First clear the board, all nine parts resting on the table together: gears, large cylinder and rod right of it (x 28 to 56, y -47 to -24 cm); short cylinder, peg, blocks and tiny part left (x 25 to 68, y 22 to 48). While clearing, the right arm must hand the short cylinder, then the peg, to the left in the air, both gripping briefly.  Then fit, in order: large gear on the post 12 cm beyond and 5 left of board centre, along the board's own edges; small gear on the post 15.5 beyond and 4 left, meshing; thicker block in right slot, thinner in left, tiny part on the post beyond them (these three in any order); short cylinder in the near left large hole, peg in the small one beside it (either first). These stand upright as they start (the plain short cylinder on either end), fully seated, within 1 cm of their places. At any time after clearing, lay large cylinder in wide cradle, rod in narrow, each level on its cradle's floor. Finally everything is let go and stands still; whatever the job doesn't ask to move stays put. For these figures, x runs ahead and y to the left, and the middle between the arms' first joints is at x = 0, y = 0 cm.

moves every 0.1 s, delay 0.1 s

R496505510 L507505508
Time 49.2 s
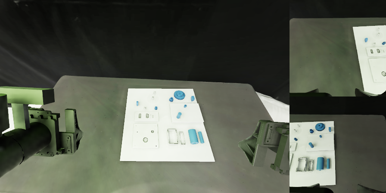C553 R574586272509569572599499489074 L446587284503570571600503493073

R492509520501498500500 L513511516499500500500
R488515533 L521517526
R487519541502498501500 L524524532497498499500
R488518544503499501500 L524524534497497499500
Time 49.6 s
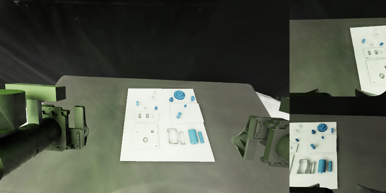C553 R571590279506569572600499493074 L452590289505571570600502490073

R489515545505499500500 L523522535498496499500
R488512547506499500500 L523520535500496499500
R487512548506499500500 L523520536500496499500
R491508535505500500500 L515515525500496499500
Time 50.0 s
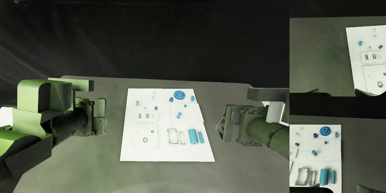C553 R568596292503568574600499496074 L460597299505573569600501491073

R492509534504500500500 L516516526499496500500
R491511536504500500500 L518518527499496500500
R488514543504499500500 L523522533499496500500
R490514532 L517521523498497500500
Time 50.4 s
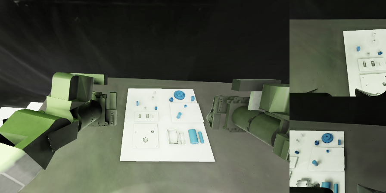C553 R565599303502565576600499498074 L467601308505572569600501492073

R490516531501499501500 L516522522497497500500
R490514534502499501500 L517521524498496500500
R487516542503498501500 L523523531498497500500
R488516530 L518522520497497500500
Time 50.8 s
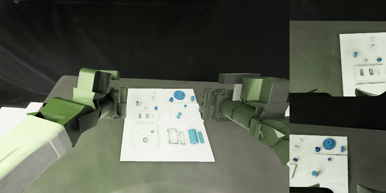C553 R563603313501563578600500499074 L473605316504573569600501494073

R487518529501498501500 L517525519496497500500
R487518532501498501500 L517525521496497500500
R485519541503497501500 L521527528496497500500
R487517530 L516527517496498501500
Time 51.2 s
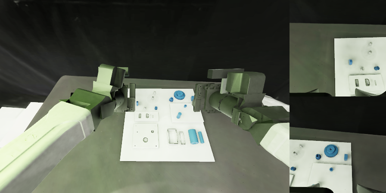C553 R560607324499561579600500501074 L480609325505572569600499494073

R487520527 L516530514494498502500
R486520531501497500500 L517531516494497502500
R484521540502497500500 L522532525494497501500
R488521527 L515530514494497501500
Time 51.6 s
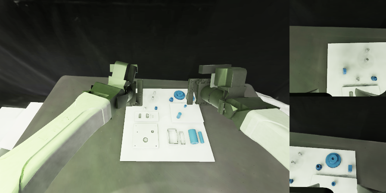C553 R557611334498559581600500503074 L487613333505572569600498495073

R488525524 L509535504492498502500
R489525522498497500500 L504536498492498503500
R488523526 L504534502494498503500
R489527520498497500500 L505534502494498502500
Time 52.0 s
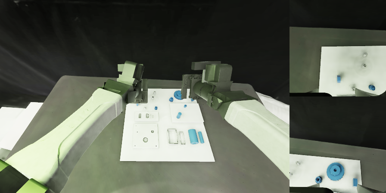C553 R554614344496556583600500504074 L490619336504574567600498495073

R491526510496497500500 L504530500495498502500
R493528504496498499500 L502523498495498502500
R494527502496498499500 L500518497496498502500
R495527501497498499500 L500515497496498502500
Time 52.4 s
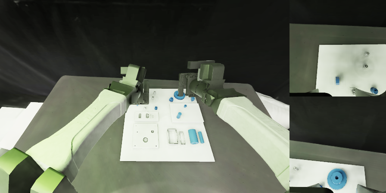C553 R553618347495557582600501505074 L491622337504575566600498496073

R495527502497498499500 L500517496496499502500
R495525503 L499518495496499502500
R495525502 L499519494495499502500
R495525502 L499515494496499502500
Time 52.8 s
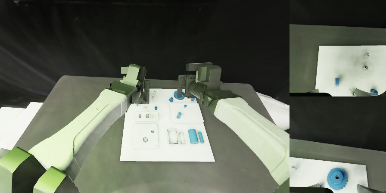C553 R553621348495557582600501505074 L491624338503575566600499497073

R495522502 L499510495497499501500
R495519502 L499503497
R496517501
R496516500
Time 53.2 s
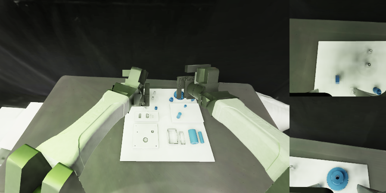C553 R553623348495557582600501506074 L491626336502577564600500497073

R496515500
R496515500
R496515499
R497511499
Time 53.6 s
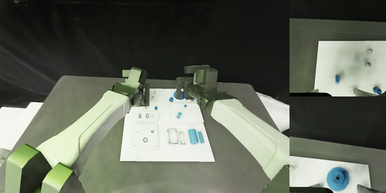C553 R552626348495558581600500507074 L491627336501577564600500497073

R499504500 L499498500
L500497501
R501497500 L500497501
R501497500 L500495502
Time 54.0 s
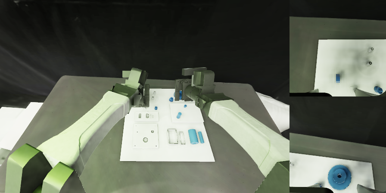C553 R551627348494559580600500507074 L491628336501578563600500497073

R501497500 L500496502
R501497500 L500496502
R501497500 L500496501
R501498500 L500496501
R501498500 L501496501
R501498500 L501496501
R501498500 L501496501
R501499508501501501477 L499498511501500500460
R501499514501501501477 L498499519502499500460
R501500515500501501490 L499499520501499500469
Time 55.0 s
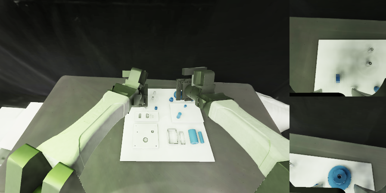C553 R551625350494557582600500507042 L492625338502576565600499497037

R500511512497501500509 L499515515499500501491
R501523505494501500500 L495531506495500502509
R501530502493501500500 L494539501493500503500
R502533497492501500500 L496537500494500503500
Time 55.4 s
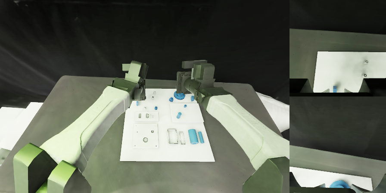C553 R550623356494553584600500507052 L492624342502574567600498498028

R502530496493501500500 L497530500496500502500
R502525496494501500500 L498525501497500501500
R502520497495501500500 L498523501
R502519498496501500500 L498522500497501501500
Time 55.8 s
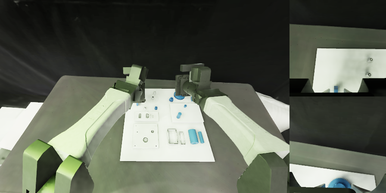C553 R550628356494556583600500507052 L492627342502575567600499498028

R502520498496501500500 L498523500497501502500
R502520497496501500500 L497523499497501502500
R502518497497501500500 L497522499496500502500
R502516497497501500500 L497522499496500502500
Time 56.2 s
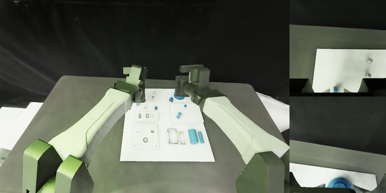C553 R550629356494556582600500507052 L492628342502575567600499498028

R502515498497501500500 L498519499497500501500
R502516497497501500500 L498512500
R502516497497501500500 L499503500
R502515497497501500500 L500498501
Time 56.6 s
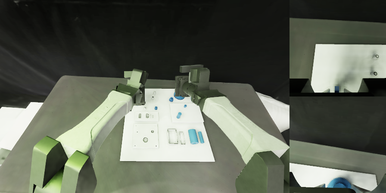C553 R550630356494556582600500507052 L491633342501577564600500499028

R502513497497501500500
R502510497
R501506498
R501502498
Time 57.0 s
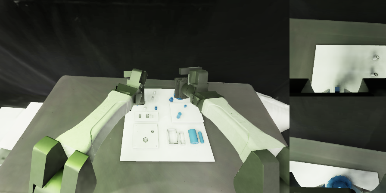C553 R551633355494558581600500507052 L491633342501576565600500499028

hold
hold
hold
hold
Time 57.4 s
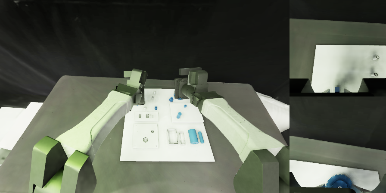C553 R551633355494558581600500507052 L491633342501576564600500499028

R501498500 L500499500
R501498500
R501498500501500500460 L499500499
R501498500501500500460 L499501499
R501498500501500500462
R501497500500500500471 L499496501
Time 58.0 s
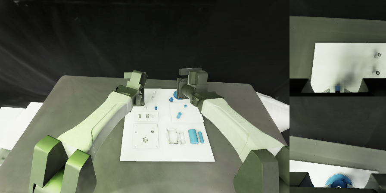C553 R550633355494558581600500507030 L491635341501578563600500498028

R501497500500500500471 L500492503
R501497500500500500471 L500492503
R501484499 L500492502
R501471499 L500493502
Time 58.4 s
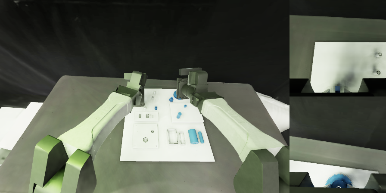C553 R550633355494558581600500507030 L491635341501577564600500498028

R508460492500501500490 L500494501
R514449486501503500490 L500494501
R513449488503503500490 L500494501
R518455483505504500490 L500494501
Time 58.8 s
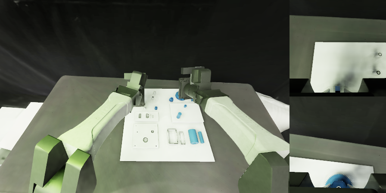C553 R553630352495562579600500506030 L491635341501577564600500498028

R522468478505505500490 L500494501
R526481471504506500490 L500495501
R530482475506506501490 L500497501
R531477480508507501490
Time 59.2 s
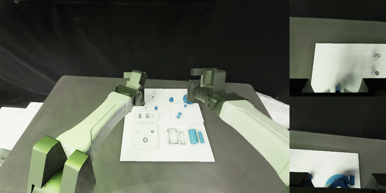C553 R562627339500565576600500500030 L491634342501576564600500498028

R530471483510507500490
R520471493510505500490
R518472492510504500490
R519473490510504500490
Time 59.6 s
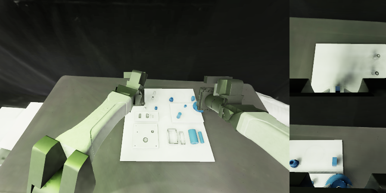C553 R571626331505564576600500493030 L491634342501576564600500498028

R525475481509505500490
R530475479509505500490
R531474481509506500490
R529474482509505499490
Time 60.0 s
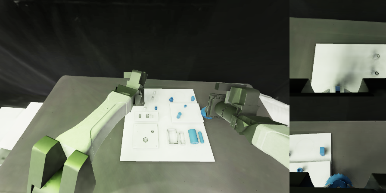C553 R580626319511565576599500485030 L491633342501576565600500498028

R517475493509502499490
R515485493509502499490 L499502499
R514494494509501499490 L499502499
R511497494507501499490 L499502499
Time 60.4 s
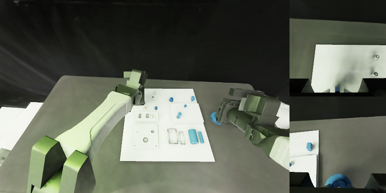C553 R586625313515563576598500480030 L491633342502576565600499498028

R508499501507500499490 L500502499
R502496510509498499490 L500502499
R499495514509498498490 L500502499
R498499513508498499490 L500502498
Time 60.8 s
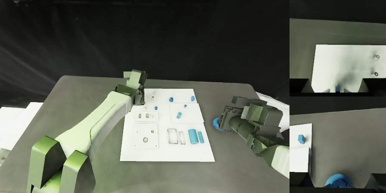C553 R589630309517563576598501478030 L491633342501576565600499498028

R499502512506498499490 L500502499
R498506510505498499490 L500502499
R498506509503498499490 L500502499
R498506508503498499490 L500502499
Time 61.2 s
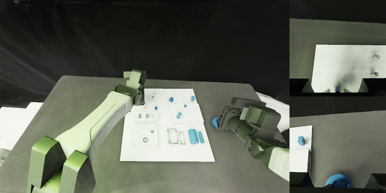C553 R589632310517561578598501478030 L491633342501576565600499498028

R498504509504498499490 L500502499
R498505509504498499490 L500502499
R498506508503498499490 L500502499
R498504508503498499490
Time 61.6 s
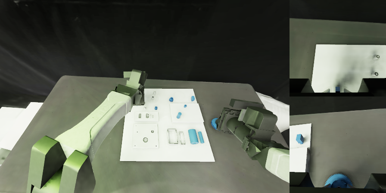C553 R589634311517560578598501478030 L491633342501576565600499498028

R498501508503498499490
R498499508503498499490
R498499507503498499490
R498499507503498499490
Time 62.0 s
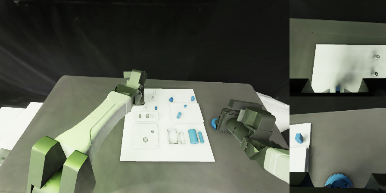C553 R589635311517560578598501478030 L491633342501576565600499498028

R498499507503498499490
R498499506502498499490
R497499504
R498499502
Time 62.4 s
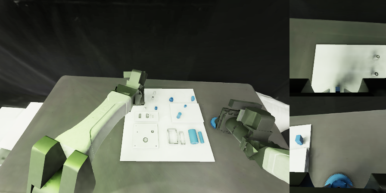C553 R590635312517558579598501479030 L491633342501576565600499498028

R498499502
hold
hold
R501499500500500500518 L500499500
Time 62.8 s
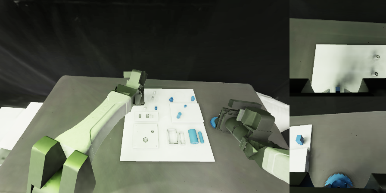C553 R589635312517558580598500479030 L491633342501576565600499498028

R501499500500501500518 L500496501501500500500
R501499500500501500518 L500496501501500500473
L500496502501500500473
L500496501501500500486
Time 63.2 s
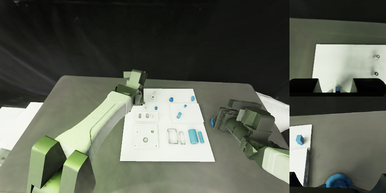C553 R589635312517558580598500479048 L491633342501576565600500498006

L500496501501500500494
L501496502501500500494
L500496502501500500494
R500487496 L500496502
R499476492 L500496502
R497462491 L501496501
R495448492501499500500 L500497501
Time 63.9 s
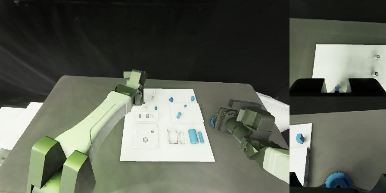C553 R589633311516560579598500479048 L491633342501576565600500498006

R483455488496498501500 L500484501
R470469482489496501500 L499472500
R468487479486496502500 L500470500
R465501471482496502526 L490468494501501499494
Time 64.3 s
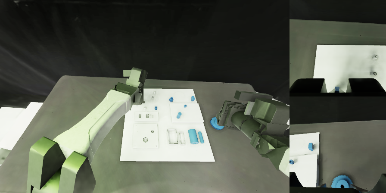C553 R583620310513561578599500484048 L491629343501576565600499498006

R467506466479497502526 L479470484
R473502469482499501515 L476475481
R472496473484499501500 L470483479500501500494
R472495474485499501500 L467493479
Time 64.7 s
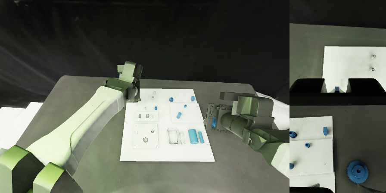C553 R572623303508575566599499489075 L484620338501576565600500499006

R472496473484499501500 L466502475500503500494
R481497478488499501500 L478501486501503499494
R481500477487499501500 L479497490503503499494
R479503475485499501500 L478493490505504498494
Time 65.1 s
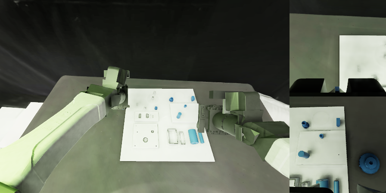C553 R564621299505581558600499493075 L473622330499578562600502499006

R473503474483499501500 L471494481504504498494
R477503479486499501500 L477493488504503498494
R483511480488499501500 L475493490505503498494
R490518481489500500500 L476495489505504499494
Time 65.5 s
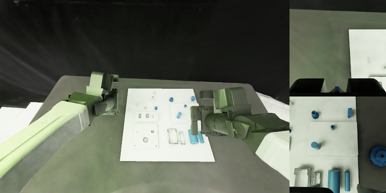C553 R556620295502587549600500496075 L463621324500577563600501499006

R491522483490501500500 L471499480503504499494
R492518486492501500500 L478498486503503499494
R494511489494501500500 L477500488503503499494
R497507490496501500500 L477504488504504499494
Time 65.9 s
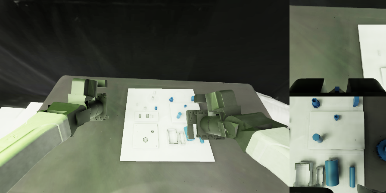C553 R554624292502590543600500496075 L454621318500577563600501498006

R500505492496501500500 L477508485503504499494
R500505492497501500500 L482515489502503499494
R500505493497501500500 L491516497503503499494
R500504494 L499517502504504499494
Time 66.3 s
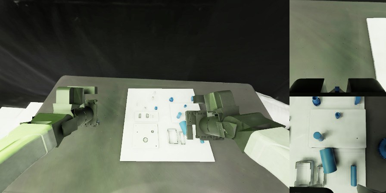C553 R554625292502591542600500496075 L446625312501578563600501497006

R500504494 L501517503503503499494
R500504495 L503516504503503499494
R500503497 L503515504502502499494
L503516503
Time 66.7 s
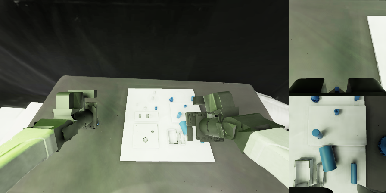C553 R554626290502592540600500495075 L447627313502576565600501495006

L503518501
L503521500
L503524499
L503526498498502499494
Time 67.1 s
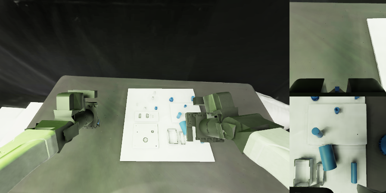C553 R554626290502592540600500495075 L447628314502574567600501495006

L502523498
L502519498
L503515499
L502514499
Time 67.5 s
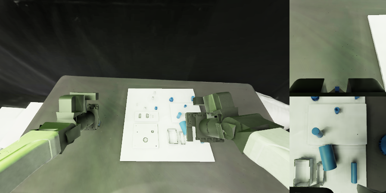C553 R554626290502592540600500495075 L447630314502575567600501495006

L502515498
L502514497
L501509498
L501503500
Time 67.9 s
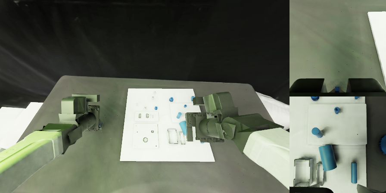C553 R554626290502592540600500495075 L447634313504576565600500494006

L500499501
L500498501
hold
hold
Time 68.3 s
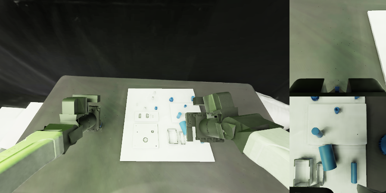C553 R554626290502592540600500495075 L447634313504575565600500494006

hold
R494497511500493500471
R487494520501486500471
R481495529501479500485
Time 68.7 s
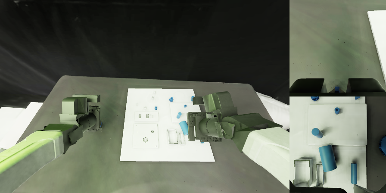C553 R553626293502591540600499498039 L447634313504575565600500494006

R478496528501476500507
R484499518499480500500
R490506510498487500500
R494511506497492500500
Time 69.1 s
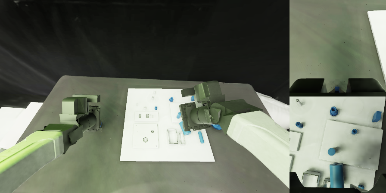C553 R549626303495590543599498516047 L447634313504575565600500494006

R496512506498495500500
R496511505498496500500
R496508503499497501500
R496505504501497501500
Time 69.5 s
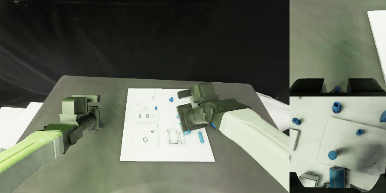C553 R549631303495592539598498518047 L447634313504575565600500494006

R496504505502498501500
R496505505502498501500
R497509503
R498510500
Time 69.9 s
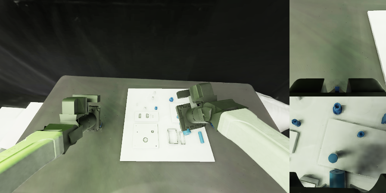C553 R548632305494591541598498518047 L447634313504575565600500494006

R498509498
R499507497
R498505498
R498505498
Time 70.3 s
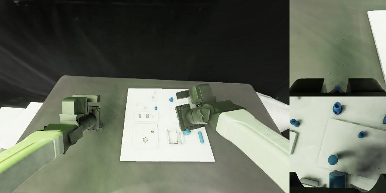C553 R548633305494591541598498518047 L447634313504575565600500493006

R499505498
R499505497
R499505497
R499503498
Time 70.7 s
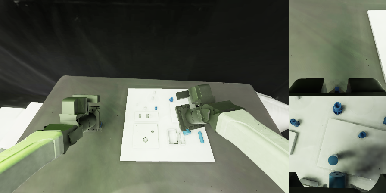C553 R548634305494591541598498519047 L447634313504576565600500494006

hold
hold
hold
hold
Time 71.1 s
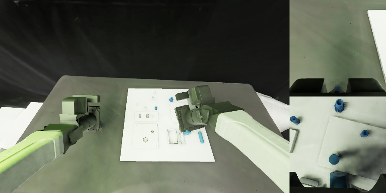C553 R548634304493591540598499520047 L447634313504576565600500493006

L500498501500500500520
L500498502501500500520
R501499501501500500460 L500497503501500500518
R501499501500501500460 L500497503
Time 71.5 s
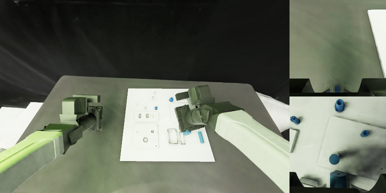C553 R548634304493591540598498520040 L447634313504576565600500493027

R500499500500501500468 L500497503
R500499501500501500471 L500497503
R500499501500501500471 L500497503
R500499501500501500471 L500497503
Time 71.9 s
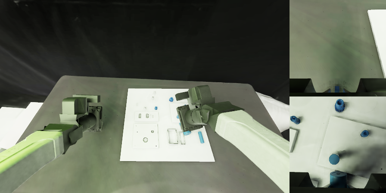C553 R548634304493591540598498520030 L447634313504576565600500493025

L500497503
L500497503
L500484500
L500471496
R502485500 L512465499501502500500
R504472500 L524463504502503500500
R512466499501503500490 L535477508501504500500
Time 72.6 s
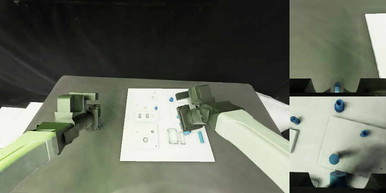C553 R548633305493591540598499520030 L448627313504575566600500493025

R521466497501505500490 L544493506498505499500
R528468493500507500490 L544503505497504499500
R527470493501507500490 L529509504496501500500
R533472495503508500490 L528513506496501501540
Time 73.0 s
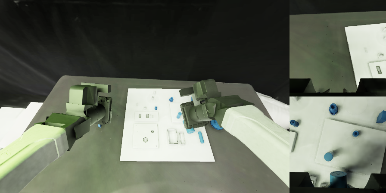C553 R553628304495592538599499515030 L464619316512572569599499484025

R537476495504510500490 L530515507495501501540
R545481494503512500490 L537513510496502501536
R538486492502510500490 L531512508497502501515
R538490492501510500490 L532512507497502501505
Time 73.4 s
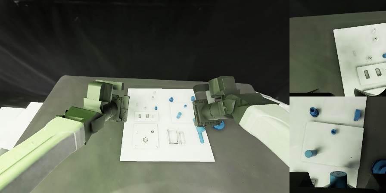C553 R564625304499592540600499504030 L475620319514572568598500479074

R538490491501510500490 L532513508496501501500
R543489491502511499490 L537513511496502501500
R535488491502509499490 L529513507496501501500
R538487491503510499490 L531514505496502501500
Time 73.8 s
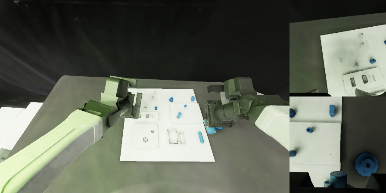C553 R575626302503592538600500494030 L487619323518572567597500475074

R538487492503511499490 L532515506496501501500
R544487492503512499490 L538515510496502502500
R537487493503510499490 L530516506496502502500
R538487493503510499490 L531517504496502502500
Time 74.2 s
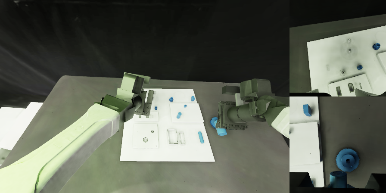C553 R586625300507592538599500483030 L498619326521571567596499471074

R538487494503510499490 L530517505496502502500
R543487494503511499490 L537517509496502502500
R535487495503509499490 L528517506496501502500
R538491496503510498490 L522527501495501502500
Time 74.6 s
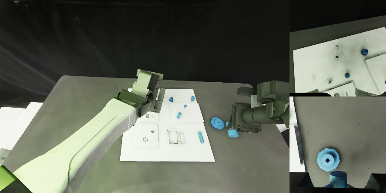C553 R597625298511592538596500472030 L509618329524571567594499467074

R536497496502510499490 L514536499495500503500
R535501497501509499490 L511539501495500503500
R529509499501508499490 L507534501496499502500
R521516499501505499490 L505524501497499501500
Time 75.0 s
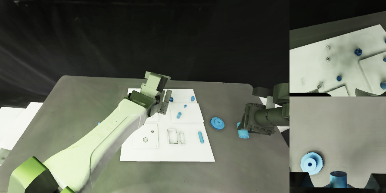C553 R605625297514592537594500465030 L512624329524573564594500466074

R512518499501503499490 L504514502
R507514499 L504511502
R506514498 L504511502
R506514499 L504511502
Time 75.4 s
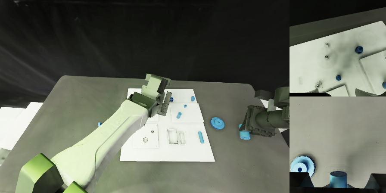C553 R608629297515592537593500462030 L513626329523574563594500466074

R505514498 L503511502
R505512497 L502510501
R505512497 L501506501
R505511497
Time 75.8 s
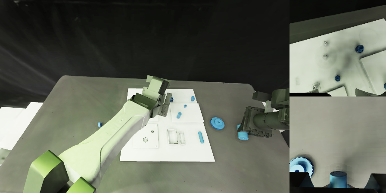C553 R608632297515591538593500462030 L513629329523575562594500466074

R505512497 L500497502
R505514496 L500497501
R505511496 L500497501
R505509496 L500498500
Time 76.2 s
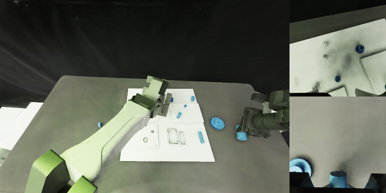C553 R608634297515591538593500462030 L514629329523574563594500466074

R505505496
R505504496
R505504495
R504505495
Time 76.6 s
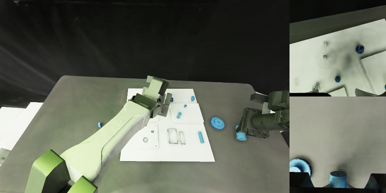C553 R608635297515591538593500462030 L514629329523574563594500466074

R504503495
R503501497
R503499499
R502499499
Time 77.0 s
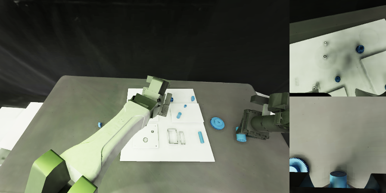C553 R609636296515591537592500462030 L514629329523574563594500466074

R502499499
R501499499
R501499499
R501499499
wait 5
R500499500500500500520 L501500508500500501460
R500499501501500500520 L502502516501500501460
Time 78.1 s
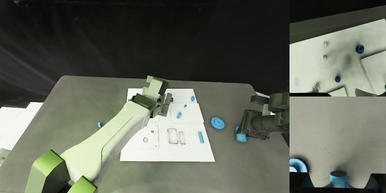C553 R609636296516591538592500461030 L514629329523574563594500466060

R500499501501500500519 L503509519500500501471
R498498502 L500524514498499503493
R496481504 L496537504495500504510
R495466504502498501500 L494541497493500505500
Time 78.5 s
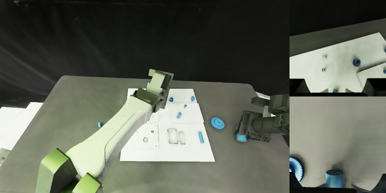C553 R610637295517592536592499460049 L517626336525570567594499467031

R484456502502496501500 L493536497494500504500
R473449502503494501500 L494531497496500503500
R473457500503494501500 L494528497496500503500
R462472499502491501479 L495526497496500503500
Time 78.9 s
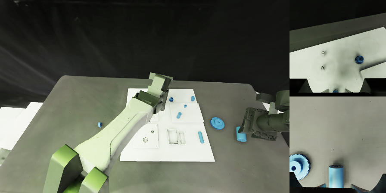C553 R607626294517591538592499462049 L517630335524572566594499467030

R454486498500489501479 L495523498496500503500
R447495495499488502491 L495523498497500503500
R456497495499490502508 L495522498497500503500
R458495497500491501500 L494522498497500503500
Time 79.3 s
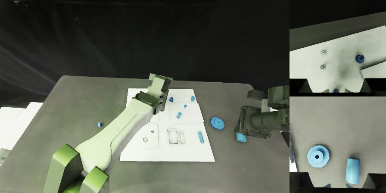C553 R594625293513592538596498472028 L517630335524572566594499467030

R458493498502491501500 L494521497496500503500
R453492498502490501500 L496517497497500502500
R458492500502491501500 L497509498
R457492502503491502500 L497501500
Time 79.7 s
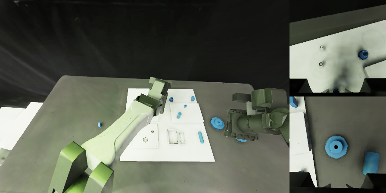C553 R583624291509592538598498482028 L516636334522574563594500467030

R459493500503492502500 L498497501
R460494498502492502500 L498497501
R462493500502493501500 L498497501
R469492502503494502500 L498498501
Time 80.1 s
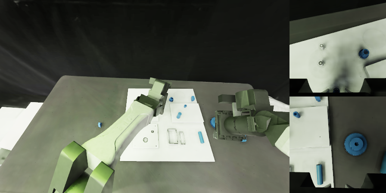C553 R573624290506592539599498490028 L516636334522574563594500467030

R477497501503496502500 L499498501
R482501501502497502500 L499497501
R484503502502498502500 L499497501
R485503503502498502500 L499498501
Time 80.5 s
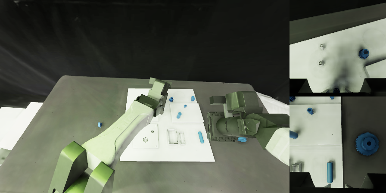C553 R569626290505592539600498493028 L516636334522574563594501467030

R484503504502497502500 L499498501
R484504503502497501500 L499498501
R485504503502497501500 L499498500
R485505503501498502500 L499498500
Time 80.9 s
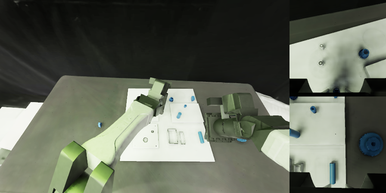C553 R567627290505592540600497494028 L516636334522574563594500466030

R488503503 L499498500
R489501504 L499498500
R490501503 L499498500
R490501502 L499498500
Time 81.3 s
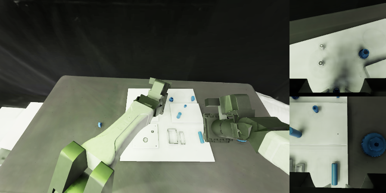C553 R566628290504591540600498494028 L516636334522574563594500466030

R490501502 L499498500
R490501502 L499498500
R491501502
R494501502
R497501502
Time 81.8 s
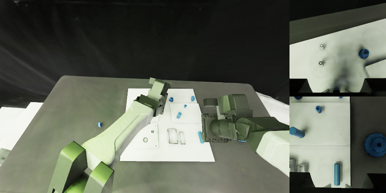C553 R564628290504591541600498495028 L516636334522574563594500466030

R499501502
R499501501
hold
hold
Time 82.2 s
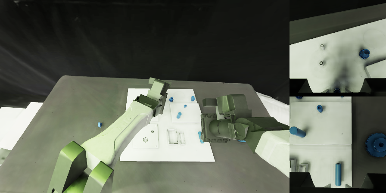C553 R564628290503592540600499495028 L516636334522574563594500467030

hold
L501499499
L501498500
L502498499
L501498499
L501499500
R501506508501499500500 L501498500
R501512514 L500498500
R501518513 L500498500501500500470
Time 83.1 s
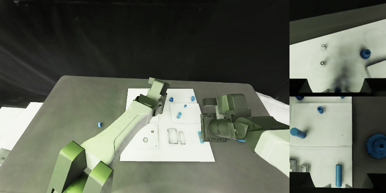C553 R563629292502591541600499495028 L516636335522574563594501467030

R501520509 L500498500501500500470
R501516503 L500498500500501500483
R501514501 L502498501500501500490
R501511498 L502498501500501499490
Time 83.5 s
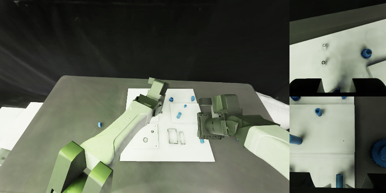C553 R563634296502591542600500496028 L515636334521574564594502467010

R501511495 L502498501500501499490
R501510492 L502484500
R502509491497499499500 L501470500
R501509491497499499500 L490463494501499499490
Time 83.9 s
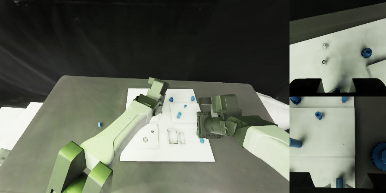C553 R563634296502590543600500496028 L514635334520575562594502467010

R502509491497499499500 L481460489502498498490
R501507492497499499500 L477467486502497498490
R501504495 L472483484501497499490
R501501498 L469499482500497499490
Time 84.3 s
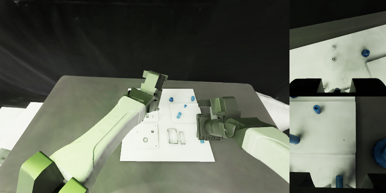C553 R563636295502591542600500496028 L507621330519573565595501470010

R501501498 L466510479499497499490
L478508488
L480500492503498497490
L480494493505498497490
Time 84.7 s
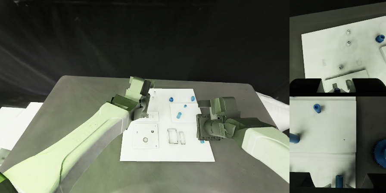C553 R563636294502591541600499497028 L495625323514577562597502475010

L473494487505497497490
L480494493505498497490
L478496494505497497490
L477498492505497497490
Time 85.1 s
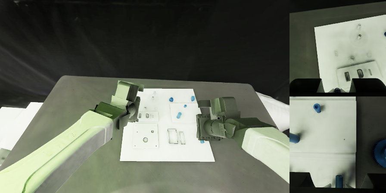C553 R563636294502591541600499497028 L485624318512576564598502479010

L471501485503497498490
L478499491503498498490
L477498493504498498490
L476498491504498498490
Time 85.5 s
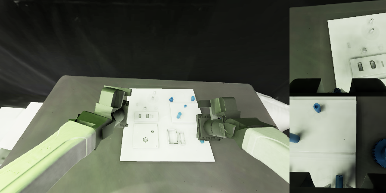C553 R563636294502591541600499497028 L475624313509576565599502483010

L470501484503497498490
L477500489503498498490
L477500491503498499490
L476500490503499499490
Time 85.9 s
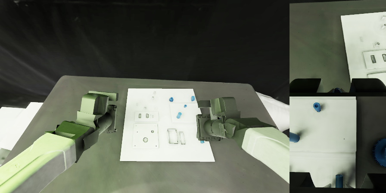C553 R563636294502591541600499497028 L464623307506575565599502489010

L470502485503498499490
L476502488502498499490
L476504490503498499490
L476507490503499499490
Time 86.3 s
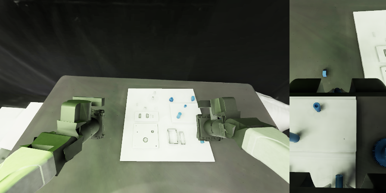C553 R563636294502591541600499497028 L453623302503575566600502493010

L475510486502499498490
L480517491
L490520498
L499522503503502499490
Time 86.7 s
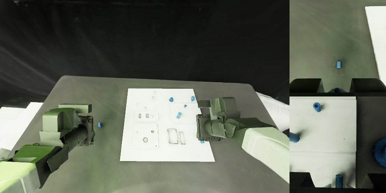C553 R563636294502591541600499497028 L444627297501575566600502497010

L504521505503503499490
L505520507502502499490
L505521506
L505520504
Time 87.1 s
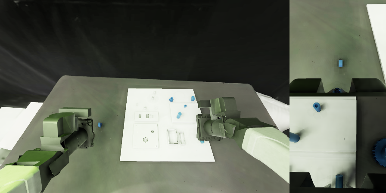C553 R563636294502591541600499497028 L445630297501574567600502496010

L505520503
L505520502
L505521502
L504522501
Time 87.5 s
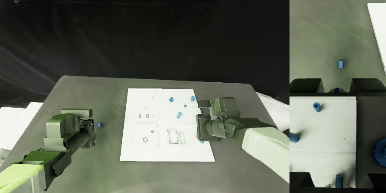C553 R563636294502591541600499497028 L445633298502573568600502496010

L504519501
L504516501
L505513501
L505512501
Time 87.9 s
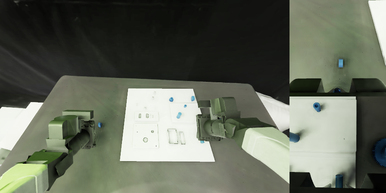C553 R563636294502591541600499497028 L445634298502573568600502496010

L504511499
L502507499
L502502501
L501500502
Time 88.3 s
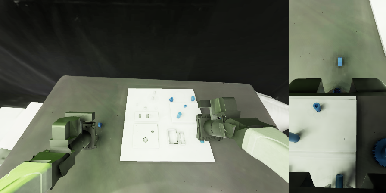C553 R563636294502591541600499497028 L445637298502574567600501495010

hold
hold
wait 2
R500499501 L500498501500500500520
L499497502501500500520
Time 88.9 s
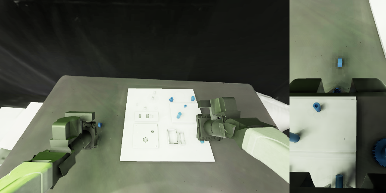C553 R563636294502591541600499497028 L445637298503574567600501495011

R500499501501500500472 L499497502501500500519
R500499501501500500472 L499497502
R500499501501500500486 L499497502
R500499501501500500488 L499497502
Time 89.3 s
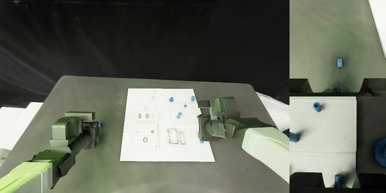C553 R563636294502591541600499497012 L445637298503574567600501495030

R500499501501500500488 L500497501
R500499501501500500488 L500497501
L500485499
L499473497
L499459495
L500447495
L500455495
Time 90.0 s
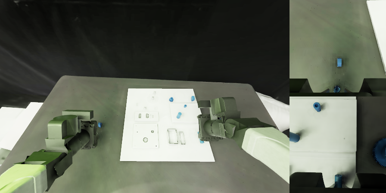C553 R563636294502591541600499497012 L445629298503573569600501495030

R501485500 L492455488499497501500
R502470500 L484456480496494501500
R512464494500503500490 L476459473496491501500
R521459491501506500490 L468462472498488500500
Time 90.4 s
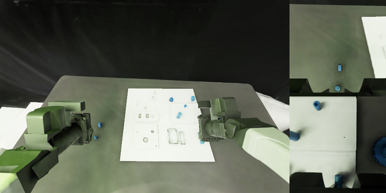C553 R564634293502592539600499497012 L443614297501571571600501497030

R529460488502508500490 L465470470498486500500
R537471484501510500490 L466477470497485500500
R539483479500511500490 L468478471497485500500
R541493474498511500490 L469475473499485500500
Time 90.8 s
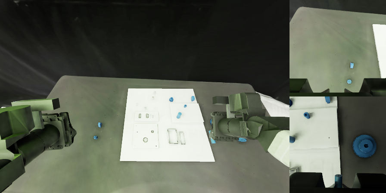C553 R574625290506590543599499487012 L432606290492570571599501510030

R530497478497508501490 L476478479500489500500
R529495481499508501490 L476477480500489500500
R531493482500508500490 L475477479500488500500
R537492478501510500490 L471474476500486500500
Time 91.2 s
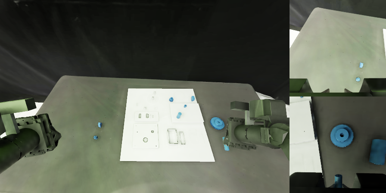C553 R584627282510592539597499476012 L424599286485570570598501520030

R532491485501508499490 L477477479500488500500
R531493486502507499490 L476476478501488500500
R531496486502507499490 L474476476501487499500
R534499482501508500490 L470474473500486499500
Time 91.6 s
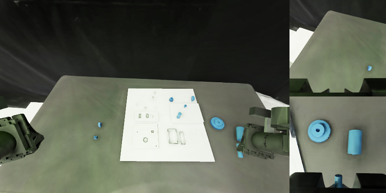C553 R594627276514592537594499466012 L415593281476568569595502531030

R530505487502507499490 L471471474501486499500
R520509494502504499490 L476473476501488499500
R510510500 L482478478501490499500
R506507504503499499490 L488485481500492499500
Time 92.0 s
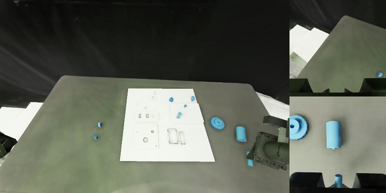C553 R601631270517592535591499458012 L405585276466566567590501544030

R505508506503499499490 L491487483499493499500
R504510505 L492488485500494499500
R504511504 L492488487500494499500
R504511504 L494490488500495499500
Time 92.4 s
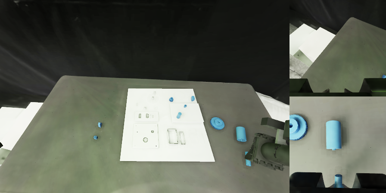C553 R601633271518591537591499458012 L401582273463566565587501548030

R503511503 L498492491500496499500
R503511502 L500494492
R503511501 L501496493
R503511501 L501496494
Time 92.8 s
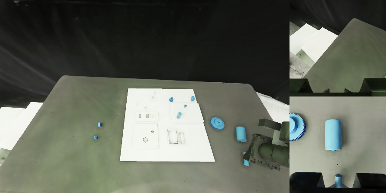C553 R601636272518591538591499458012 L400581273462566565587501549030

R503509501 L501496494
R503506502 L501495494
R503503502 L500495495
R503503502 L500495496
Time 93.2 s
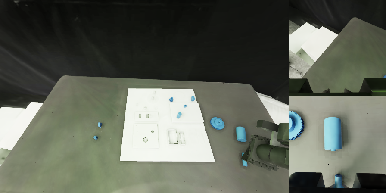C553 R601637272518591538591499458012 L401581272462567564586501550030

R503503501 L499497497
R503503501
R502502501
R502500501
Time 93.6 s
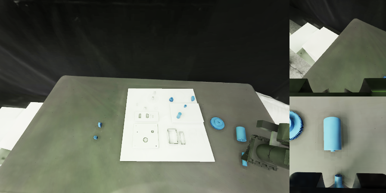C553 R602638272517591538591500459012 L401580271461567564586500551030

R502500501
R502500501
hold
hold
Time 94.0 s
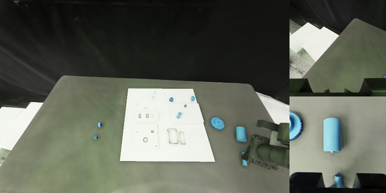C553 R602638272517591538591500459012 L401580271461567564586500552030

hold
hold
R500500500500500500519
R500499501501500500519
R500499501501500500518
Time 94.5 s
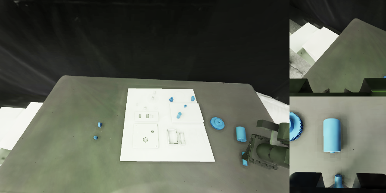C553 R602638272517591537591500459032 L401580271461567564586500552030

R500498502
R500485500
R499472498
R497458498
R497445498
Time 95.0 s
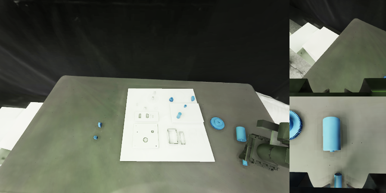C553 R602636271516592536591500459031 L401580271461567564586500552030

R487451510505497499500
R475465519505495499500
R469481521504494500500
R462490524504493500500
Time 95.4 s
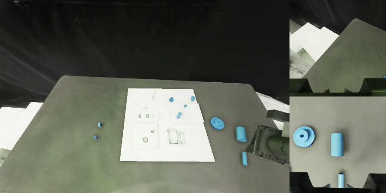C553 R598624277516589543593500464031 L401580271461567564586500552030

R465494527505494500500
R467496531506494500500
R478495525506497500500
R478492529507497500500
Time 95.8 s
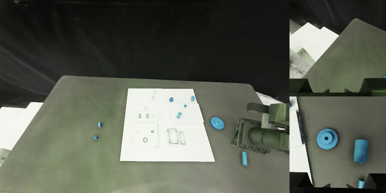C553 R589624284512588545596501472031 L401580271461567564586500552030

R476490532508496499500
R470490539510495499500
R474492530508496499500
R474492529508496500500
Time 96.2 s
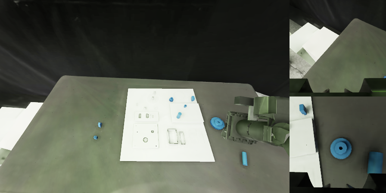C553 R581624293509586551598502480031 L401580271461567564586500552030

R475492531508496500500
R471491538510495500500
R476491530508496500500
R472491530508496500500
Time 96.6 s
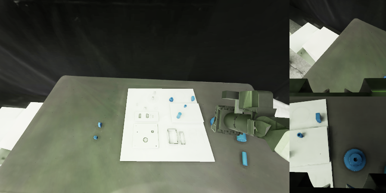C553 R574625302506583555599502486031 L401580271461567564586500552030

R472490531509496500500
R468490537510494500500
R475491528508496500500
R473491529508495500500
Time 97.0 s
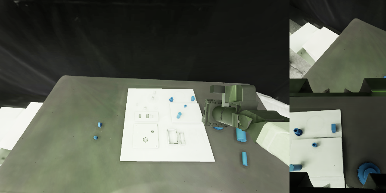C553 R566624310503580560600502493031 L401580271461567564586500552030

R472491530508495500500
R467491536509493500500
R472492527507495500500
R471491527507494500500
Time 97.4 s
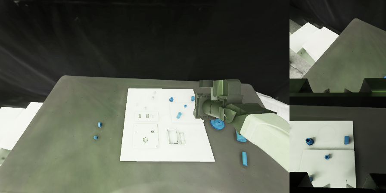C553 R559624319499577564600502498031 L401580271461567564586500552030

R471491528508493500500
R467491535509492500500
R473493525507494500500
R471493524506493500500
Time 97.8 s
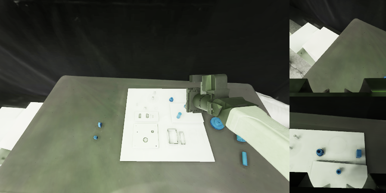C553 R552624328496573568600502504031 L401580271461566564586500552030

R472492523506493499500
R472492525507493499500
R473494520505493500500
R477496514504495500500
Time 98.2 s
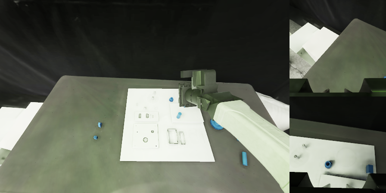C553 R546623335493569572600500510031 L401580271461566564586500552030

R483500511503496500500
R487503507502497500500
R488504507502497500500
R487503507503497500500
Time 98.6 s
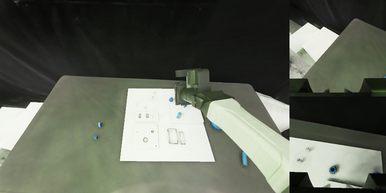C553 R544626338492569572599500512031 L401580271461566564586500552030

R486501507504497501500
R485500508504497501500
R486500508504497501500
R487501506503497501500
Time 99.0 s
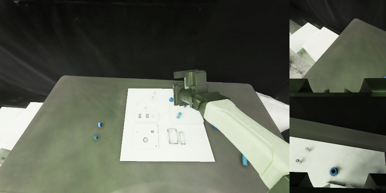C553 R542628339491568572599500513031 L401580271461566564586500552030

R488499505503497501500
R489495504503498501500
R489493504503498501500
R490493503503498501500
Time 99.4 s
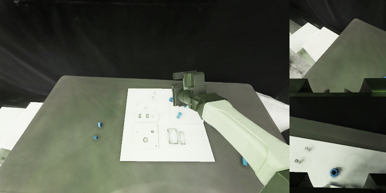C553 R542629339491568572599500513031 L401580271461566564586500552030

R490494503503498501500
R491494503502498501500
R494495502
R498496501
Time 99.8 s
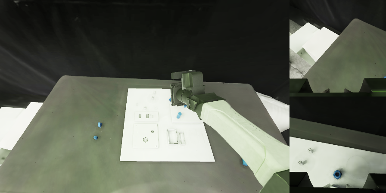C553 R539628340489567574599500515031 L401580271461566564586500552030

hold
R502502499
R502502499
R502502499
R502502499
R501501499
R501502499
R500502499
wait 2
R500502507
R499502514
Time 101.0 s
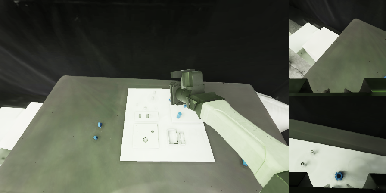C553 R539627341488566574599500515031 L401580271461566564586500552030

R499502513
R499507508
R500511503497500499500
R500512504
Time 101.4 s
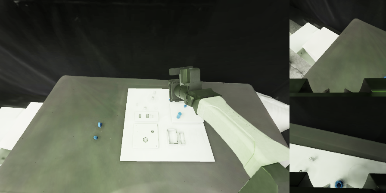C553 R538628346488565575599500516031 L401580271461566564586500552030

R500513502
R500512500
R500510499
R501509500
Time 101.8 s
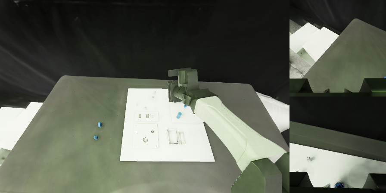C553 R538632347488567573599500516031 L401580271461566564586500552030

R501510500
R501509500
R500508500
R500508500
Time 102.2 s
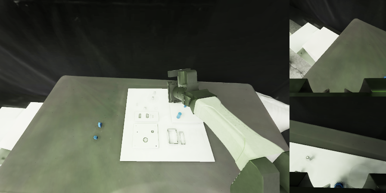C553 R538632347488567573599500516031 L401580271461566564586500552030

R501508500
R501508500
R501507499
R501506499
R500505499
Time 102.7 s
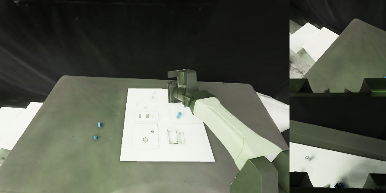C553 R538634347488567573599500516031 L401580271461566564586500552030

hold
hold
hold
hold
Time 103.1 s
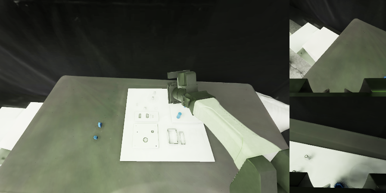C553 R538634347488567573599500516031 L401580271461566564586500552030

R501500499
R500500499500500500469
R500500499500500500469
R500499500500500500483
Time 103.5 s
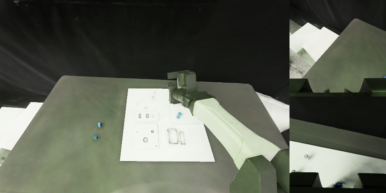C553 R538635347488567573599500516013 L401580271461566564586500552030

R501499499500500500488
R500499499500500500488
R500499499500500500488
hold
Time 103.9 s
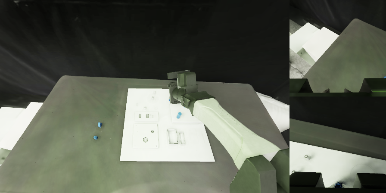C553 R538635347488567574599500516013 L401580271461566564586500552030

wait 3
R500485498
R501472498
R508458490499501500490
R514445484500503500490
R522447477502505500490
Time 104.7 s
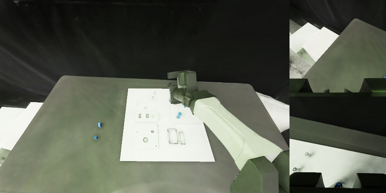C553 R539633344489570571599500516013 L401580271461566564586500552030

R529455472504507501490
R535469470505508501490
R527480485506507501490
R525483489507507501490
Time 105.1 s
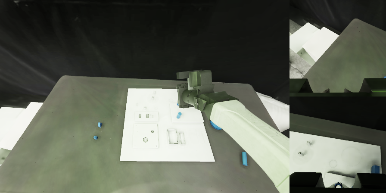C553 R547625330493572569599499511013 L401580271461566564586500552030

R524480489508507501490
R528477481508508502490
R523471491509508502490
R525468493511508502490
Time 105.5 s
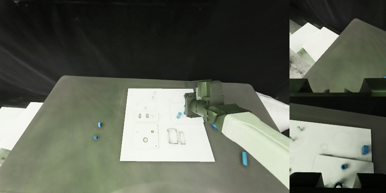C553 R554627320496574567600499507013 L401580271461566564586500552030

R526471491511508502490
R529477480508509501490
R524478488507508501490
R524477490508508501490
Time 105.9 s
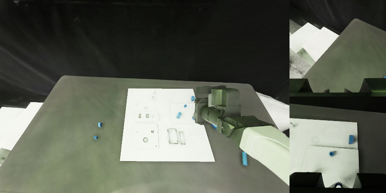C553 R562626312501573569600499500013 L401580271461566564586500552030

R525478488509507501490
R530481479508508501490
R525480487507507501490
R525479489508506501490
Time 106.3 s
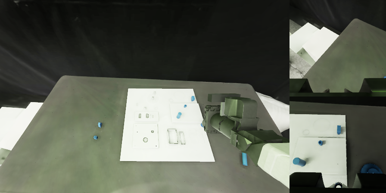C553 R569625303505572569600498494013 L401580271461566564586500552030

R524479488508506501490
R528483478507507501490
R523483486506506501490
R521491489507505501490
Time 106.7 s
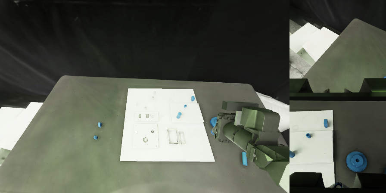C553 R576624296509571569599498488013 L401580271461566564586500552030

R518499492507504500490
R515502491506503500490
R511504499506502500490
R506501509508500500490
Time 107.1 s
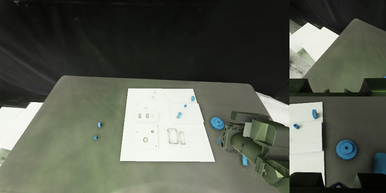C553 R581630288513573568598499483013 L401580271461566564586500552030

R504498514509499500490
R503501514507500500490
R504504513506500500490
R503506511504500500490
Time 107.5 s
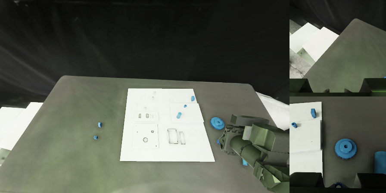C553 R581632289512570571599499483013 L401580271461566564586500552030

R503504509504500500490
R503502510504500500490
R503502510504500500490
R503503510504500500490
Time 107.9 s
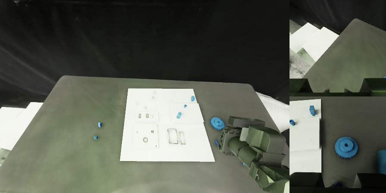C553 R581635289512569571599499483013 L401580271461566564586500552030

R503505508503500500490
R503502508503500500490
R503500508
R503500506
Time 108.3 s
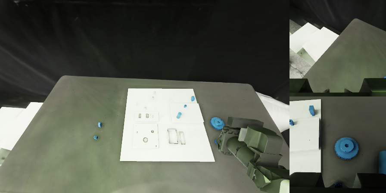C553 R581636290512568572599499484013 L401580271461566564586500552030

R503500505
R503500505
R503500505
R502500504
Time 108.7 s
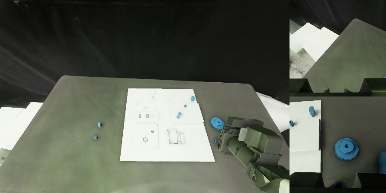C553 R582636291512568573599500484013 L401580271461566564586500552030

R501500503
hold
hold
hold
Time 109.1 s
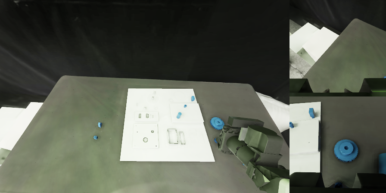C553 R582636291512567573599500484013 L401580271461566564586500552030

hold
hold
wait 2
R500500499500500500519
R500500498500500500519
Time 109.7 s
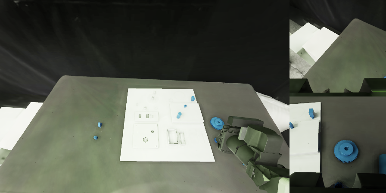C553 R582636292512567573599500484013 L401580271461566564586500552030

R500500498500500500518
hold
R500485497
R500472494
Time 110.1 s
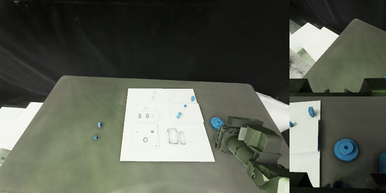C553 R582637291512568572599500484032 L401580271461566564586500552030

R497459498
R495447506504499499500
R491456524504498499500
R487473534502498500500
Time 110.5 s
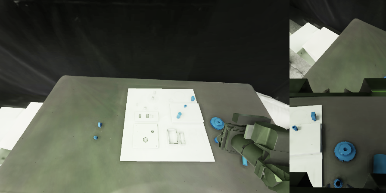C553 R582626292512567573599500484032 L401580271461566564586500552030

R483490539499497500500
R486503525497498500500
R487506524497499501500
R487501528498499501500
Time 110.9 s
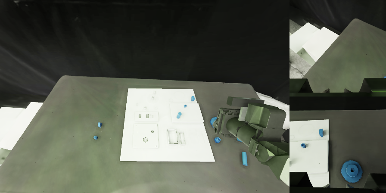C553 R578624303509568573599499488032 L401580271461566564586500552030

R484495542
R486493533
R485494531501499500500
R486496531500499500500
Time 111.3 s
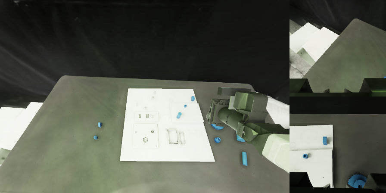C553 R575624314508568573600499490032 L401580271461566564586500552030

R484498540499499500500
R485498529
R484499527499499501500
R485499525499499501500
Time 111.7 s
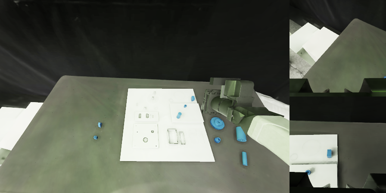C553 R572624325506569573600499492032 L401580271461566564586500552030

R486499530499499501500
R486499526
R487500517499499501500
R488504512
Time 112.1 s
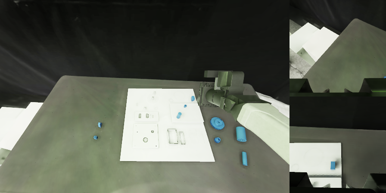C553 R570623335505568573600499494032 L401580271461566564586500552030

R490507509
R491509509
R491508508499499501500
R491506508
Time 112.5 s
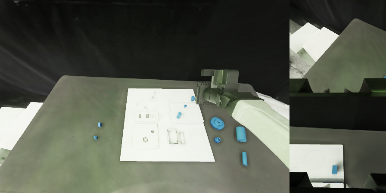C553 R569626337505570571600499495032 L401580271461566564586500552030

R490504509
R489503509
R489502509
R490501507
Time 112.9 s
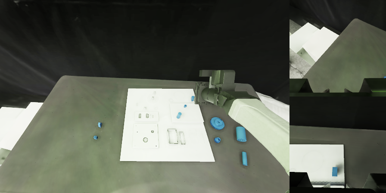C553 R569628339505570571600499495032 L401580271461566564586500552030

R491499505
R492498503
R492498504
R492498504
R493498504
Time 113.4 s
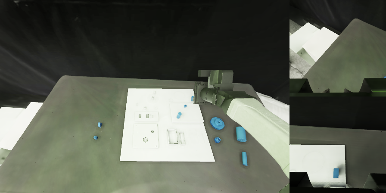C553 R568628339504570571600499495032 L401580271461566564586500552030

R495499502
R498499501
hold
hold
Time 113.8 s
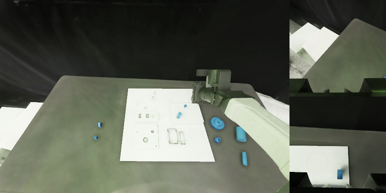C553 R566628340503570571600500496032 L401580271461566564586500552030

R502500501
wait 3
R503500508
R504500515501501500500
R503500513
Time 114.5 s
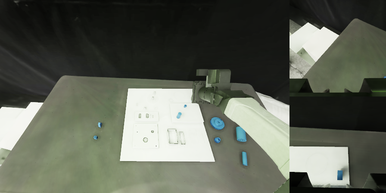C553 R566628343503568573600500495032 L401580271461566564586500552030

R503505508
R504509504497501500500
R504510504497502500500
R504513501497501500500
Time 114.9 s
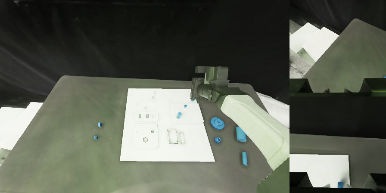C553 R566629347503567574600500495032 L401580271461566564586500552030

R504513497497501500500
R504512497497501499500
R504508497
R504510497
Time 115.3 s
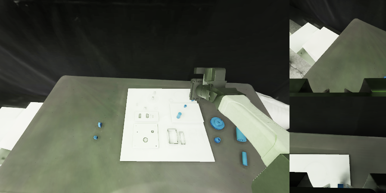C553 R566632347504568573600500495032 L401580271461566564586500552030

R504510498
R504508498
R504508498
R504507498
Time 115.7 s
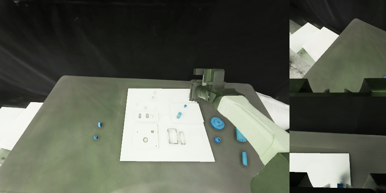C553 R566633347504569573600500495032 L401580271461566564586500552030

R504506498
R504506498
R504506498
R504506497
R503506497
R503505497
R503502499
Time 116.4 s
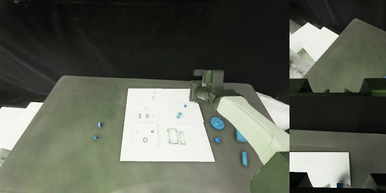C553 R567634346504569572600500494032 L401580271461566564586500552030

hold
hold
hold
hold
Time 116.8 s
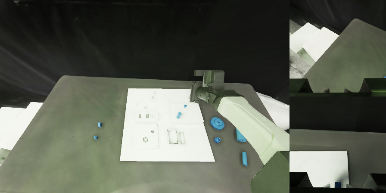C553 R568634346505569572600499494032 L401580271461566564586500552030

R499499500
R499499500
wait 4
R500499500
R501499500
R501499501500500500468
R500499501500500500468
R501499501500500500482
R501499501500500500491
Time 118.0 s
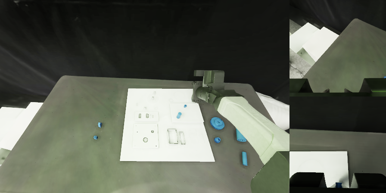C553 R568634346505569572600499494010 L401580271461566564586500552030

R501499501500500500491
R500499500500500500491
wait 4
R501486500
R500473500
R498458499
R496450498
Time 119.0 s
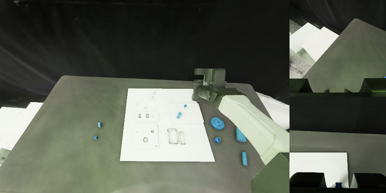C553 R568631347505569572600499494010 L401580271461566564586500552030

R483455486499498500491
R470462475498496500491
R460476466496495500491
R451479465498493500491
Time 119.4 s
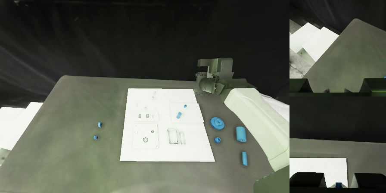C553 R564621344504570571600499496010 L401580271461566564586500552030

R449479469501494501491
R465480479503496501491
R470478484505498502491
R469477485507498502491
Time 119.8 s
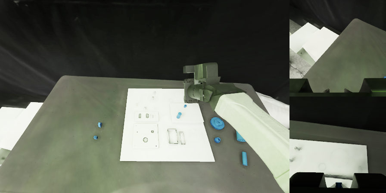C553 R549621335498573568600499504010 L401580271461566564586500552030

R465477481506497502491
R469475486507497502491
R462473486507496502491
R462475484507497502491
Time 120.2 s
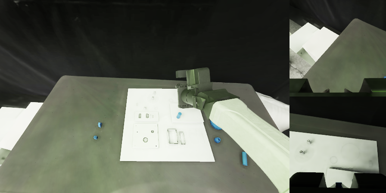C553 R541621329495573568600498508010 L401580271461566564586500552030

R461477479506497502491
R469478483506498502491
R467478483506497503491
R467478483506497503491
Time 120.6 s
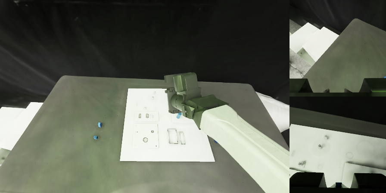C553 R531621324493573568599498513010 L401580271461566564586500552030

R463479479505497503491
R470479483505498503491
R466479481505497503491
R466479480505497503491
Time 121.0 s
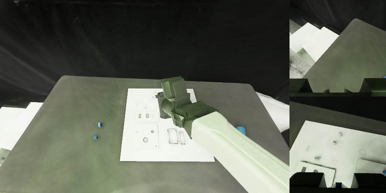C553 R520620318489573568598498518010 L401580271461566564586500552030

R463480476505497503491
R470480481505498503491
R468480480505498503491
R467480480505498503491
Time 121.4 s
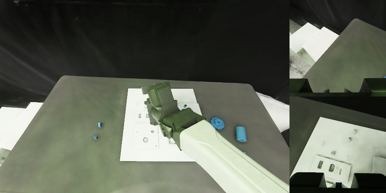C553 R510620312485573567597498523010 L401580271461566564586500552030

R464481477504498503491
R471481481504498503491
R469482479504497503491
R469482478503498503491
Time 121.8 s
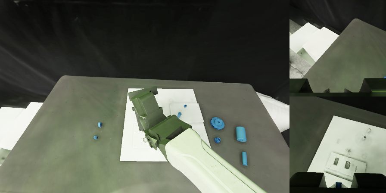C553 R499620306482572567596498527009 L401580271461566564586500552030

R465482475503497503491
R472482479503498503491
R469483478503497503491
R469483478503498503491
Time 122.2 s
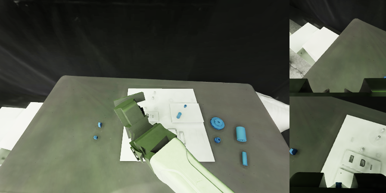C553 R489620300479572567595498532009 L401580271461566564586500552030

R465483475503497503491
R471483481502498503491
R468483479502498503491
R467486479501498503491
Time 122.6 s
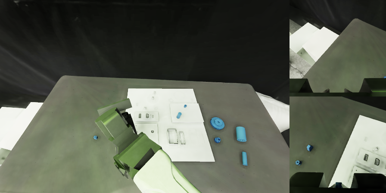C553 R479617294475570567593499536009 L401580271461566564586500552030

R464492476501498502491
R473498479
R471502476499497499491
R471501476498497499491
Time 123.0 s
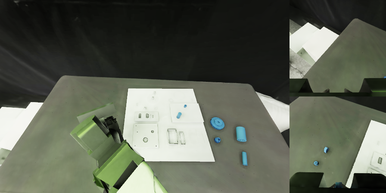C553 R469616288471569567592500540009 L401580271461566564586500552030

R466498475499497500491
R474497480
R472498477499497500491
R471499476499497499491
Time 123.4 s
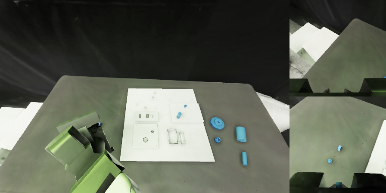C553 R459616283468569565590500544009 L401580271461566564586500552030

R465500474499497500491
R474500477
R476510477499498499491
R478519479499498499491
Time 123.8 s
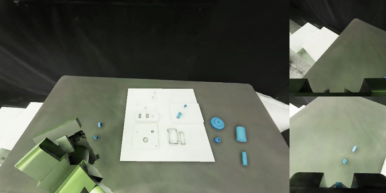C553 R449616276465569563587500548009 L401580271461566564586500552030

R484527486
R491531492
R494528496
R495525498
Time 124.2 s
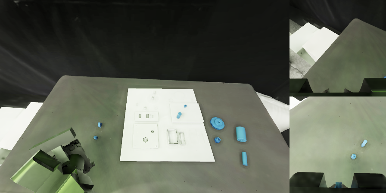C553 R446625274466571562587498550009 L401580271461566564586500552030

R495519498
R495516498
R495513498
R495512498
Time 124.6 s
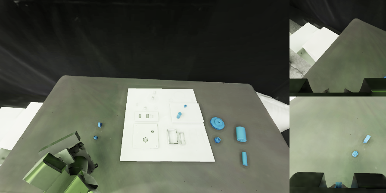C553 R446631274466570562587499549009 L401580271461566564586500552030

R496512497
R497513496
R498513496
R498513496
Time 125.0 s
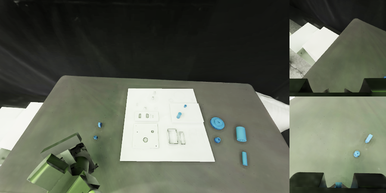C553 R445633274465570563587499549009 L401580271461566564586500552030

R498513496
R498510496
R498507495
R499505495
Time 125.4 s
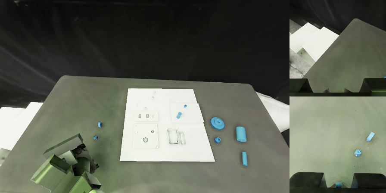C553 R445635274465570563587499549009 L401580271461566564586500552030

R499504495
R499504495
R499503495
R498502496
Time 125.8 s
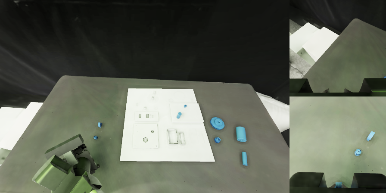C553 R445636274465569563587499549009 L401580271461566564586500552030

R499502496
R499502496
R500502496
R500502496
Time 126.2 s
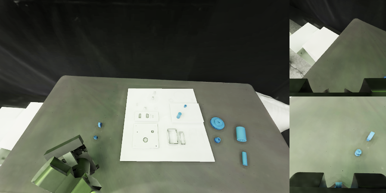C553 R445636274465568564588500548009 L401580271461566564586500552030

R501502496
R501502496
R501501496
R501501497
R501502497
R501501497
R501501497
R501501497
R501501498499500499518
R501501500500500500518
R501501500500500500517
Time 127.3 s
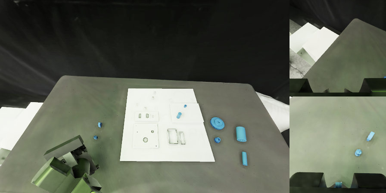C553 R445637274465569563588500548019 L401580271461566564586500552030

R499496505
R499477508504502503500
R500463505504502503500
R501449503504502503500
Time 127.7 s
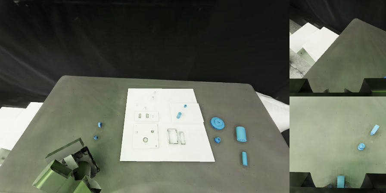C553 R446639271466572561587499549028 L401580271461566564586500552030

R501434503504502503500
R508430513506503506500
R517432522507505507500
R521446524506505506500
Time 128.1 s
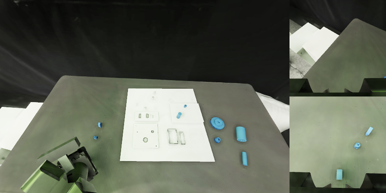C553 R448627269466572560587499550028 L401580271461566564586500552030

R531465529506506504500
R539481532505507502500
R544488533505508501500
R529482530507506503500
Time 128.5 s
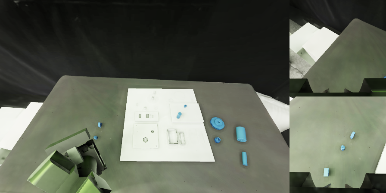C553 R461624273472574561590498544028 L401580271461566564586500552030

R524474532509505506500
R524468533510505508500
R530468536511505508500
R524469535511505507500
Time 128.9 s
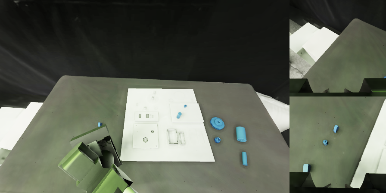C553 R470625276474575561592498540028 L401580271461566564586500552030

R526471536511505506506
R527474535510505506506
R533475534510505505500
R527474533510504505500
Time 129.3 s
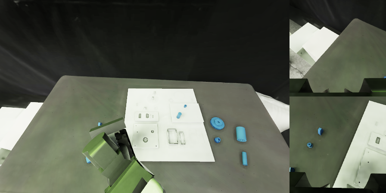C553 R482624281477574564594499535034 L401580271461566564586500552030

R528473534511505505500
R528473534511504505500
R534474535511505504500
R528474533510504504500
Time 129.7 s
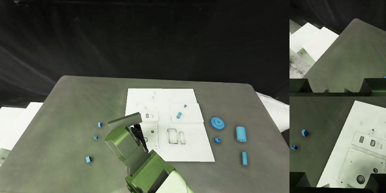C553 R492624286480573565595499530034 L401580271461567564586500552030

R529474534511505504500
R530474533511504504500
R536475534511505503500
R531475532511504503500
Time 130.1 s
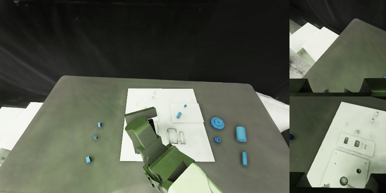C553 R503624291482573566597500525034 L401580271461567564586500552030

R532474533511505502500
R532475532511504502500
R537475534511505502500
R533476531511504502500
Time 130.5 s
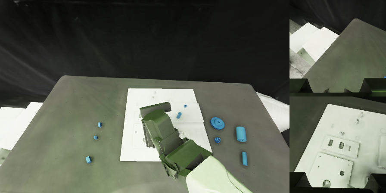C553 R513623296485572568598501521034 L401580271461567564586500552030

R535475532511505501500
R535475532511504501500
R539475534511504501500
R535475531511504501500
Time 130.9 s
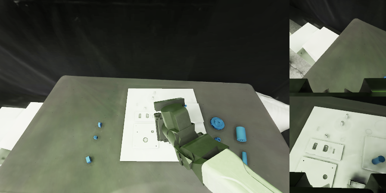C553 R523623301488572569599501516034 L401580271461567564586500552030

R536476531511505500500
R533477529511504500500
R533477530511504500500
R532478529511504499500
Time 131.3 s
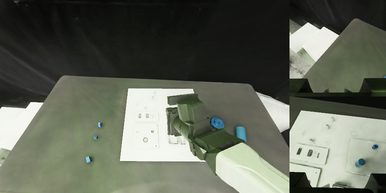C553 R532623304490571570599502512034 L401580271461567564586500552030

R527478527511503499500
R519484524510502499500
R513488522510501499500
R512491521510501499500
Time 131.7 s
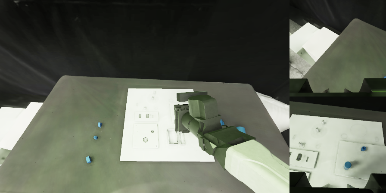C553 R538622307492570571600502509034 L401580271461567564586500552030

R513495520509502498500
R514498519508502498500
R514499519507502498500
R514500519507503498500
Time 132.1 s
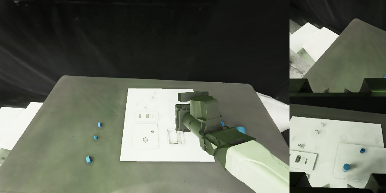C553 R539623308491568573600502509034 L401580271461567564586500552030

R514500518507503498500
R513498517507502498500
R512495517507502498500
R511493517507502498500
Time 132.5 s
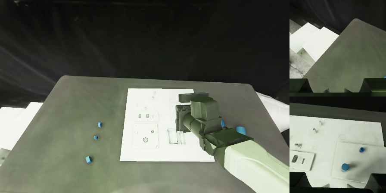C553 R540625309492568573600503509034 L401580271461567564586500552030

R510492516507502497500
R510492516507502497500
R510493516507502497500
R509493514506502498500
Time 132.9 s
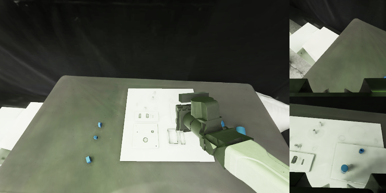C553 R541625310492567574600502509034 L401580271461567564586500552030

R508494511504502498500
R505494507503502499500
R501495505
R499495503
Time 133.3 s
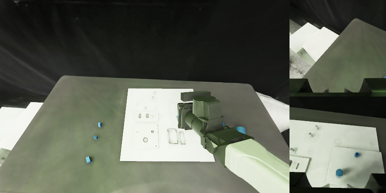C553 R543625312494565576600500508034 L401580271461567564586500552030

R499496502
R498497502
R498497501
R498499500
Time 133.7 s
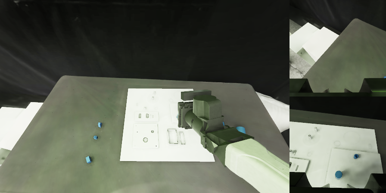C553 R543623313494564577600500507034 L401580271461567564586500552030

R499501499
R499502498
R499501498
R499502498
R499502498
R500501498
R500501498
R500501498
R500501498
R499501506
R499501514
R499501514
R499504512
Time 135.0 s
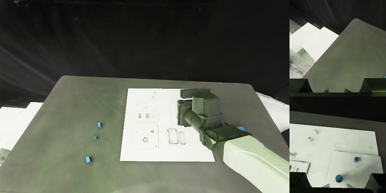C553 R542623317494563577600500507034 L401580271461567564586500552030

R500508508
R500509508
R501510506
R501508505
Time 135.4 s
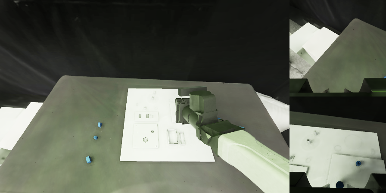C553 R542626318495565576600500507034 L401580271461567564586500552030

R501506504
R501507505
R501507505
R501506504
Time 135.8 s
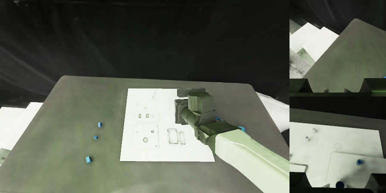C553 R542628318495565576600500507034 L401580271461567564586500552030

R502504503
R502503502
R502504501
R502504501
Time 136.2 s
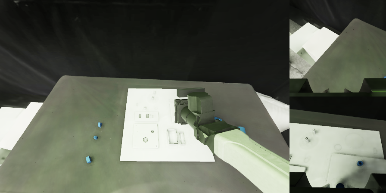C553 R542628319495564576600500507034 L401580271461567564586500552030

R502504501
R502505500
R502505499
R501504499
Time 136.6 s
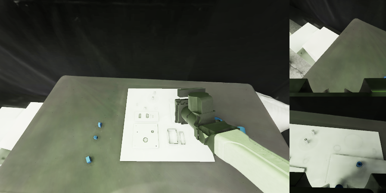C553 R542629319495564577600500507034 L401580271461567564586500552030

hold
hold
hold
hold
L509501502501501496521
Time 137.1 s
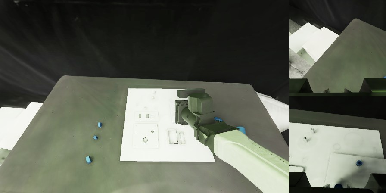C553 R542630319495564577600500507034 L401580271461567564586500552030

R500500500 L518502504501502491521
R500500500500500500466 L527505504502502487511
R500500500500500500466 L533508504501502484500
R500500500500500500480 L541510505502503480500
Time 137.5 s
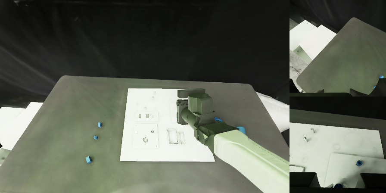C553 R542630319494564577600500507013 L405581272467568565586493551051

R501500500500500500487 L547512504502503476500
R501500500500500500487 L538511502501502480500
R501500500500500500487 L541513501500502479500
L545513501500502477500
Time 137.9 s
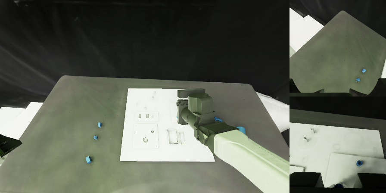C553 R542630319494564577600500507013 L414583274480572567585479549051

L537510500500502481500
R500493500 L540510500501502479500
R500486499 L543509501502502478500
R500486499 L537507501502502482500
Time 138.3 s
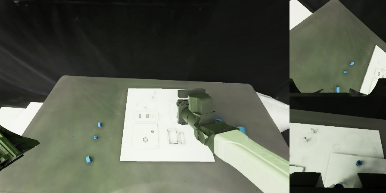C553 R543630319494564577600500507013 L425587274494574567580464548051

R500477499 L540504504503502480500
R501469499 L542502507504502479500
R501469499 L535501506504501483500
R501458497500501503490 L538502506504502481500
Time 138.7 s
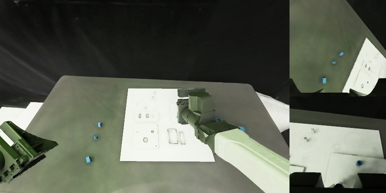C553 R542628319494565576600500507013 L438591274512575565572448546051

R500449494500501506490 L540500507505501479500
R500453494500502506490 L533498507505501482500
R494460490499503512490 L537499507505502480500
R487470486496504518490 L540498509506501479500
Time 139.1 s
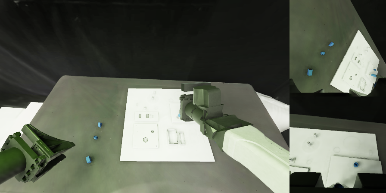C553 R543620319493565575600504507013 L446594275523572565564438546051

R487480486495503516490 L534498507506502483500
R485482485494503519490 L537497507505502481500
R483480483495504522490 L539495510507501479500
R486479486496504519490 L532495508506501482500
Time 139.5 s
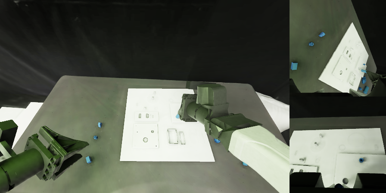C553 R539619315484568572598521502013 L458597276538565566551426544051

R484479484496504520490 L537496507505502480500
R481480483495504522490 L538494510506501478500
R484484484496503518490 L531494509506501482500
R483483484495504520490 L536496508505502480500
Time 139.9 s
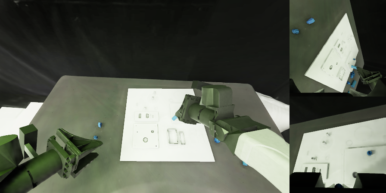C553 R535617311474568569593538497013 L469600276550556566537417542051

R482480485496504523490 L538494511506501478500
R485479489498504519490 L531495510505501482500
R484477489498504521490 L535497509504501480500
R481475489498505523490 L536494512506500478500
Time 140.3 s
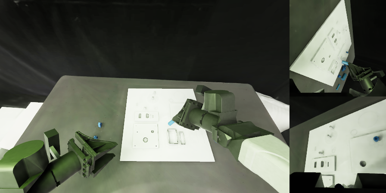C553 R531618307467568565586551491013 L478602277559548565525412541051

R484476491499504519490 L529493510506500481500
R484476490498504520490 L533494510505501481500
R482475491498504522490 L534489515507500480500
R485476491499504519490 L529489514507500483500
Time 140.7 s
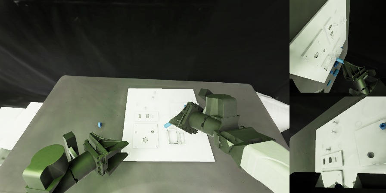C553 R526617303457564564574566484013 L489605279568535565509409541051

R483476490498504521490 L527491515506499487500
R481474489498504524490 L522488520506497490500
R478473486497505527490 L515486519506497493500
R478472485496505528490 L509486514505498495500
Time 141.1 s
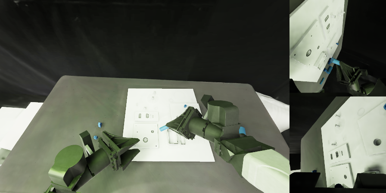C553 R521616298448559562559577476013 L498608282571529564501409541051

R477471487496505529490 L503483511506498497500
R476469488497505530490 L502485509505498497500
R476468488498505529490 L502489507504498498500
R478468490499504526490 L501491506503499498500
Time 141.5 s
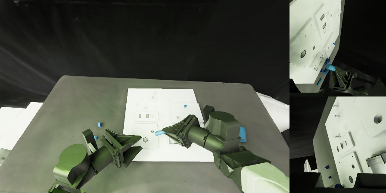C553 R517616293439550562536587466013 L498605283571526566498408538051

R479467492500503523490 L502493505
R483467497502502517490 L502496503
R486470497502502514490
R488474496502501513490
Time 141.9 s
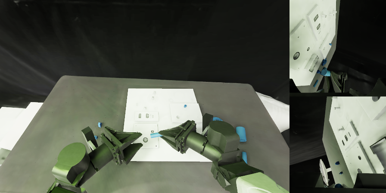C553 R513613291434541563520590462013 L498603285571523567497407536051

R487477493501501513490 L500502499
R487479492500501513490
R486479493500501513490
R489480495501500511490
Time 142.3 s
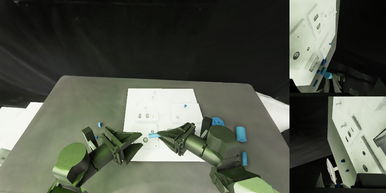C553 R511611289432536564510591460013 L498603285571523567497407536051

R491481497502500508490
R493484499502500505490
R494487499502500504490
R494490498501499503490
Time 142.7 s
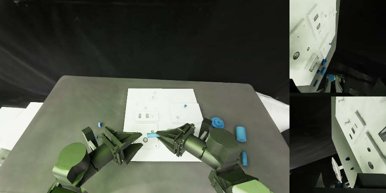C553 R510609289431532565506592461013 L498603285571523567497407536051

R495491498
R496492498
R497493498
R498494499
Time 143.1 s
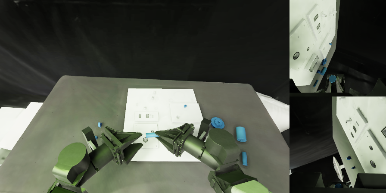C553 R509608289430531564504592460013 L498603285571523567497407536051

R499494500
R500496500
R500498500
hold
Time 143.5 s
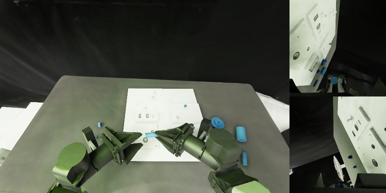C553 R508607288429530564504592461013 L498603285571523567497407536051

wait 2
L504502503
L507504506
L510505509
L511501510
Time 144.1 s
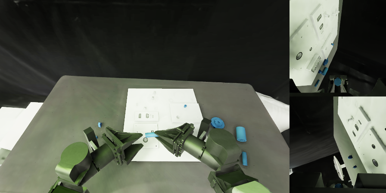C553 R508607288429530564504592461013 L500606285571526565498408539051

L508495510503499499500
L507492511504499498500
L506491512504498498500
L506491512504498498500
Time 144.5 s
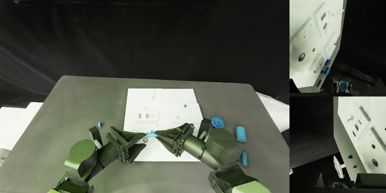C553 R508607288429530564504592461013 L501608286572527564499408540051

L507491511504498498500
L507491511504499498500
L506491510504499498500
L504491508503499498500
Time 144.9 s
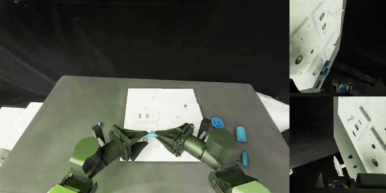C553 R508607288429530564504592461013 L503609288572527564499408539051

L502490506503498498500
L502490505503498498500
L502490505503499498500
L502490505503499498500
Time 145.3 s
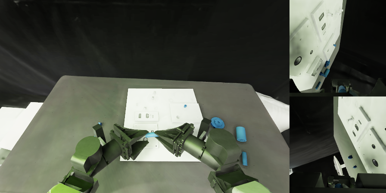C553 R508607288429530564504592461013 L504609289572526565498408539051

L501491504503499499500
L501494503
L500497501
hold
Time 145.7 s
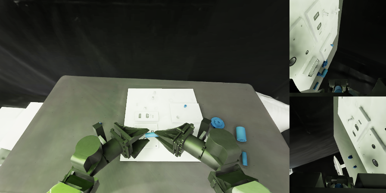C553 R508607288429530564504592461013 L504607290572524566497407537051

hold
hold
L500498500501500500460
L501498500501500500460
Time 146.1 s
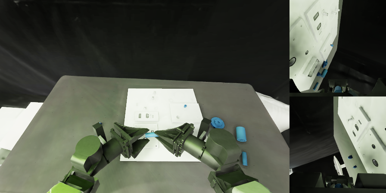C553 R508607288429530564504592461013 L504607290571524566497407537037

L501499500501500500463
L501499499500500500485
L501500499500500500488
L501500499500500500488
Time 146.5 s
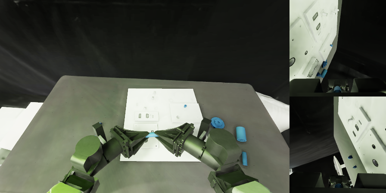C553 R508607289430530564504592461013 L504606290571524566497407537013

L501500499500500500488
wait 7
R500500500500500500523
R500500500500500500523 L500499499
R500500500500500500522
L498500501
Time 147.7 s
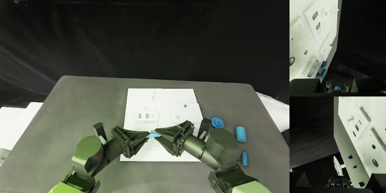C553 R508607288429530564504592461037 L505606289571524566497407537013

R510497491 L497500501
R520493482 L497500501
R529493480501499496500 L484498495500499501490
R536497485501499491500 L472496488
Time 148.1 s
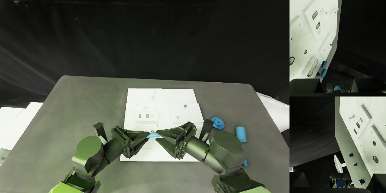C553 R512603285429527565503593464037 L505606289571523566497407536013

R527506492499499491500 L474499487
R520518499498497486500 L470506486499501508490
R515524508499496482500 L469513485498504515490
R513522511500497482500 L471516483496505516490
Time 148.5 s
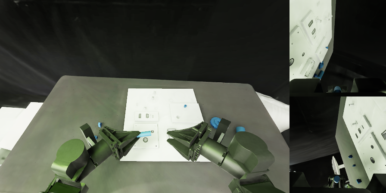C553 R518601284431532565513594468037 L494601288569522569498405532013

R518523518501498479500 L468519486496504520490
R521530520501498475500 L470525486494506524490
R525534524501498472500 L467525488494506528490
R527534525501498470500 L464522490496506530490
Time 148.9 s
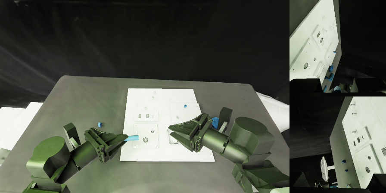C553 R522602291435539565532592477037 L483603286563535569517407532013

R528535524501498469493 L464522489496507531490
R529536523501498469493 L464525487495507531490
R530537522502498469500 L462526487494506531490
R530537521501498468500 L460525487495505531490
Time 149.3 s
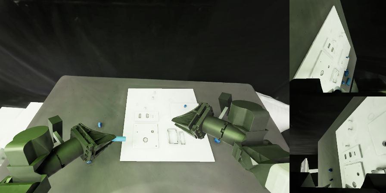C553 R528605300444549567555582485030 L472605286555550567543415530013

R531536522502498468500 L459522487495505531490
R531533523502498468500 L458519488496505532490
R531532523503498468500 L457517489497505532490
R531532522502498468500 L456516490497505532490
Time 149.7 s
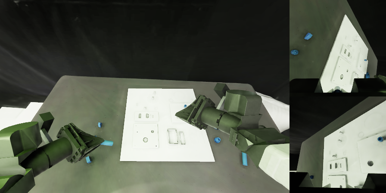C553 R535610309457558570576565493030 L461609284541564565566430528013

R531532522502498468500 L455515490497505532490
R530532522502498468500 L455514491497504531490
R528531522503497468500 L454512492498504531490
R528530522503497468500 L454511492498504531490
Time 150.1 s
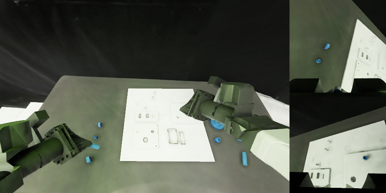C553 R543614317472562573591542499030 L449612283523573564583451525013

R529528523503497469500 L453509494499504532490
R529527524503497469500 L453507495499504532490
R527532521503498471500 L453509496499504532490
R525538519503498473500 L452513495499504532490
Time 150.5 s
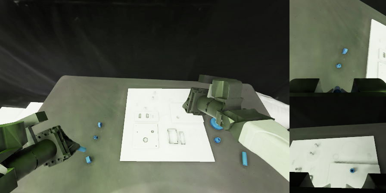C553 R549618323484563576598520504030 L438614282507576564594473522013

R518533512501499480500 L461521496499504526490
R513525508500499487500 L470528496498503520490
R510516504499500492500 L478528498498502514490
R508511503499500495500 L485524501499501509490
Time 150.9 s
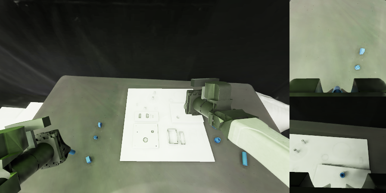C553 R553623327492563577600504507030 L429620280492576565598495518013

R507512502499501496500 L489522503499501506490
R506513501498501496500 L492521502499501504490
R505512501498501497500 L493519500498501503490
R504510500 L494519499498500503490
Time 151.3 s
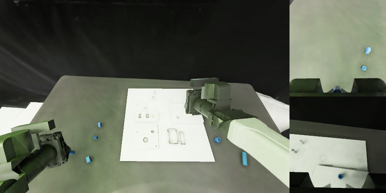C553 R554625327494564577600501507030 L427624281490574566598498518013

R503505500 L495518499497500502490
L495520498497500502490
R500497500 L496520497497501502490
R499497500 L496518496497501502490
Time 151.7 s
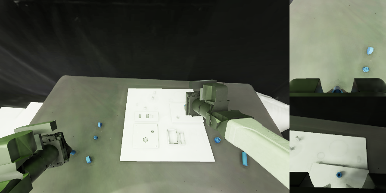C553 R554627327495565576600500507030 L427626282489574566598499518013

R499497500 L496515497497500502490
R500498500 L496512498497500502490
L496511497497500501490
L497512496496500501490
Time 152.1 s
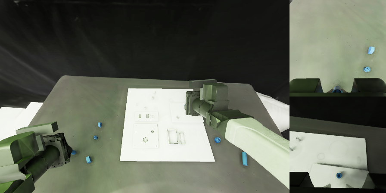C553 R554626327495564576600500507030 L426627282489573567598499518013

L497512495496501501490
L498511495496501501490
L498507496
L499503499
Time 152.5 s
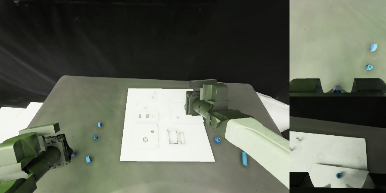C553 R554626327495564576600500507030 L426629281489575565598500517013

hold
hold
hold
hold
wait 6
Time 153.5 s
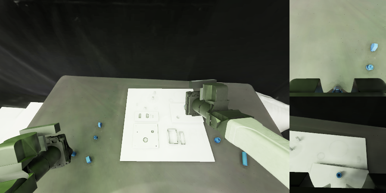C553 R554627327495565576600500507030 L426629281489575565599501517013

R500499509 L500500500500500500520
R500500519 L500498501501500500520
R499507522 L500498501501500500519
R500522518 L500496501
R501534504496501499500 L501481499
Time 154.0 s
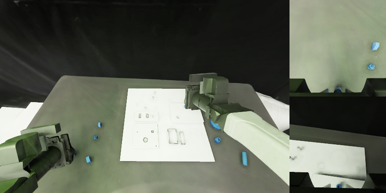C553 R553623334494561579600500507030 L425630281488576564598501517032

R502536500496501499500 L502467496
R501525500 L503453496
R501517501 L502440500504501501500
R501515500 L502441500504501500500
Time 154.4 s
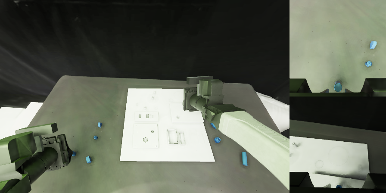C553 R553628334495563577600500507030 L425622280488576564598501517032

R501516499 L512449497502499494518
R501517499 L522457493501497487518
R501517498 L532470492501494480510
R502516498 L537478493502492475500
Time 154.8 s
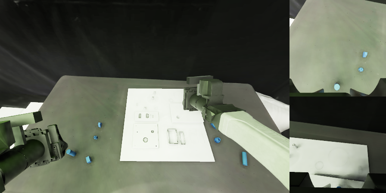C553 R553629334495563578600500507030 L427609280490576565598495521051

R501513498 L542484494503491472500
R501506499 L544485497504491470500
L544482500506491470500
R501496502 L543482500506490469500
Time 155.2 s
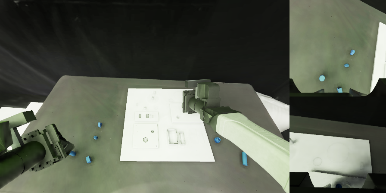C553 R554633333495565576600500507030 L437607279502577564591472531051

R500496501 L543484499506490469500
R500497500 L544486499505490469500
R500497500 L544485501506491469500
R500497500 L543482503508491470500
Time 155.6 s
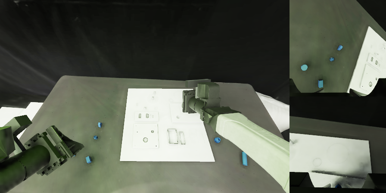C553 R554633333495564576600500506030 L447607277514575565577450541051

R500497500 L542480504508490470500
R500497500 L542478505509490470500
R500497500 L541477506509490469500
R500498500 L540477506509490469500
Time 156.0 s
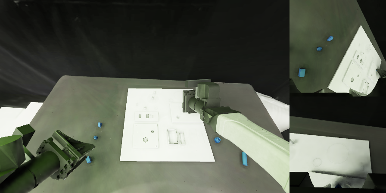C553 R554633333495564576600500506030 L458606276525569568557432547051

R500498500 L539476506508489469500
R500498500 L539474507508489469500
R500498500 L538472507509489468500
R500498500 L536472507509489469500
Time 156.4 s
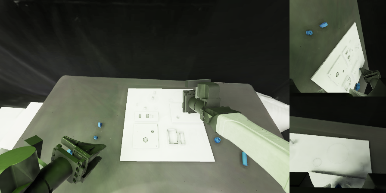C553 R554633333495564576600500506030 L469606276534560572533420551051

R500498500 L524474507508491476500
R500498500 L521473507508491478500
R500498500 L519472508509491480500
R500498500 L520475505508492480500
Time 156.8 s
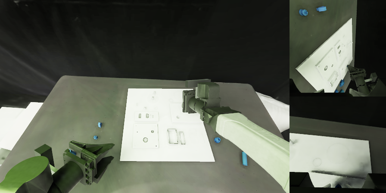C553 R554633333495564576600500506030 L476604277538552576512415551051

R500498500 L516477504507494484500
R500498500 L512478504507494485500
R500498500 L510478504507494487500
L512480502506495487500
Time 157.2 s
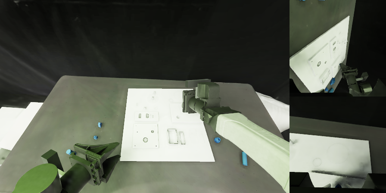C553 R554633333495564576600500506030 L480602277540546579499414550051

R500498500 L512481502506496488500
L511481502506496488500
R500498500 L510483501506496488500
L507485501505497490500
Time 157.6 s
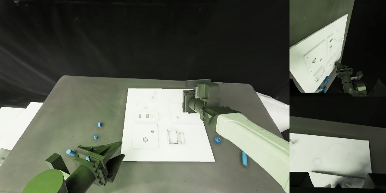C553 R554633333495564576600500506030 L483601277540541582491413549051

L505487501504498493500
L503487501504499495500
L504488500503500496500
L504489499503501496500
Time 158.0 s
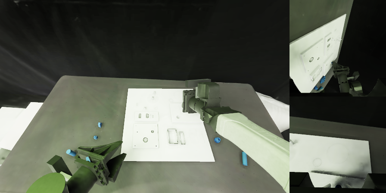C553 R554632334495564577600500506030 L483600277540540583487413548051

L505490499503501496500
L504490499503501497500
L503492499502501498500
L501495499
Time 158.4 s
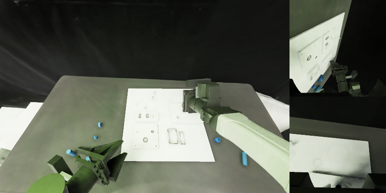C553 R554632334495564577600500506030 L484598278541537583485413546051

L501497499
L500498499
hold
hold
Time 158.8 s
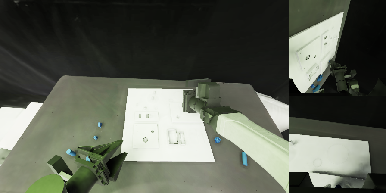C553 R554632334495564577600500506030 L484597278541536584485412546051

hold
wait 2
L511503506
R500500500 L521505512500500500500
R500500500500500500470 L530508521
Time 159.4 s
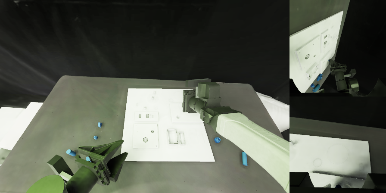C553 R554632334495564577600500506030 L486598277542537583485413546051

R500500500500500500470 L531505530502498499500
R500499500500500500484 L520493528505496498500
R500500500500500500490 L514487529507496497500
R500500500500500500490 L510487529506496497500
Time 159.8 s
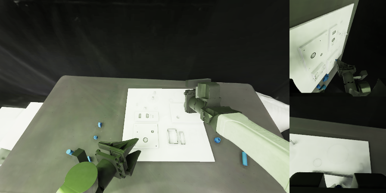C553 R554632334495564577600500506010 L496605282543540581488414550051

R500500500500500500490 L507490524505497497500
L505492516503497498500
R500493500 L502492509503498498500
R500485499 L502492507502498499500
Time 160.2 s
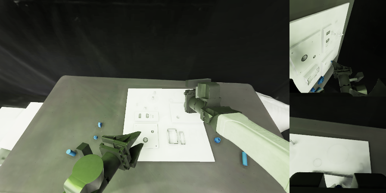C553 R554632334495564577600500506010 L497604286542538582486413547051

R500476499 L501494507
R501468499 L501495507
R498459496500501503490 L501496506
R494454493500503506490 L501498504
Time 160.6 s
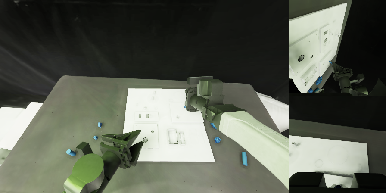C553 R554625333495564576600500506010 L498603288542537583485413546051

R484463485499506514490
R475475480498509520490
R468488475496511524490
R464500470494511526490
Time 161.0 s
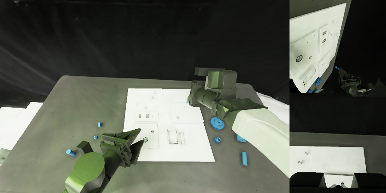C553 R551613328493562578599514498010 L498603288541537583485413546051

R461505470494511527490
R461501473495512528490
R462493478498513528490
R462486481500514529490
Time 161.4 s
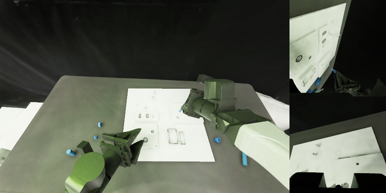C553 R540615317487566574592535484010 L498602288541536584484412546051

R462484482501514529490
R462485482501514529490
R462486482501514529490
R462487481500514529490
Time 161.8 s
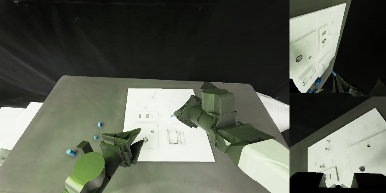C553 R529612309481563575577557472010 L498602288541536584484412546051

R463487482500514529490
R464486482500515529490
R466485483500515529490
R468485484500515527490
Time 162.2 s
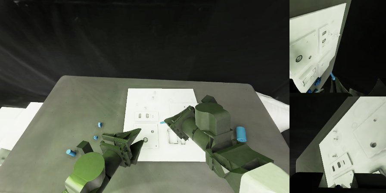C553 R518610300475560576557573461010 L498602288541536584484412546051

R477487492501512521490
R481488495501512519490
R484489496501511517490
R484491494501510516490
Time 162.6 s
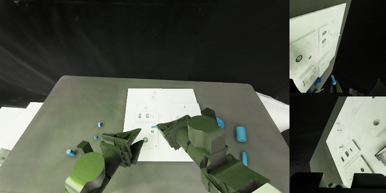C553 R511608296473556578538581455010 L498602288541536584484412546051

R484492494501508514490
R486492496501507512490
R490493498501507510490
R491494499502506509490
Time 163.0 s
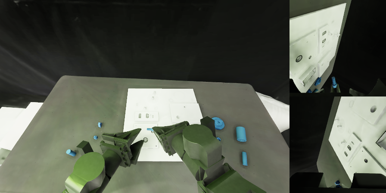C553 R507606293472554579527584453010 L498602288541536584484412546051

R491495498502505509490
R491496497501505508490
R491496497501504508490
R493495499502504506490
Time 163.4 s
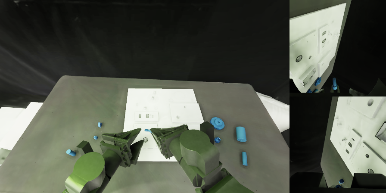C553 R504606291471553580520585451010 L498602288541536584484412546051

R495496501502503504490
R497497503502502503490
R498498503502501502490
R497498502
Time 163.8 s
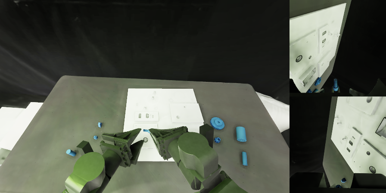C553 R504605291471552581517586451010 L498602288541536584484412546051

R498499502
R498500501
R498501501
R498502500
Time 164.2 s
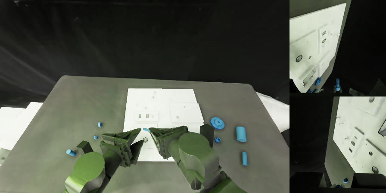C553 R504604292471550582516587453010 L498602288541536584484412546051

R499503500
R500503500
R500504500
R500504500
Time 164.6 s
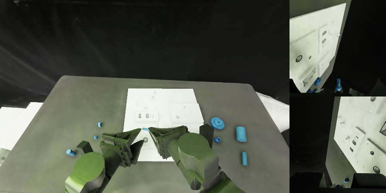C553 R503603292471549582515587454010 L498602288541536584484412546051

R500504500 L502501504
R500504500 L504501508501500501500
R500504500 L505501512
R500504500 L506500512503500500500
R500503500 L504498509503499500500
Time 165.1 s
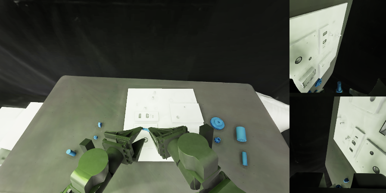C553 R503604292471549582516587453010 L499604291541538583485413547051

L503497508503499500500
L503497508503499500500
L502497509503499500500
L501498509
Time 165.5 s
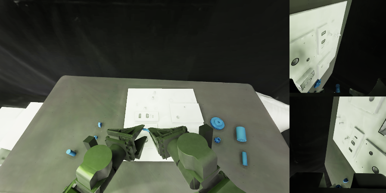C553 R503604292471550582516587453010 L501604293541537583485412546051

L501499509
L500498507
L499498505
L498497503
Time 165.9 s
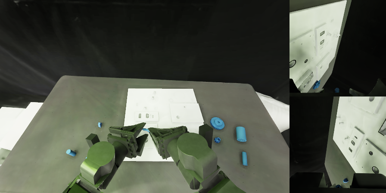C553 R503604292471550582516587453010 L502605295541536583485412546051

L498497502
L498498502
L498498502
L498498502
L498499502
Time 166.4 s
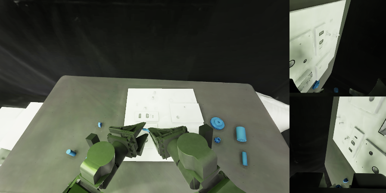C553 R503604292471550582516587453010 L502604295541535584484412545051

L498500501
hold
hold
L500501500500500500460
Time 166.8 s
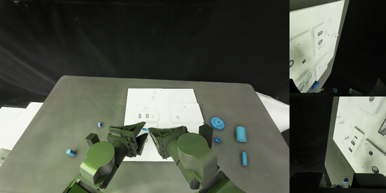C553 R503604292471550582516587453010 L502604295541535584484412544051

L499501500499500500460
L499501500499500500464
L500501500499500500485
R501502499 L499499500500499499495
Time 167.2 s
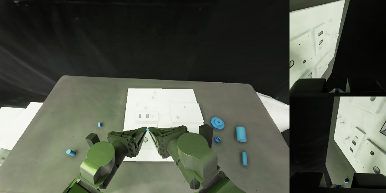C553 R503604292471549582515587453010 L502604295541535584485412544005

R501502499 L499499500500500499495
R501502498 L500499500500500499495
R501502498 L500499500
R501502499
R501502499
R501502499
R500502498
R500502498
R500502499
R500502499
R500502499
R500502499
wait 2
R500501499500500500526
R500501500500500500526 L500500500
R500501500500500500524
R499496502 L500502499
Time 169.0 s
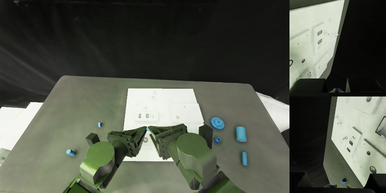C553 R504606291472552581517586451037 L502603295542534584483412544005

R502488492503500502500 L500504498
R505482480503500502500 L500504498
R516479473502499498500 L489501489499500502495
R523479472502498495500 L477497480499499503495
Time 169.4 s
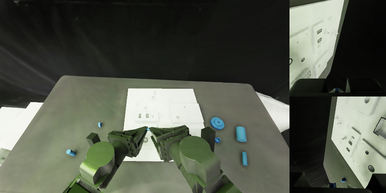C553 R505604286472551581517586452036 L502603295543534584484412544005

R531487488502497490500 L464499479494498504495
R536498502502496486500 L458501483490498506495
R536507509501496484500 L462510488486499507495
R534509511501494483500 L464524490480500508495
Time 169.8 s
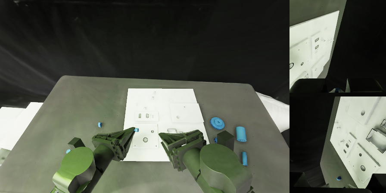C553 R516603284477555581528583452036 L487599293535536586481412544005

R531505512502492482500 L466529492477501508495
R527501513503492484500 L471523494478502507495
R529499516505492484500 L470519495479501507495
R530498517505492483500 L470519494478502507495
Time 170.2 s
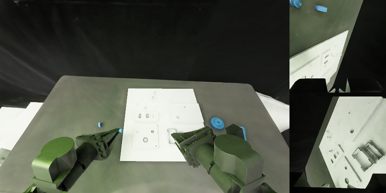C553 R527608285482560578545575452036 L475604294528553580483421559005

R529497518505493484500 L472520493479502506495
R530497519505493483516 L470524493477501506495
R532497519505492483516 L469527491476501506495
R530497518505493484508 L471524491477501506495
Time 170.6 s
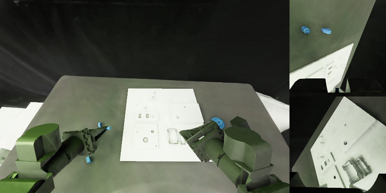C553 R537612288487563576560566455054 L463608297522567571484431570005

R532498519505493483500 L469522491477501506495
R532498520505493483500 L468521491477500506495
R531496520505493484500 L471519491478500505495
R534496521506493483500 L468520490478500505495
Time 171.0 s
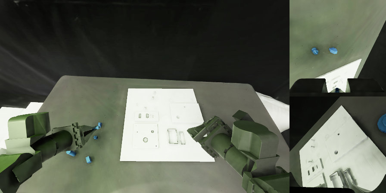C553 R546615291492565575571556458052 L452611299515578560484442580005

R536497521506493482500 L466520490477500505495
R532496521506494483500 L468519490478499505495
R534496523506494482500 L466518490478499505495
R536494525507493481500 L466518489477499506495
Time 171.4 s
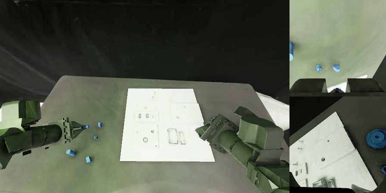C553 R558620293499568574583542463052 L439616301508589545482457589005

R535492526508494483500 L468516489478499505495
R538492527509494482500 L466516489477498505495
R539492528509494481500 L465516488476498505495
R536490528509494482500 L468514488478499505495
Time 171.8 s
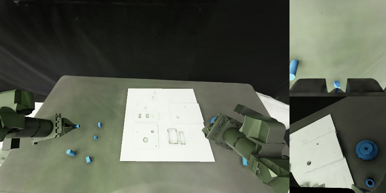C553 R567624295504568573590529468052 L428619303503595531480470593005

R539489529510494481500 L467517487478498505495
R542490530510494480500 L467519485476498504495
R539489529510495481500 L470518487478498504495
R535495528509496483500 L478522487482500503495
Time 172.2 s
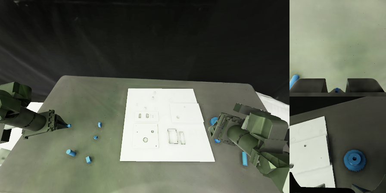C553 R579628298510567574596512476052 L414624305495599513475487596005

R528497525509497486500 L488524483485501501495
R525499524509498488500 L495523485488502500495
R520494522509499491500 L497517490492502500495
R516488519509500494500 L498514493495502500495
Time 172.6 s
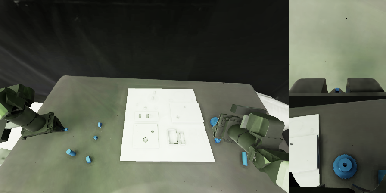C553 R585632301513565574598502481052 L411631303494600502474497597005

R512485517509501496500 L499511495496502500495
R510485515509502497500 L500513496497502500495
R509486514508502498500 L501515495497502500495
R508487513507502498500 L501516495497502500495
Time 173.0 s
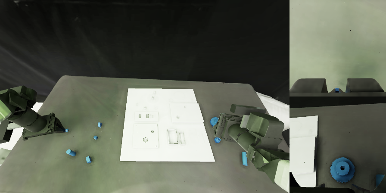C553 R586631303514563577598501482052 L410633303493600502474496597005

R507489510506502498500 L502516494496502499495
R506492508504501499500 L502516494496502499495
R503494506 L502517494496502499495
R502497503 L502515493496502499495
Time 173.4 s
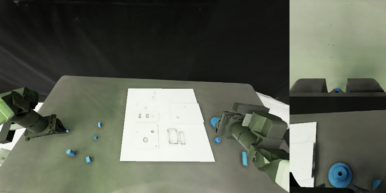C553 R588629305516559579598500480052 L410635303493600502474496597005

R500498502 L502512493496502499495
L502510493497502499495
L502508492497502499495
L503508492496502499495
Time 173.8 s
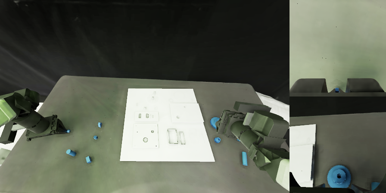C553 R588628306516558580598500480052 L410637303493600502474496597005

R499501499 L503506493496502499495
R499502499 L502505494497502499495
R499502499 L502504494497502499495
R499502499 L502503495
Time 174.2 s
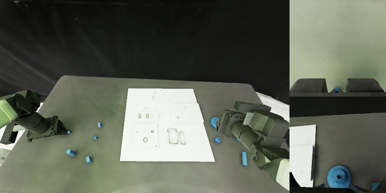C553 R588628306516558580598500480052 L410638302493600501476498597005

L502502496
L501501497
L501501498
hold
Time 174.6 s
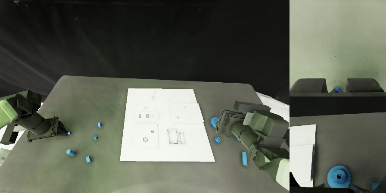C553 R588629306516559579598500480052 L411638301494600499477500597005

hold
hold
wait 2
R502501507 L500499501501500500524
R504501515500501500500 L500499501501500500524
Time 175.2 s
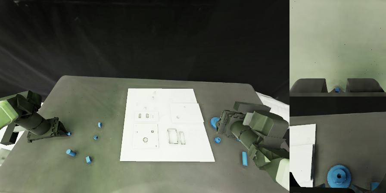C553 R588629306516559579598500480052 L411639301494600498477500597007

R505505519 L500499501501500500521
R505508517 L499498502
R503513509 L500484502
R502514504 L502471502
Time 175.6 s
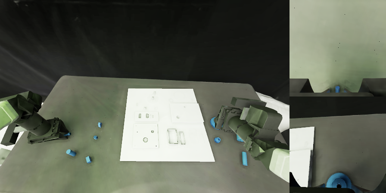C553 R589631311516559579598500480052 L411639301494600498477501597028

R502511502 L503460502502502501500
R502507503 L504451504503504502500
R502503503503501500500 L508458502505512505500
R501502502 L512467499506518507500
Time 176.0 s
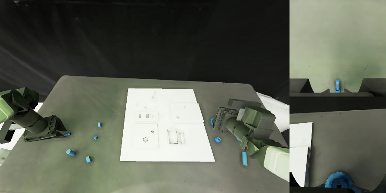C553 R589635312516560578598500480052 L411632301494600498479501598028

L516477498507523508500
L518485498507525508500
L515489501508526509500
R501502500 L513488504510526509500
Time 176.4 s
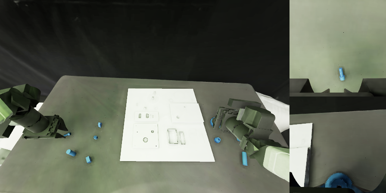C553 R589634312516560579598500480052 L417629297489599502502498600028

R501502499 L512486506511527510500
R500503498 L512484508512527510500
R501504497 L512485508512527510500
R501502498 L513485508512527510500
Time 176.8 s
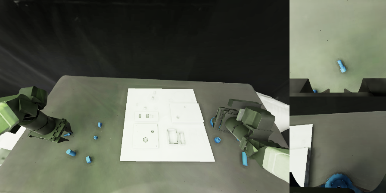C553 R589635312516559579598500480052 L421629296485598512528493596028

L513486508512527510500
L513486508512527510500
L513486508512527509500
L514486508512527509500
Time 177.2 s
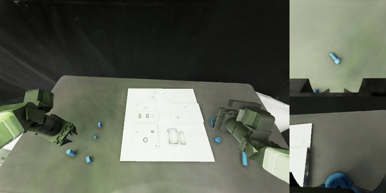C553 R589635312516559579598500480052 L426629294483596522552489585028

L514485508512527509500
L516485508511527509500
L516485508511527509500
L517486508511527508500
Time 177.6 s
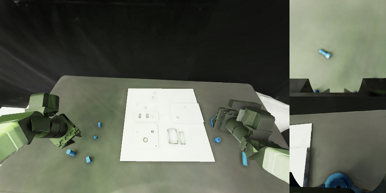C553 R589635312516559579598500480052 L431629294483593532573489568028

L517486507511527508500
L518486506511528508500
L519486507512528507500
L519486507512528507500
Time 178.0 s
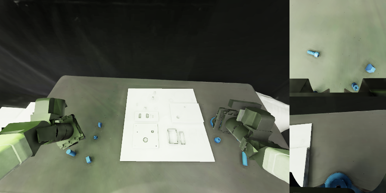C553 R589635312516559579598500480052 L435629292486590541588492546028

L519486507512528507500
L520486507512528507500
L521486507511528507500
L520487507511527507500
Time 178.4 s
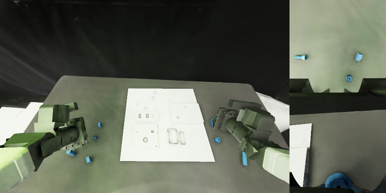C553 R589635312516559579598500480052 L440629291493587550598496521028

L515487508510521505500
L511491507508515503500
L509494507507511502500
L509496506507509501500
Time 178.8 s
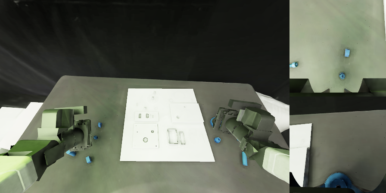C553 R589635312516559579598500480052 L442629291497584554600499506028

L510497505506509501500
L510497506506508500500
L509496507506508500500
L508495507506506500500
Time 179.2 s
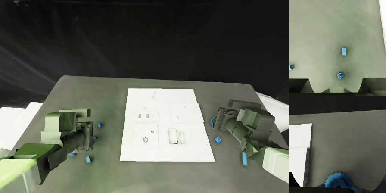C553 R589635312516559579598500480052 L443632291499584555600501500028

L507494506505505500500
L507493506504504499500
L507492506504503499500
L507492505504502499500
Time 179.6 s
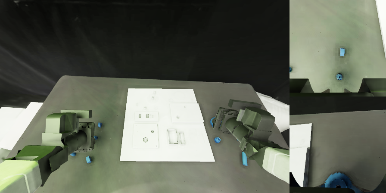C553 R589635312516559579598500480052 L444632291500583556600502497028

L506492505504502499500
L505493504503502499500
L503494502
L502495501
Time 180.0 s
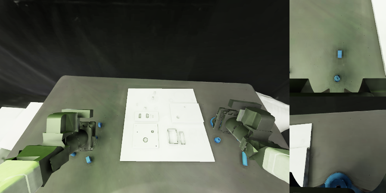C553 R589635312516559579598500480052 L445631292502581558600501495028

L501497501
hold
hold
hold
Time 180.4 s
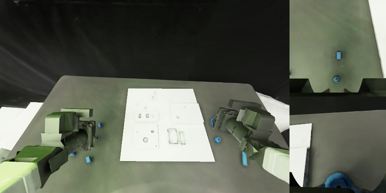C553 R589635312516559579598500480052 L445630293502581559600501495028

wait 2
R500500499500500500460
R500500499500500500460
R500500499500500500461
R500500499500500500470
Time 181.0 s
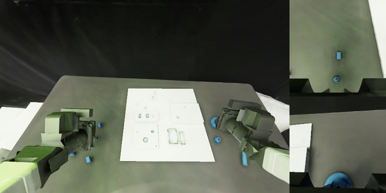C553 R589635312516559579598500480030 L445630293502581559600501495028

R500500499500500500470
R500500499500500500471
hold
hold
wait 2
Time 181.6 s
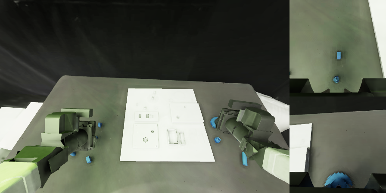C553 R589635312516559579598500480030 L445630293502581559600501495028

R500486499
R500472499
R489458505501498500490
R478446514503496499490
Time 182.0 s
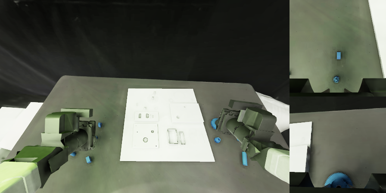C553 R589633309516562577598500480030 L445630293502581559600501495028

R466454524506494499490
R455468527506492500490
R451485524504491501490
R464494518502493501490
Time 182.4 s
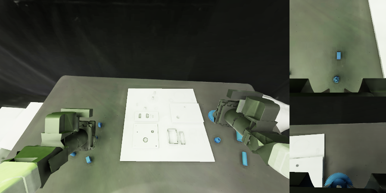C553 R578622315511557581599500487030 L445630293502581559600501495028

R467497521502494501490
R465499523502494500490
R459499526503493500490
R462498522503494500490
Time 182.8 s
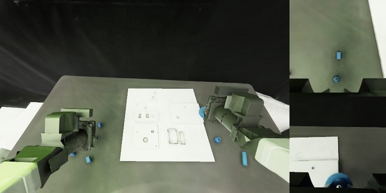C553 R569622320506557582600500493030 L445630293502581559600501495028

R460497523503493501490
R462496525504494501490
R458495528504493501490
R464497522504494501490
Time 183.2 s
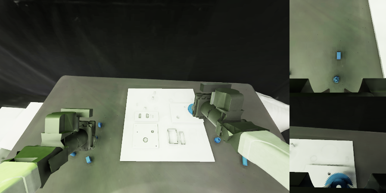C553 R558622326499555583600500500030 L445630293502581559600501495028

R460498521503493501490
R459498522503493501490
R455497527504492501490
R461497521503493501490
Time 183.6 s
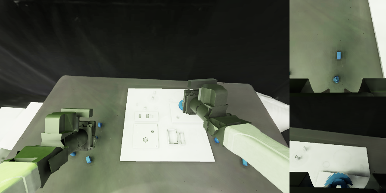C553 R549622330494554584600501507030 L445630293502581559600501495028

R460499520503492500490
R458500520503492500490
R453500524503491500490
R460501518502492500490
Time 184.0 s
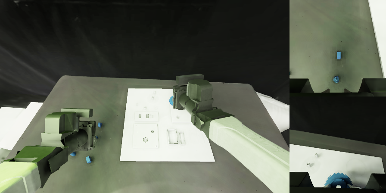C553 R537621337488551585599501514030 L445630293502581559600501495028

R458501517502492500490
R461501517502492500490
R461501519502492500490
R463503515502492500490
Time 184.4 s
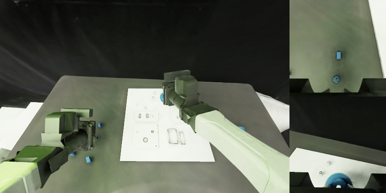C553 R528620342483549585598501519030 L445630293502581559600501495028

R469504510501493499490
R474507508501493499490
R478509508501494499490
R480510508501494499490
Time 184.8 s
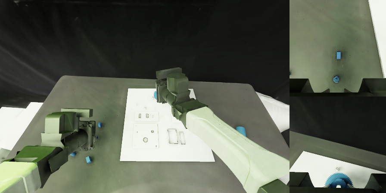C553 R521621345479548585597501523030 L445630293502581559600501495028

R480509508501495499490
R479508507502495499490
R479506507502495500490
R479505506502495500490
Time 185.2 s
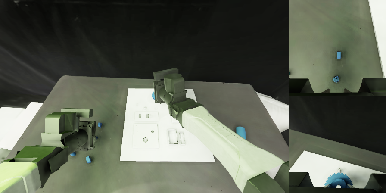C553 R519623346478549584597501524030 L445630293502581559600501495028

R481504507503495500490
R484503506502495500490
R485502505502496500490
R486501506503496500490
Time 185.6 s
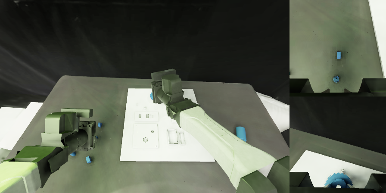C553 R517624347477549584597501526030 L445630292502581559600501495028

R487501505502496500490
R487501505502496500490
R487501505502496500490
R489502503502497499490
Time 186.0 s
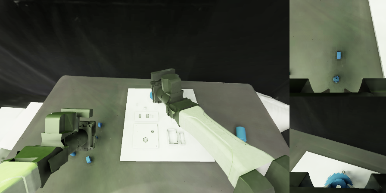C553 R516624348476548584596501527030 L445630292502581559600501495028

R492501501
R496500501
R500497502
R502496503
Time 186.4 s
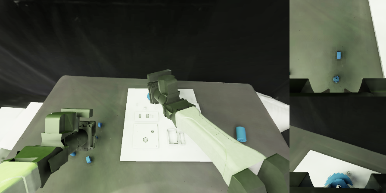C553 R513626347474549584596500530030 L445630292502581559600501495028

R502496503
R502496503
R502497502
R501498501
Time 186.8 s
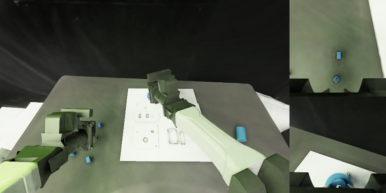C553 R513625348474547584596500530030 L445630292502581559600501495028

hold
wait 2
R501503500
R502506500
R502509500
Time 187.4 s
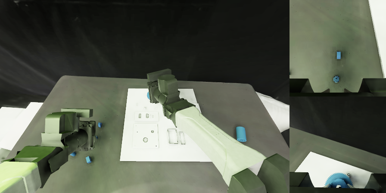C553 R513625348474547585596500530030 L445630292502581559600501495028

R503512500
R504516499
R505520499
R506523498497500499490
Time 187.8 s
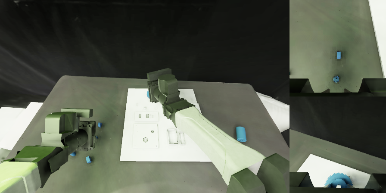C553 R512624349474544586596500530030 L445630292502581559600501495028

R507524497496500499490
R507522496496500499490
R507519496496501499490
R507517496497501499490
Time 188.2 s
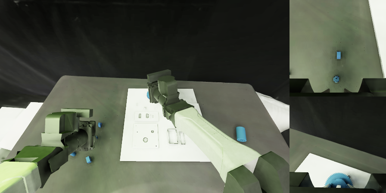C553 R513626349473545585596500530030 L445630292502581559600501495028

R506516496497500499490
R506517496497500499490
R507516496496501499490
R506515497497501499490
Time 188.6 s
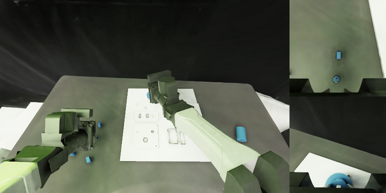C553 R513628349474545585596500530030 L445630292502581559600501495028

R504511498
R501507499
R500506500
R500505501
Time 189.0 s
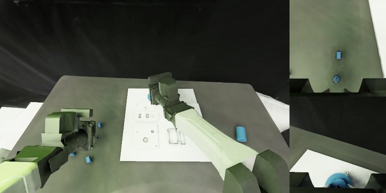C553 R514629349473546585595500530030 L445630292502581559600501495028

R500505501
R500505501
R500504501
R499504500
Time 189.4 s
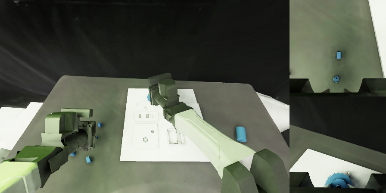C553 R513631349473546584595501530030 L445630292502581559600501495028

R497504499
R497504499498501499490
R497504499497501499490
R497505499496501498490
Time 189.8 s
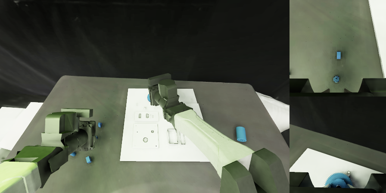C553 R513631349473546584595501530030 L445630292502581559600501495028

R497505499494501498490
R497505499494501498490
R498506499493501497490
R497505499493501497490
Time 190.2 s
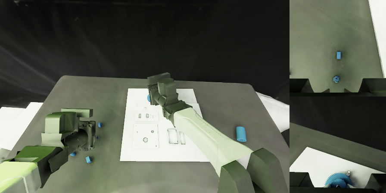C553 R513632349474550582595501530030 L445630292502581559600501495028

R497504499493501497490
R498502499495501498490
R498500498497501499490
R498499498
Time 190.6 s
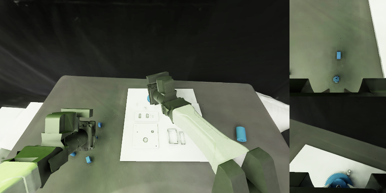C553 R513633349474554580595501530030 L445630292502581559600501495028

R497499498
R498499498
R498499498
hold
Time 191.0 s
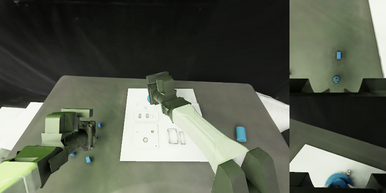C553 R513633349475555579595501530030 L445630292502581559600501495028

hold
hold
hold
hold
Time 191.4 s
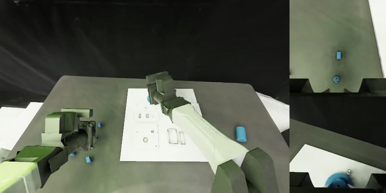C553 R513633349475555580596500529030 L445630292502581559600501495028

hold
R501503500497500499490
R501506501495500498490
R501506501496500499490
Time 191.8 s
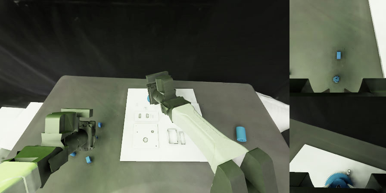C553 R513633349476557578596500529030 L445630292502581559600501495028

R501506500
R501505500499499500518
R500505500499499500518
R499505499499499500518
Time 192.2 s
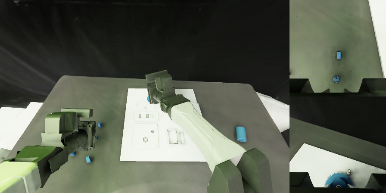C553 R513634349477559577596500529047 L445630292502581559600501495028

R498504500
R498500501
R499500501
R499500502
R498500501
hold
R500487498
R501474494
R512468485502502500500
R522462477502504500500
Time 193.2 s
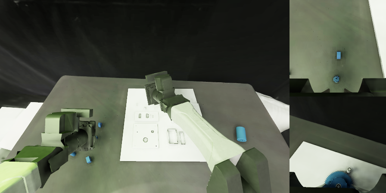C553 R514635348477560576596500529048 L445630292502581559600501495028

R521462480503504501500
R525463484506505502500
R530466485509507502500
R536471477509508502500
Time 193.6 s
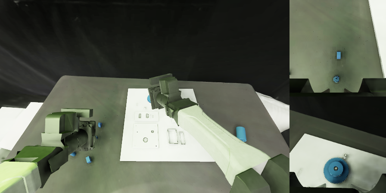C553 R520633338479563575596500527048 L445630292502581559600501495028

R527468488510507502500
R526463492512508503500
R527461491513508503500
R534464481512509503500
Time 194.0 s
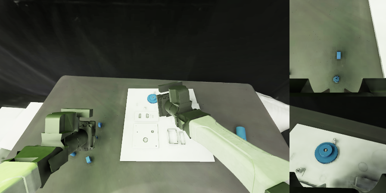C553 R528633329483562576598499522048 L445630292502581559600501495028

R528466488511508503500
R529466490511509503486
R530468488511509503485
R534471478510509502500
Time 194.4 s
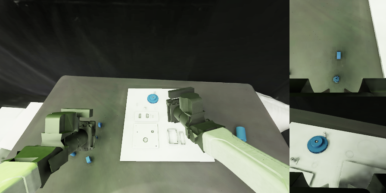C553 R537632322488560579599499516030 L445630292502581559600501495028

R528472485510508502500
R529471487510508502500
R530471486511508502500
R535474477510509502500
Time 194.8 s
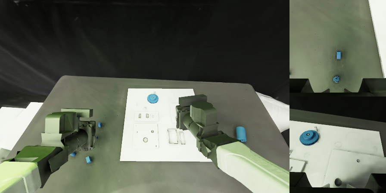C553 R545631314492557581599499510034 L445630292502581559600501495028

R529475484509508501500
R528474485510508501500
R529475484510507501500
R535478475509508501500
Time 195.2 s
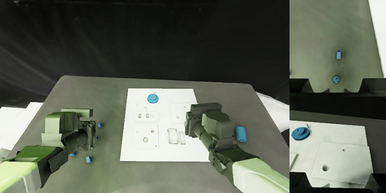C553 R553630306497555583600499504034 L445630292502581559600501495028

R529478483508507501500
R527478484509506501500
R527479481509506501500
R533481473509507500500
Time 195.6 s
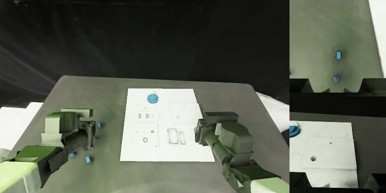C553 R561629300503553585600499498034 L445630292502581559600501495028

R527481481508506500500
R526481483509505500500
R523481483509504500500
R526483479508505500500
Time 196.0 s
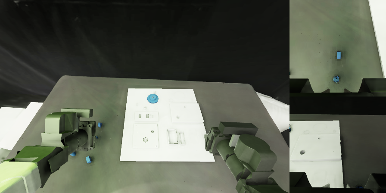C553 R571629291509550586599500490034 L445630292502581559600501495028

R524484482507504499500
R516483489507502499500
R511489492506501499500
R508493493506501499500
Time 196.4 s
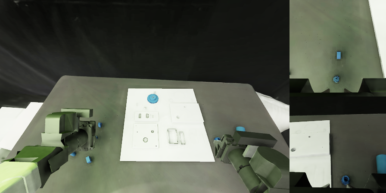C553 R577628286513548587599501485034 L445630292502581559600501495028

R508496493505501499500
R508496494505501498500
R508495497505500498500
R507495497505500498500
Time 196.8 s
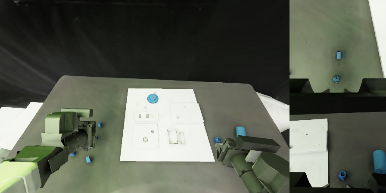C553 R578630284514548587599501484034 L445630292502581559600501495028

R507497497504500498500
R506499496503501499500
R505498497503500499500
R504496497503500499500
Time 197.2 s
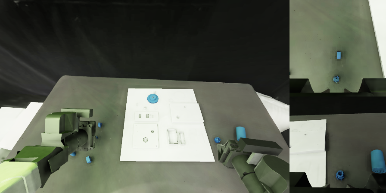C553 R580631283514546587599501483034 L445630292502581559600501495028

R503495498503500499500
R502495498
R502495498
R502496498
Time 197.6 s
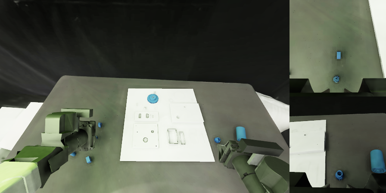C553 R580630283514545588599501484034 L445630292502581559600501495028

R502496498
R502494500
R501493501
R500493502
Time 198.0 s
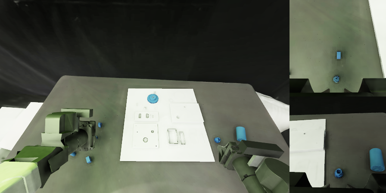C553 R580630282514545588599501483034 L445630292502581559600501495028

R500496501
hold
hold
hold
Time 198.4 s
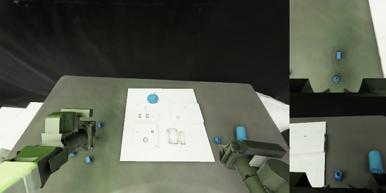C553 R580629283515544589599501484034 L445630292502581559600501495028

R501501509
R501501518
R502503525
R502502527
R502502523
R501505516
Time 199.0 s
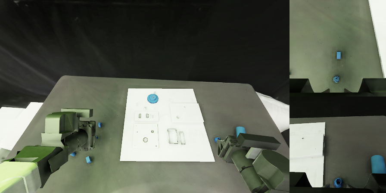C553 R581630289514544588599501484034 L445630292502581559600501495028

R500507512
R500509509
R500508509
R500508509
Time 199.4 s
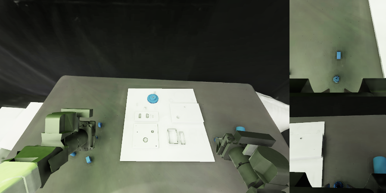C553 R582633290514545588599501484034 L445630292502581559600501495028

R500508508
R500507507
R500504506
R499502505
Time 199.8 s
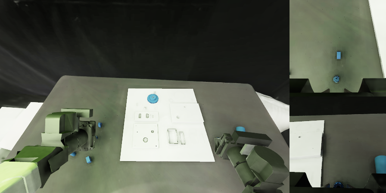C553 R582635291514544589599501484034 L445630292502581559600501495028

R499502504
R499503503
R499503503
R500501503
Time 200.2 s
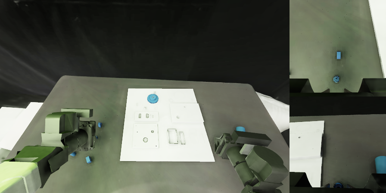C553 R582636291514544588599501484034 L445630292502581559600501495028

R500499503
R500498502
hold
hold
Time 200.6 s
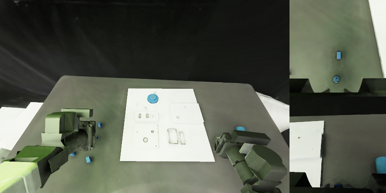C553 R582635292515544589599501484034 L445630292502581559600501495028

hold
L498502507
L496505514500498499500
R500500499500500500466 L496509517
R500500499500500500466 L498511516
R500500499500500500481 L498510512
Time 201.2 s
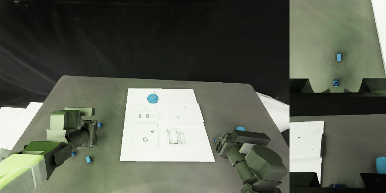C553 R582635292515544589599501484013 L446634295502583556600501495028

R500501499500500500488 L498508511503499500500
R500501499500500500488 L497506510504499500500
R500501499500500500488 L497507507503499500500
R500488499 L498505505503499500500
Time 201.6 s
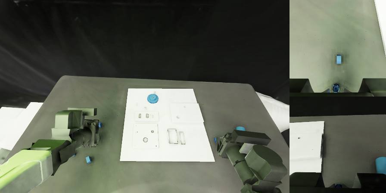C553 R582635292515544589599501484013 L446636297502582557600501495028

R500475499 L498505503
R494463504 L498504501
R488453511501498500490 L498505499
R487465511 L498505498
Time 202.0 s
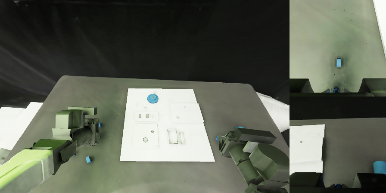C553 R581626295514541590599501484013 L446636298502581559600501495028

R480486512496497500490 L498505498
R475504513493497501490 L498504498
R469510518493496501490 L498502500
R467510522494495501490
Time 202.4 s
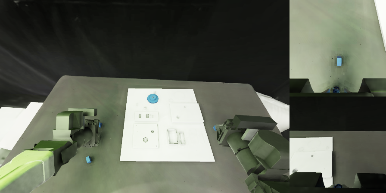C553 R575619301510539591599500489013 L445638297502581559600501495028

R468507524495496501490
R469504525496496500490
R469503527497496500490
R469504526497496500490
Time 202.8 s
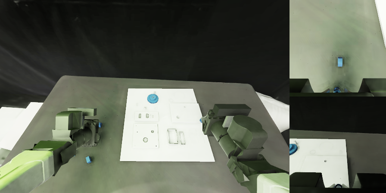C553 R562620312502541591600500498013 L445637298502581559600501495028

R469506525497496500490
R469507525496496500490
R468506525496495500490
R468505526496495500490
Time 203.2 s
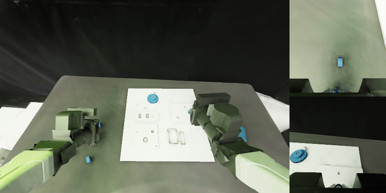C553 R551620322496541591600500505013 L445637298502581559600501495028

R468506525496495500490
R467507524496494500490
R466509523495494500490
R466510523495494499490
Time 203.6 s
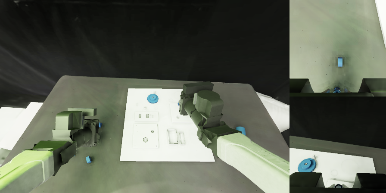C553 R542618332491540591600500510013 L445637298502581559600501495028

R466509523495494499490
R465509523495493499490
R466510522495493499490
R469511519494493499490
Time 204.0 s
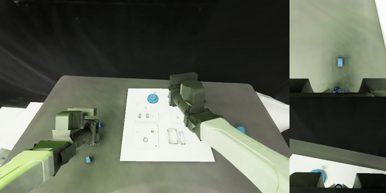C553 R530617344484539591599501517013 L445637298502581559600501495028

R474513515494494498490
R478514510494495498490
R484515505494496498490
R487517503494496498490
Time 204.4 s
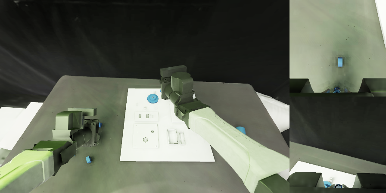C553 R523617351480539590598501521013 L445637298502581559600501495028

R489518502494496498490
R490518502495497498490
R490517500496497497490
R490516500496497497490
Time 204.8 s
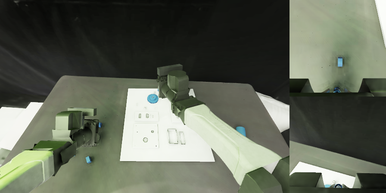C553 R521620353479540589597502523013 L445637298502581559600501495028

R490515501496497498490
R490514502497497498490
R493513500497497498490
R495513498496498498490
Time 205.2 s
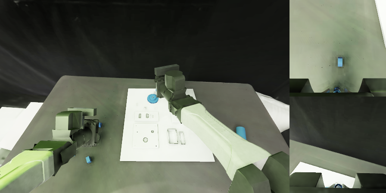C553 R519621354478541589597501524013 L445637298502581559600501495028

R496512497496498498490
R496510497497498498490
R496509496497498498490
R497509496497498498490
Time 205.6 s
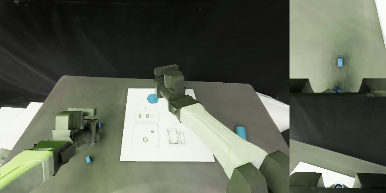C553 R519621354477541588597501524013 L445637298502581559600501495028

R497509497497498498490
R498507498
R499504499
hold
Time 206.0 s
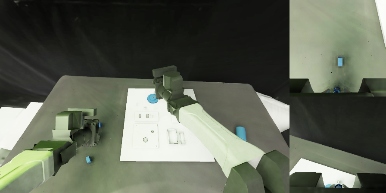C553 R518624353477544587597500526013 L445638297502581559600501495028

R500498500
R500497501
R500497501
R500497501
R500498501
R500498501
R500498500
R500498500
hold
R500499505504500502490
R499500509508501503490
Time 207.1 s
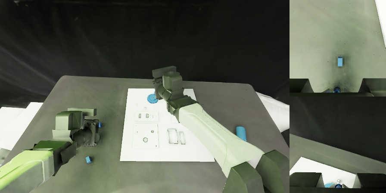C553 R518624353476544586597500526013 L445638297502581559600501495028

R499500514512501504490
R499505515513501505490
R501510510509501503490
R502511506505501502490
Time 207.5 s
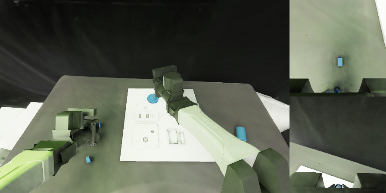C553 R517622358475533591596500526013 L445638297502581559600501495028

R503511502
R504511501
R504515500
R504519499
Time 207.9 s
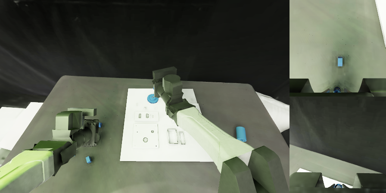C553 R516622359475529592596500526013 L445638297502581559600501495028

R504522499
R504523499
R504524498
R504523498
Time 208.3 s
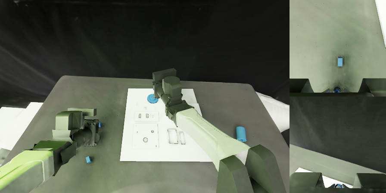C553 R516625359475529592596500526013 L445638297502581559600501495028

R505520498
R504516498
R504514498
R504513498
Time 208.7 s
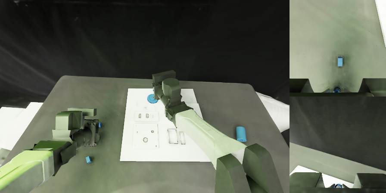C553 R516627359475529592596500526013 L445638297502581559600501495028

R504513498
R505514498
R504513498
R502510500
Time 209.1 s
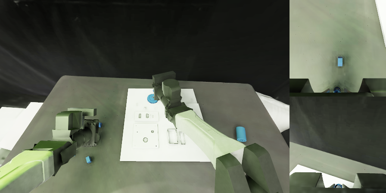C553 R516629358475530592596500526012 L445638297502581559600501495028

R501505501
R500503501
R500504501
R500504502
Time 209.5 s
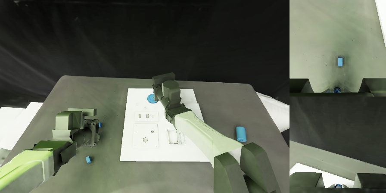C553 R516630359475529592596500526012 L445638297502581559600501495028

R500504502
R500504502
R500504501
R500505500
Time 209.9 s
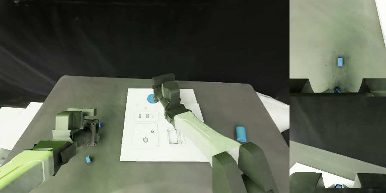C553 R516631359475529592596500526012 L445638297502581559600501495028

R500504500497500500490
R500505500496500499490
R501505500494500499490
R501504500493500498490
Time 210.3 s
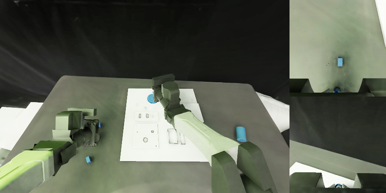C553 R516632359475530592596500526012 L445638297502581559600501495028

R501504500493500498490
R501504500493500498490
R501503500493500498490
R501503500492500498490
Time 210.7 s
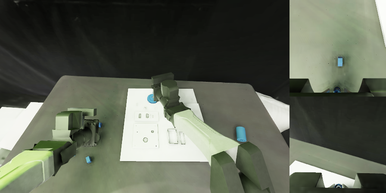C553 R516633359475535590596500526012 L445638297502581559600501495028

R501502500494500499490
R501500500495500499490
R501499499497500500490
R501498499
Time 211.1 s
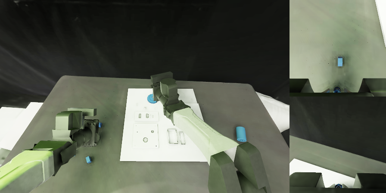C553 R516634359476538589596500526012 L445638297502581559600501495028

R501498499
R501498499
R501498499
hold
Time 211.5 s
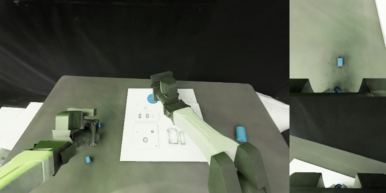C553 R516633359476539589596500526012 L445638297502581559600501495028

hold
hold
hold
R501503500497501499490
R502506501495501498490 L500500499
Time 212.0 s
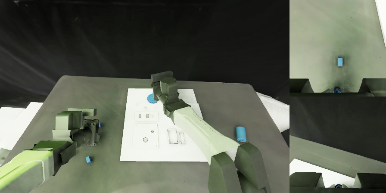C553 R516633359475540588596501526012 L445638297502581559600501495028

R502507501495501498490
R501508501497501498490
R502508500499501499515 L500500499500500500472
R502507501500501499515 L500500499500500500472
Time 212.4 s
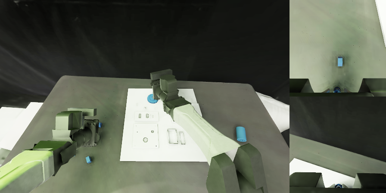C553 R516633359476543587596501526013 L445638297502581559600501495015

R501507501500500499514 L500500499500500500486
R501505502 L500500499500500500490
R501503502 L500500499500500500490
R501500503 L500500499500500500490
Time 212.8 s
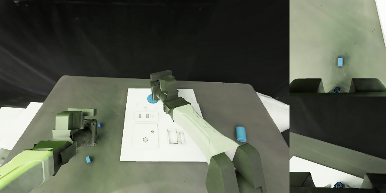C553 R516634359476545586597501526027 L445638297502581559600501495010

R501500502
R500500502
hold
R501486497
R503473492
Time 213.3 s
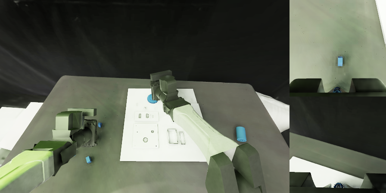C553 R516635359476544586597501526027 L445638297502581559600501495010

R512468482499502500500 L500488500
R522463472497505500500 L500476499
R522464474497505500500 L500474500
R526470474497506501500 L506466507503501500491
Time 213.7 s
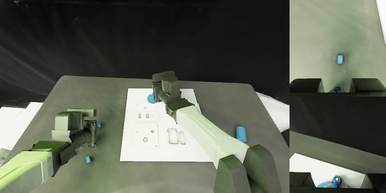C553 R520631352478548585597501524027 L445636295502583556600501495010

R528475473498507501500 L511462515505502500491
R532479467497508502500 L516460517505503500490
R524474478500507502500 L515466514504503499491
R524467482503508503500 L523475518504504499490
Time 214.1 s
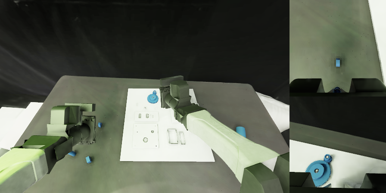C553 R530634341484556581598501518027 L448628299504581559600501493010

R524464481503508503500 L529483521504505499491
R529467473502509503500 L537487526505507499490
R524467480503508503500 L532492524504505499490
R526469480502508502500 L530496524504505500490
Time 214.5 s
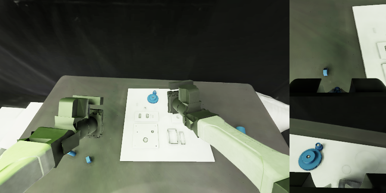C553 R538632333489559580599502512027 L457625303509579561599500486010

R526472478502508502500 L531495528505504500490
R530475471500509502500 L536492534507505499491
R525475477501508502500 L532490531507505499491
R526475478501508502500 L532490531507505499491
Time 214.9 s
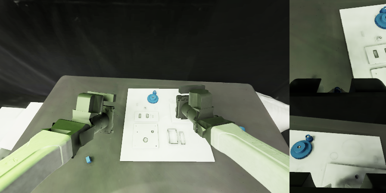C553 R546631325495562579600503504027 L466626308513578561598500480010

R526477475500508502500 L533490532507505499491
R530481467498509502500 L538492535507506499491
R525481473499508501500 L533493528507505499491
R526482473498508501500 L533493527507505498491
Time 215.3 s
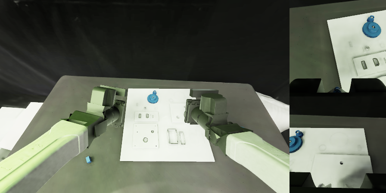C553 R555629317500564577600504497027 L476625315517576563597500474010

R526484470498508501500 L534493529507506498491
R530486464496508501500 L540492534507507498491
R525487469497507501500 L536492529507506498491
R525486471497507501500 L536492527506507498491
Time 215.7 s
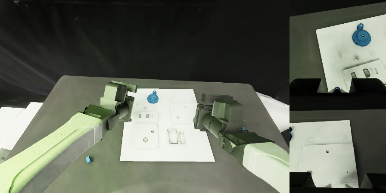C553 R563628309505567574599503490027 L485625322521573565595500469010

R525488469497507501500 L536493527506507499491
R529489463496508501500 L540493531506508499491
R524489468497507501500 L535496523505507499490
R523488469497506501500 L528504515503506500491
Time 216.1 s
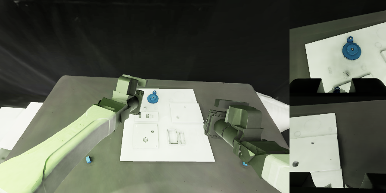C553 R572628300511570570598503482027 L495623330526569567593500464010

R523489468496506501500 L520510511502505501491
R527491462495507501500 L518514513502505501491
R522491468496505501500 L516511513503504500491
R521492467496505501500 L515504511504504499491
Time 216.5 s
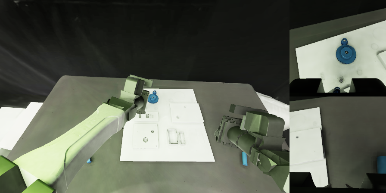C553 R581627291517573566596502473027 L498629331527571565593500462010

R521493466496504501500 L513496510505503499491
R525493461495505500500 L512493510505503499491
R521492467496504500500 L511493509504503499491
R520492468496503500500 L511494508504503499491
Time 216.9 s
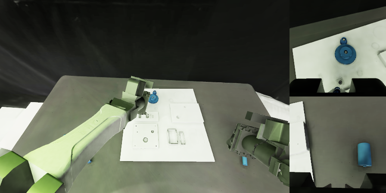C553 R590627282521577561594502465027 L498629331527570566592500462010

R518494469496503500500 L511494508504503499491
R519495467495503500500 L510495507503502499491
R517495470496503500500 L507498504
R510494476497501500500 L503501502
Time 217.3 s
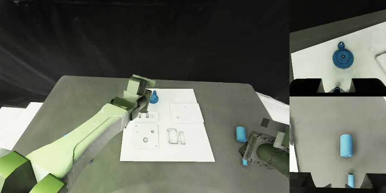C553 R597627274524579556592500460027 L501627333529568567591501460010

R504499482 L499502500
R501502486 L498502500
R500504488499499500500
R501502492
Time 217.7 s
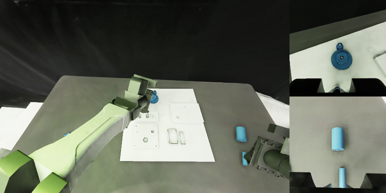C553 R599629269524582552591500459027 L502628333530568567591501459010

R502500496
R502501497
R502502496
R502502497502499499500
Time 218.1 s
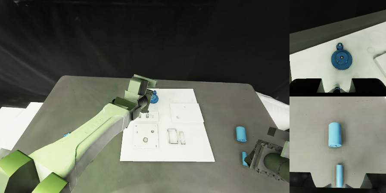C553 R600631268524582552591499458027 L502628333530568567591501459010

hold
R500497500
R499497500
R499497500
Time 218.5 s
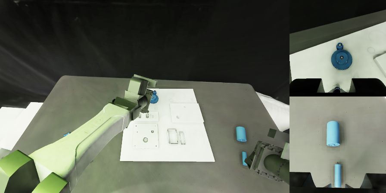C553 R601631268525582552591499458027 L502628333530568567591501459010

R498497499
R498498499
R499497499
R499496500
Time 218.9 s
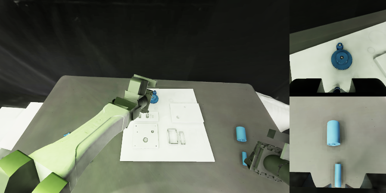C553 R600632267524582552591499459027 L502628333530568567591501459010

R500494502
R500494502
R500496501
R500498501
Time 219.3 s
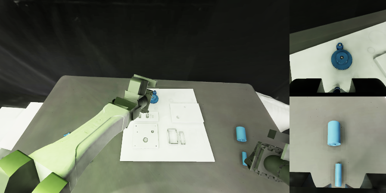C553 R600631267524581553591499459027 L502628333530568567591501459010

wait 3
R502504508 L500503500
R505506515 L499506500
R505507516 L499506500
R505509516 L500508500
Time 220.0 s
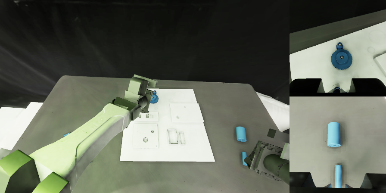C553 R601632268524581553591499459027 L502628333529568567591501459010

R504509514 L500509500
R504509513 L500509500
R503510511 L499510500
R502509508 L500511500
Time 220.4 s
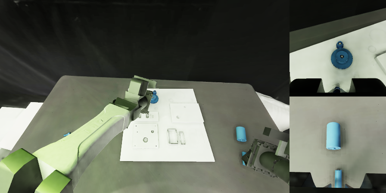C553 R602636271524581553591499459027 L502629333529568567591501459010

R501508506 L500512499501500501491
R501508504 L499512498
R500508502 L498511498
R499509500 L498509498
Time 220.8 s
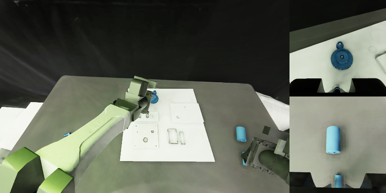C553 R603636273525580555591499459027 L502630333529568567591501459010

R498508499 L498508499
R498508499 L498508499
R499508498 L498507500
R499508498 L500505501
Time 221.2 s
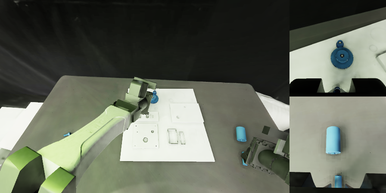C553 R603636273525580555591499459027 L502632333529568567591501459010

R499505499 L500503502
L500504502
L500504502
L500504501
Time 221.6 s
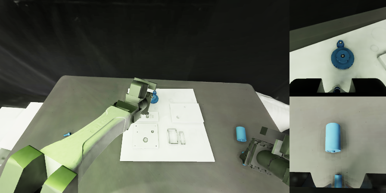C553 R602638272525581554591499459027 L502633334529567568591501459010

L500503500
L500503500
L501503500
L501503500496501501491
L500504500494501502491
L500503500492500503491
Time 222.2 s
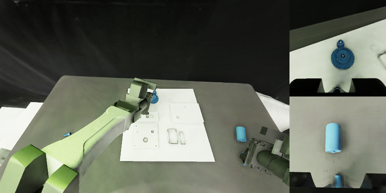C553 R602638272525581554591499459027 L502633334529569566591502459010

L501503500491500503491
L501503500491500504491
L500503500491500504491
L500503499491500503491
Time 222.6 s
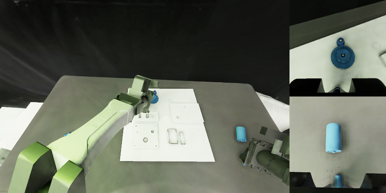C553 R602638272525581554591499459027 L502633334526576560591502459010

L500503499491500503491
L500503499494500502491
L501503499496500501491
L501503499
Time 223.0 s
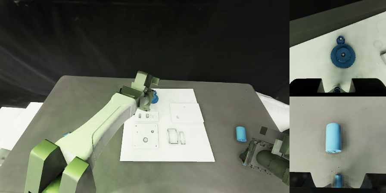C553 R602638272525581554591499459027 L502633334523580555591502459010

L501503499
L500503499
L500503499
L500503499
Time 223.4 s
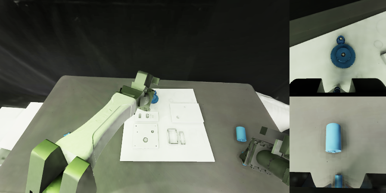C553 R602638272524581554591500459027 L502633334523580555591502459010

L501502499
L501502499
L501502499
L500502499
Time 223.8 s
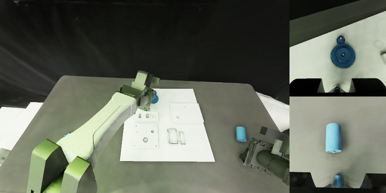C553 R602638272524581554591500459027 L502633334523581555591502459010

L500502500
L500502500
L500502499500500500520
R500500499 L499501499500500500520
R500500499500500500473 L499501500500500500519
R500500499500500500473 L499498500
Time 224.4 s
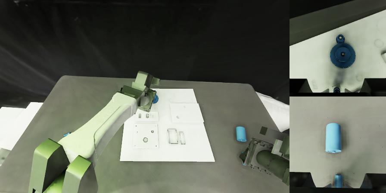C553 R602638272524581554591500459020 L502635334523581554591501459031

R500500499500500500487 L499492501
R500500499500500500488 L499489501
R500500499500500500488 L499488501
R500500499500500500488 L499489501
L499488502503500500500
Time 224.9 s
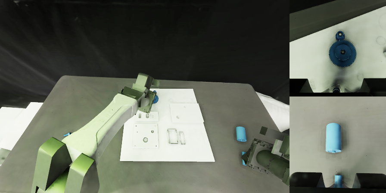C553 R602638272524581554591500459012 L502637333523582552591501458029

L499489501
L499476499
L499465497
R500487499 L491455493502498500500
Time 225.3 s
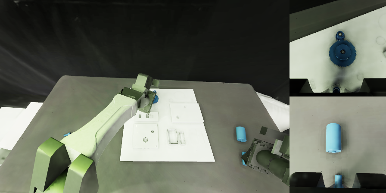C553 R602638273524581554591500459012 L501635332523582553591501458029

R500474499 L483448491502496500500
R495464500 L472456487503494500500
R492455505500499500490 L460471483502492500500
R489454508501498499490 L454490481500490500500
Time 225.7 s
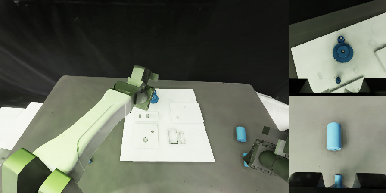C553 R601632272524581553592500460012 L496622328522581555592501460029

R477468508498496500490 L455498486500490500500
R467482506496495501490 L459498489502490500500
R459491507494494501490 L462492489503490499500
R471493505495496501490 L475486496505493499500
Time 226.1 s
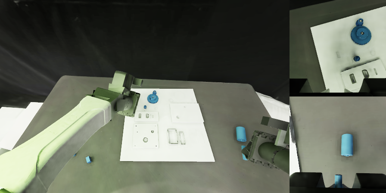C553 R591625276519582554594500467012 L481626320516584552595501469029

R473493507496497500490 L475484498506493498500
R472495510496497500490 L473486497506492498500
R465497512495496500490 L466491490504491498500
R471497510496497500490 L472491494503493498500
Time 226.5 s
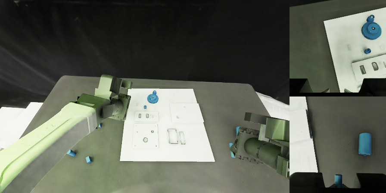C553 R581624279515584553596499474012 L472624316513583555597501476029

R472496510496497500490 L472490495504493499500
R471496510495497500490 L472490494504493499500
R465496513495496500490 L466491489503492499500
R471496510496497500490 L473491493503494499500
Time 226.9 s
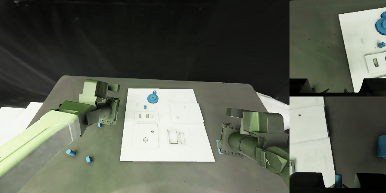C553 R570624283511586550598499480012 L462624312509583556598501483029

R471497508496497500490 L472493495503494499500
R471497509496497500490 L473496493503494499500
R465497513495496499490 L469499489503494499500
R471496510496496500490 L476498493502495499500
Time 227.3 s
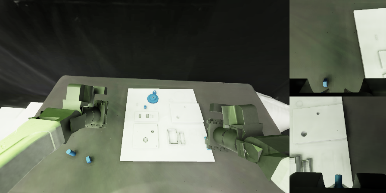C553 R559624286507588548599499486012 L452624308505583556600501491029

R471497509496496500490 L485501499503497500500
R475497507496497500490 L494504505504500500500
R474498509496497500490 L497508503503501500500
R474498508497497500490 L497508503
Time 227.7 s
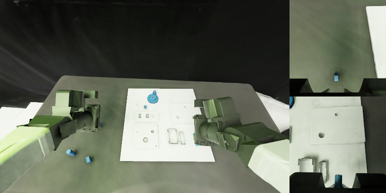C553 R550624289504589546600500492012 L448627306502582556600501494029

R479498505497497499490 L498505505503501500500
R487502504497499499490 L499502506503500500500
R492505504 L499500506
R495506504 L499499506
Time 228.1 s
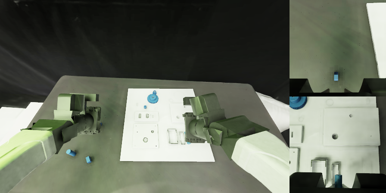C553 R544625290502590544600500495012 L448628306503582558600501494029

R496506504499500499490 L499499505
R495505505 L499499504
R495504506 L499500504
R494505507 L498500503
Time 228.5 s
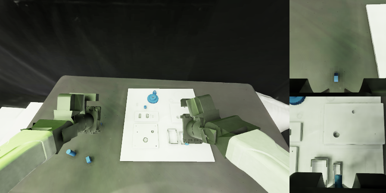C553 R543627290502591542600500496012 L448628307503581558600501494029

R496504507 L498500503
R497503506 L499500502
R499501506
R499500505
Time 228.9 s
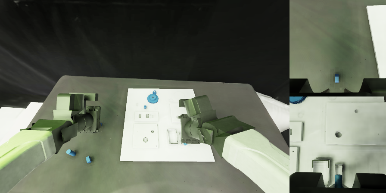C553 R542628290502591542600500496012 L447628307503581559600501494029

R499500505
R499501504
R499500504
R499499504
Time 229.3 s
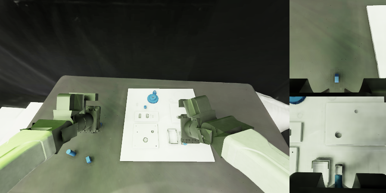C553 R542629291503591542600499495012 L447628307503581559600501494029

R499497504
R499496504
R499496504
R500498502
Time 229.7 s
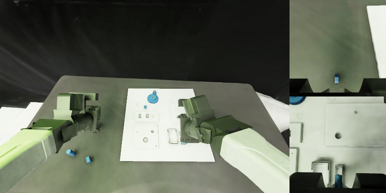C553 R542629291503590543600499495012 L447628307503581559600501494029

hold
hold
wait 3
R501504499 L499503507
R502507499 L499505513500501500500
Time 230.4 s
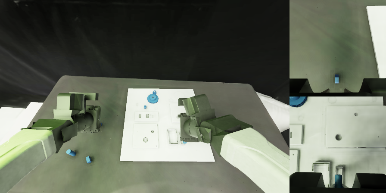C553 R542628292503590543600499495012 L447628308503581559600501494029

R502509500 L499510515
R503512499 L499513513
R503514497 L499513508
R503515495 L500512505
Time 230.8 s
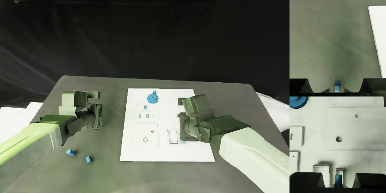C553 R541629293502590544600500495012 L447632311503582558600501493029

R503516494 L500509504
R503516495 L500508503
R503513496 L500508500
R503510496 L500508497
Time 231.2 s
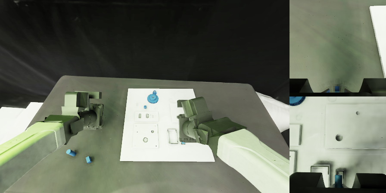C553 R542632293503590544600500495012 L447634314503580559600501493029

R503507496 L500507495
R503506495 L500507494
R503506496 L500508494
R503507496 L499508493
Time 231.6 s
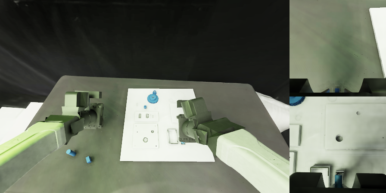C553 R541633293502590544600500495012 L448634314503580560600501493029

R503506498 L500507494
R503505499 L500505495
R503505500 L499502498
R502504502
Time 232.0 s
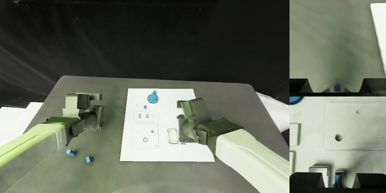C553 R542634293503590544600499495012 L448635312503581559600501493029

R501502503
R501500505
R501499505
R501499506
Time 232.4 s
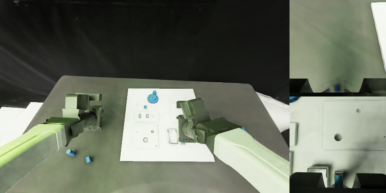C553 R542634293503590543600499495012 L447636312503581559600501493029

R499499505
R498498504
R498498503
R498498503
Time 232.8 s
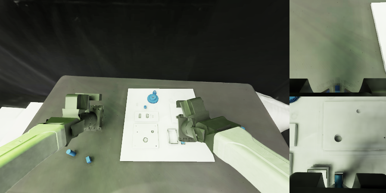C553 R542634294504590542600499495012 L447636312503581559600501493029

R498498503
R498498503
R498498503
R498498503
R499498503
R499498503
R499498502
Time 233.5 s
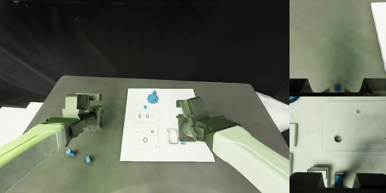C553 R542634294504591542600498495012 L447636312503581559600501493029

R499499502
R499498502
R499499502
R499499502
R499499502
R499499502
R499499502
R500500501500500500514
R500500499500500500514 L500500499
R500500499500500500514 L500500499500500500471
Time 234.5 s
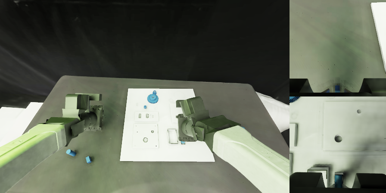C553 R542634294503591542600499496020 L447636312503581559600501493029

R502501496 L500500500500500500471
R503502494498501498500 L500499501501500500484
R504502494498501498500 L500499501501500500494
R503502494498501498500 L500499501501500500494
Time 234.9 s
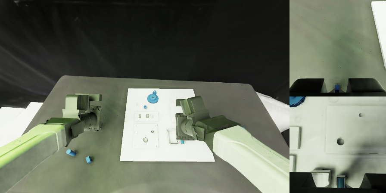C553 R541634295501590544600500496026 L447636312503581559600501493006

R503502494498501498500 L500499501500500500494
R502489491498501498500
R502476489498501498500
R513466490499502498500
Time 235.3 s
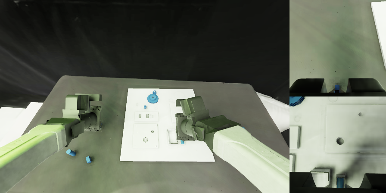C553 R541634294502590543600500496026 L447636312503581559600501493006

R522457494502503499500
R534463498504505499500 L500490500
R545475499504507499500 L500482500
R550488498504507498500 L500475500
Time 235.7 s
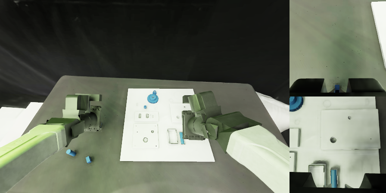C553 R549624294505589545600500491026 L447636312503581558600501493006

R536497494501504498500 L500474501
R533500494502503499520 L506468502
R535497499504503499520 L511465502501500499494
R541495500505504499510 L516462502
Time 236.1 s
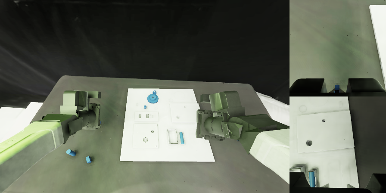C553 R561625292509589544599498484049 L447631312503582558600501493006

R534492502505504499500 L514468501
R534492502506503499500 L525476500499499497494
R534493501506503499500 L532485501497498495494
R539494500506504499500 L540490503495497494494
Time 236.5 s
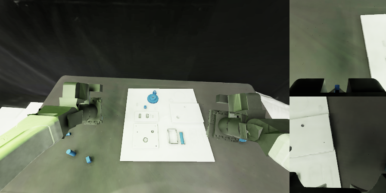C553 R573625292512588547597498478047 L454623314506581558600499492006

R534493501505503499500 L532495503496497495494
R534493501506503499500 L532504502494496496494
R534493501506503499500 L533509499492495496494
R539494501506504499500 L539508502491495495494
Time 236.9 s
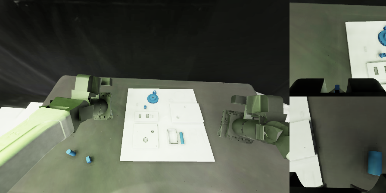C553 R584625292516586549596498471047 L465620317510582557599494492006

R532494501505503499500 L531505501494496496494
R533494501505503499500 L533504501494496496494
R534496501505503499500 L533504501493496496494
R539496501506503499500 L540505505493496495494
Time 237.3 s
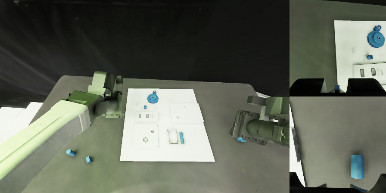C553 R595624292520584550594498465047 L475620318513583554599489492006

R532497501505503499500 L531505502494496496494
R523506501503501499500 L530508498493496497494
R511513502 L527509498493496497494
R506518502501498500500 L527509501494496497494
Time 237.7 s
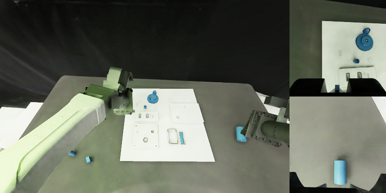C553 R606623292524581554592499460047 L486621320516584551599485494006

R505522500 L525510500494497497494
R506520497499500501500 L521509498494497498494
R506514498 L515511498495497498494
R504509499 L510513497496497499494
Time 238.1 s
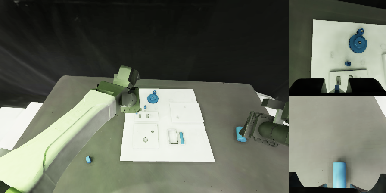C553 R607627292524581554592499460047 L492622322518585549598482496006

R502508499 L506515496497498499494
R501508498 L506516497497498500494
R500509497 L507519497497499500494
R500509497 L508520498497499500494
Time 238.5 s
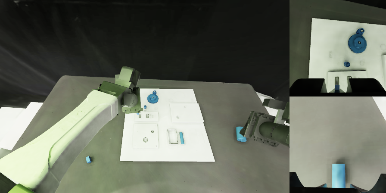C553 R607626293524580555592500460047 L493623321518586549598482497006

R500509497 L508520498
R500506497 L506517497
R500502498 L505514497
L505512497
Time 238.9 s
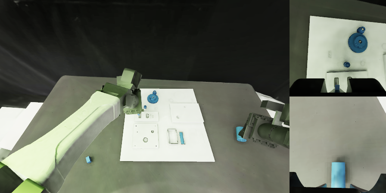C553 R607629291523581553592500461047 L494625322517586548598482497006

R500498501 L505511498
L504512497
L504511497
L502508497
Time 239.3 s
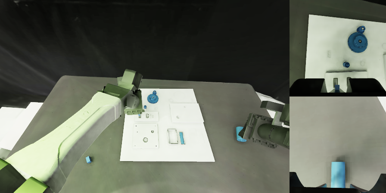C553 R607629292523581554592500461047 L495627321518586547598481498006

L501503499
hold
L499498501
L499498501
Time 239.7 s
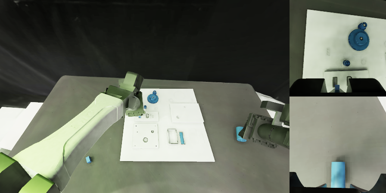C553 R607629292523581554592500461047 L495628321517587546598481498006

hold
L499498501
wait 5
R503502508 L498502501
R505505516500499500500 L498506501
R506512518 L497509501
R504518515 L496512500500499501494
R501520507 L497512500
R500518504 L498511501
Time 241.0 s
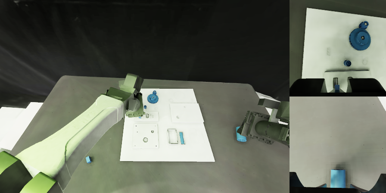C553 R609632296523581554592500461047 L495631320517587547598481498006

R500512504 L498508502
R500510502 L499507501
R499510500 L499506501
R498510498 L498507499
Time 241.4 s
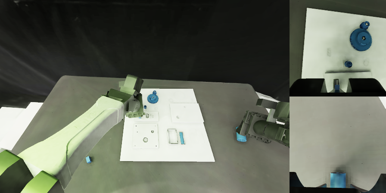C553 R610633297524580555592500461047 L495631321517586548598481498006

R498511497 L498507499
R498511497 L498507499
R498510497 L495506499
R498507497 L493504499499500500494
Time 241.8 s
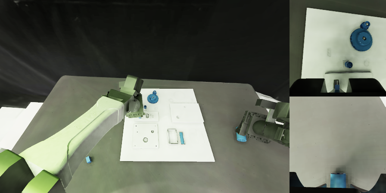C553 R609634297523580555592500461047 L495632321517586548598481498006

R499503499 L490502499
L488502499
L489502497
L490502496
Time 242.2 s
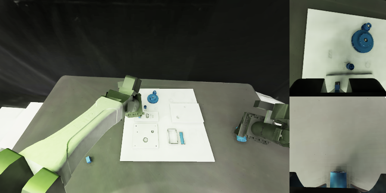C553 R609636296523581554592500462047 L494633322519586548598479499006

L490502495
L490502495498501502494
L491502495498501502494
L492502496498501503494
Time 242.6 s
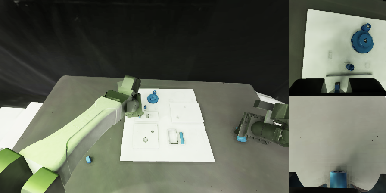C553 R609636296523581554592500462047 L494633322520585548598478498006

L493502497498500503494
L494502498498500503494
L495502499498500503494
L496502500498500503494
L497503500498500503494
L497502501498500503494
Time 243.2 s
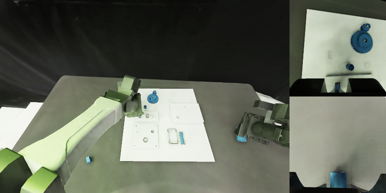C553 R609636296523581554592500462047 L494633322520585548598479498006

L498503502498500503494
L498504502498500503494
L499505503499500503494
L500506502
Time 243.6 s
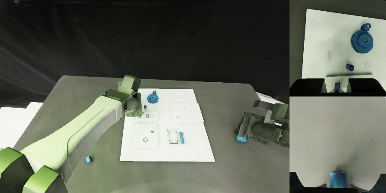C553 R609636296523581554592500462047 L494633323520586548598479498006

L500505502
L500505502
L500505502
L500505502
L500506502
L500505501
L499502500501499503494
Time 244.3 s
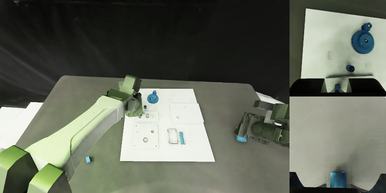C553 R609636296523581554592500462047 L494634323518586547598480498006

L499501500502499505494
L499501500504499506494
L500501500504500506494
L500501500505500506494
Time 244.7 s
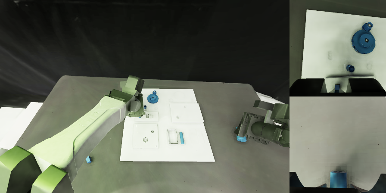C553 R609636297523581554592500462047 L495634323513586549599486498006

L500500500505500506494
L501499500506499506494
L501499500506499505494
L501499499506500505494
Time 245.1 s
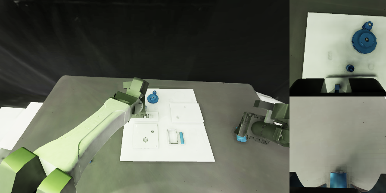C553 R609635297523581554592500462047 L495634323508585552600493497006

L502499499506500504494
L501499499505500502494
L501499499503500500494
hold
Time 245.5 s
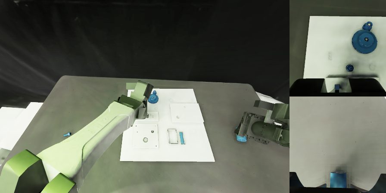C553 R609635297523581554592500462047 L495635323502582557600499497006

hold
hold
L501499499
hold
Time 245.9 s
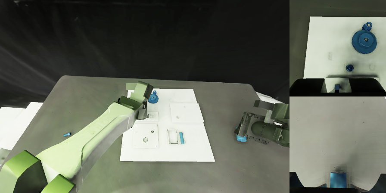C553 R609635297523581554592500462047 L495634323503582557600499497006

hold
hold
hold
hold
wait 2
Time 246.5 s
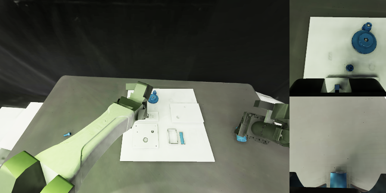C553 R609635297523581554592500462047 L495634323503582558600498497006

hold
hold
hold
hold
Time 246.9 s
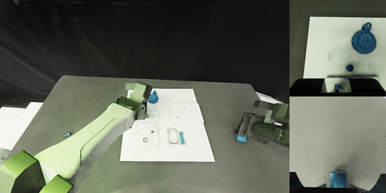C553 R609635297523581554592500462047 L495634323504582558600498497006

L500499500500500500520
L499500500501500500520
R500500499500500500460 L499500500501500500519
R500500500500500500460 L494500500500499503500
R500500500500500500467 L493501500500498503500
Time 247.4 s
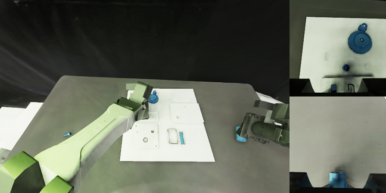C553 R609635297522581554592500462030 L497634323507581558600495496027

R500500500500500500471 L493500500499498503500
R500500500500500500471 L494501500499499503500
R500500500500500500471 L494500500500499503500
L495487496500499503500
L497474493
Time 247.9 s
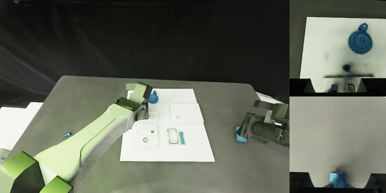C553 R609635297522581554592500462030 L496634323506581558600495496026

L488467484500496502500
L484461478501495500500
L488459483504495497500
R500491500 L485466482506493496500
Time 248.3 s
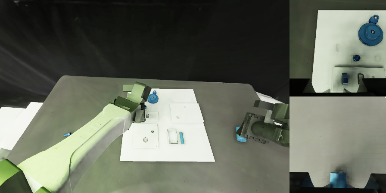C553 R609635297522581554592500462030 L489631316498584554600503500026

R500482500 L486475481507492494500
R500474500 L485483475506491494500
R500476500 L495482488508493493500
R494471499 L497479493511492492500
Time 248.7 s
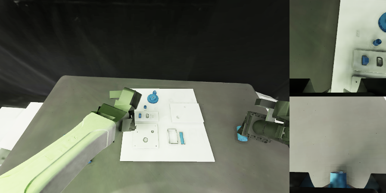C553 R609633297522582553592500462030 L477629304489586549599508510026

R489465498502499499490 L496477492512491492500
R486457499502498499490 L490479484511490492500
R488459502504498498490 L496479494511492492500
R478468501503498499490 L495479495512492492500
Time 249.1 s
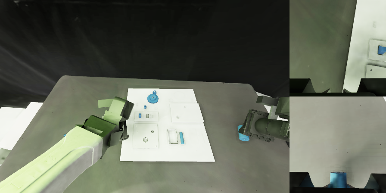C553 R606626297520583552593500464030 L470628295483585549598509519026

R468479497501497499490 L494481493512492492500
R458486494499496500490 L488484484511490492500
R466489494499497500490 L494483493510492492500
R467491492499498500490 L494483495511492493500
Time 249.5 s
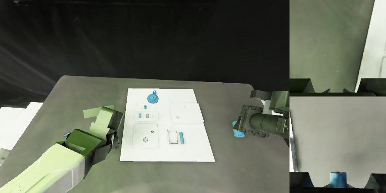C553 R595623298517583553596499471030 L462627287478585549596509528026

R467493490499499500490 L493484492511492493500
R462494489498498500490 L487487482510491494500
R468494490 L492486490509492493500
R466493492499498500490 L491486491509492494500
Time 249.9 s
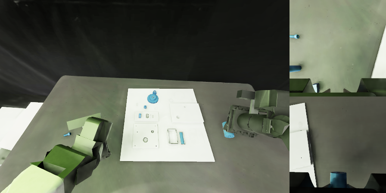C553 R584623297514585552597499475030 L454626279473583548593508537026

R466492491499499500490 L490488488509492494500
R462493490499498500490 L484490480508491494500
R469492492 L490490487508493494500
R468491492500498500490 L497496496508495495500
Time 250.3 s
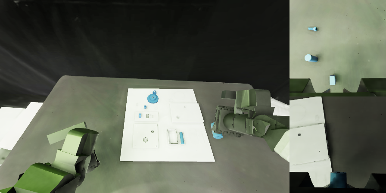C553 R572623297511586550598499481030 L446625271469583546588508546026

R467491492500499500490 L503504502508497495500
R463491493499498500490 L503511502508497494500
R470490495 L505505508509497494500
R468489497501499501490 L508495516512498493500
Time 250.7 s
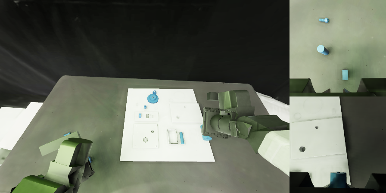C553 R560623295508588548599499486030 L443631264465584541586512549026

R468490498501499500490 L513488522513500493500
R462492498500498500490 L513487522513500493500
R470494499 L513489520512501494500
R468498498499498500490 L513489519511501494500
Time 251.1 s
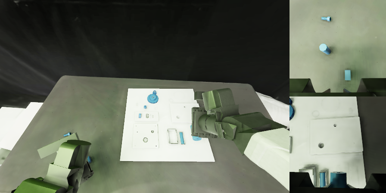C553 R549621295505587549600499491030 L443631266466583544586509550026

R472501496498499500490 L512490517510501494500
R473501497497500500490 L510494512507501495500
R473500497498499500490 L507497507504501496500
R479499498 L505499503
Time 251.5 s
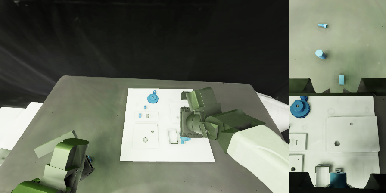C553 R540621294503589546600500494030 L445628270469580551586501551026

R485501498 L503501500
R490504499499501499490 L501501498
R491505500 L500501498
R492505500 L500501498
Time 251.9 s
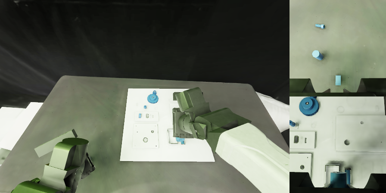C553 R535622294503589545600499496030 L446628271470581551586499551026

R492503500500500500490
R492502501
R491502501
R491502501 L499501498
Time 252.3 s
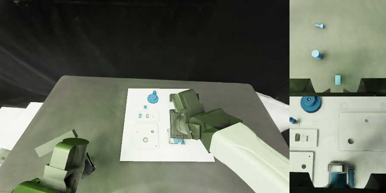C553 R533624293502590544600499496030 L446628270471581551586499550026

R493501502
R496499503
R499498504
R499497504
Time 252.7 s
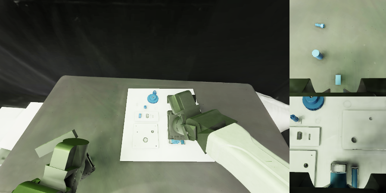C553 R532625293502590544600499497030 L446628270471581551586499550026

R499497504
R499497504
R499498503
R498499502
R498499502
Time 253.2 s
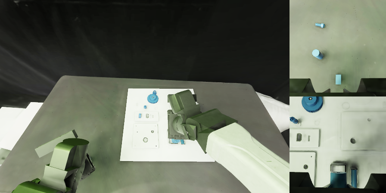C553 R532624294503590544600499495030 L446629270470581551586500550026

R499500501
hold
hold
hold
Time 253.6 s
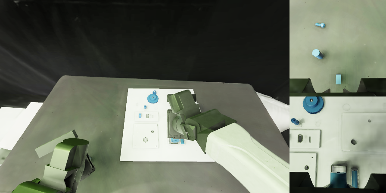C553 R531624294503589545600499495030 L446629270470581551586500550026

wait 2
R501503499 L497501507500501501500
R501506499 L494503514500502501500
R502509499 L493508517
R503512498 L494512520500503500500
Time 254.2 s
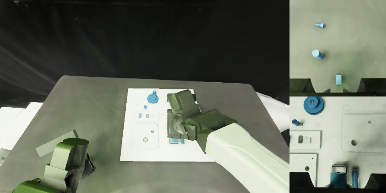C553 R531624295502589546600500495030 L445629270470581550587501550026

R503515497 L498512518502503499500
R503517496 L501511516503503498500
R503517497 L502511513503502498500
R503517496 L501513509
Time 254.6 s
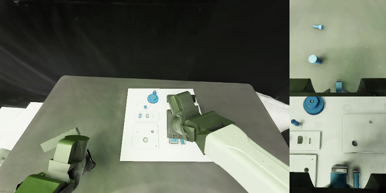C553 R531626295502588547600500495030 L444633273470581551587502549026

R503514496 L500510506
R502511496 L500507506
R503508497 L500504506
R503508496 L500504505
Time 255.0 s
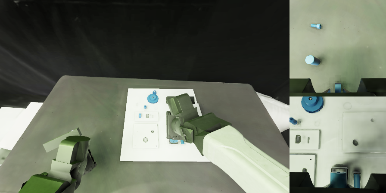C553 R531628295502588547600500495030 L444634274471580552588501548026

R503508497 L500505504
R503508498 L500505504
R502508499 L500504503
R502506500 L501503502
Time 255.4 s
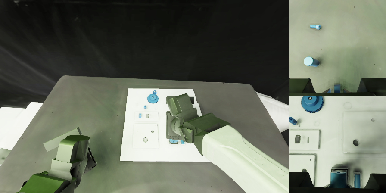C553 R531629295502589546600500495030 L444635275471581551588500548026

R502503502
R502501504
R502500505
R502499507
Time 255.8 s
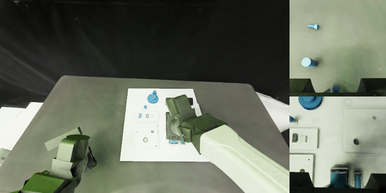C553 R531631295503589545600499495030 L444636275472581552588500548026

R502498507
R502498507
R501500504
R501502504
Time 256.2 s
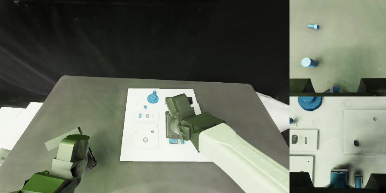C553 R531631296503589545600499495030 L444636275472581552588500548026

R500504504
R500506503
R500506503
R500506503
R500506503
R500505503
R500505503
R499504503
R499501504
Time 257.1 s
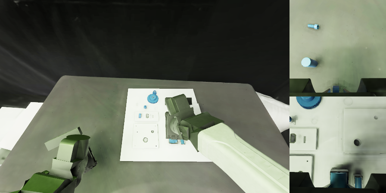C553 R531633295503590544600498496030 L444636275472581552588500548026

R499497504
R499497504
R499497504
R499497504
R499497504
R499498504
R499497504
R499497504
R499499502501500501515
R500500499500500500515
R500500499500500500515 L500500500500500500474
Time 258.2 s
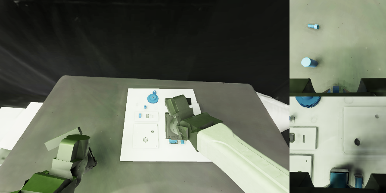C553 R532633296504590544600497496043 L444636275472581552588500548026

R498501498 L500500500500500500474
R500501493 L500500500500500500487
R501501491497500499500 L500500500500500500492
R501501490496500499500 L500500500500500500492
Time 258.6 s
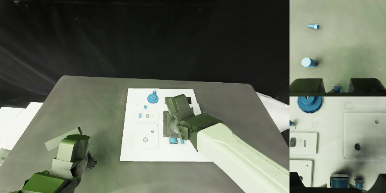C553 R531633298503588547600499496045 L444636275472581552588500548009

R501501489496500499500 L500500500500500500492
R501488487496500499500
R500475486496500499500
R509464486499497500500
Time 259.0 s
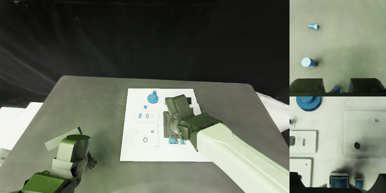C553 R532633296504590543600498496045 L444636275472581552588500548009

R515452489504493502500
R526452489510487504500 L500487500
R538460487512483504500 L500474499
R532475491510485502500 L500472500
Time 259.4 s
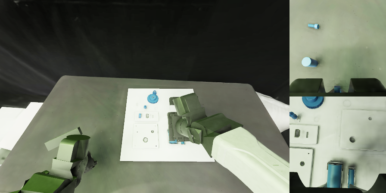C553 R538624290498589546600501504045 L444635274472582550588502548009

R528482497511483502500 L506461507503502499492
R524482499512480503500 L512456512503503498492
R520481497512481503500 L513460511502503498492
R524476500513483503500 L522470517501506497492
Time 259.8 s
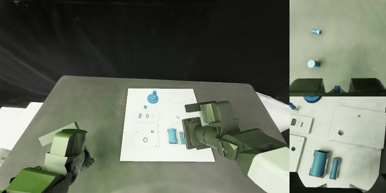C553 R549624285489587549599503517045 L445625277472581551588500547009

R522475502515483503500 L530482519500508496492
R522477499514482503500 L537491524498510495492
R516481499511485502500 L530495519498507496492
R516481499511485501500 L531495521499507495492
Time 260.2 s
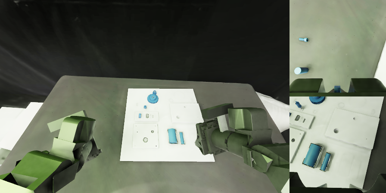C553 R558621284480582554596505529045 L454622284478583552592499539009

R517482498512484501500 L533493524500508495492
R522482494512483502500 L540493530500510494492
R519482496511486501500 L534493525501508494492
R518481497511485501500 L534493524500508494492
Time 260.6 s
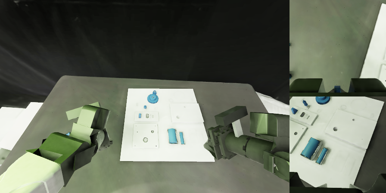C553 R565619282472577557592505539045 L463622291485584552595497532009

R517482494511484501500 L534493525500509494492
R520483490511482501500 L540492530500511494492
R518485490509486501500 L534493524500509495492
R512487490507487501500 L534493522500510495492
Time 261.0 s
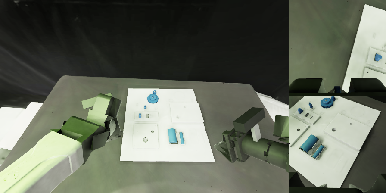C553 R573617282464572559587503550045 L473622299492585552596493526009

R506488491506487501500 L535494523499510495492
R507487491506488501500 L540494527499511494492
R508488493506490500500 L534495521499510495492
R505488496505493500500 L534495519499510495492
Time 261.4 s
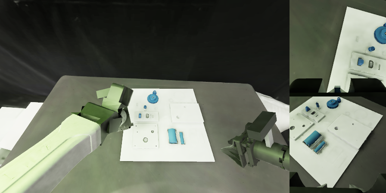C553 R576617279457569558582502558045 L483621307500585552598489518009

R500488499504495499500 L535495520498511496492
R498488500503496499500 L540495526498512495492
R499488501503498499500 L533496520498510496492
R500488501503498499500 L530499515498510496492
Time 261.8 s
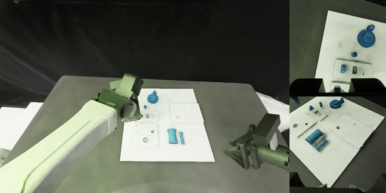C553 R576617279455568557580502560045 L493621315507586551598485510009

R500488502503499499500 L527502511497509497492
R500488502503499499500 L527503513498509497492
R501489503503499499500 L525504512498508497492
R500491502 L520502507498507497492
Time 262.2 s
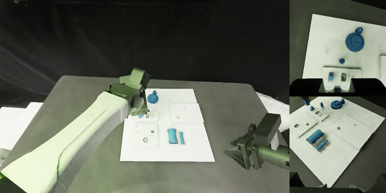C553 R576615279454568558579501561045 L498622319511586549599484505009

R500496501 L515504504499506498492
L511505501499504498492
R500502499 L509506501500504499492
L509507502500503499492
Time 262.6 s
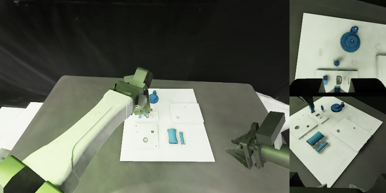C553 R576613279454567559579500562045 L501624321514587547599483502009

L509509502501503499492
L510509503501503498492
L510509504502503498492
L509508503501503498492
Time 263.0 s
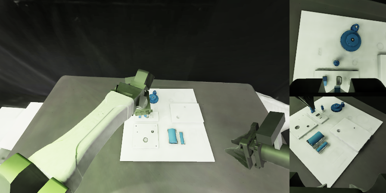C553 R576613279454567558579500562045 L502626321514587547599483502009

L508507502501503498492
L508505502501503499492
L507504502501503499492
L507503501
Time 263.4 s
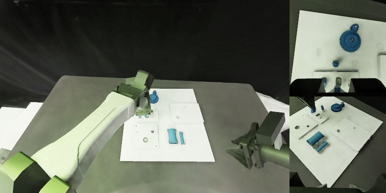C553 R576613279454567558579500562045 L502627321515587547599483501009

L507503501
L507503501
L505502500
L502502500
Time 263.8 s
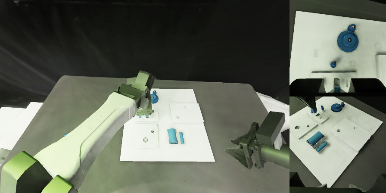C553 R576613279454567558579500562045 L504628321516586548598482499009

hold
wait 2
L498503500
L498507501
L497509501
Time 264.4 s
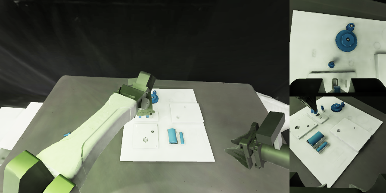C553 R576613279454567558579500562045 L504629321517586547598482498009

L496510502500499500492
L497510502
L498511502
L499507502
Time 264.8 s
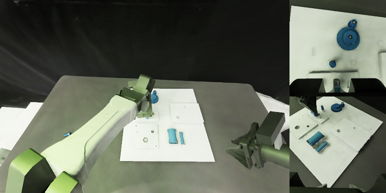C553 R576613279454567558579500562045 L504632321517587547598482498009

L498504502
L497504499
L497504499
L498504498
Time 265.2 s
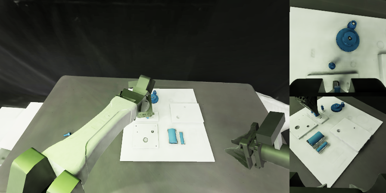C553 R576614279454567558579500562045 L504632322517586548598481498009

L498504498
L494504499
L491504499
L489504499
L487504498
L487504497
L488503496497499502492
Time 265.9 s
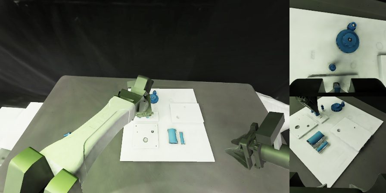C553 R576614279454567558579500562045 L504632322520585549598479497009

L488503496497499503492
L488503495497499503492
L489504496497499504492
L489504497497499504492
L490504498497499504492
L491504499497499504492
L491504500497499504492
L492504501497498503492
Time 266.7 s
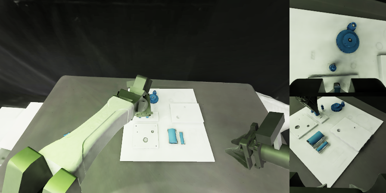C553 R576614279454567558579500562045 L504632322521585548598478497009

L493504502498498503492
L494504503498498503492
L496505503498498503492
L498505502498499503492
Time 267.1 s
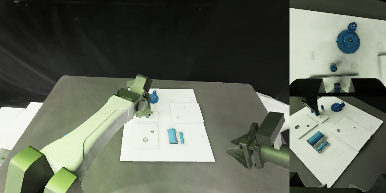C553 R576614279454567558579500562045 L503632323520585548598479497009

L499506501498499503492
L499503501499499503492
L499502500499499503492
L499502500
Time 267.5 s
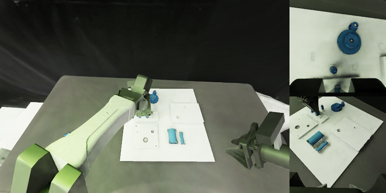C553 R576614279454567558579500562045 L504634323520586547598479497009

L498502500
L498502501499498502492
L498502500499498502492
L498502500
L498502500501498504492
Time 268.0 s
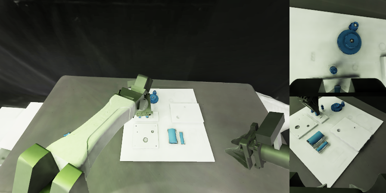C553 R576614279454567558579500562045 L504634323519586547598480497009

L498502500503499505492
L498501500504499506492
L498502500504499507492
L498501500505499507492
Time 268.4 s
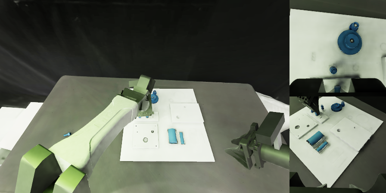C553 R576614279454567558579500562045 L504634323514586549599485498009

L498501500505499507492
L498501500506499506492
L499501500506500506492
L499501499506500506492
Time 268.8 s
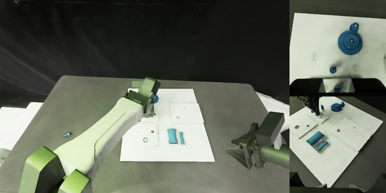C553 R576614279454567558579500562045 L504634323508584553600492498009

L500501499505500506492
L500501499504500503492
hold
hold
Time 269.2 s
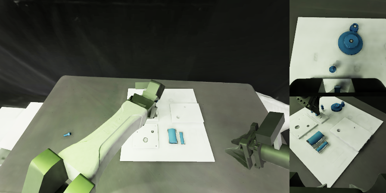C553 R576614279454567558579500562045 L504634323502582557600499498009

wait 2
L501500499
L501500499
L501500499
L502500499
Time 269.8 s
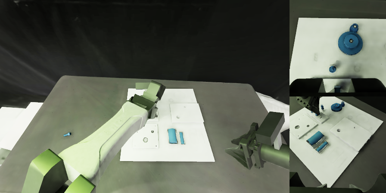C553 R576614279454567558579500562045 L504634323501582558600499498009

L501500499
L501500499
L501500499
L502500498
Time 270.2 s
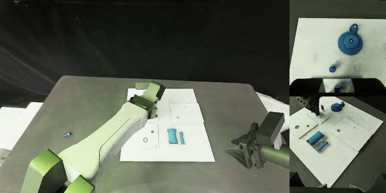C553 R576614279454567558579500562045 L504634323502581558600499498009

L500501499500501499520
L499501500500500500520
L499501500500500500518
L497500501
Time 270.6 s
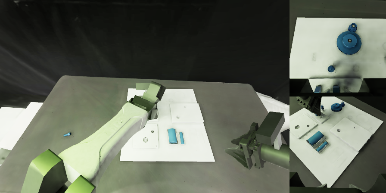C553 R576614279454567558579500562045 L504634323503581558600498498029

L497500501
L498500501
L500486497
L501472494
L489465491497504502500
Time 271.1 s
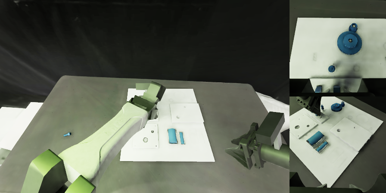C553 R576614279454567558579500562045 L504634323501582558600500498027

L478458489495508504500
L468459490494514505500
L459461490493517506500
L459463492495514507500
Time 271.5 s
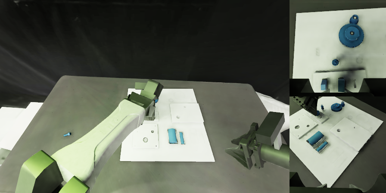C553 R576614279454567558579500562045 L500632319505587550599502487028

L449467490493514510500
L450473490492516510500
L471474491495515506500
L477471492495518504500
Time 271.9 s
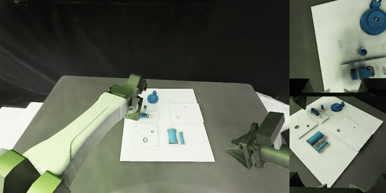C553 R576614279454567558579500562045 L480632316498593538596512476027

L475470494495520503500
L483469497498517501500
L476471497497517502500
L470473496496518503500
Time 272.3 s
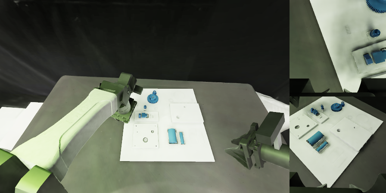C553 R576614279454567558579500562045 L472631313497596528591514461027

L478472499498516502500
L475473499497517503500
L473474498496519504500
L479477499497517503500
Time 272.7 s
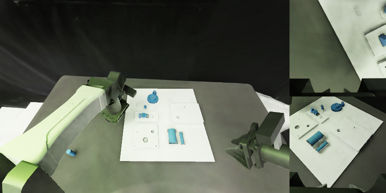C553 R576614279454567558579500562045 L463629311495598521585515449027

L474481497495517504500
L469483495494518505500
L476484498495516504500
L471487497494516505500
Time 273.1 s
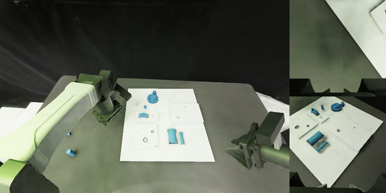C553 R576614279454567558579500562045 L451627308492599511574513434027

L467487497493518506500
L474489499495515505500
L469490498494516506500
L466490498493518507500
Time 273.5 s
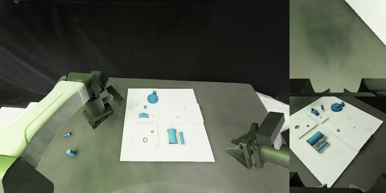C553 R576614279454567558579500562045 L441626305488599503563510423027

L473489500495516506500
L468490499494517507500
L464490498493518508500
L471491500495515506500
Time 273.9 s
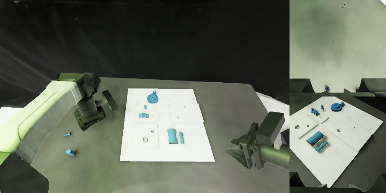C553 R576614279454567558579500562045 L431625304482598498550507414027

L470493498494515506500
L472495497494514506500
L474496497494514506500
L479494499496512505500
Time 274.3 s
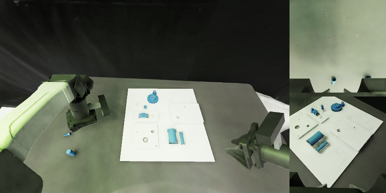C553 R576614279454567558579500562045 L421626301475597492539502408027

L486497502499509504500
L491500504500507503500
L495501506502505502500
L496500509504504501500
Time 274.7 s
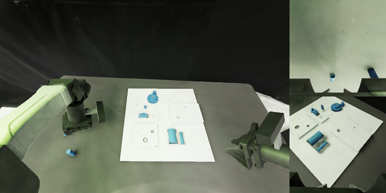C553 R576614279454567558579500562045 L417628299472595487531496405027

L496501509505503501500
L496502509505502501500
L496501509505502501500
L496499510505502501500
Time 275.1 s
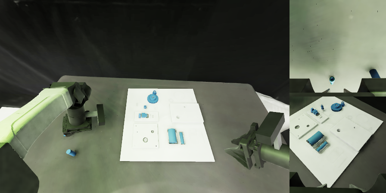C553 R576614279454567558579500562045 L416631299471595487529496404027

L498497510505501500500
L499496510505501500500
L500495510505500500500
L500495509505500500500
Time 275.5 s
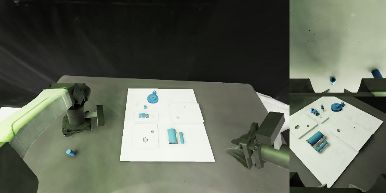C553 R576614279454567558579500562045 L415631299470595488529496404027

L500495509505500500500
L500495509505500500500
L500495508504500500500
L500495507504500500500
L500495505
L500495504
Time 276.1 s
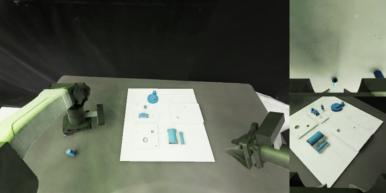C553 R576614279454567558579500562045 L415631300470595489529498404027

L500495503
L501495502
L500495502
L500495501
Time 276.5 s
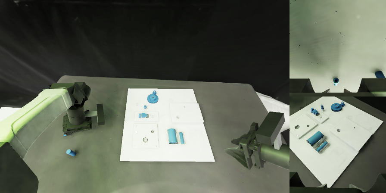C553 R576614279454567558579500562045 L415631301470595490529499404027

L501496500
L501497500
L500497500
L500497500
L500497500
L501497500
L501498500
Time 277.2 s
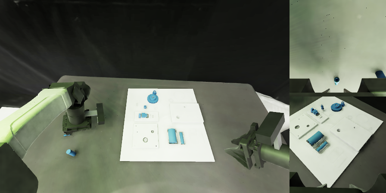C553 R576614279454567558579500562045 L415630301470595491529500404027

hold
hold
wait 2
L506487500501497499500
L511474501503493497500
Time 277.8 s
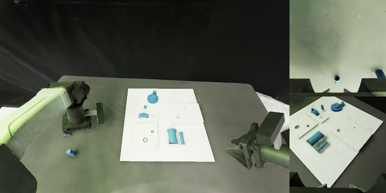C553 R576614279454567558579500562045 L415629302470595491529500404027

L517472502507487495500
L522479499508481493500
L527491494507477491500
L529498494506475490500
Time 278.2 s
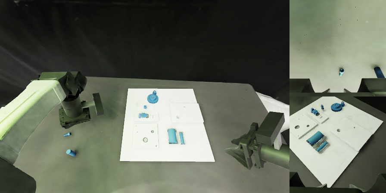C553 R576614279454567558579500562045 L419621304475597498542509410027

L530502496507474490500
L530503497508474490500
L530506498508474490500
L530505500509473490500
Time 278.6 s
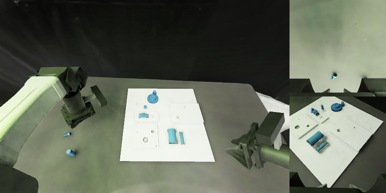C553 R576614279454567558579500562045 L426620304483598500563511423027

L529502502511473490500
L529501503511473490500
L530501503511473491500
L530503503510473490500
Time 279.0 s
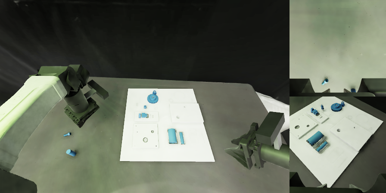C553 R576614279454567558579500562045 L433619305489599508581514442027

L531505503509473490500
L531505503509473490500
L531504505508472490500
L531504505508472490500
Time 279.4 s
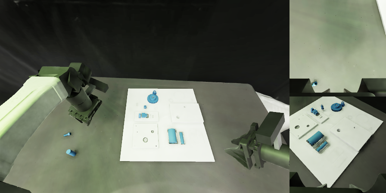C553 R576614279454567558579500562045 L440619305493599515593512465027

L531504506507472490500
L531504505506472490500
L531504505504471490500
L531504505503471489500
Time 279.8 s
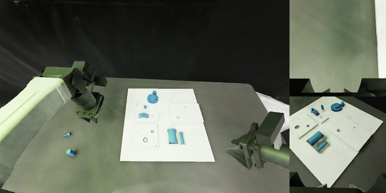C553 R576614279454567558579500562045 L448619308495598521599507491027

L531504505502471489500
L531504506501471489500
L532504508500471489500
L532505510499471488500
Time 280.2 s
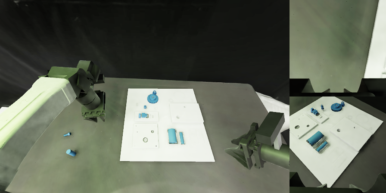C553 R576614279454567558579500562045 L456617309498597523598498518027

L532509508496471488500
L531517504492472487500
L531522501489472487500
L532522500487473487500
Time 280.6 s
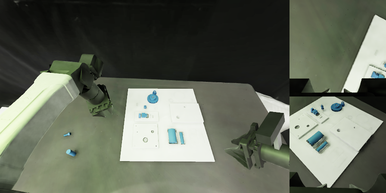C553 R576614279454567558579500562045 L464615314502597526590487542027

L532519501487473487500
L532518502487474486500
L531518500485474486500
L531519500484474486500
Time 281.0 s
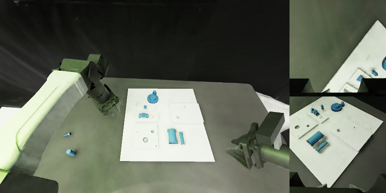C553 R576614279454567558579500562045 L471615316507597522577480561027

L531519500484474486500
L532520498483475486500
L532519498483475486500
L532519501484475486500
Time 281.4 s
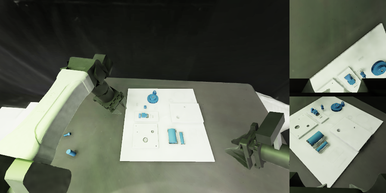C553 R576614279454567558579500562045 L480615319516597516555477581027

L531519501484475486500
L531519502484475485500
L531520503484475486500
L529520504486477487500
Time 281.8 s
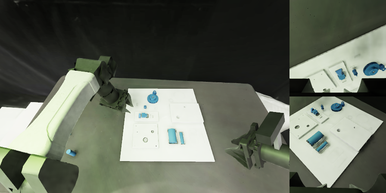C553 R576614279454567558579500562045 L488616320525596512532480593027

L525521504488481489500
L520525504490486492500
L514527502491490494500
L511526502493492495500
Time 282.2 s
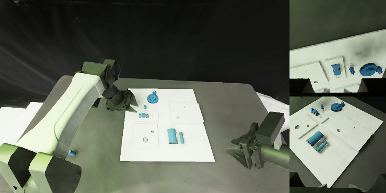C553 R576614279454567558579500562045 L493617322531594510516484597027

L510528501493494496500
L509526500494495497500
L510522501496495497500
L509522500495496497500
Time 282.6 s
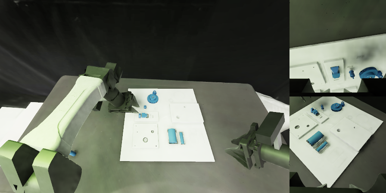C553 R576614279454567558579500562045 L494621323533594509511487599027

L508518498496497497500
L508511500497498497500
L506511498497499498500
L506509498497499499500
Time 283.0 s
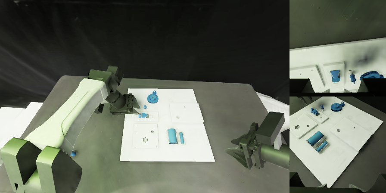C553 R576614279454567558579500562045 L494624323533594509509488599027

L505509498497500499500
L505509498497500499500
L505509498
L503509498
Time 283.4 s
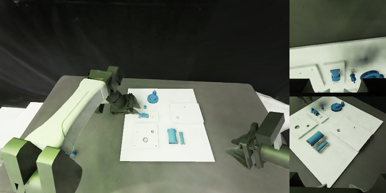C553 R576614279454567558579500562045 L495624322534594508508488599027

L502509499
L500508499
L499506500
L499502500
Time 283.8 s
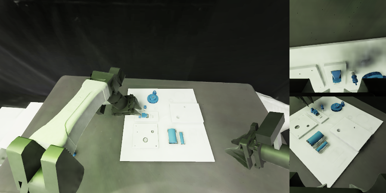C553 R576614279454567558579500562045 L496626322534594506508490599027

hold
hold
hold
hold
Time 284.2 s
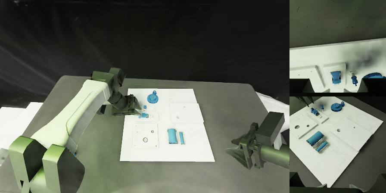C553 R576614279454567558579500562045 L496626322535594507508490599027

hold
hold
hold
hold
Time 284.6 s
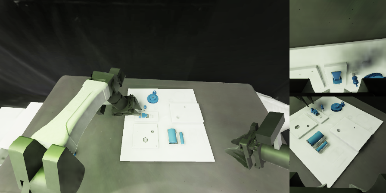C553 R576614279454567558579500562045 L496626322534594506508491599027

L503505500500500500508
L505511501500500500508
L506511501500500500505
L507515501
L506519500
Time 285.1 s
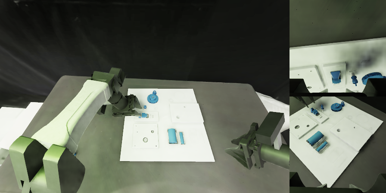C553 R576614279454567558579500562045 L497626323535593507508489599036

L505521499
L505521500
L504519500
L504516501
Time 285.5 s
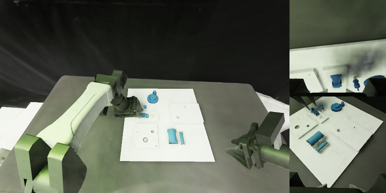C553 R576614279454567558579500562045 L498629322535594506508490599036

L504515500
L504516500
L503515499
L502513499
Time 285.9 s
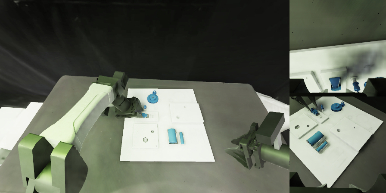C553 R576614279454567558579500562045 L499631323535593507508489599036

L502511499
L502510499
L502509499
L502508499
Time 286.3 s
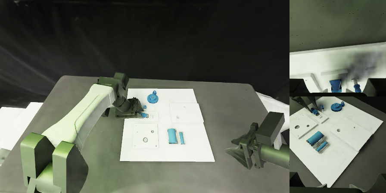C553 R576614279454567558579500562045 L499632323535593507508490599036

L501508499
L500507498
L499504499
hold
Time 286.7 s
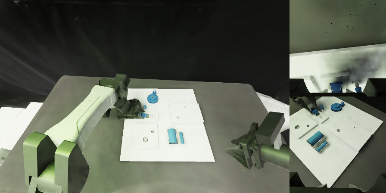C553 R576614279454567558579500562045 L499634322535594506508491599035

hold
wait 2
L499500500
L499500500500500500465
L499500500500500500465
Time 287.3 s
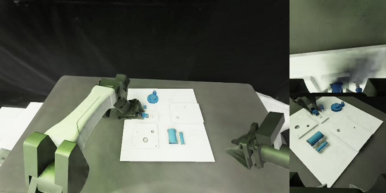C553 R576614279454567558579500562045 L499634322535594505509492599022

L500499502501500500479
L499499503502500500483
L499499503502500500483
L500499503502500500483
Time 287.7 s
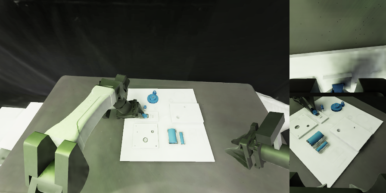C553 R576614279454567558579500562045 L499634322535593504508492599018

L500498503
L500498503
L500498503
L500498503
L500498503
L500498503
L501491502
L502482501
L503474500
L503465498
L499455492501500502490
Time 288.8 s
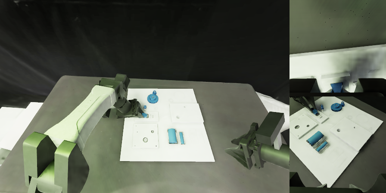C553 R576614279454567558579500562045 L500632324534594508509488599018

L494451483499501505490
L483457481501503511490
L475463484504506517490
L469471487506508521490
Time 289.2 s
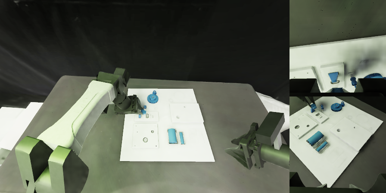C553 R576614279454567558579500562045 L496625323525596512511485598018

L465479489506509523490
L464484488506509524490
L464484488506509525490
L463484489507510525490
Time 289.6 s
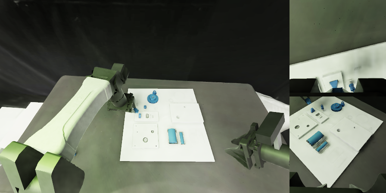C553 R576614279454567558579500562045 L486625323503598519522481596017

L465484493508510525490
L465485495508510525490
L465484497509510525490
L465484498509510525490
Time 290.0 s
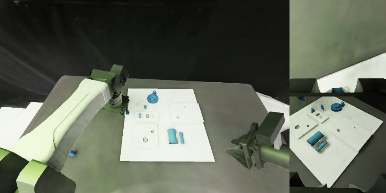C553 R576614279454567558579500562045 L475625323480594528535480592017

L465483499510510525490
L465481501510510524490
L465481502510510524490
L465480504511510524490
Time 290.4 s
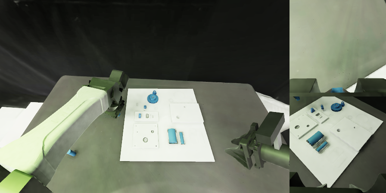C553 R576614279454567558579500562045 L464626322461584538548483586017

L464480505511509525490
L464480506511509525490
L464479507511509525490
L465479508511509525490
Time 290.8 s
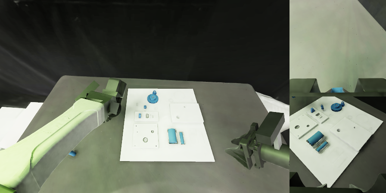C553 R576614279454567558579500562045 L455626322448570548558487581017

L467478508511509525490
L468481510512509525490
L466484511512509525490
L472492512510507520490
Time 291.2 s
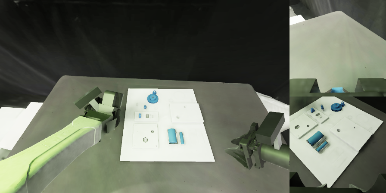C553 R576614279454567558579500562045 L445628322437548561568497573017

L479495513508506514490
L488496515507505509490
L494503512504504506490
L496512507500503504490
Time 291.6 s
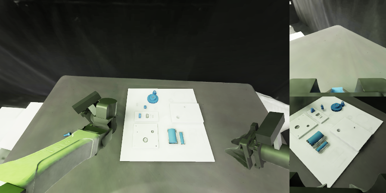C553 R576614279454567558579500562045 L440627325435534568572497570017

L497517503497502503490
L497517500495502502490
L497515500495501501490
L498515499495501501490
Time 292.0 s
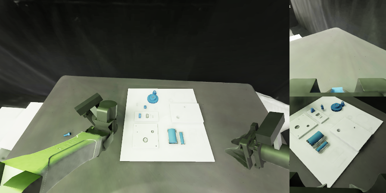C553 R576614279454567558579500562045 L440629326435532569572497569017

L498518499494501501490
L498519498494501501490
L498517497493502501490
L498514497494502501490
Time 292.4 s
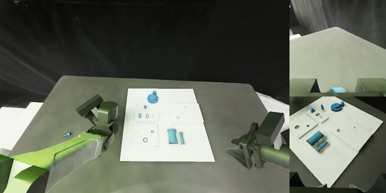C553 R576614279454567558579500562045 L440632326435531569572497570017

L498511498494502501490
L498510498494502501490
L498511498493502501490
L498511498493502501490
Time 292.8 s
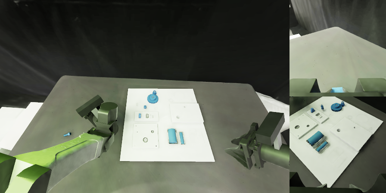C553 R576614279454567558579500562045 L439632326435531569572496570017

L498511498493502501490
L499508499495502500490
L501504500497501500490
L502502501
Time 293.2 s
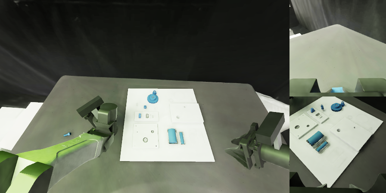C553 R576614279454567558579500562045 L438634325434533568572500569017

L502502501
L502502501
L502501501
L502501501
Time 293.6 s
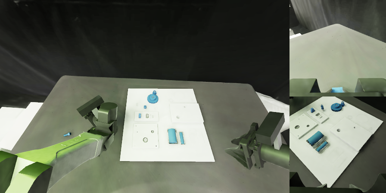C553 R576614279454567558579500562045 L439634325434533568572501569017

L501501500
L501501500
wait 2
L500500500500500500521
L499500500500500500521
L499500500500500500520
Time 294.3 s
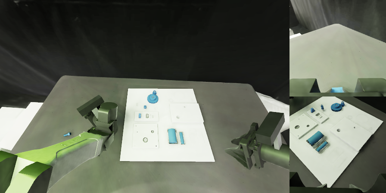C553 R576614279454567558579500562045 L439635325435534568573501568037

L498497500
L501480498
L504466497503499501500
L505451495503499500500
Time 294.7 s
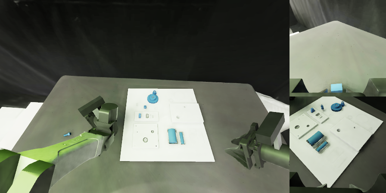C553 R576614279454567558579500562045 L439637324436537567573505568037

L505435496505499500500
L504438499504506500493
L501451502501513500493
L499472501495519500500
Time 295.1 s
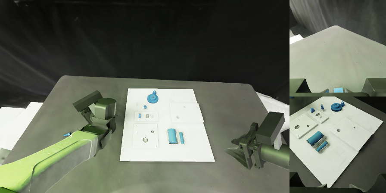C553 R576614279454567558579500562045 L441623324440536571577503564027

L497488498491523501500
L495495496489525502500
L498494497490526502500
L502490499491527502500
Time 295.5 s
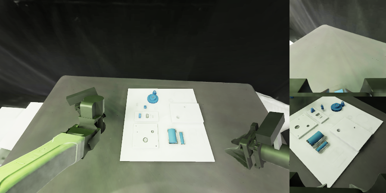C553 R576614279454567558579500562045 L439624324456546577589509545031

L503487500492528502500
L503487499492528502500
L502488498492528502500
L502488499492528502500
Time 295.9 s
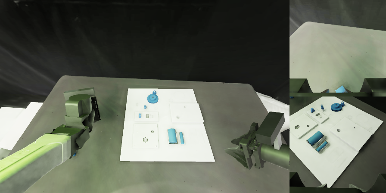C553 R576614279454567558579500562045 L438626323477556580597512520031

L503485501493529502500
L503481503494529501500
L502481503495529501500
L502485501494528502500
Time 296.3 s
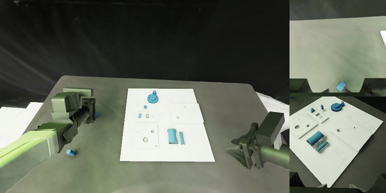C553 R576614279454567558579500562045 L438625323498564577599512493031

L502490499492528502500
L503496498490528502500
L502501496489528502500
L501505492488528502500
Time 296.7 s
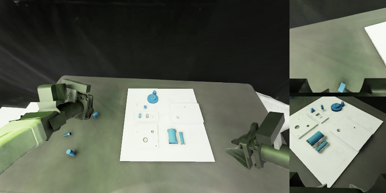C553 R576614279454567558579500562045 L437623325517569570594510467031

L501505490488528502500
L500504491488528502500
L500502491489528502500
L501504491491523502500
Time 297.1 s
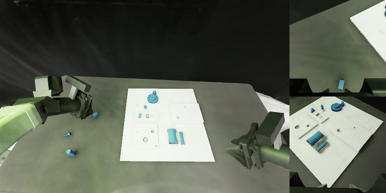C553 R576614279454567558579500562045 L437624324533577555582505443031

L501507489493517502500
L501509489494513501500
L500508493496510501500
L497506498498509502500
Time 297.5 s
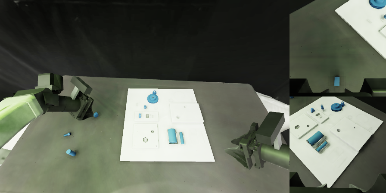C553 R576614279454567558579500562045 L438628321541581543573499431031

L496501501500506502500
L496497502501504502500
L496495503502502502500
L496494504503501502500
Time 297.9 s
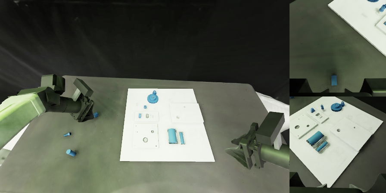C553 R576614279454567558579500562045 L438630320543582538569497428031

L496494505503501502500
L495494505503501502500
L496494505503500502500
L496495504
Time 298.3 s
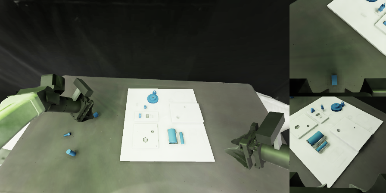C553 R576614279454567558579500562045 L437629320543581539568498427031

L498497502
L498497502
L498498502
L498498502
L498498502
L499498501
L499498500
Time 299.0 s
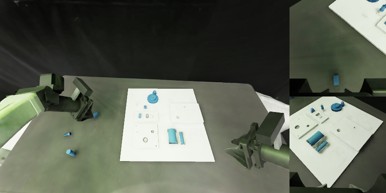C553 R576614279454567558579500562045 L437629321542581540569500427031

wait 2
L501498499
L501498499
L501499499
L501498499
L501499499
L501499499
L506501504500498500500
L511504508500496500500
L513505511500495500500
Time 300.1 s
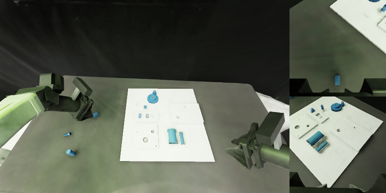C553 R576614279454567558579500562045 L436629322541581541570501428031

L513506509500496499500
L510510507499497499500
L505514505499497499500
L503518503498497499500
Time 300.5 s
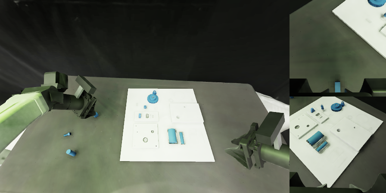C553 R576614279454567558579500562045 L439628325540580544572503430031

L503521502498498499500
L504522500497498499500
L504524500497499499500
L504523500496499499500
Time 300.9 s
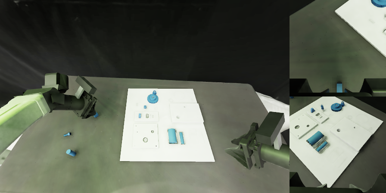C553 R576614279454567558579500562045 L439630325539580546573504431030

L504522499496500499500
L505521499496500499500
L505521498496500499500
L505521498495500499500
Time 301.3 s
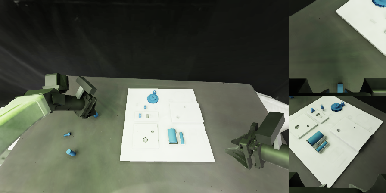C553 R576614279454567558579500562045 L439630326539580547573505432030

L505521497495500499500
L505521497495500499500
L504518497496500499500
L503511498497500499500
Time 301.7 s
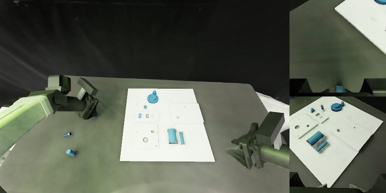C553 R576614279454567558579500562045 L440634325539581544573502431030

L501504499
hold
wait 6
L500499499
L500499499500500500470
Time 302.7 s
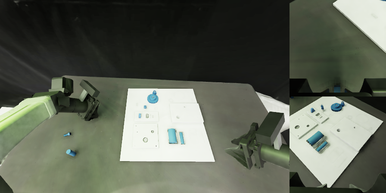C553 R576614279454567558579500562045 L440635325539581543573501431030

L500499500500500500470
L500499499500500500484
L500499499500500500492
L500499499500500500492
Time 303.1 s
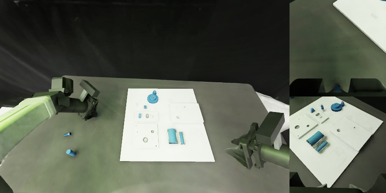C553 R576614279454567558579500562045 L440635325539581543573501431009

L500499499500500500492
L500499499
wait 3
L500487499
L500475499
L504460498500498500492
L508446500500497499492
L522449501501492499492
L535457501500489498492
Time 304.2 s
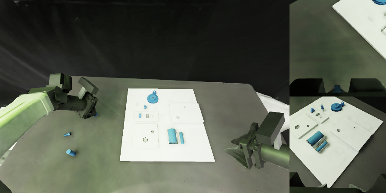C553 R576614279454567558579500562045 L441630324539582541574498433009

L540470498498487498492
L542482497496485497492
L539489498496482497492
L537489499497480497492
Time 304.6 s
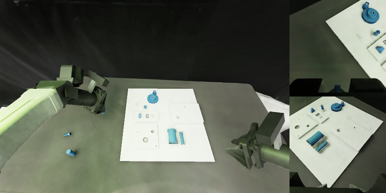C553 R576614279454567558579500562045 L457623323537583542581494441009

L538488501498479497492
L540486502499479497492
L540486504500480497492
L540485505500479496492
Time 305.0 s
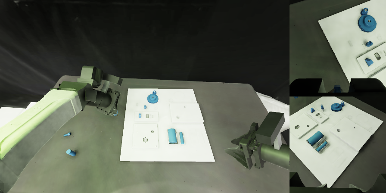C553 R576614279454567558579500562045 L471624321531585542589490456009

L540485506500479496492
L540485508500479496492
L541488508499479496492
L541496505497479497492
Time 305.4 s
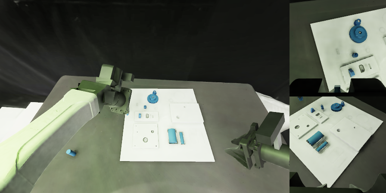C553 R576614279454567558579500562045 L485619321527584547595486471009

L539504501494480497492
L524507499494484499492
L519510499494486499492
L516510499495487499492
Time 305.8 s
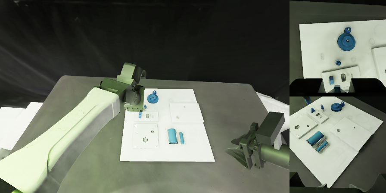C553 R576614279454567558579500562045 L497619321524585547597483483009

L516510502496488499492
L515510502497489500492
L514508500498492500492
L510509500498494500492
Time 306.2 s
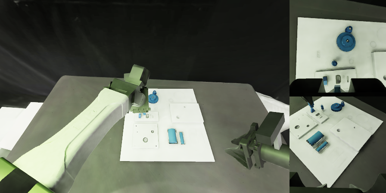C553 R576614279454567558579500562045 L502622320519586547598481494009

L505510502499496500492
L501512504499497501492
L500514504
L501515504
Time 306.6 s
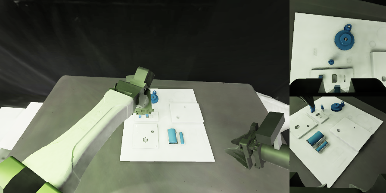C553 R576614279454567558579500562045 L503624320518587546598481497009

L502515504
L502515503
L502514503
L502512502
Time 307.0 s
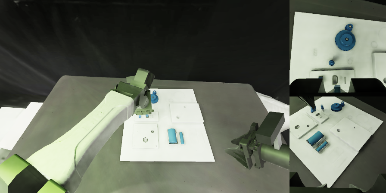C553 R576614279454567558579500562045 L503625320518587546598481498009

L502510502
L502509502
L501509502
L501508501
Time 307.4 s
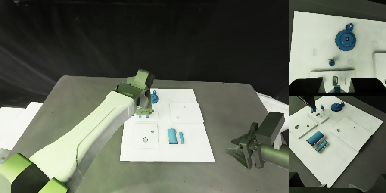C553 R576614279454567558579500562045 L504626321518587547598481498009

L500505501
hold
hold
hold
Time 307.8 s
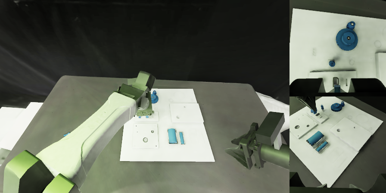C553 R576614279454567558579500562045 L504628321517587546598482498009

hold
L500502501
L500506501
L500509501
L499512500
L498514500499499500492
L498514500
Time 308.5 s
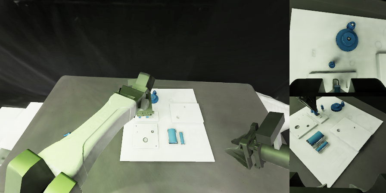C553 R576614279454567558579500562045 L504630321517587547598482498009

L499510500
L499506500
L498504500
L498504499
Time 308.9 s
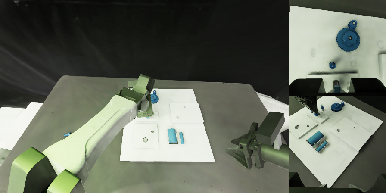C553 R576614279454567558579500562045 L504632321517587547598481499009

L498505499
L498504499
L494504499
L490503500
L489503499
L487503498
L488503497
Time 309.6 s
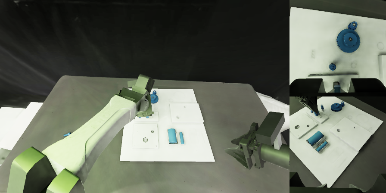C553 R576614279454567558579500562045 L504632322518586548598480499009

L489503496
L489503495498501502492
L490503494498501502492
L490503495497500502492
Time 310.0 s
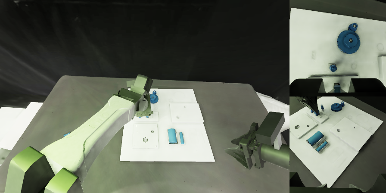C553 R576614279454567558579500562045 L504632323519585549598479499009

L490504496497500503492
L491504497497500503492
L492504498497500503492
L493504499497501503492
L494504500497501503492
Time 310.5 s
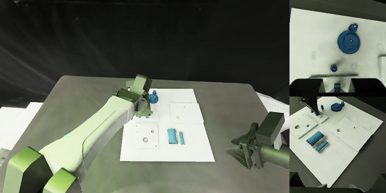C553 R576614279454567558579500562045 L503632323520585548598478499009

L495504501497500503492
L495504502498500503492
L498505502498500503492
L500505501
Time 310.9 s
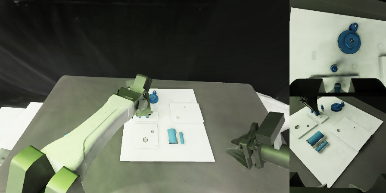C553 R576614279454567558579500562045 L503632323519586547598479499009

L500506501
L501504501
hold
hold
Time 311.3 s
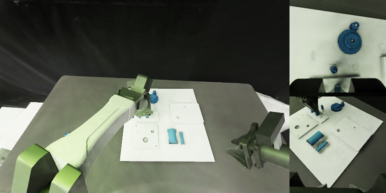C553 R576614279454567558579500562045 L503633323519586547598479499009

hold
hold
L499502500
hold
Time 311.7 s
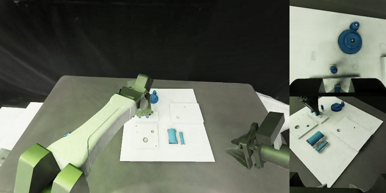C553 R576614279454567558579500562045 L503633323518587546598481499009

L500501500502500503492
L500501500503500504492
L500501500504500505492
L499501501505500506492
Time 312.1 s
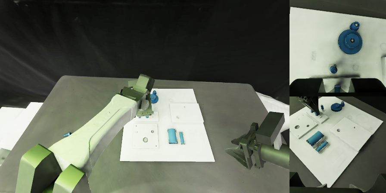C553 R576614279454567558579500562045 L504633323516587547599483499009

L499501501505500506492
L499501501506500506492
L500501500506500506492
L501501500506500506492
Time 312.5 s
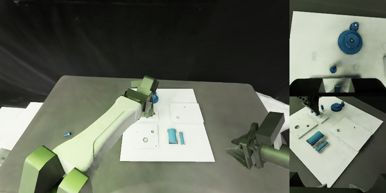C553 R576614279454567558579500562045 L504634323509585552600491498009

L501501500506500505492
L501500500506500505492
L501500500504500502492
hold
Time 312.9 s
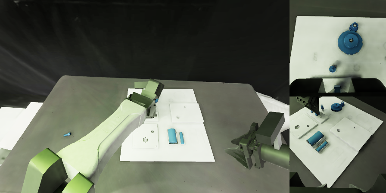C553 R576614279454567558579500562045 L504634323502583556600499498009

L502500499
L502500499
L502500499
L502500499
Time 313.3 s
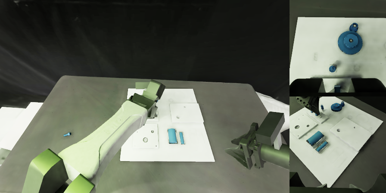C553 R576614279454567558579500562045 L504634323502582557600499498009

L502500499
L502500499
L502500499
L502500499
L502500499
L502500499
L502500499
L501500500500500499520
L500501500500500500520
L500501500500500500518
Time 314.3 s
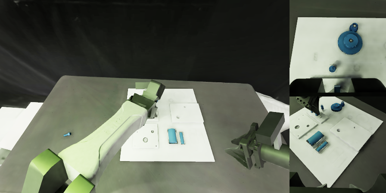C553 R576614279454567558579500562045 L503634323501583556600500498029

hold
L502499501
L502499501
L503488499
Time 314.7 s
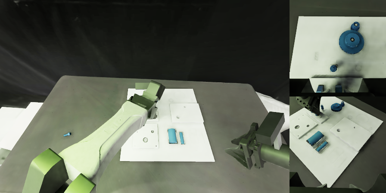C553 R576614279454567558579500562045 L503635323501583556600500498027

L505477497
L505464495
L504452495
L504445497503500498500
L504443497503500497500
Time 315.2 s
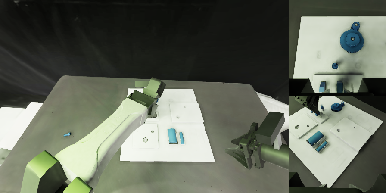C553 R576614279454567558579500562045 L503629322500584554600502498027

L503453496503500497500
L504460497504500497500
L492469495501505499500
L480472494498509501500
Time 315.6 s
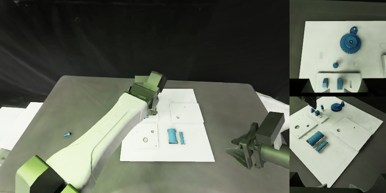C553 R576614279454567558579500562045 L502625321499585553600503498027

L469472492495514503500
L459474490493517505500
L467475491495514503500
L469477488494517504500
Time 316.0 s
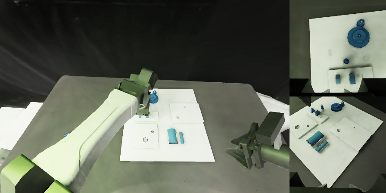C553 R576614279454567558579500562045 L490625320499589545599508487027

L470479486493519504500
L478478487495517503500
L475478487494518504500
L468478488493519505500
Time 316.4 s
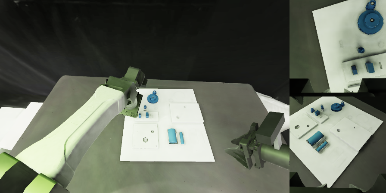C553 R576614279454567558579500562045 L481626316499593536595512471027

L474477490495516503500
L470477491495516503500
L468477492495518504500
L476477494496516503500
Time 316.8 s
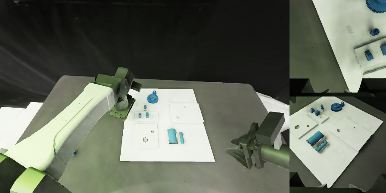C553 R576614279454567558579500562045 L470626313498597525589514456027

L472477494496517504500
L468478494495518504500
L474480496496515503500
L469481495495516504500
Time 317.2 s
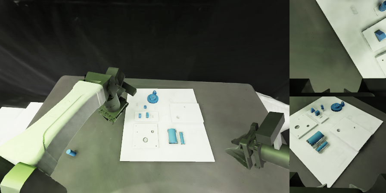C553 R576614279454567558579500562045 L459626310495598517581514443027

L467483495494518505500
L474486496495516504500
L470488495494516505500
L465490495493518507500
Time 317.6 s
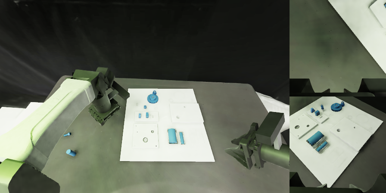C553 R576614279454567558579500562045 L450624308492599509571512431027

L471490497495515506500
L466492496494516507500
L463494494492517508500
L470495494493515507500
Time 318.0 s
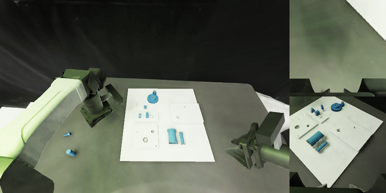C553 R576614279454567558579500562045 L441623306488599504561511421027

L465496492491516507500
L461497491490517508500
L469496493492515507500
L468498493492514507500
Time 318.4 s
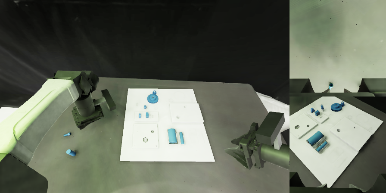C553 R576614279454567558579500562045 L428624304480598497547506412027

L471497495493514507500
L472497496494514506500
L477496498496511505500
L483498501499508504500
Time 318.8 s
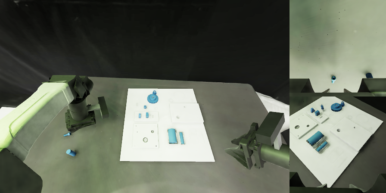C553 R576614279454567558579500562045 L420626301474596489536499407027

L489499505501506503500
L493501506502505502500
L494500507503504501500
L494501507504503501500
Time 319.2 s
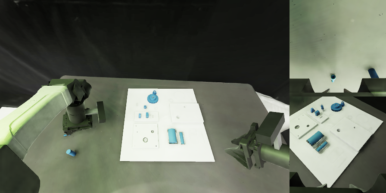C553 R576614279454567558579500562045 L417628300472595488531497405027

L494501506503502501500
L494501506504501501500
L495499507504501501500
L496499506504501501500
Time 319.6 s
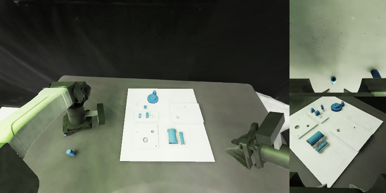C553 R576614279454567558579500562045 L416631300471595488529497404027

L497496507504501501500
L498495506504500501500
L498494506504500501500
L499494506503500500500
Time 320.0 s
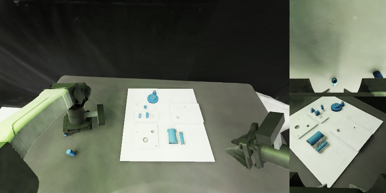C553 R576614279454567558579500562045 L416631300471595489528497404027

L499494505503500500500
L499494505503500500500
L499494505503500500500
L499494504
L500494504
L500494503
L500494503
L500495502
L500496501
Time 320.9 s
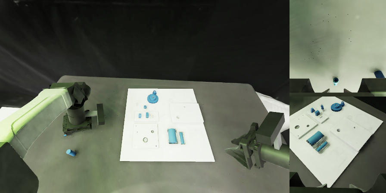C553 R576614279454567558579500562045 L415631301470595490528498404027

L500496501
L500497500
L500497500
L500497500
L500498500
hold
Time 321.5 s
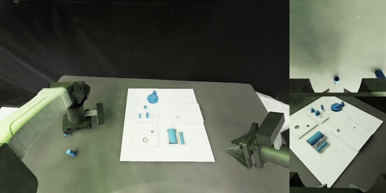C553 R576614279454567558579500562045 L415630301470595491528500404027

hold
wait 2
L495506498500502500500
L491511498500504500500
L490513497500504500500
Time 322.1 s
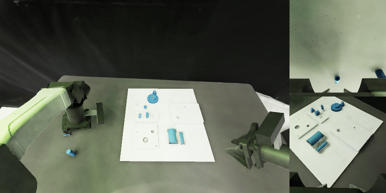C553 R576614279454567558579500562045 L414630301470595492527500404027

L494515498499504501500
L498514500500503501500
L501513501
L502513500
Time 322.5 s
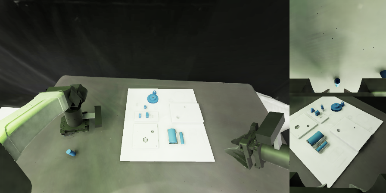C553 R576614279454567558579500562045 L412633301470595492525500403027

L503511500
L502512499
L502514497
L502515496497501500500
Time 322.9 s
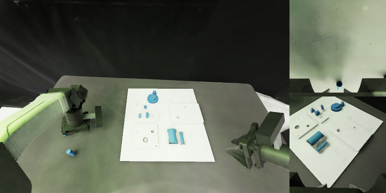C553 R576614279454567558579500562045 L412635302470595495525502403027

L502514495496501500500
L502512495497501500500
L502512495497501500500
L503512495496501500500
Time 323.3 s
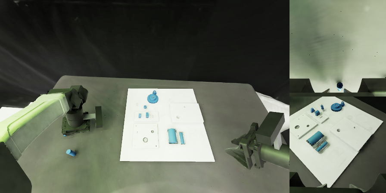C553 R576614279454567558579500562045 L412636302470595495524503403027

L503511495496501500500
L502510496497500500500
L501509495497500500500
L501509496497500500500
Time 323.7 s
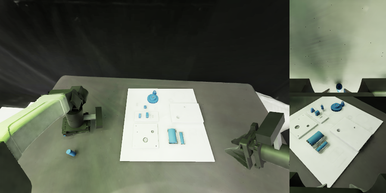C553 R576614279454567558579500562045 L412636301470595494524502403027

L501508497
L501505499
L501502500
hold
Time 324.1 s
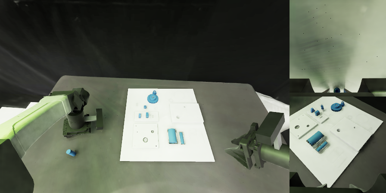C553 R576614279454567558579500562045 L412638301470595492524500403027

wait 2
L500499500
L500500499
L500500499500500500473
L499500499500500500473
L499500499500500500487
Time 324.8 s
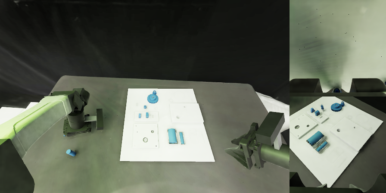C553 R576614279454567558579500562045 L412638301470595492524500403009

L500500499500500500491
L500500499500500500491
L500500499500500500491
hold
hold
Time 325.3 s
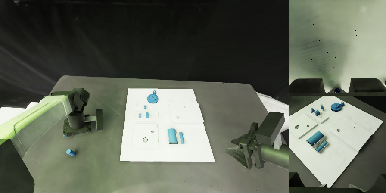C553 R576614279454567558579500562045 L412638300470595492524499403009

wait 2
L500486499
L500473499
L504458500501499498491
L507443502503499497491
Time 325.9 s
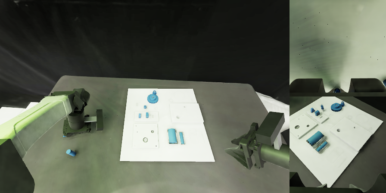C553 R576614279454567558579500562045 L412636299469595489524497403009

L521445504508496493491
L535453502511493489491
L537467499510493489491
L542479500510492487491
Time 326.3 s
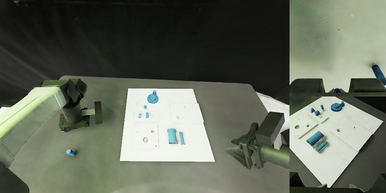C553 R576614279454567558579500562045 L418626301475597495526501403009

L545485501511490485491
L540487501511490486491
L543487501512489485491
L546488504514489484491
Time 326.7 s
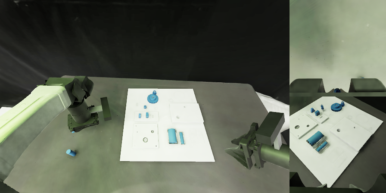C553 R576614279454567558579500562045 L431624300488599500534504406009

L541488506514489485491
L544488508515489484491
L546487509516488483491
L542487509514489485491
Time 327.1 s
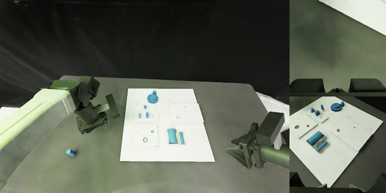C553 R576614279454567558579500562045 L442624299499600507542507409009

L545486510515489484491
L547486512516489483491
L542487509514489485491
L545485511515489484491
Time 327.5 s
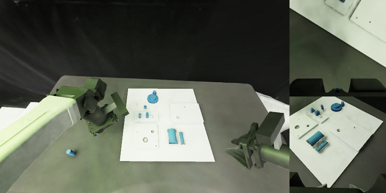C553 R576614279454567558579500562045 L455625299510598517551509414009

L547484513516489483491
L542484512515490484491
L544483512515489483491
L547482513515488482491
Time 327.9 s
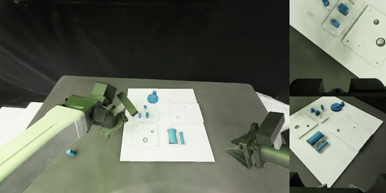C553 R576614279454567558579500562045 L469625299521593529560511421009

L542482513514489483491
L546481513515489482491
L547480514516488481491
L542480512515489483491
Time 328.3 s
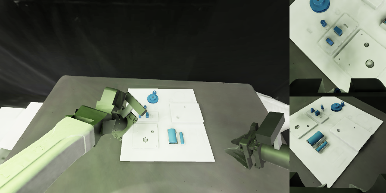C553 R576614279454567558579500562045 L482626299530587539568509427009

L544478513515489483491
L545477515516488482491
L540477515515489483491
L539478514515489484491
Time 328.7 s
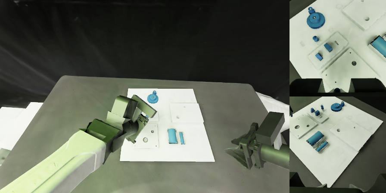C553 R576614279454567558579500562045 L495626299538578549574506433009

L535478515514489484491
L532479515513489485491
L527479514512490487491
L519480513510492490491
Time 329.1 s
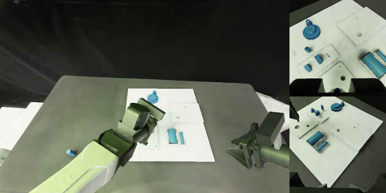C553 R576614279454567558579500562045 L505625300542569559579503439009

L512487511508493492491
L507494509506495494491
L505498507504496495491
L506500506504497496491
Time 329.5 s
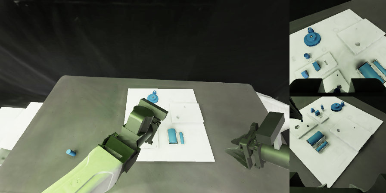C553 R576614279454567558579500562045 L508624302543564563582502442009

L507501506503497497491
L507504505503497497491
L506507504502497498491
L504506504501498498491
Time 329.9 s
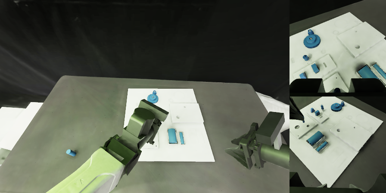C553 R576614279454567558579500562045 L509625302544561566583501444009

L503503504
L502500504
L502499504
L502499503
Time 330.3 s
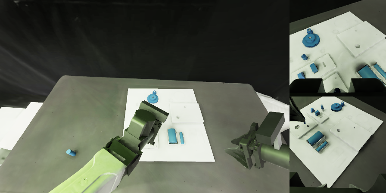C553 R576614279454567558579500562045 L510626302544561566583501444009

L501500503
L501500503
L501500502
L500499502
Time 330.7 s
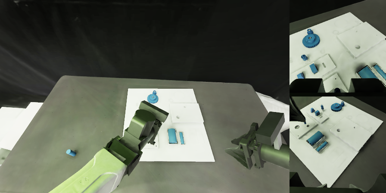C553 R576614279454567558579500562045 L510627303544561566583500445009

L500498502
L501497502
L501497502
L501497501
L501497501
L501501501
L500504501500500500491
L500507500
L500509500499500501491
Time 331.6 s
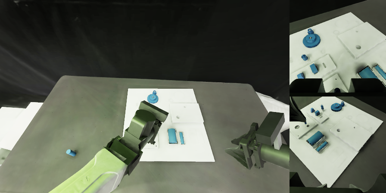C553 R576614279454567558579500562045 L510627303544561567584500445009

L499510499
L499511499
L499510499
L499510499499500501491
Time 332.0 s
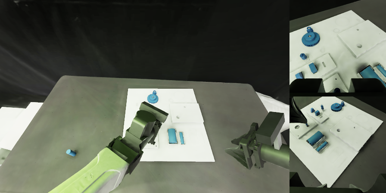C553 R576614279454567558579500562045 L510629304543561566584501445009

L499509498
L498508497
L498505497
L499504497
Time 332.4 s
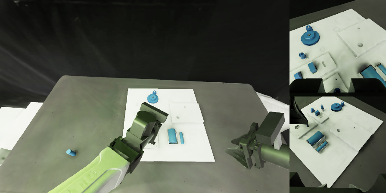C553 R576614279454567558579500562045 L510630304543561566584501445009

L499504498
L500504499
L500505499
L501505500
L501503501
L502502502
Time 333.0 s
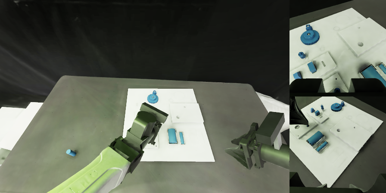C553 R576614279454567558579500562045 L510631304543562566584501445009

L502501503
L502500503
L502500503501500500491
L501500502502500499491
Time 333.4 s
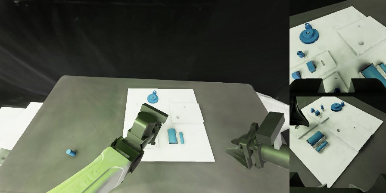C553 R576614279454567558579500562045 L510633304542562566584501445009

L501500502
L501500502
L501500502504500498491
L501500501506500497491
L500500501507500496491
L500500500507500496491
L500500500507500496491
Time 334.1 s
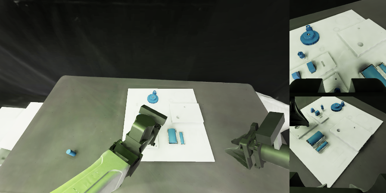C553 R576614279454567558579500562045 L510633304545557569584501445009

L499500499507500496491
L499500499507500496491
L499500498506500496491
L499500498504500498491
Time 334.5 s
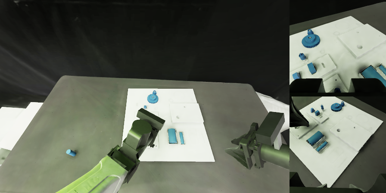C553 R576614279454567558579500562045 L511633304547549573584501445009

L499500498
L499501498
L499501498
L499501498
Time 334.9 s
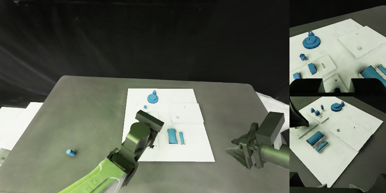C553 R576614279454567558579500562045 L510632304548548574584501446009

L499501498
L499501498
L499501498
L499501499
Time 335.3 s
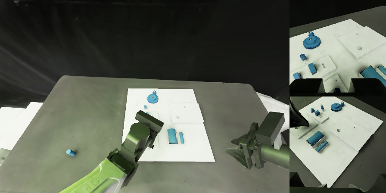C553 R576614279454567558579500562045 L510632304548547574584501446009

L499501499
L499501499
L499501499
hold
L500501499
L500501500500500500491
hold
hold
L500501500500500500520
L500501500500500500520
L500501500500500500519
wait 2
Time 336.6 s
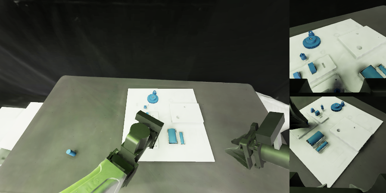C553 R576614279454567558579500562045 L510633304548547574584501446029

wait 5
L500490499
L499480498
L497467496
L497453496
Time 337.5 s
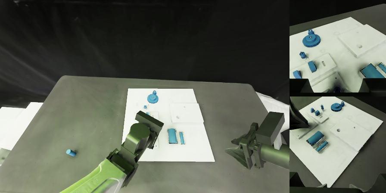C553 R576614279454567558579500562045 L509633302547550573584501446029

L499446497503500498500
L500447499503500498500
L500463500
L500478500
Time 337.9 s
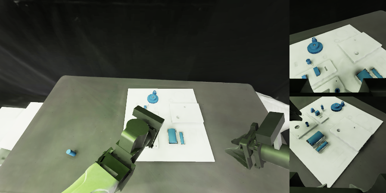C553 R576614279454567558579500562045 L509620302548547574584501446029

L486488496498496500500
L472490494496492500500
L461488490496489500500
L453489487495487500500
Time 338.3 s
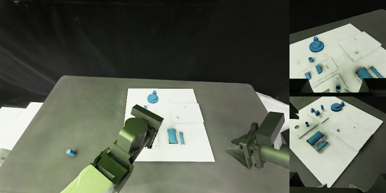C553 R576614279454567558579500562045 L504619299544551574586500449029

L450492486493486500500
L463495488494489500500
L463497487493489500506
L461499485493489500506
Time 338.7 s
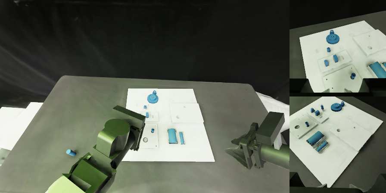C553 R576614279454567558579500562045 L492618297535555576591499459030

L455499482492488500500
L461497486494489500500
L463496486494489500500
L462498484493489500500
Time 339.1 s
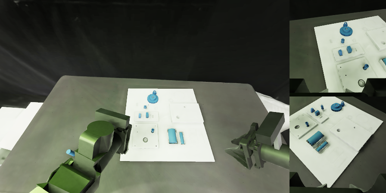C553 R576614279454567558579500562045 L480618293526560576595498469034

L455499481492488500500
L462499484493490500500
L464499483493490500500
L464500482493490500500
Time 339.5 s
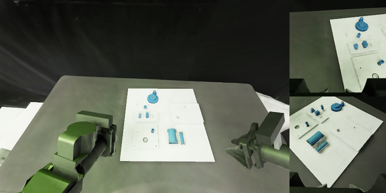C553 R576614279454567558579500562045 L467618290516565574598498481034

L459500479492489500500
L465499482493491499500
L467498482493491499500
L466499481493491500500
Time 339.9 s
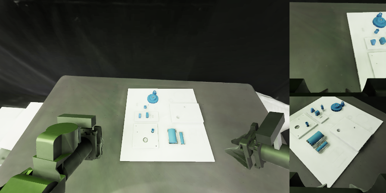C553 R576614279454567558579500562045 L455619286507570571600498493034

L460499480493490500500
L467497483494492500500
L468497483494493500500
L469497484494494500500
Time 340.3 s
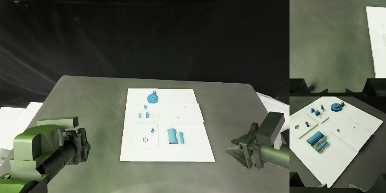C553 R576614279454567558579500562045 L442620282498576565600499505034

L469494485495494500500
L471491488497494500500
L480488493499496501500
L486489498501498500500
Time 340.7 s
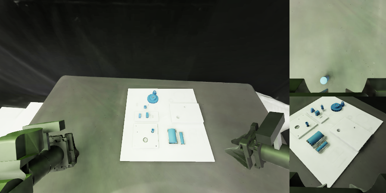C553 R576614279454567558579500562045 L433622276492581558599500514034

L489491501502499500500
L490493502502499500500
L491495502
L492497502502500500500
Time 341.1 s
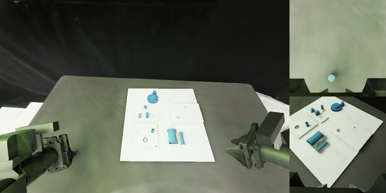C553 R576614279454567558579500562045 L430622276490581558599500517034

L492499501501499500500
L493501501
L493503501
L495502501
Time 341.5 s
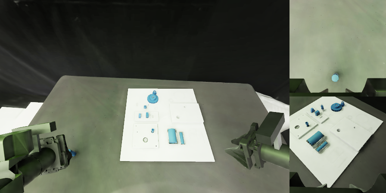C553 R576614279454567558579500562045 L428623275489581557598500518034

L497501502
L499499503
L499498504
L499498503
L499499503
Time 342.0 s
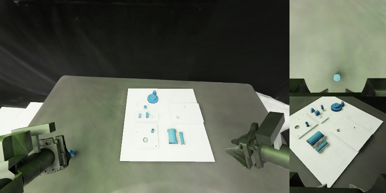C553 R576614279454567558579500562045 L427623275489582557598500518034

L499499502
hold
hold
hold
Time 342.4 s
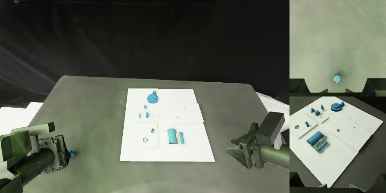C553 R576614279454567558579500562045 L427623276490581558598500518034

hold
L499502507
L498504513
L498505516
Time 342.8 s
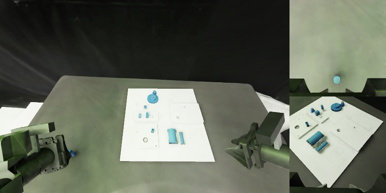C553 R576614279454567558579500562045 L427625276490581557598500517034

L498504516501500501500
L497499516503500502500
L497497516504500502500
L497498515504499502500
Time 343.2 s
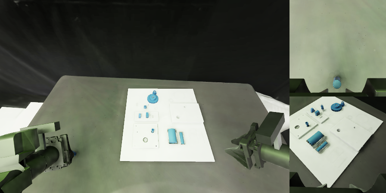C553 R576614279454567558579500562045 L426629278490583555598500517034

L498497512503499501500
L498499510
L499501508
L499502507
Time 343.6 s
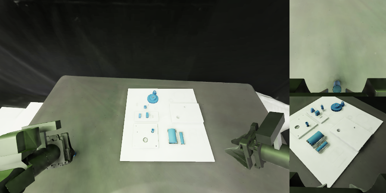C553 R576614279454567558579500562045 L426630280490582557598500517034

L500502505
L500501503
hold
hold
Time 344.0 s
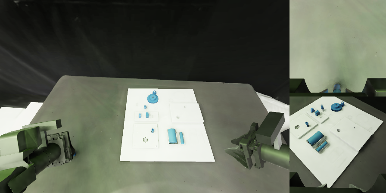C553 R576614279454567558579500562045 L426630281490581558598500517034

hold
hold
L500500499
L501499500
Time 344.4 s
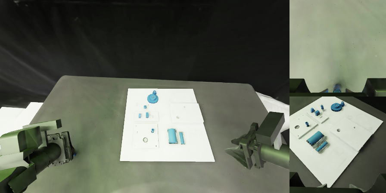C553 R576614279454567558579500562045 L426630281490581558598500518034

L501498500501500500466
L501498500501500500466
L501499500501500499480
L501499500500500499488
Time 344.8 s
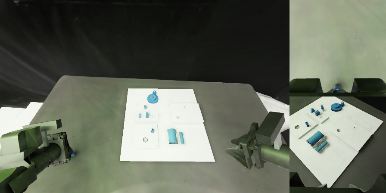C553 R576614279454567558579500562045 L426630281489581558598500518013

L501498499500500499488
L501498499500500499488
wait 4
L501485499
L502471499
L511458502500503501490
L520449509501506501490
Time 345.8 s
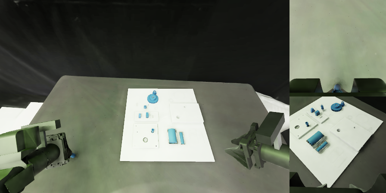C553 R576614279454567558579500562045 L426625280490582557598500518013

L533464510499510501490
L540482506496511501490
L542498502494511501490
L529503500494507501490
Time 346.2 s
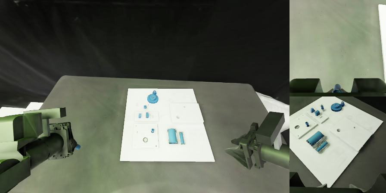C553 R576614279454567558579500562045 L438615284497581559600500506013

L528502505495507502490
L530499510496508502490
L537497514497509503490
L531497512498508502490
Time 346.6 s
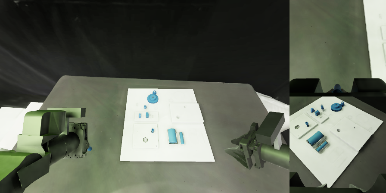C553 R576614279454567558579500562045 L451616284504584554600500493013

L530498511498507502490
L531499510497508502490
L537500513497510502490
L531500511498508502490
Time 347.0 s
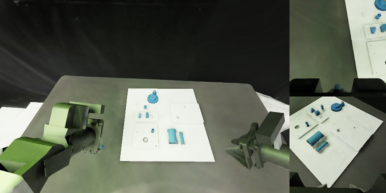C553 R576614279454567558579500562045 L462616286509586551598501482013

L531500510498508502490
L533500510498509502490
L540499513497511502490
L533499510498509501490
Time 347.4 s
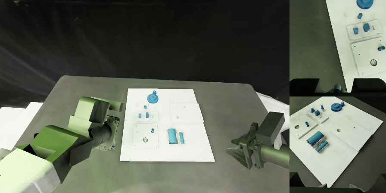C553 R576614279454567558579500562045 L473616288513587547596501472013

L532500509498509501490
L534501508497510502490
L541501511496512502490
L534502509497510502490
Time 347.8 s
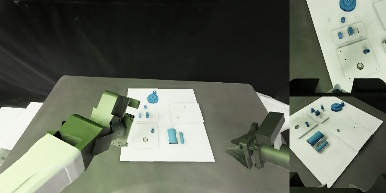C553 R576614279454567558579500562045 L484615291517588544593501463013

L532503507497510502490
L528505506497510502490
L529505508497510502490
L528505507498510502490
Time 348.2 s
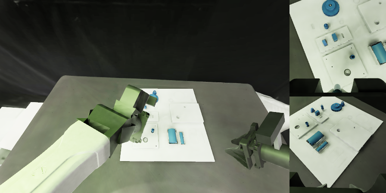C553 R576614279454567558579500562045 L494616293520589540589501455013

L523505504498509502490
L515508503498507501490
L509512503499505501490
L506514504499504501490
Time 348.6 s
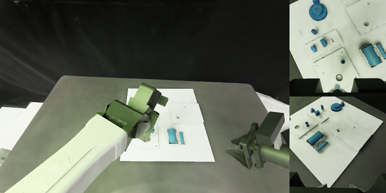C553 R576614279454567558579500562045 L500617293522590538587500450013

L506514504500504501490
L507516505500504501490
L508516505500504501490
L508518504500504501490
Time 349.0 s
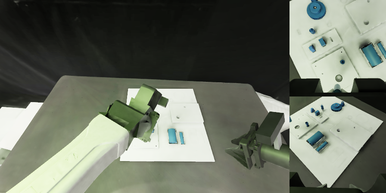C553 R576614279454567558579500562045 L500618293522590537586500450013

L507516504500504501490
L506513504500503501490
L505510504501503501490
L505510504501503500490
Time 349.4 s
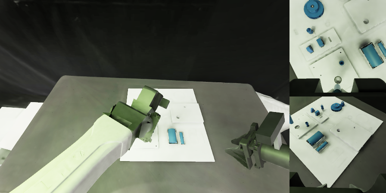C553 R576614279454567558579500562045 L501620293522591536586500449013

L505509504501503500490
L504509503500503501490
L504508502
L503506501
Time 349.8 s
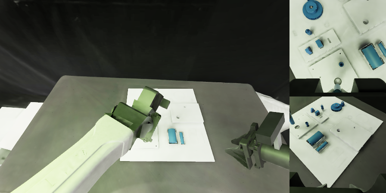C553 R576614279454567558579500562045 L501622294522591536585500447013

L502501502
L501497503
L500496502
L500496502
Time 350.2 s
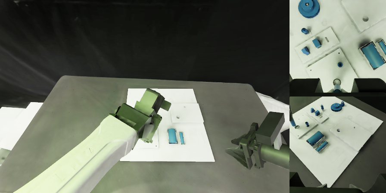C553 R576614279454567558579500562045 L502623294522591535584501446013

L500497502
L500497502
L500497502
L500497502
L500497501
L500498500
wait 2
L499502500
L499505501
L498508501
L498511501
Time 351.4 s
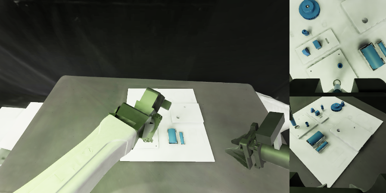C553 R576614279454567558579500562045 L502623294522591536584501446013

L498514499
L497518497
L496517496
L496515496
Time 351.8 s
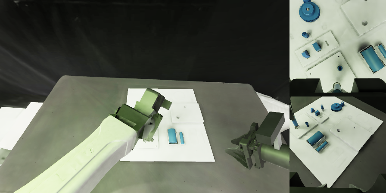C553 R576614279454567558579500562045 L503623295523590537584500446013

L496512497
L496512496
L496513496
L496513497
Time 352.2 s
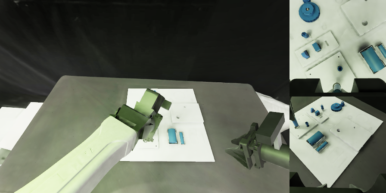C553 R576614279454567558579500562045 L503624295524590538584500446013

L497512498
L498510499
L498506500
L499504501
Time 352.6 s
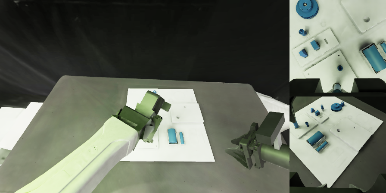C553 R576614279454567558579500562045 L503626295523590536584500446013

L499504502
L500505502
L500507502
L500508502
L499508502
L499508502
L499508502502499499490
L499507501504499497490
L499507500506499496490
L499500499508499495490
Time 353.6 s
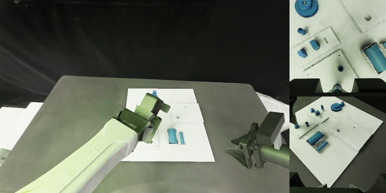C553 R576614279454567558579500562045 L502628295524589538584501446013

L499500499508499495490
L499500499508499495490
L499500499507500495490
L498500499507500496490
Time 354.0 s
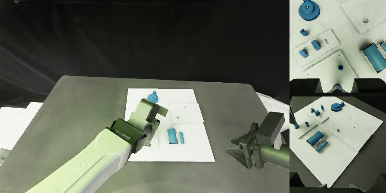C553 R576614279454567558579500562045 L502628294528585545584501446013

L499500499505499497490
L499500500503499498490
hold
hold
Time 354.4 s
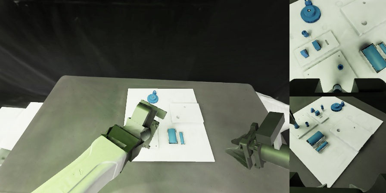C553 R576614279454567558579500562045 L502628294530583548584501446013

hold
hold
hold
hold
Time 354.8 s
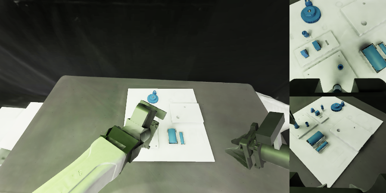C553 R576614279454567558579500562045 L502628294531582548584500446013

L500501500500500500520
L500501500499500500520
L500501500500500500519
hold
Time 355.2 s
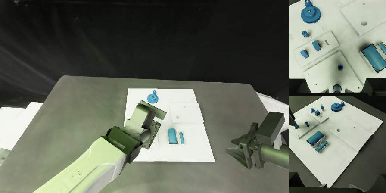C553 R576614279454567558579500562045 L502628294531582549584500446034

hold
hold
L499489498
L499479497
L498466496
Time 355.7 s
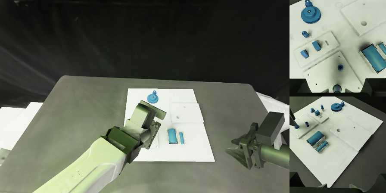C553 R576614279454567558579500562045 L501629293530582548584500446032

L498452497
L499445497
L498444496
L497460495
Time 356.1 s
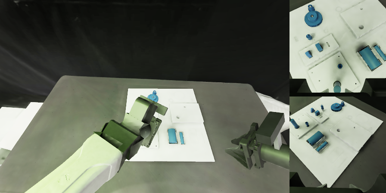C553 R576614279454567558579500562045 L502617294531582549584500446032

L496476494
L487489492500502500500
L480492492501504499500
L468491493504508497500
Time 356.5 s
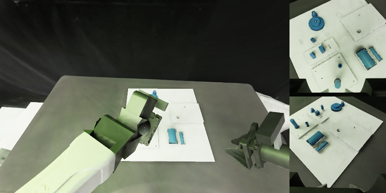C553 R576614279454567558579500562045 L500614293531582548584500446032

L462493494507511496500
L466493497509513495500
L469493499510515495500
L471492501511517494500
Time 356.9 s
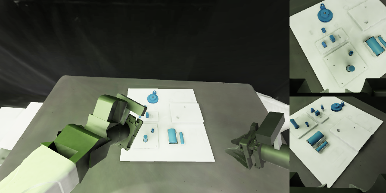C553 R576614279454567558579500562045 L484614290536580547581498442032

L470492500512518494500
L471492500512517494500
L477492499511517495500
L484492500510516496500
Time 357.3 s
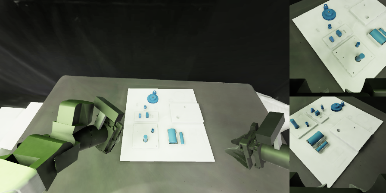C553 R576614279454567558579500562045 L471615289545575548575497434032

L489493500509514497500
L491494499508512497500
L496494499507510498500
L497494499507509498500
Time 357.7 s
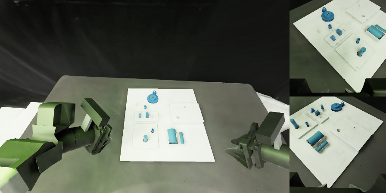C553 R576614279454567558579500562045 L466614289552572547569497428032

L498494499506508498500
L496495498505507499500
L495495499505506499500
L495496498505506499500
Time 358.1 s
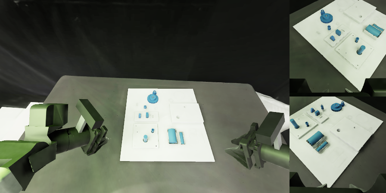C553 R576614279454567558579500562045 L464614289555569547566499425032

L495496497504505499500
L497497496503505499500
L500496497503504499500
L503496496502504500500
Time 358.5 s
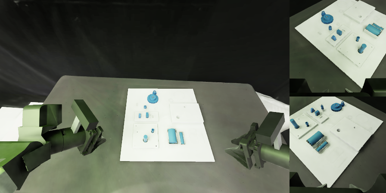C553 R576614279454567558579500562045 L462614289556568547565499424032

L503497496502503500500
L503497496502503500500
L503497497
L503497498
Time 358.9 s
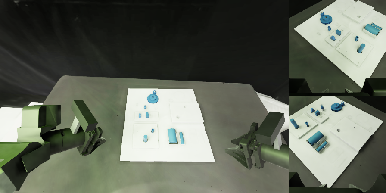C553 R576614279454567558579500562045 L462613289557568547563500423032

L502499499
hold
hold
hold
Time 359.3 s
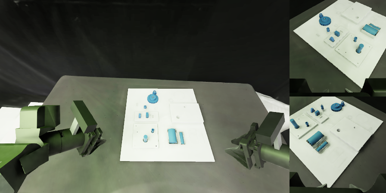C553 R576614279454567558579500562045 L462613289558567547562501422032

hold
hold
hold
hold
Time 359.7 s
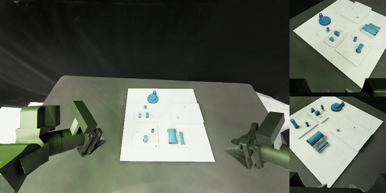C553 R576614279454567558579500562045 L462613289558567547562501422032

hold
hold
hold
hold
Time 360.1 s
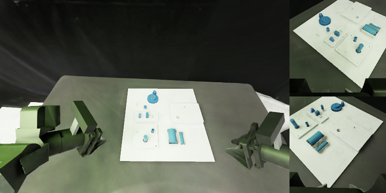C553 R576614279454567558579500562045 L462613289558567547562501422032

hold
hold
hold
hold
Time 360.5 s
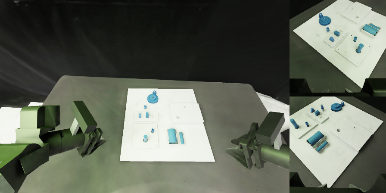C553 R576614279454567558579500562045 L462613289558567547562501422032

done
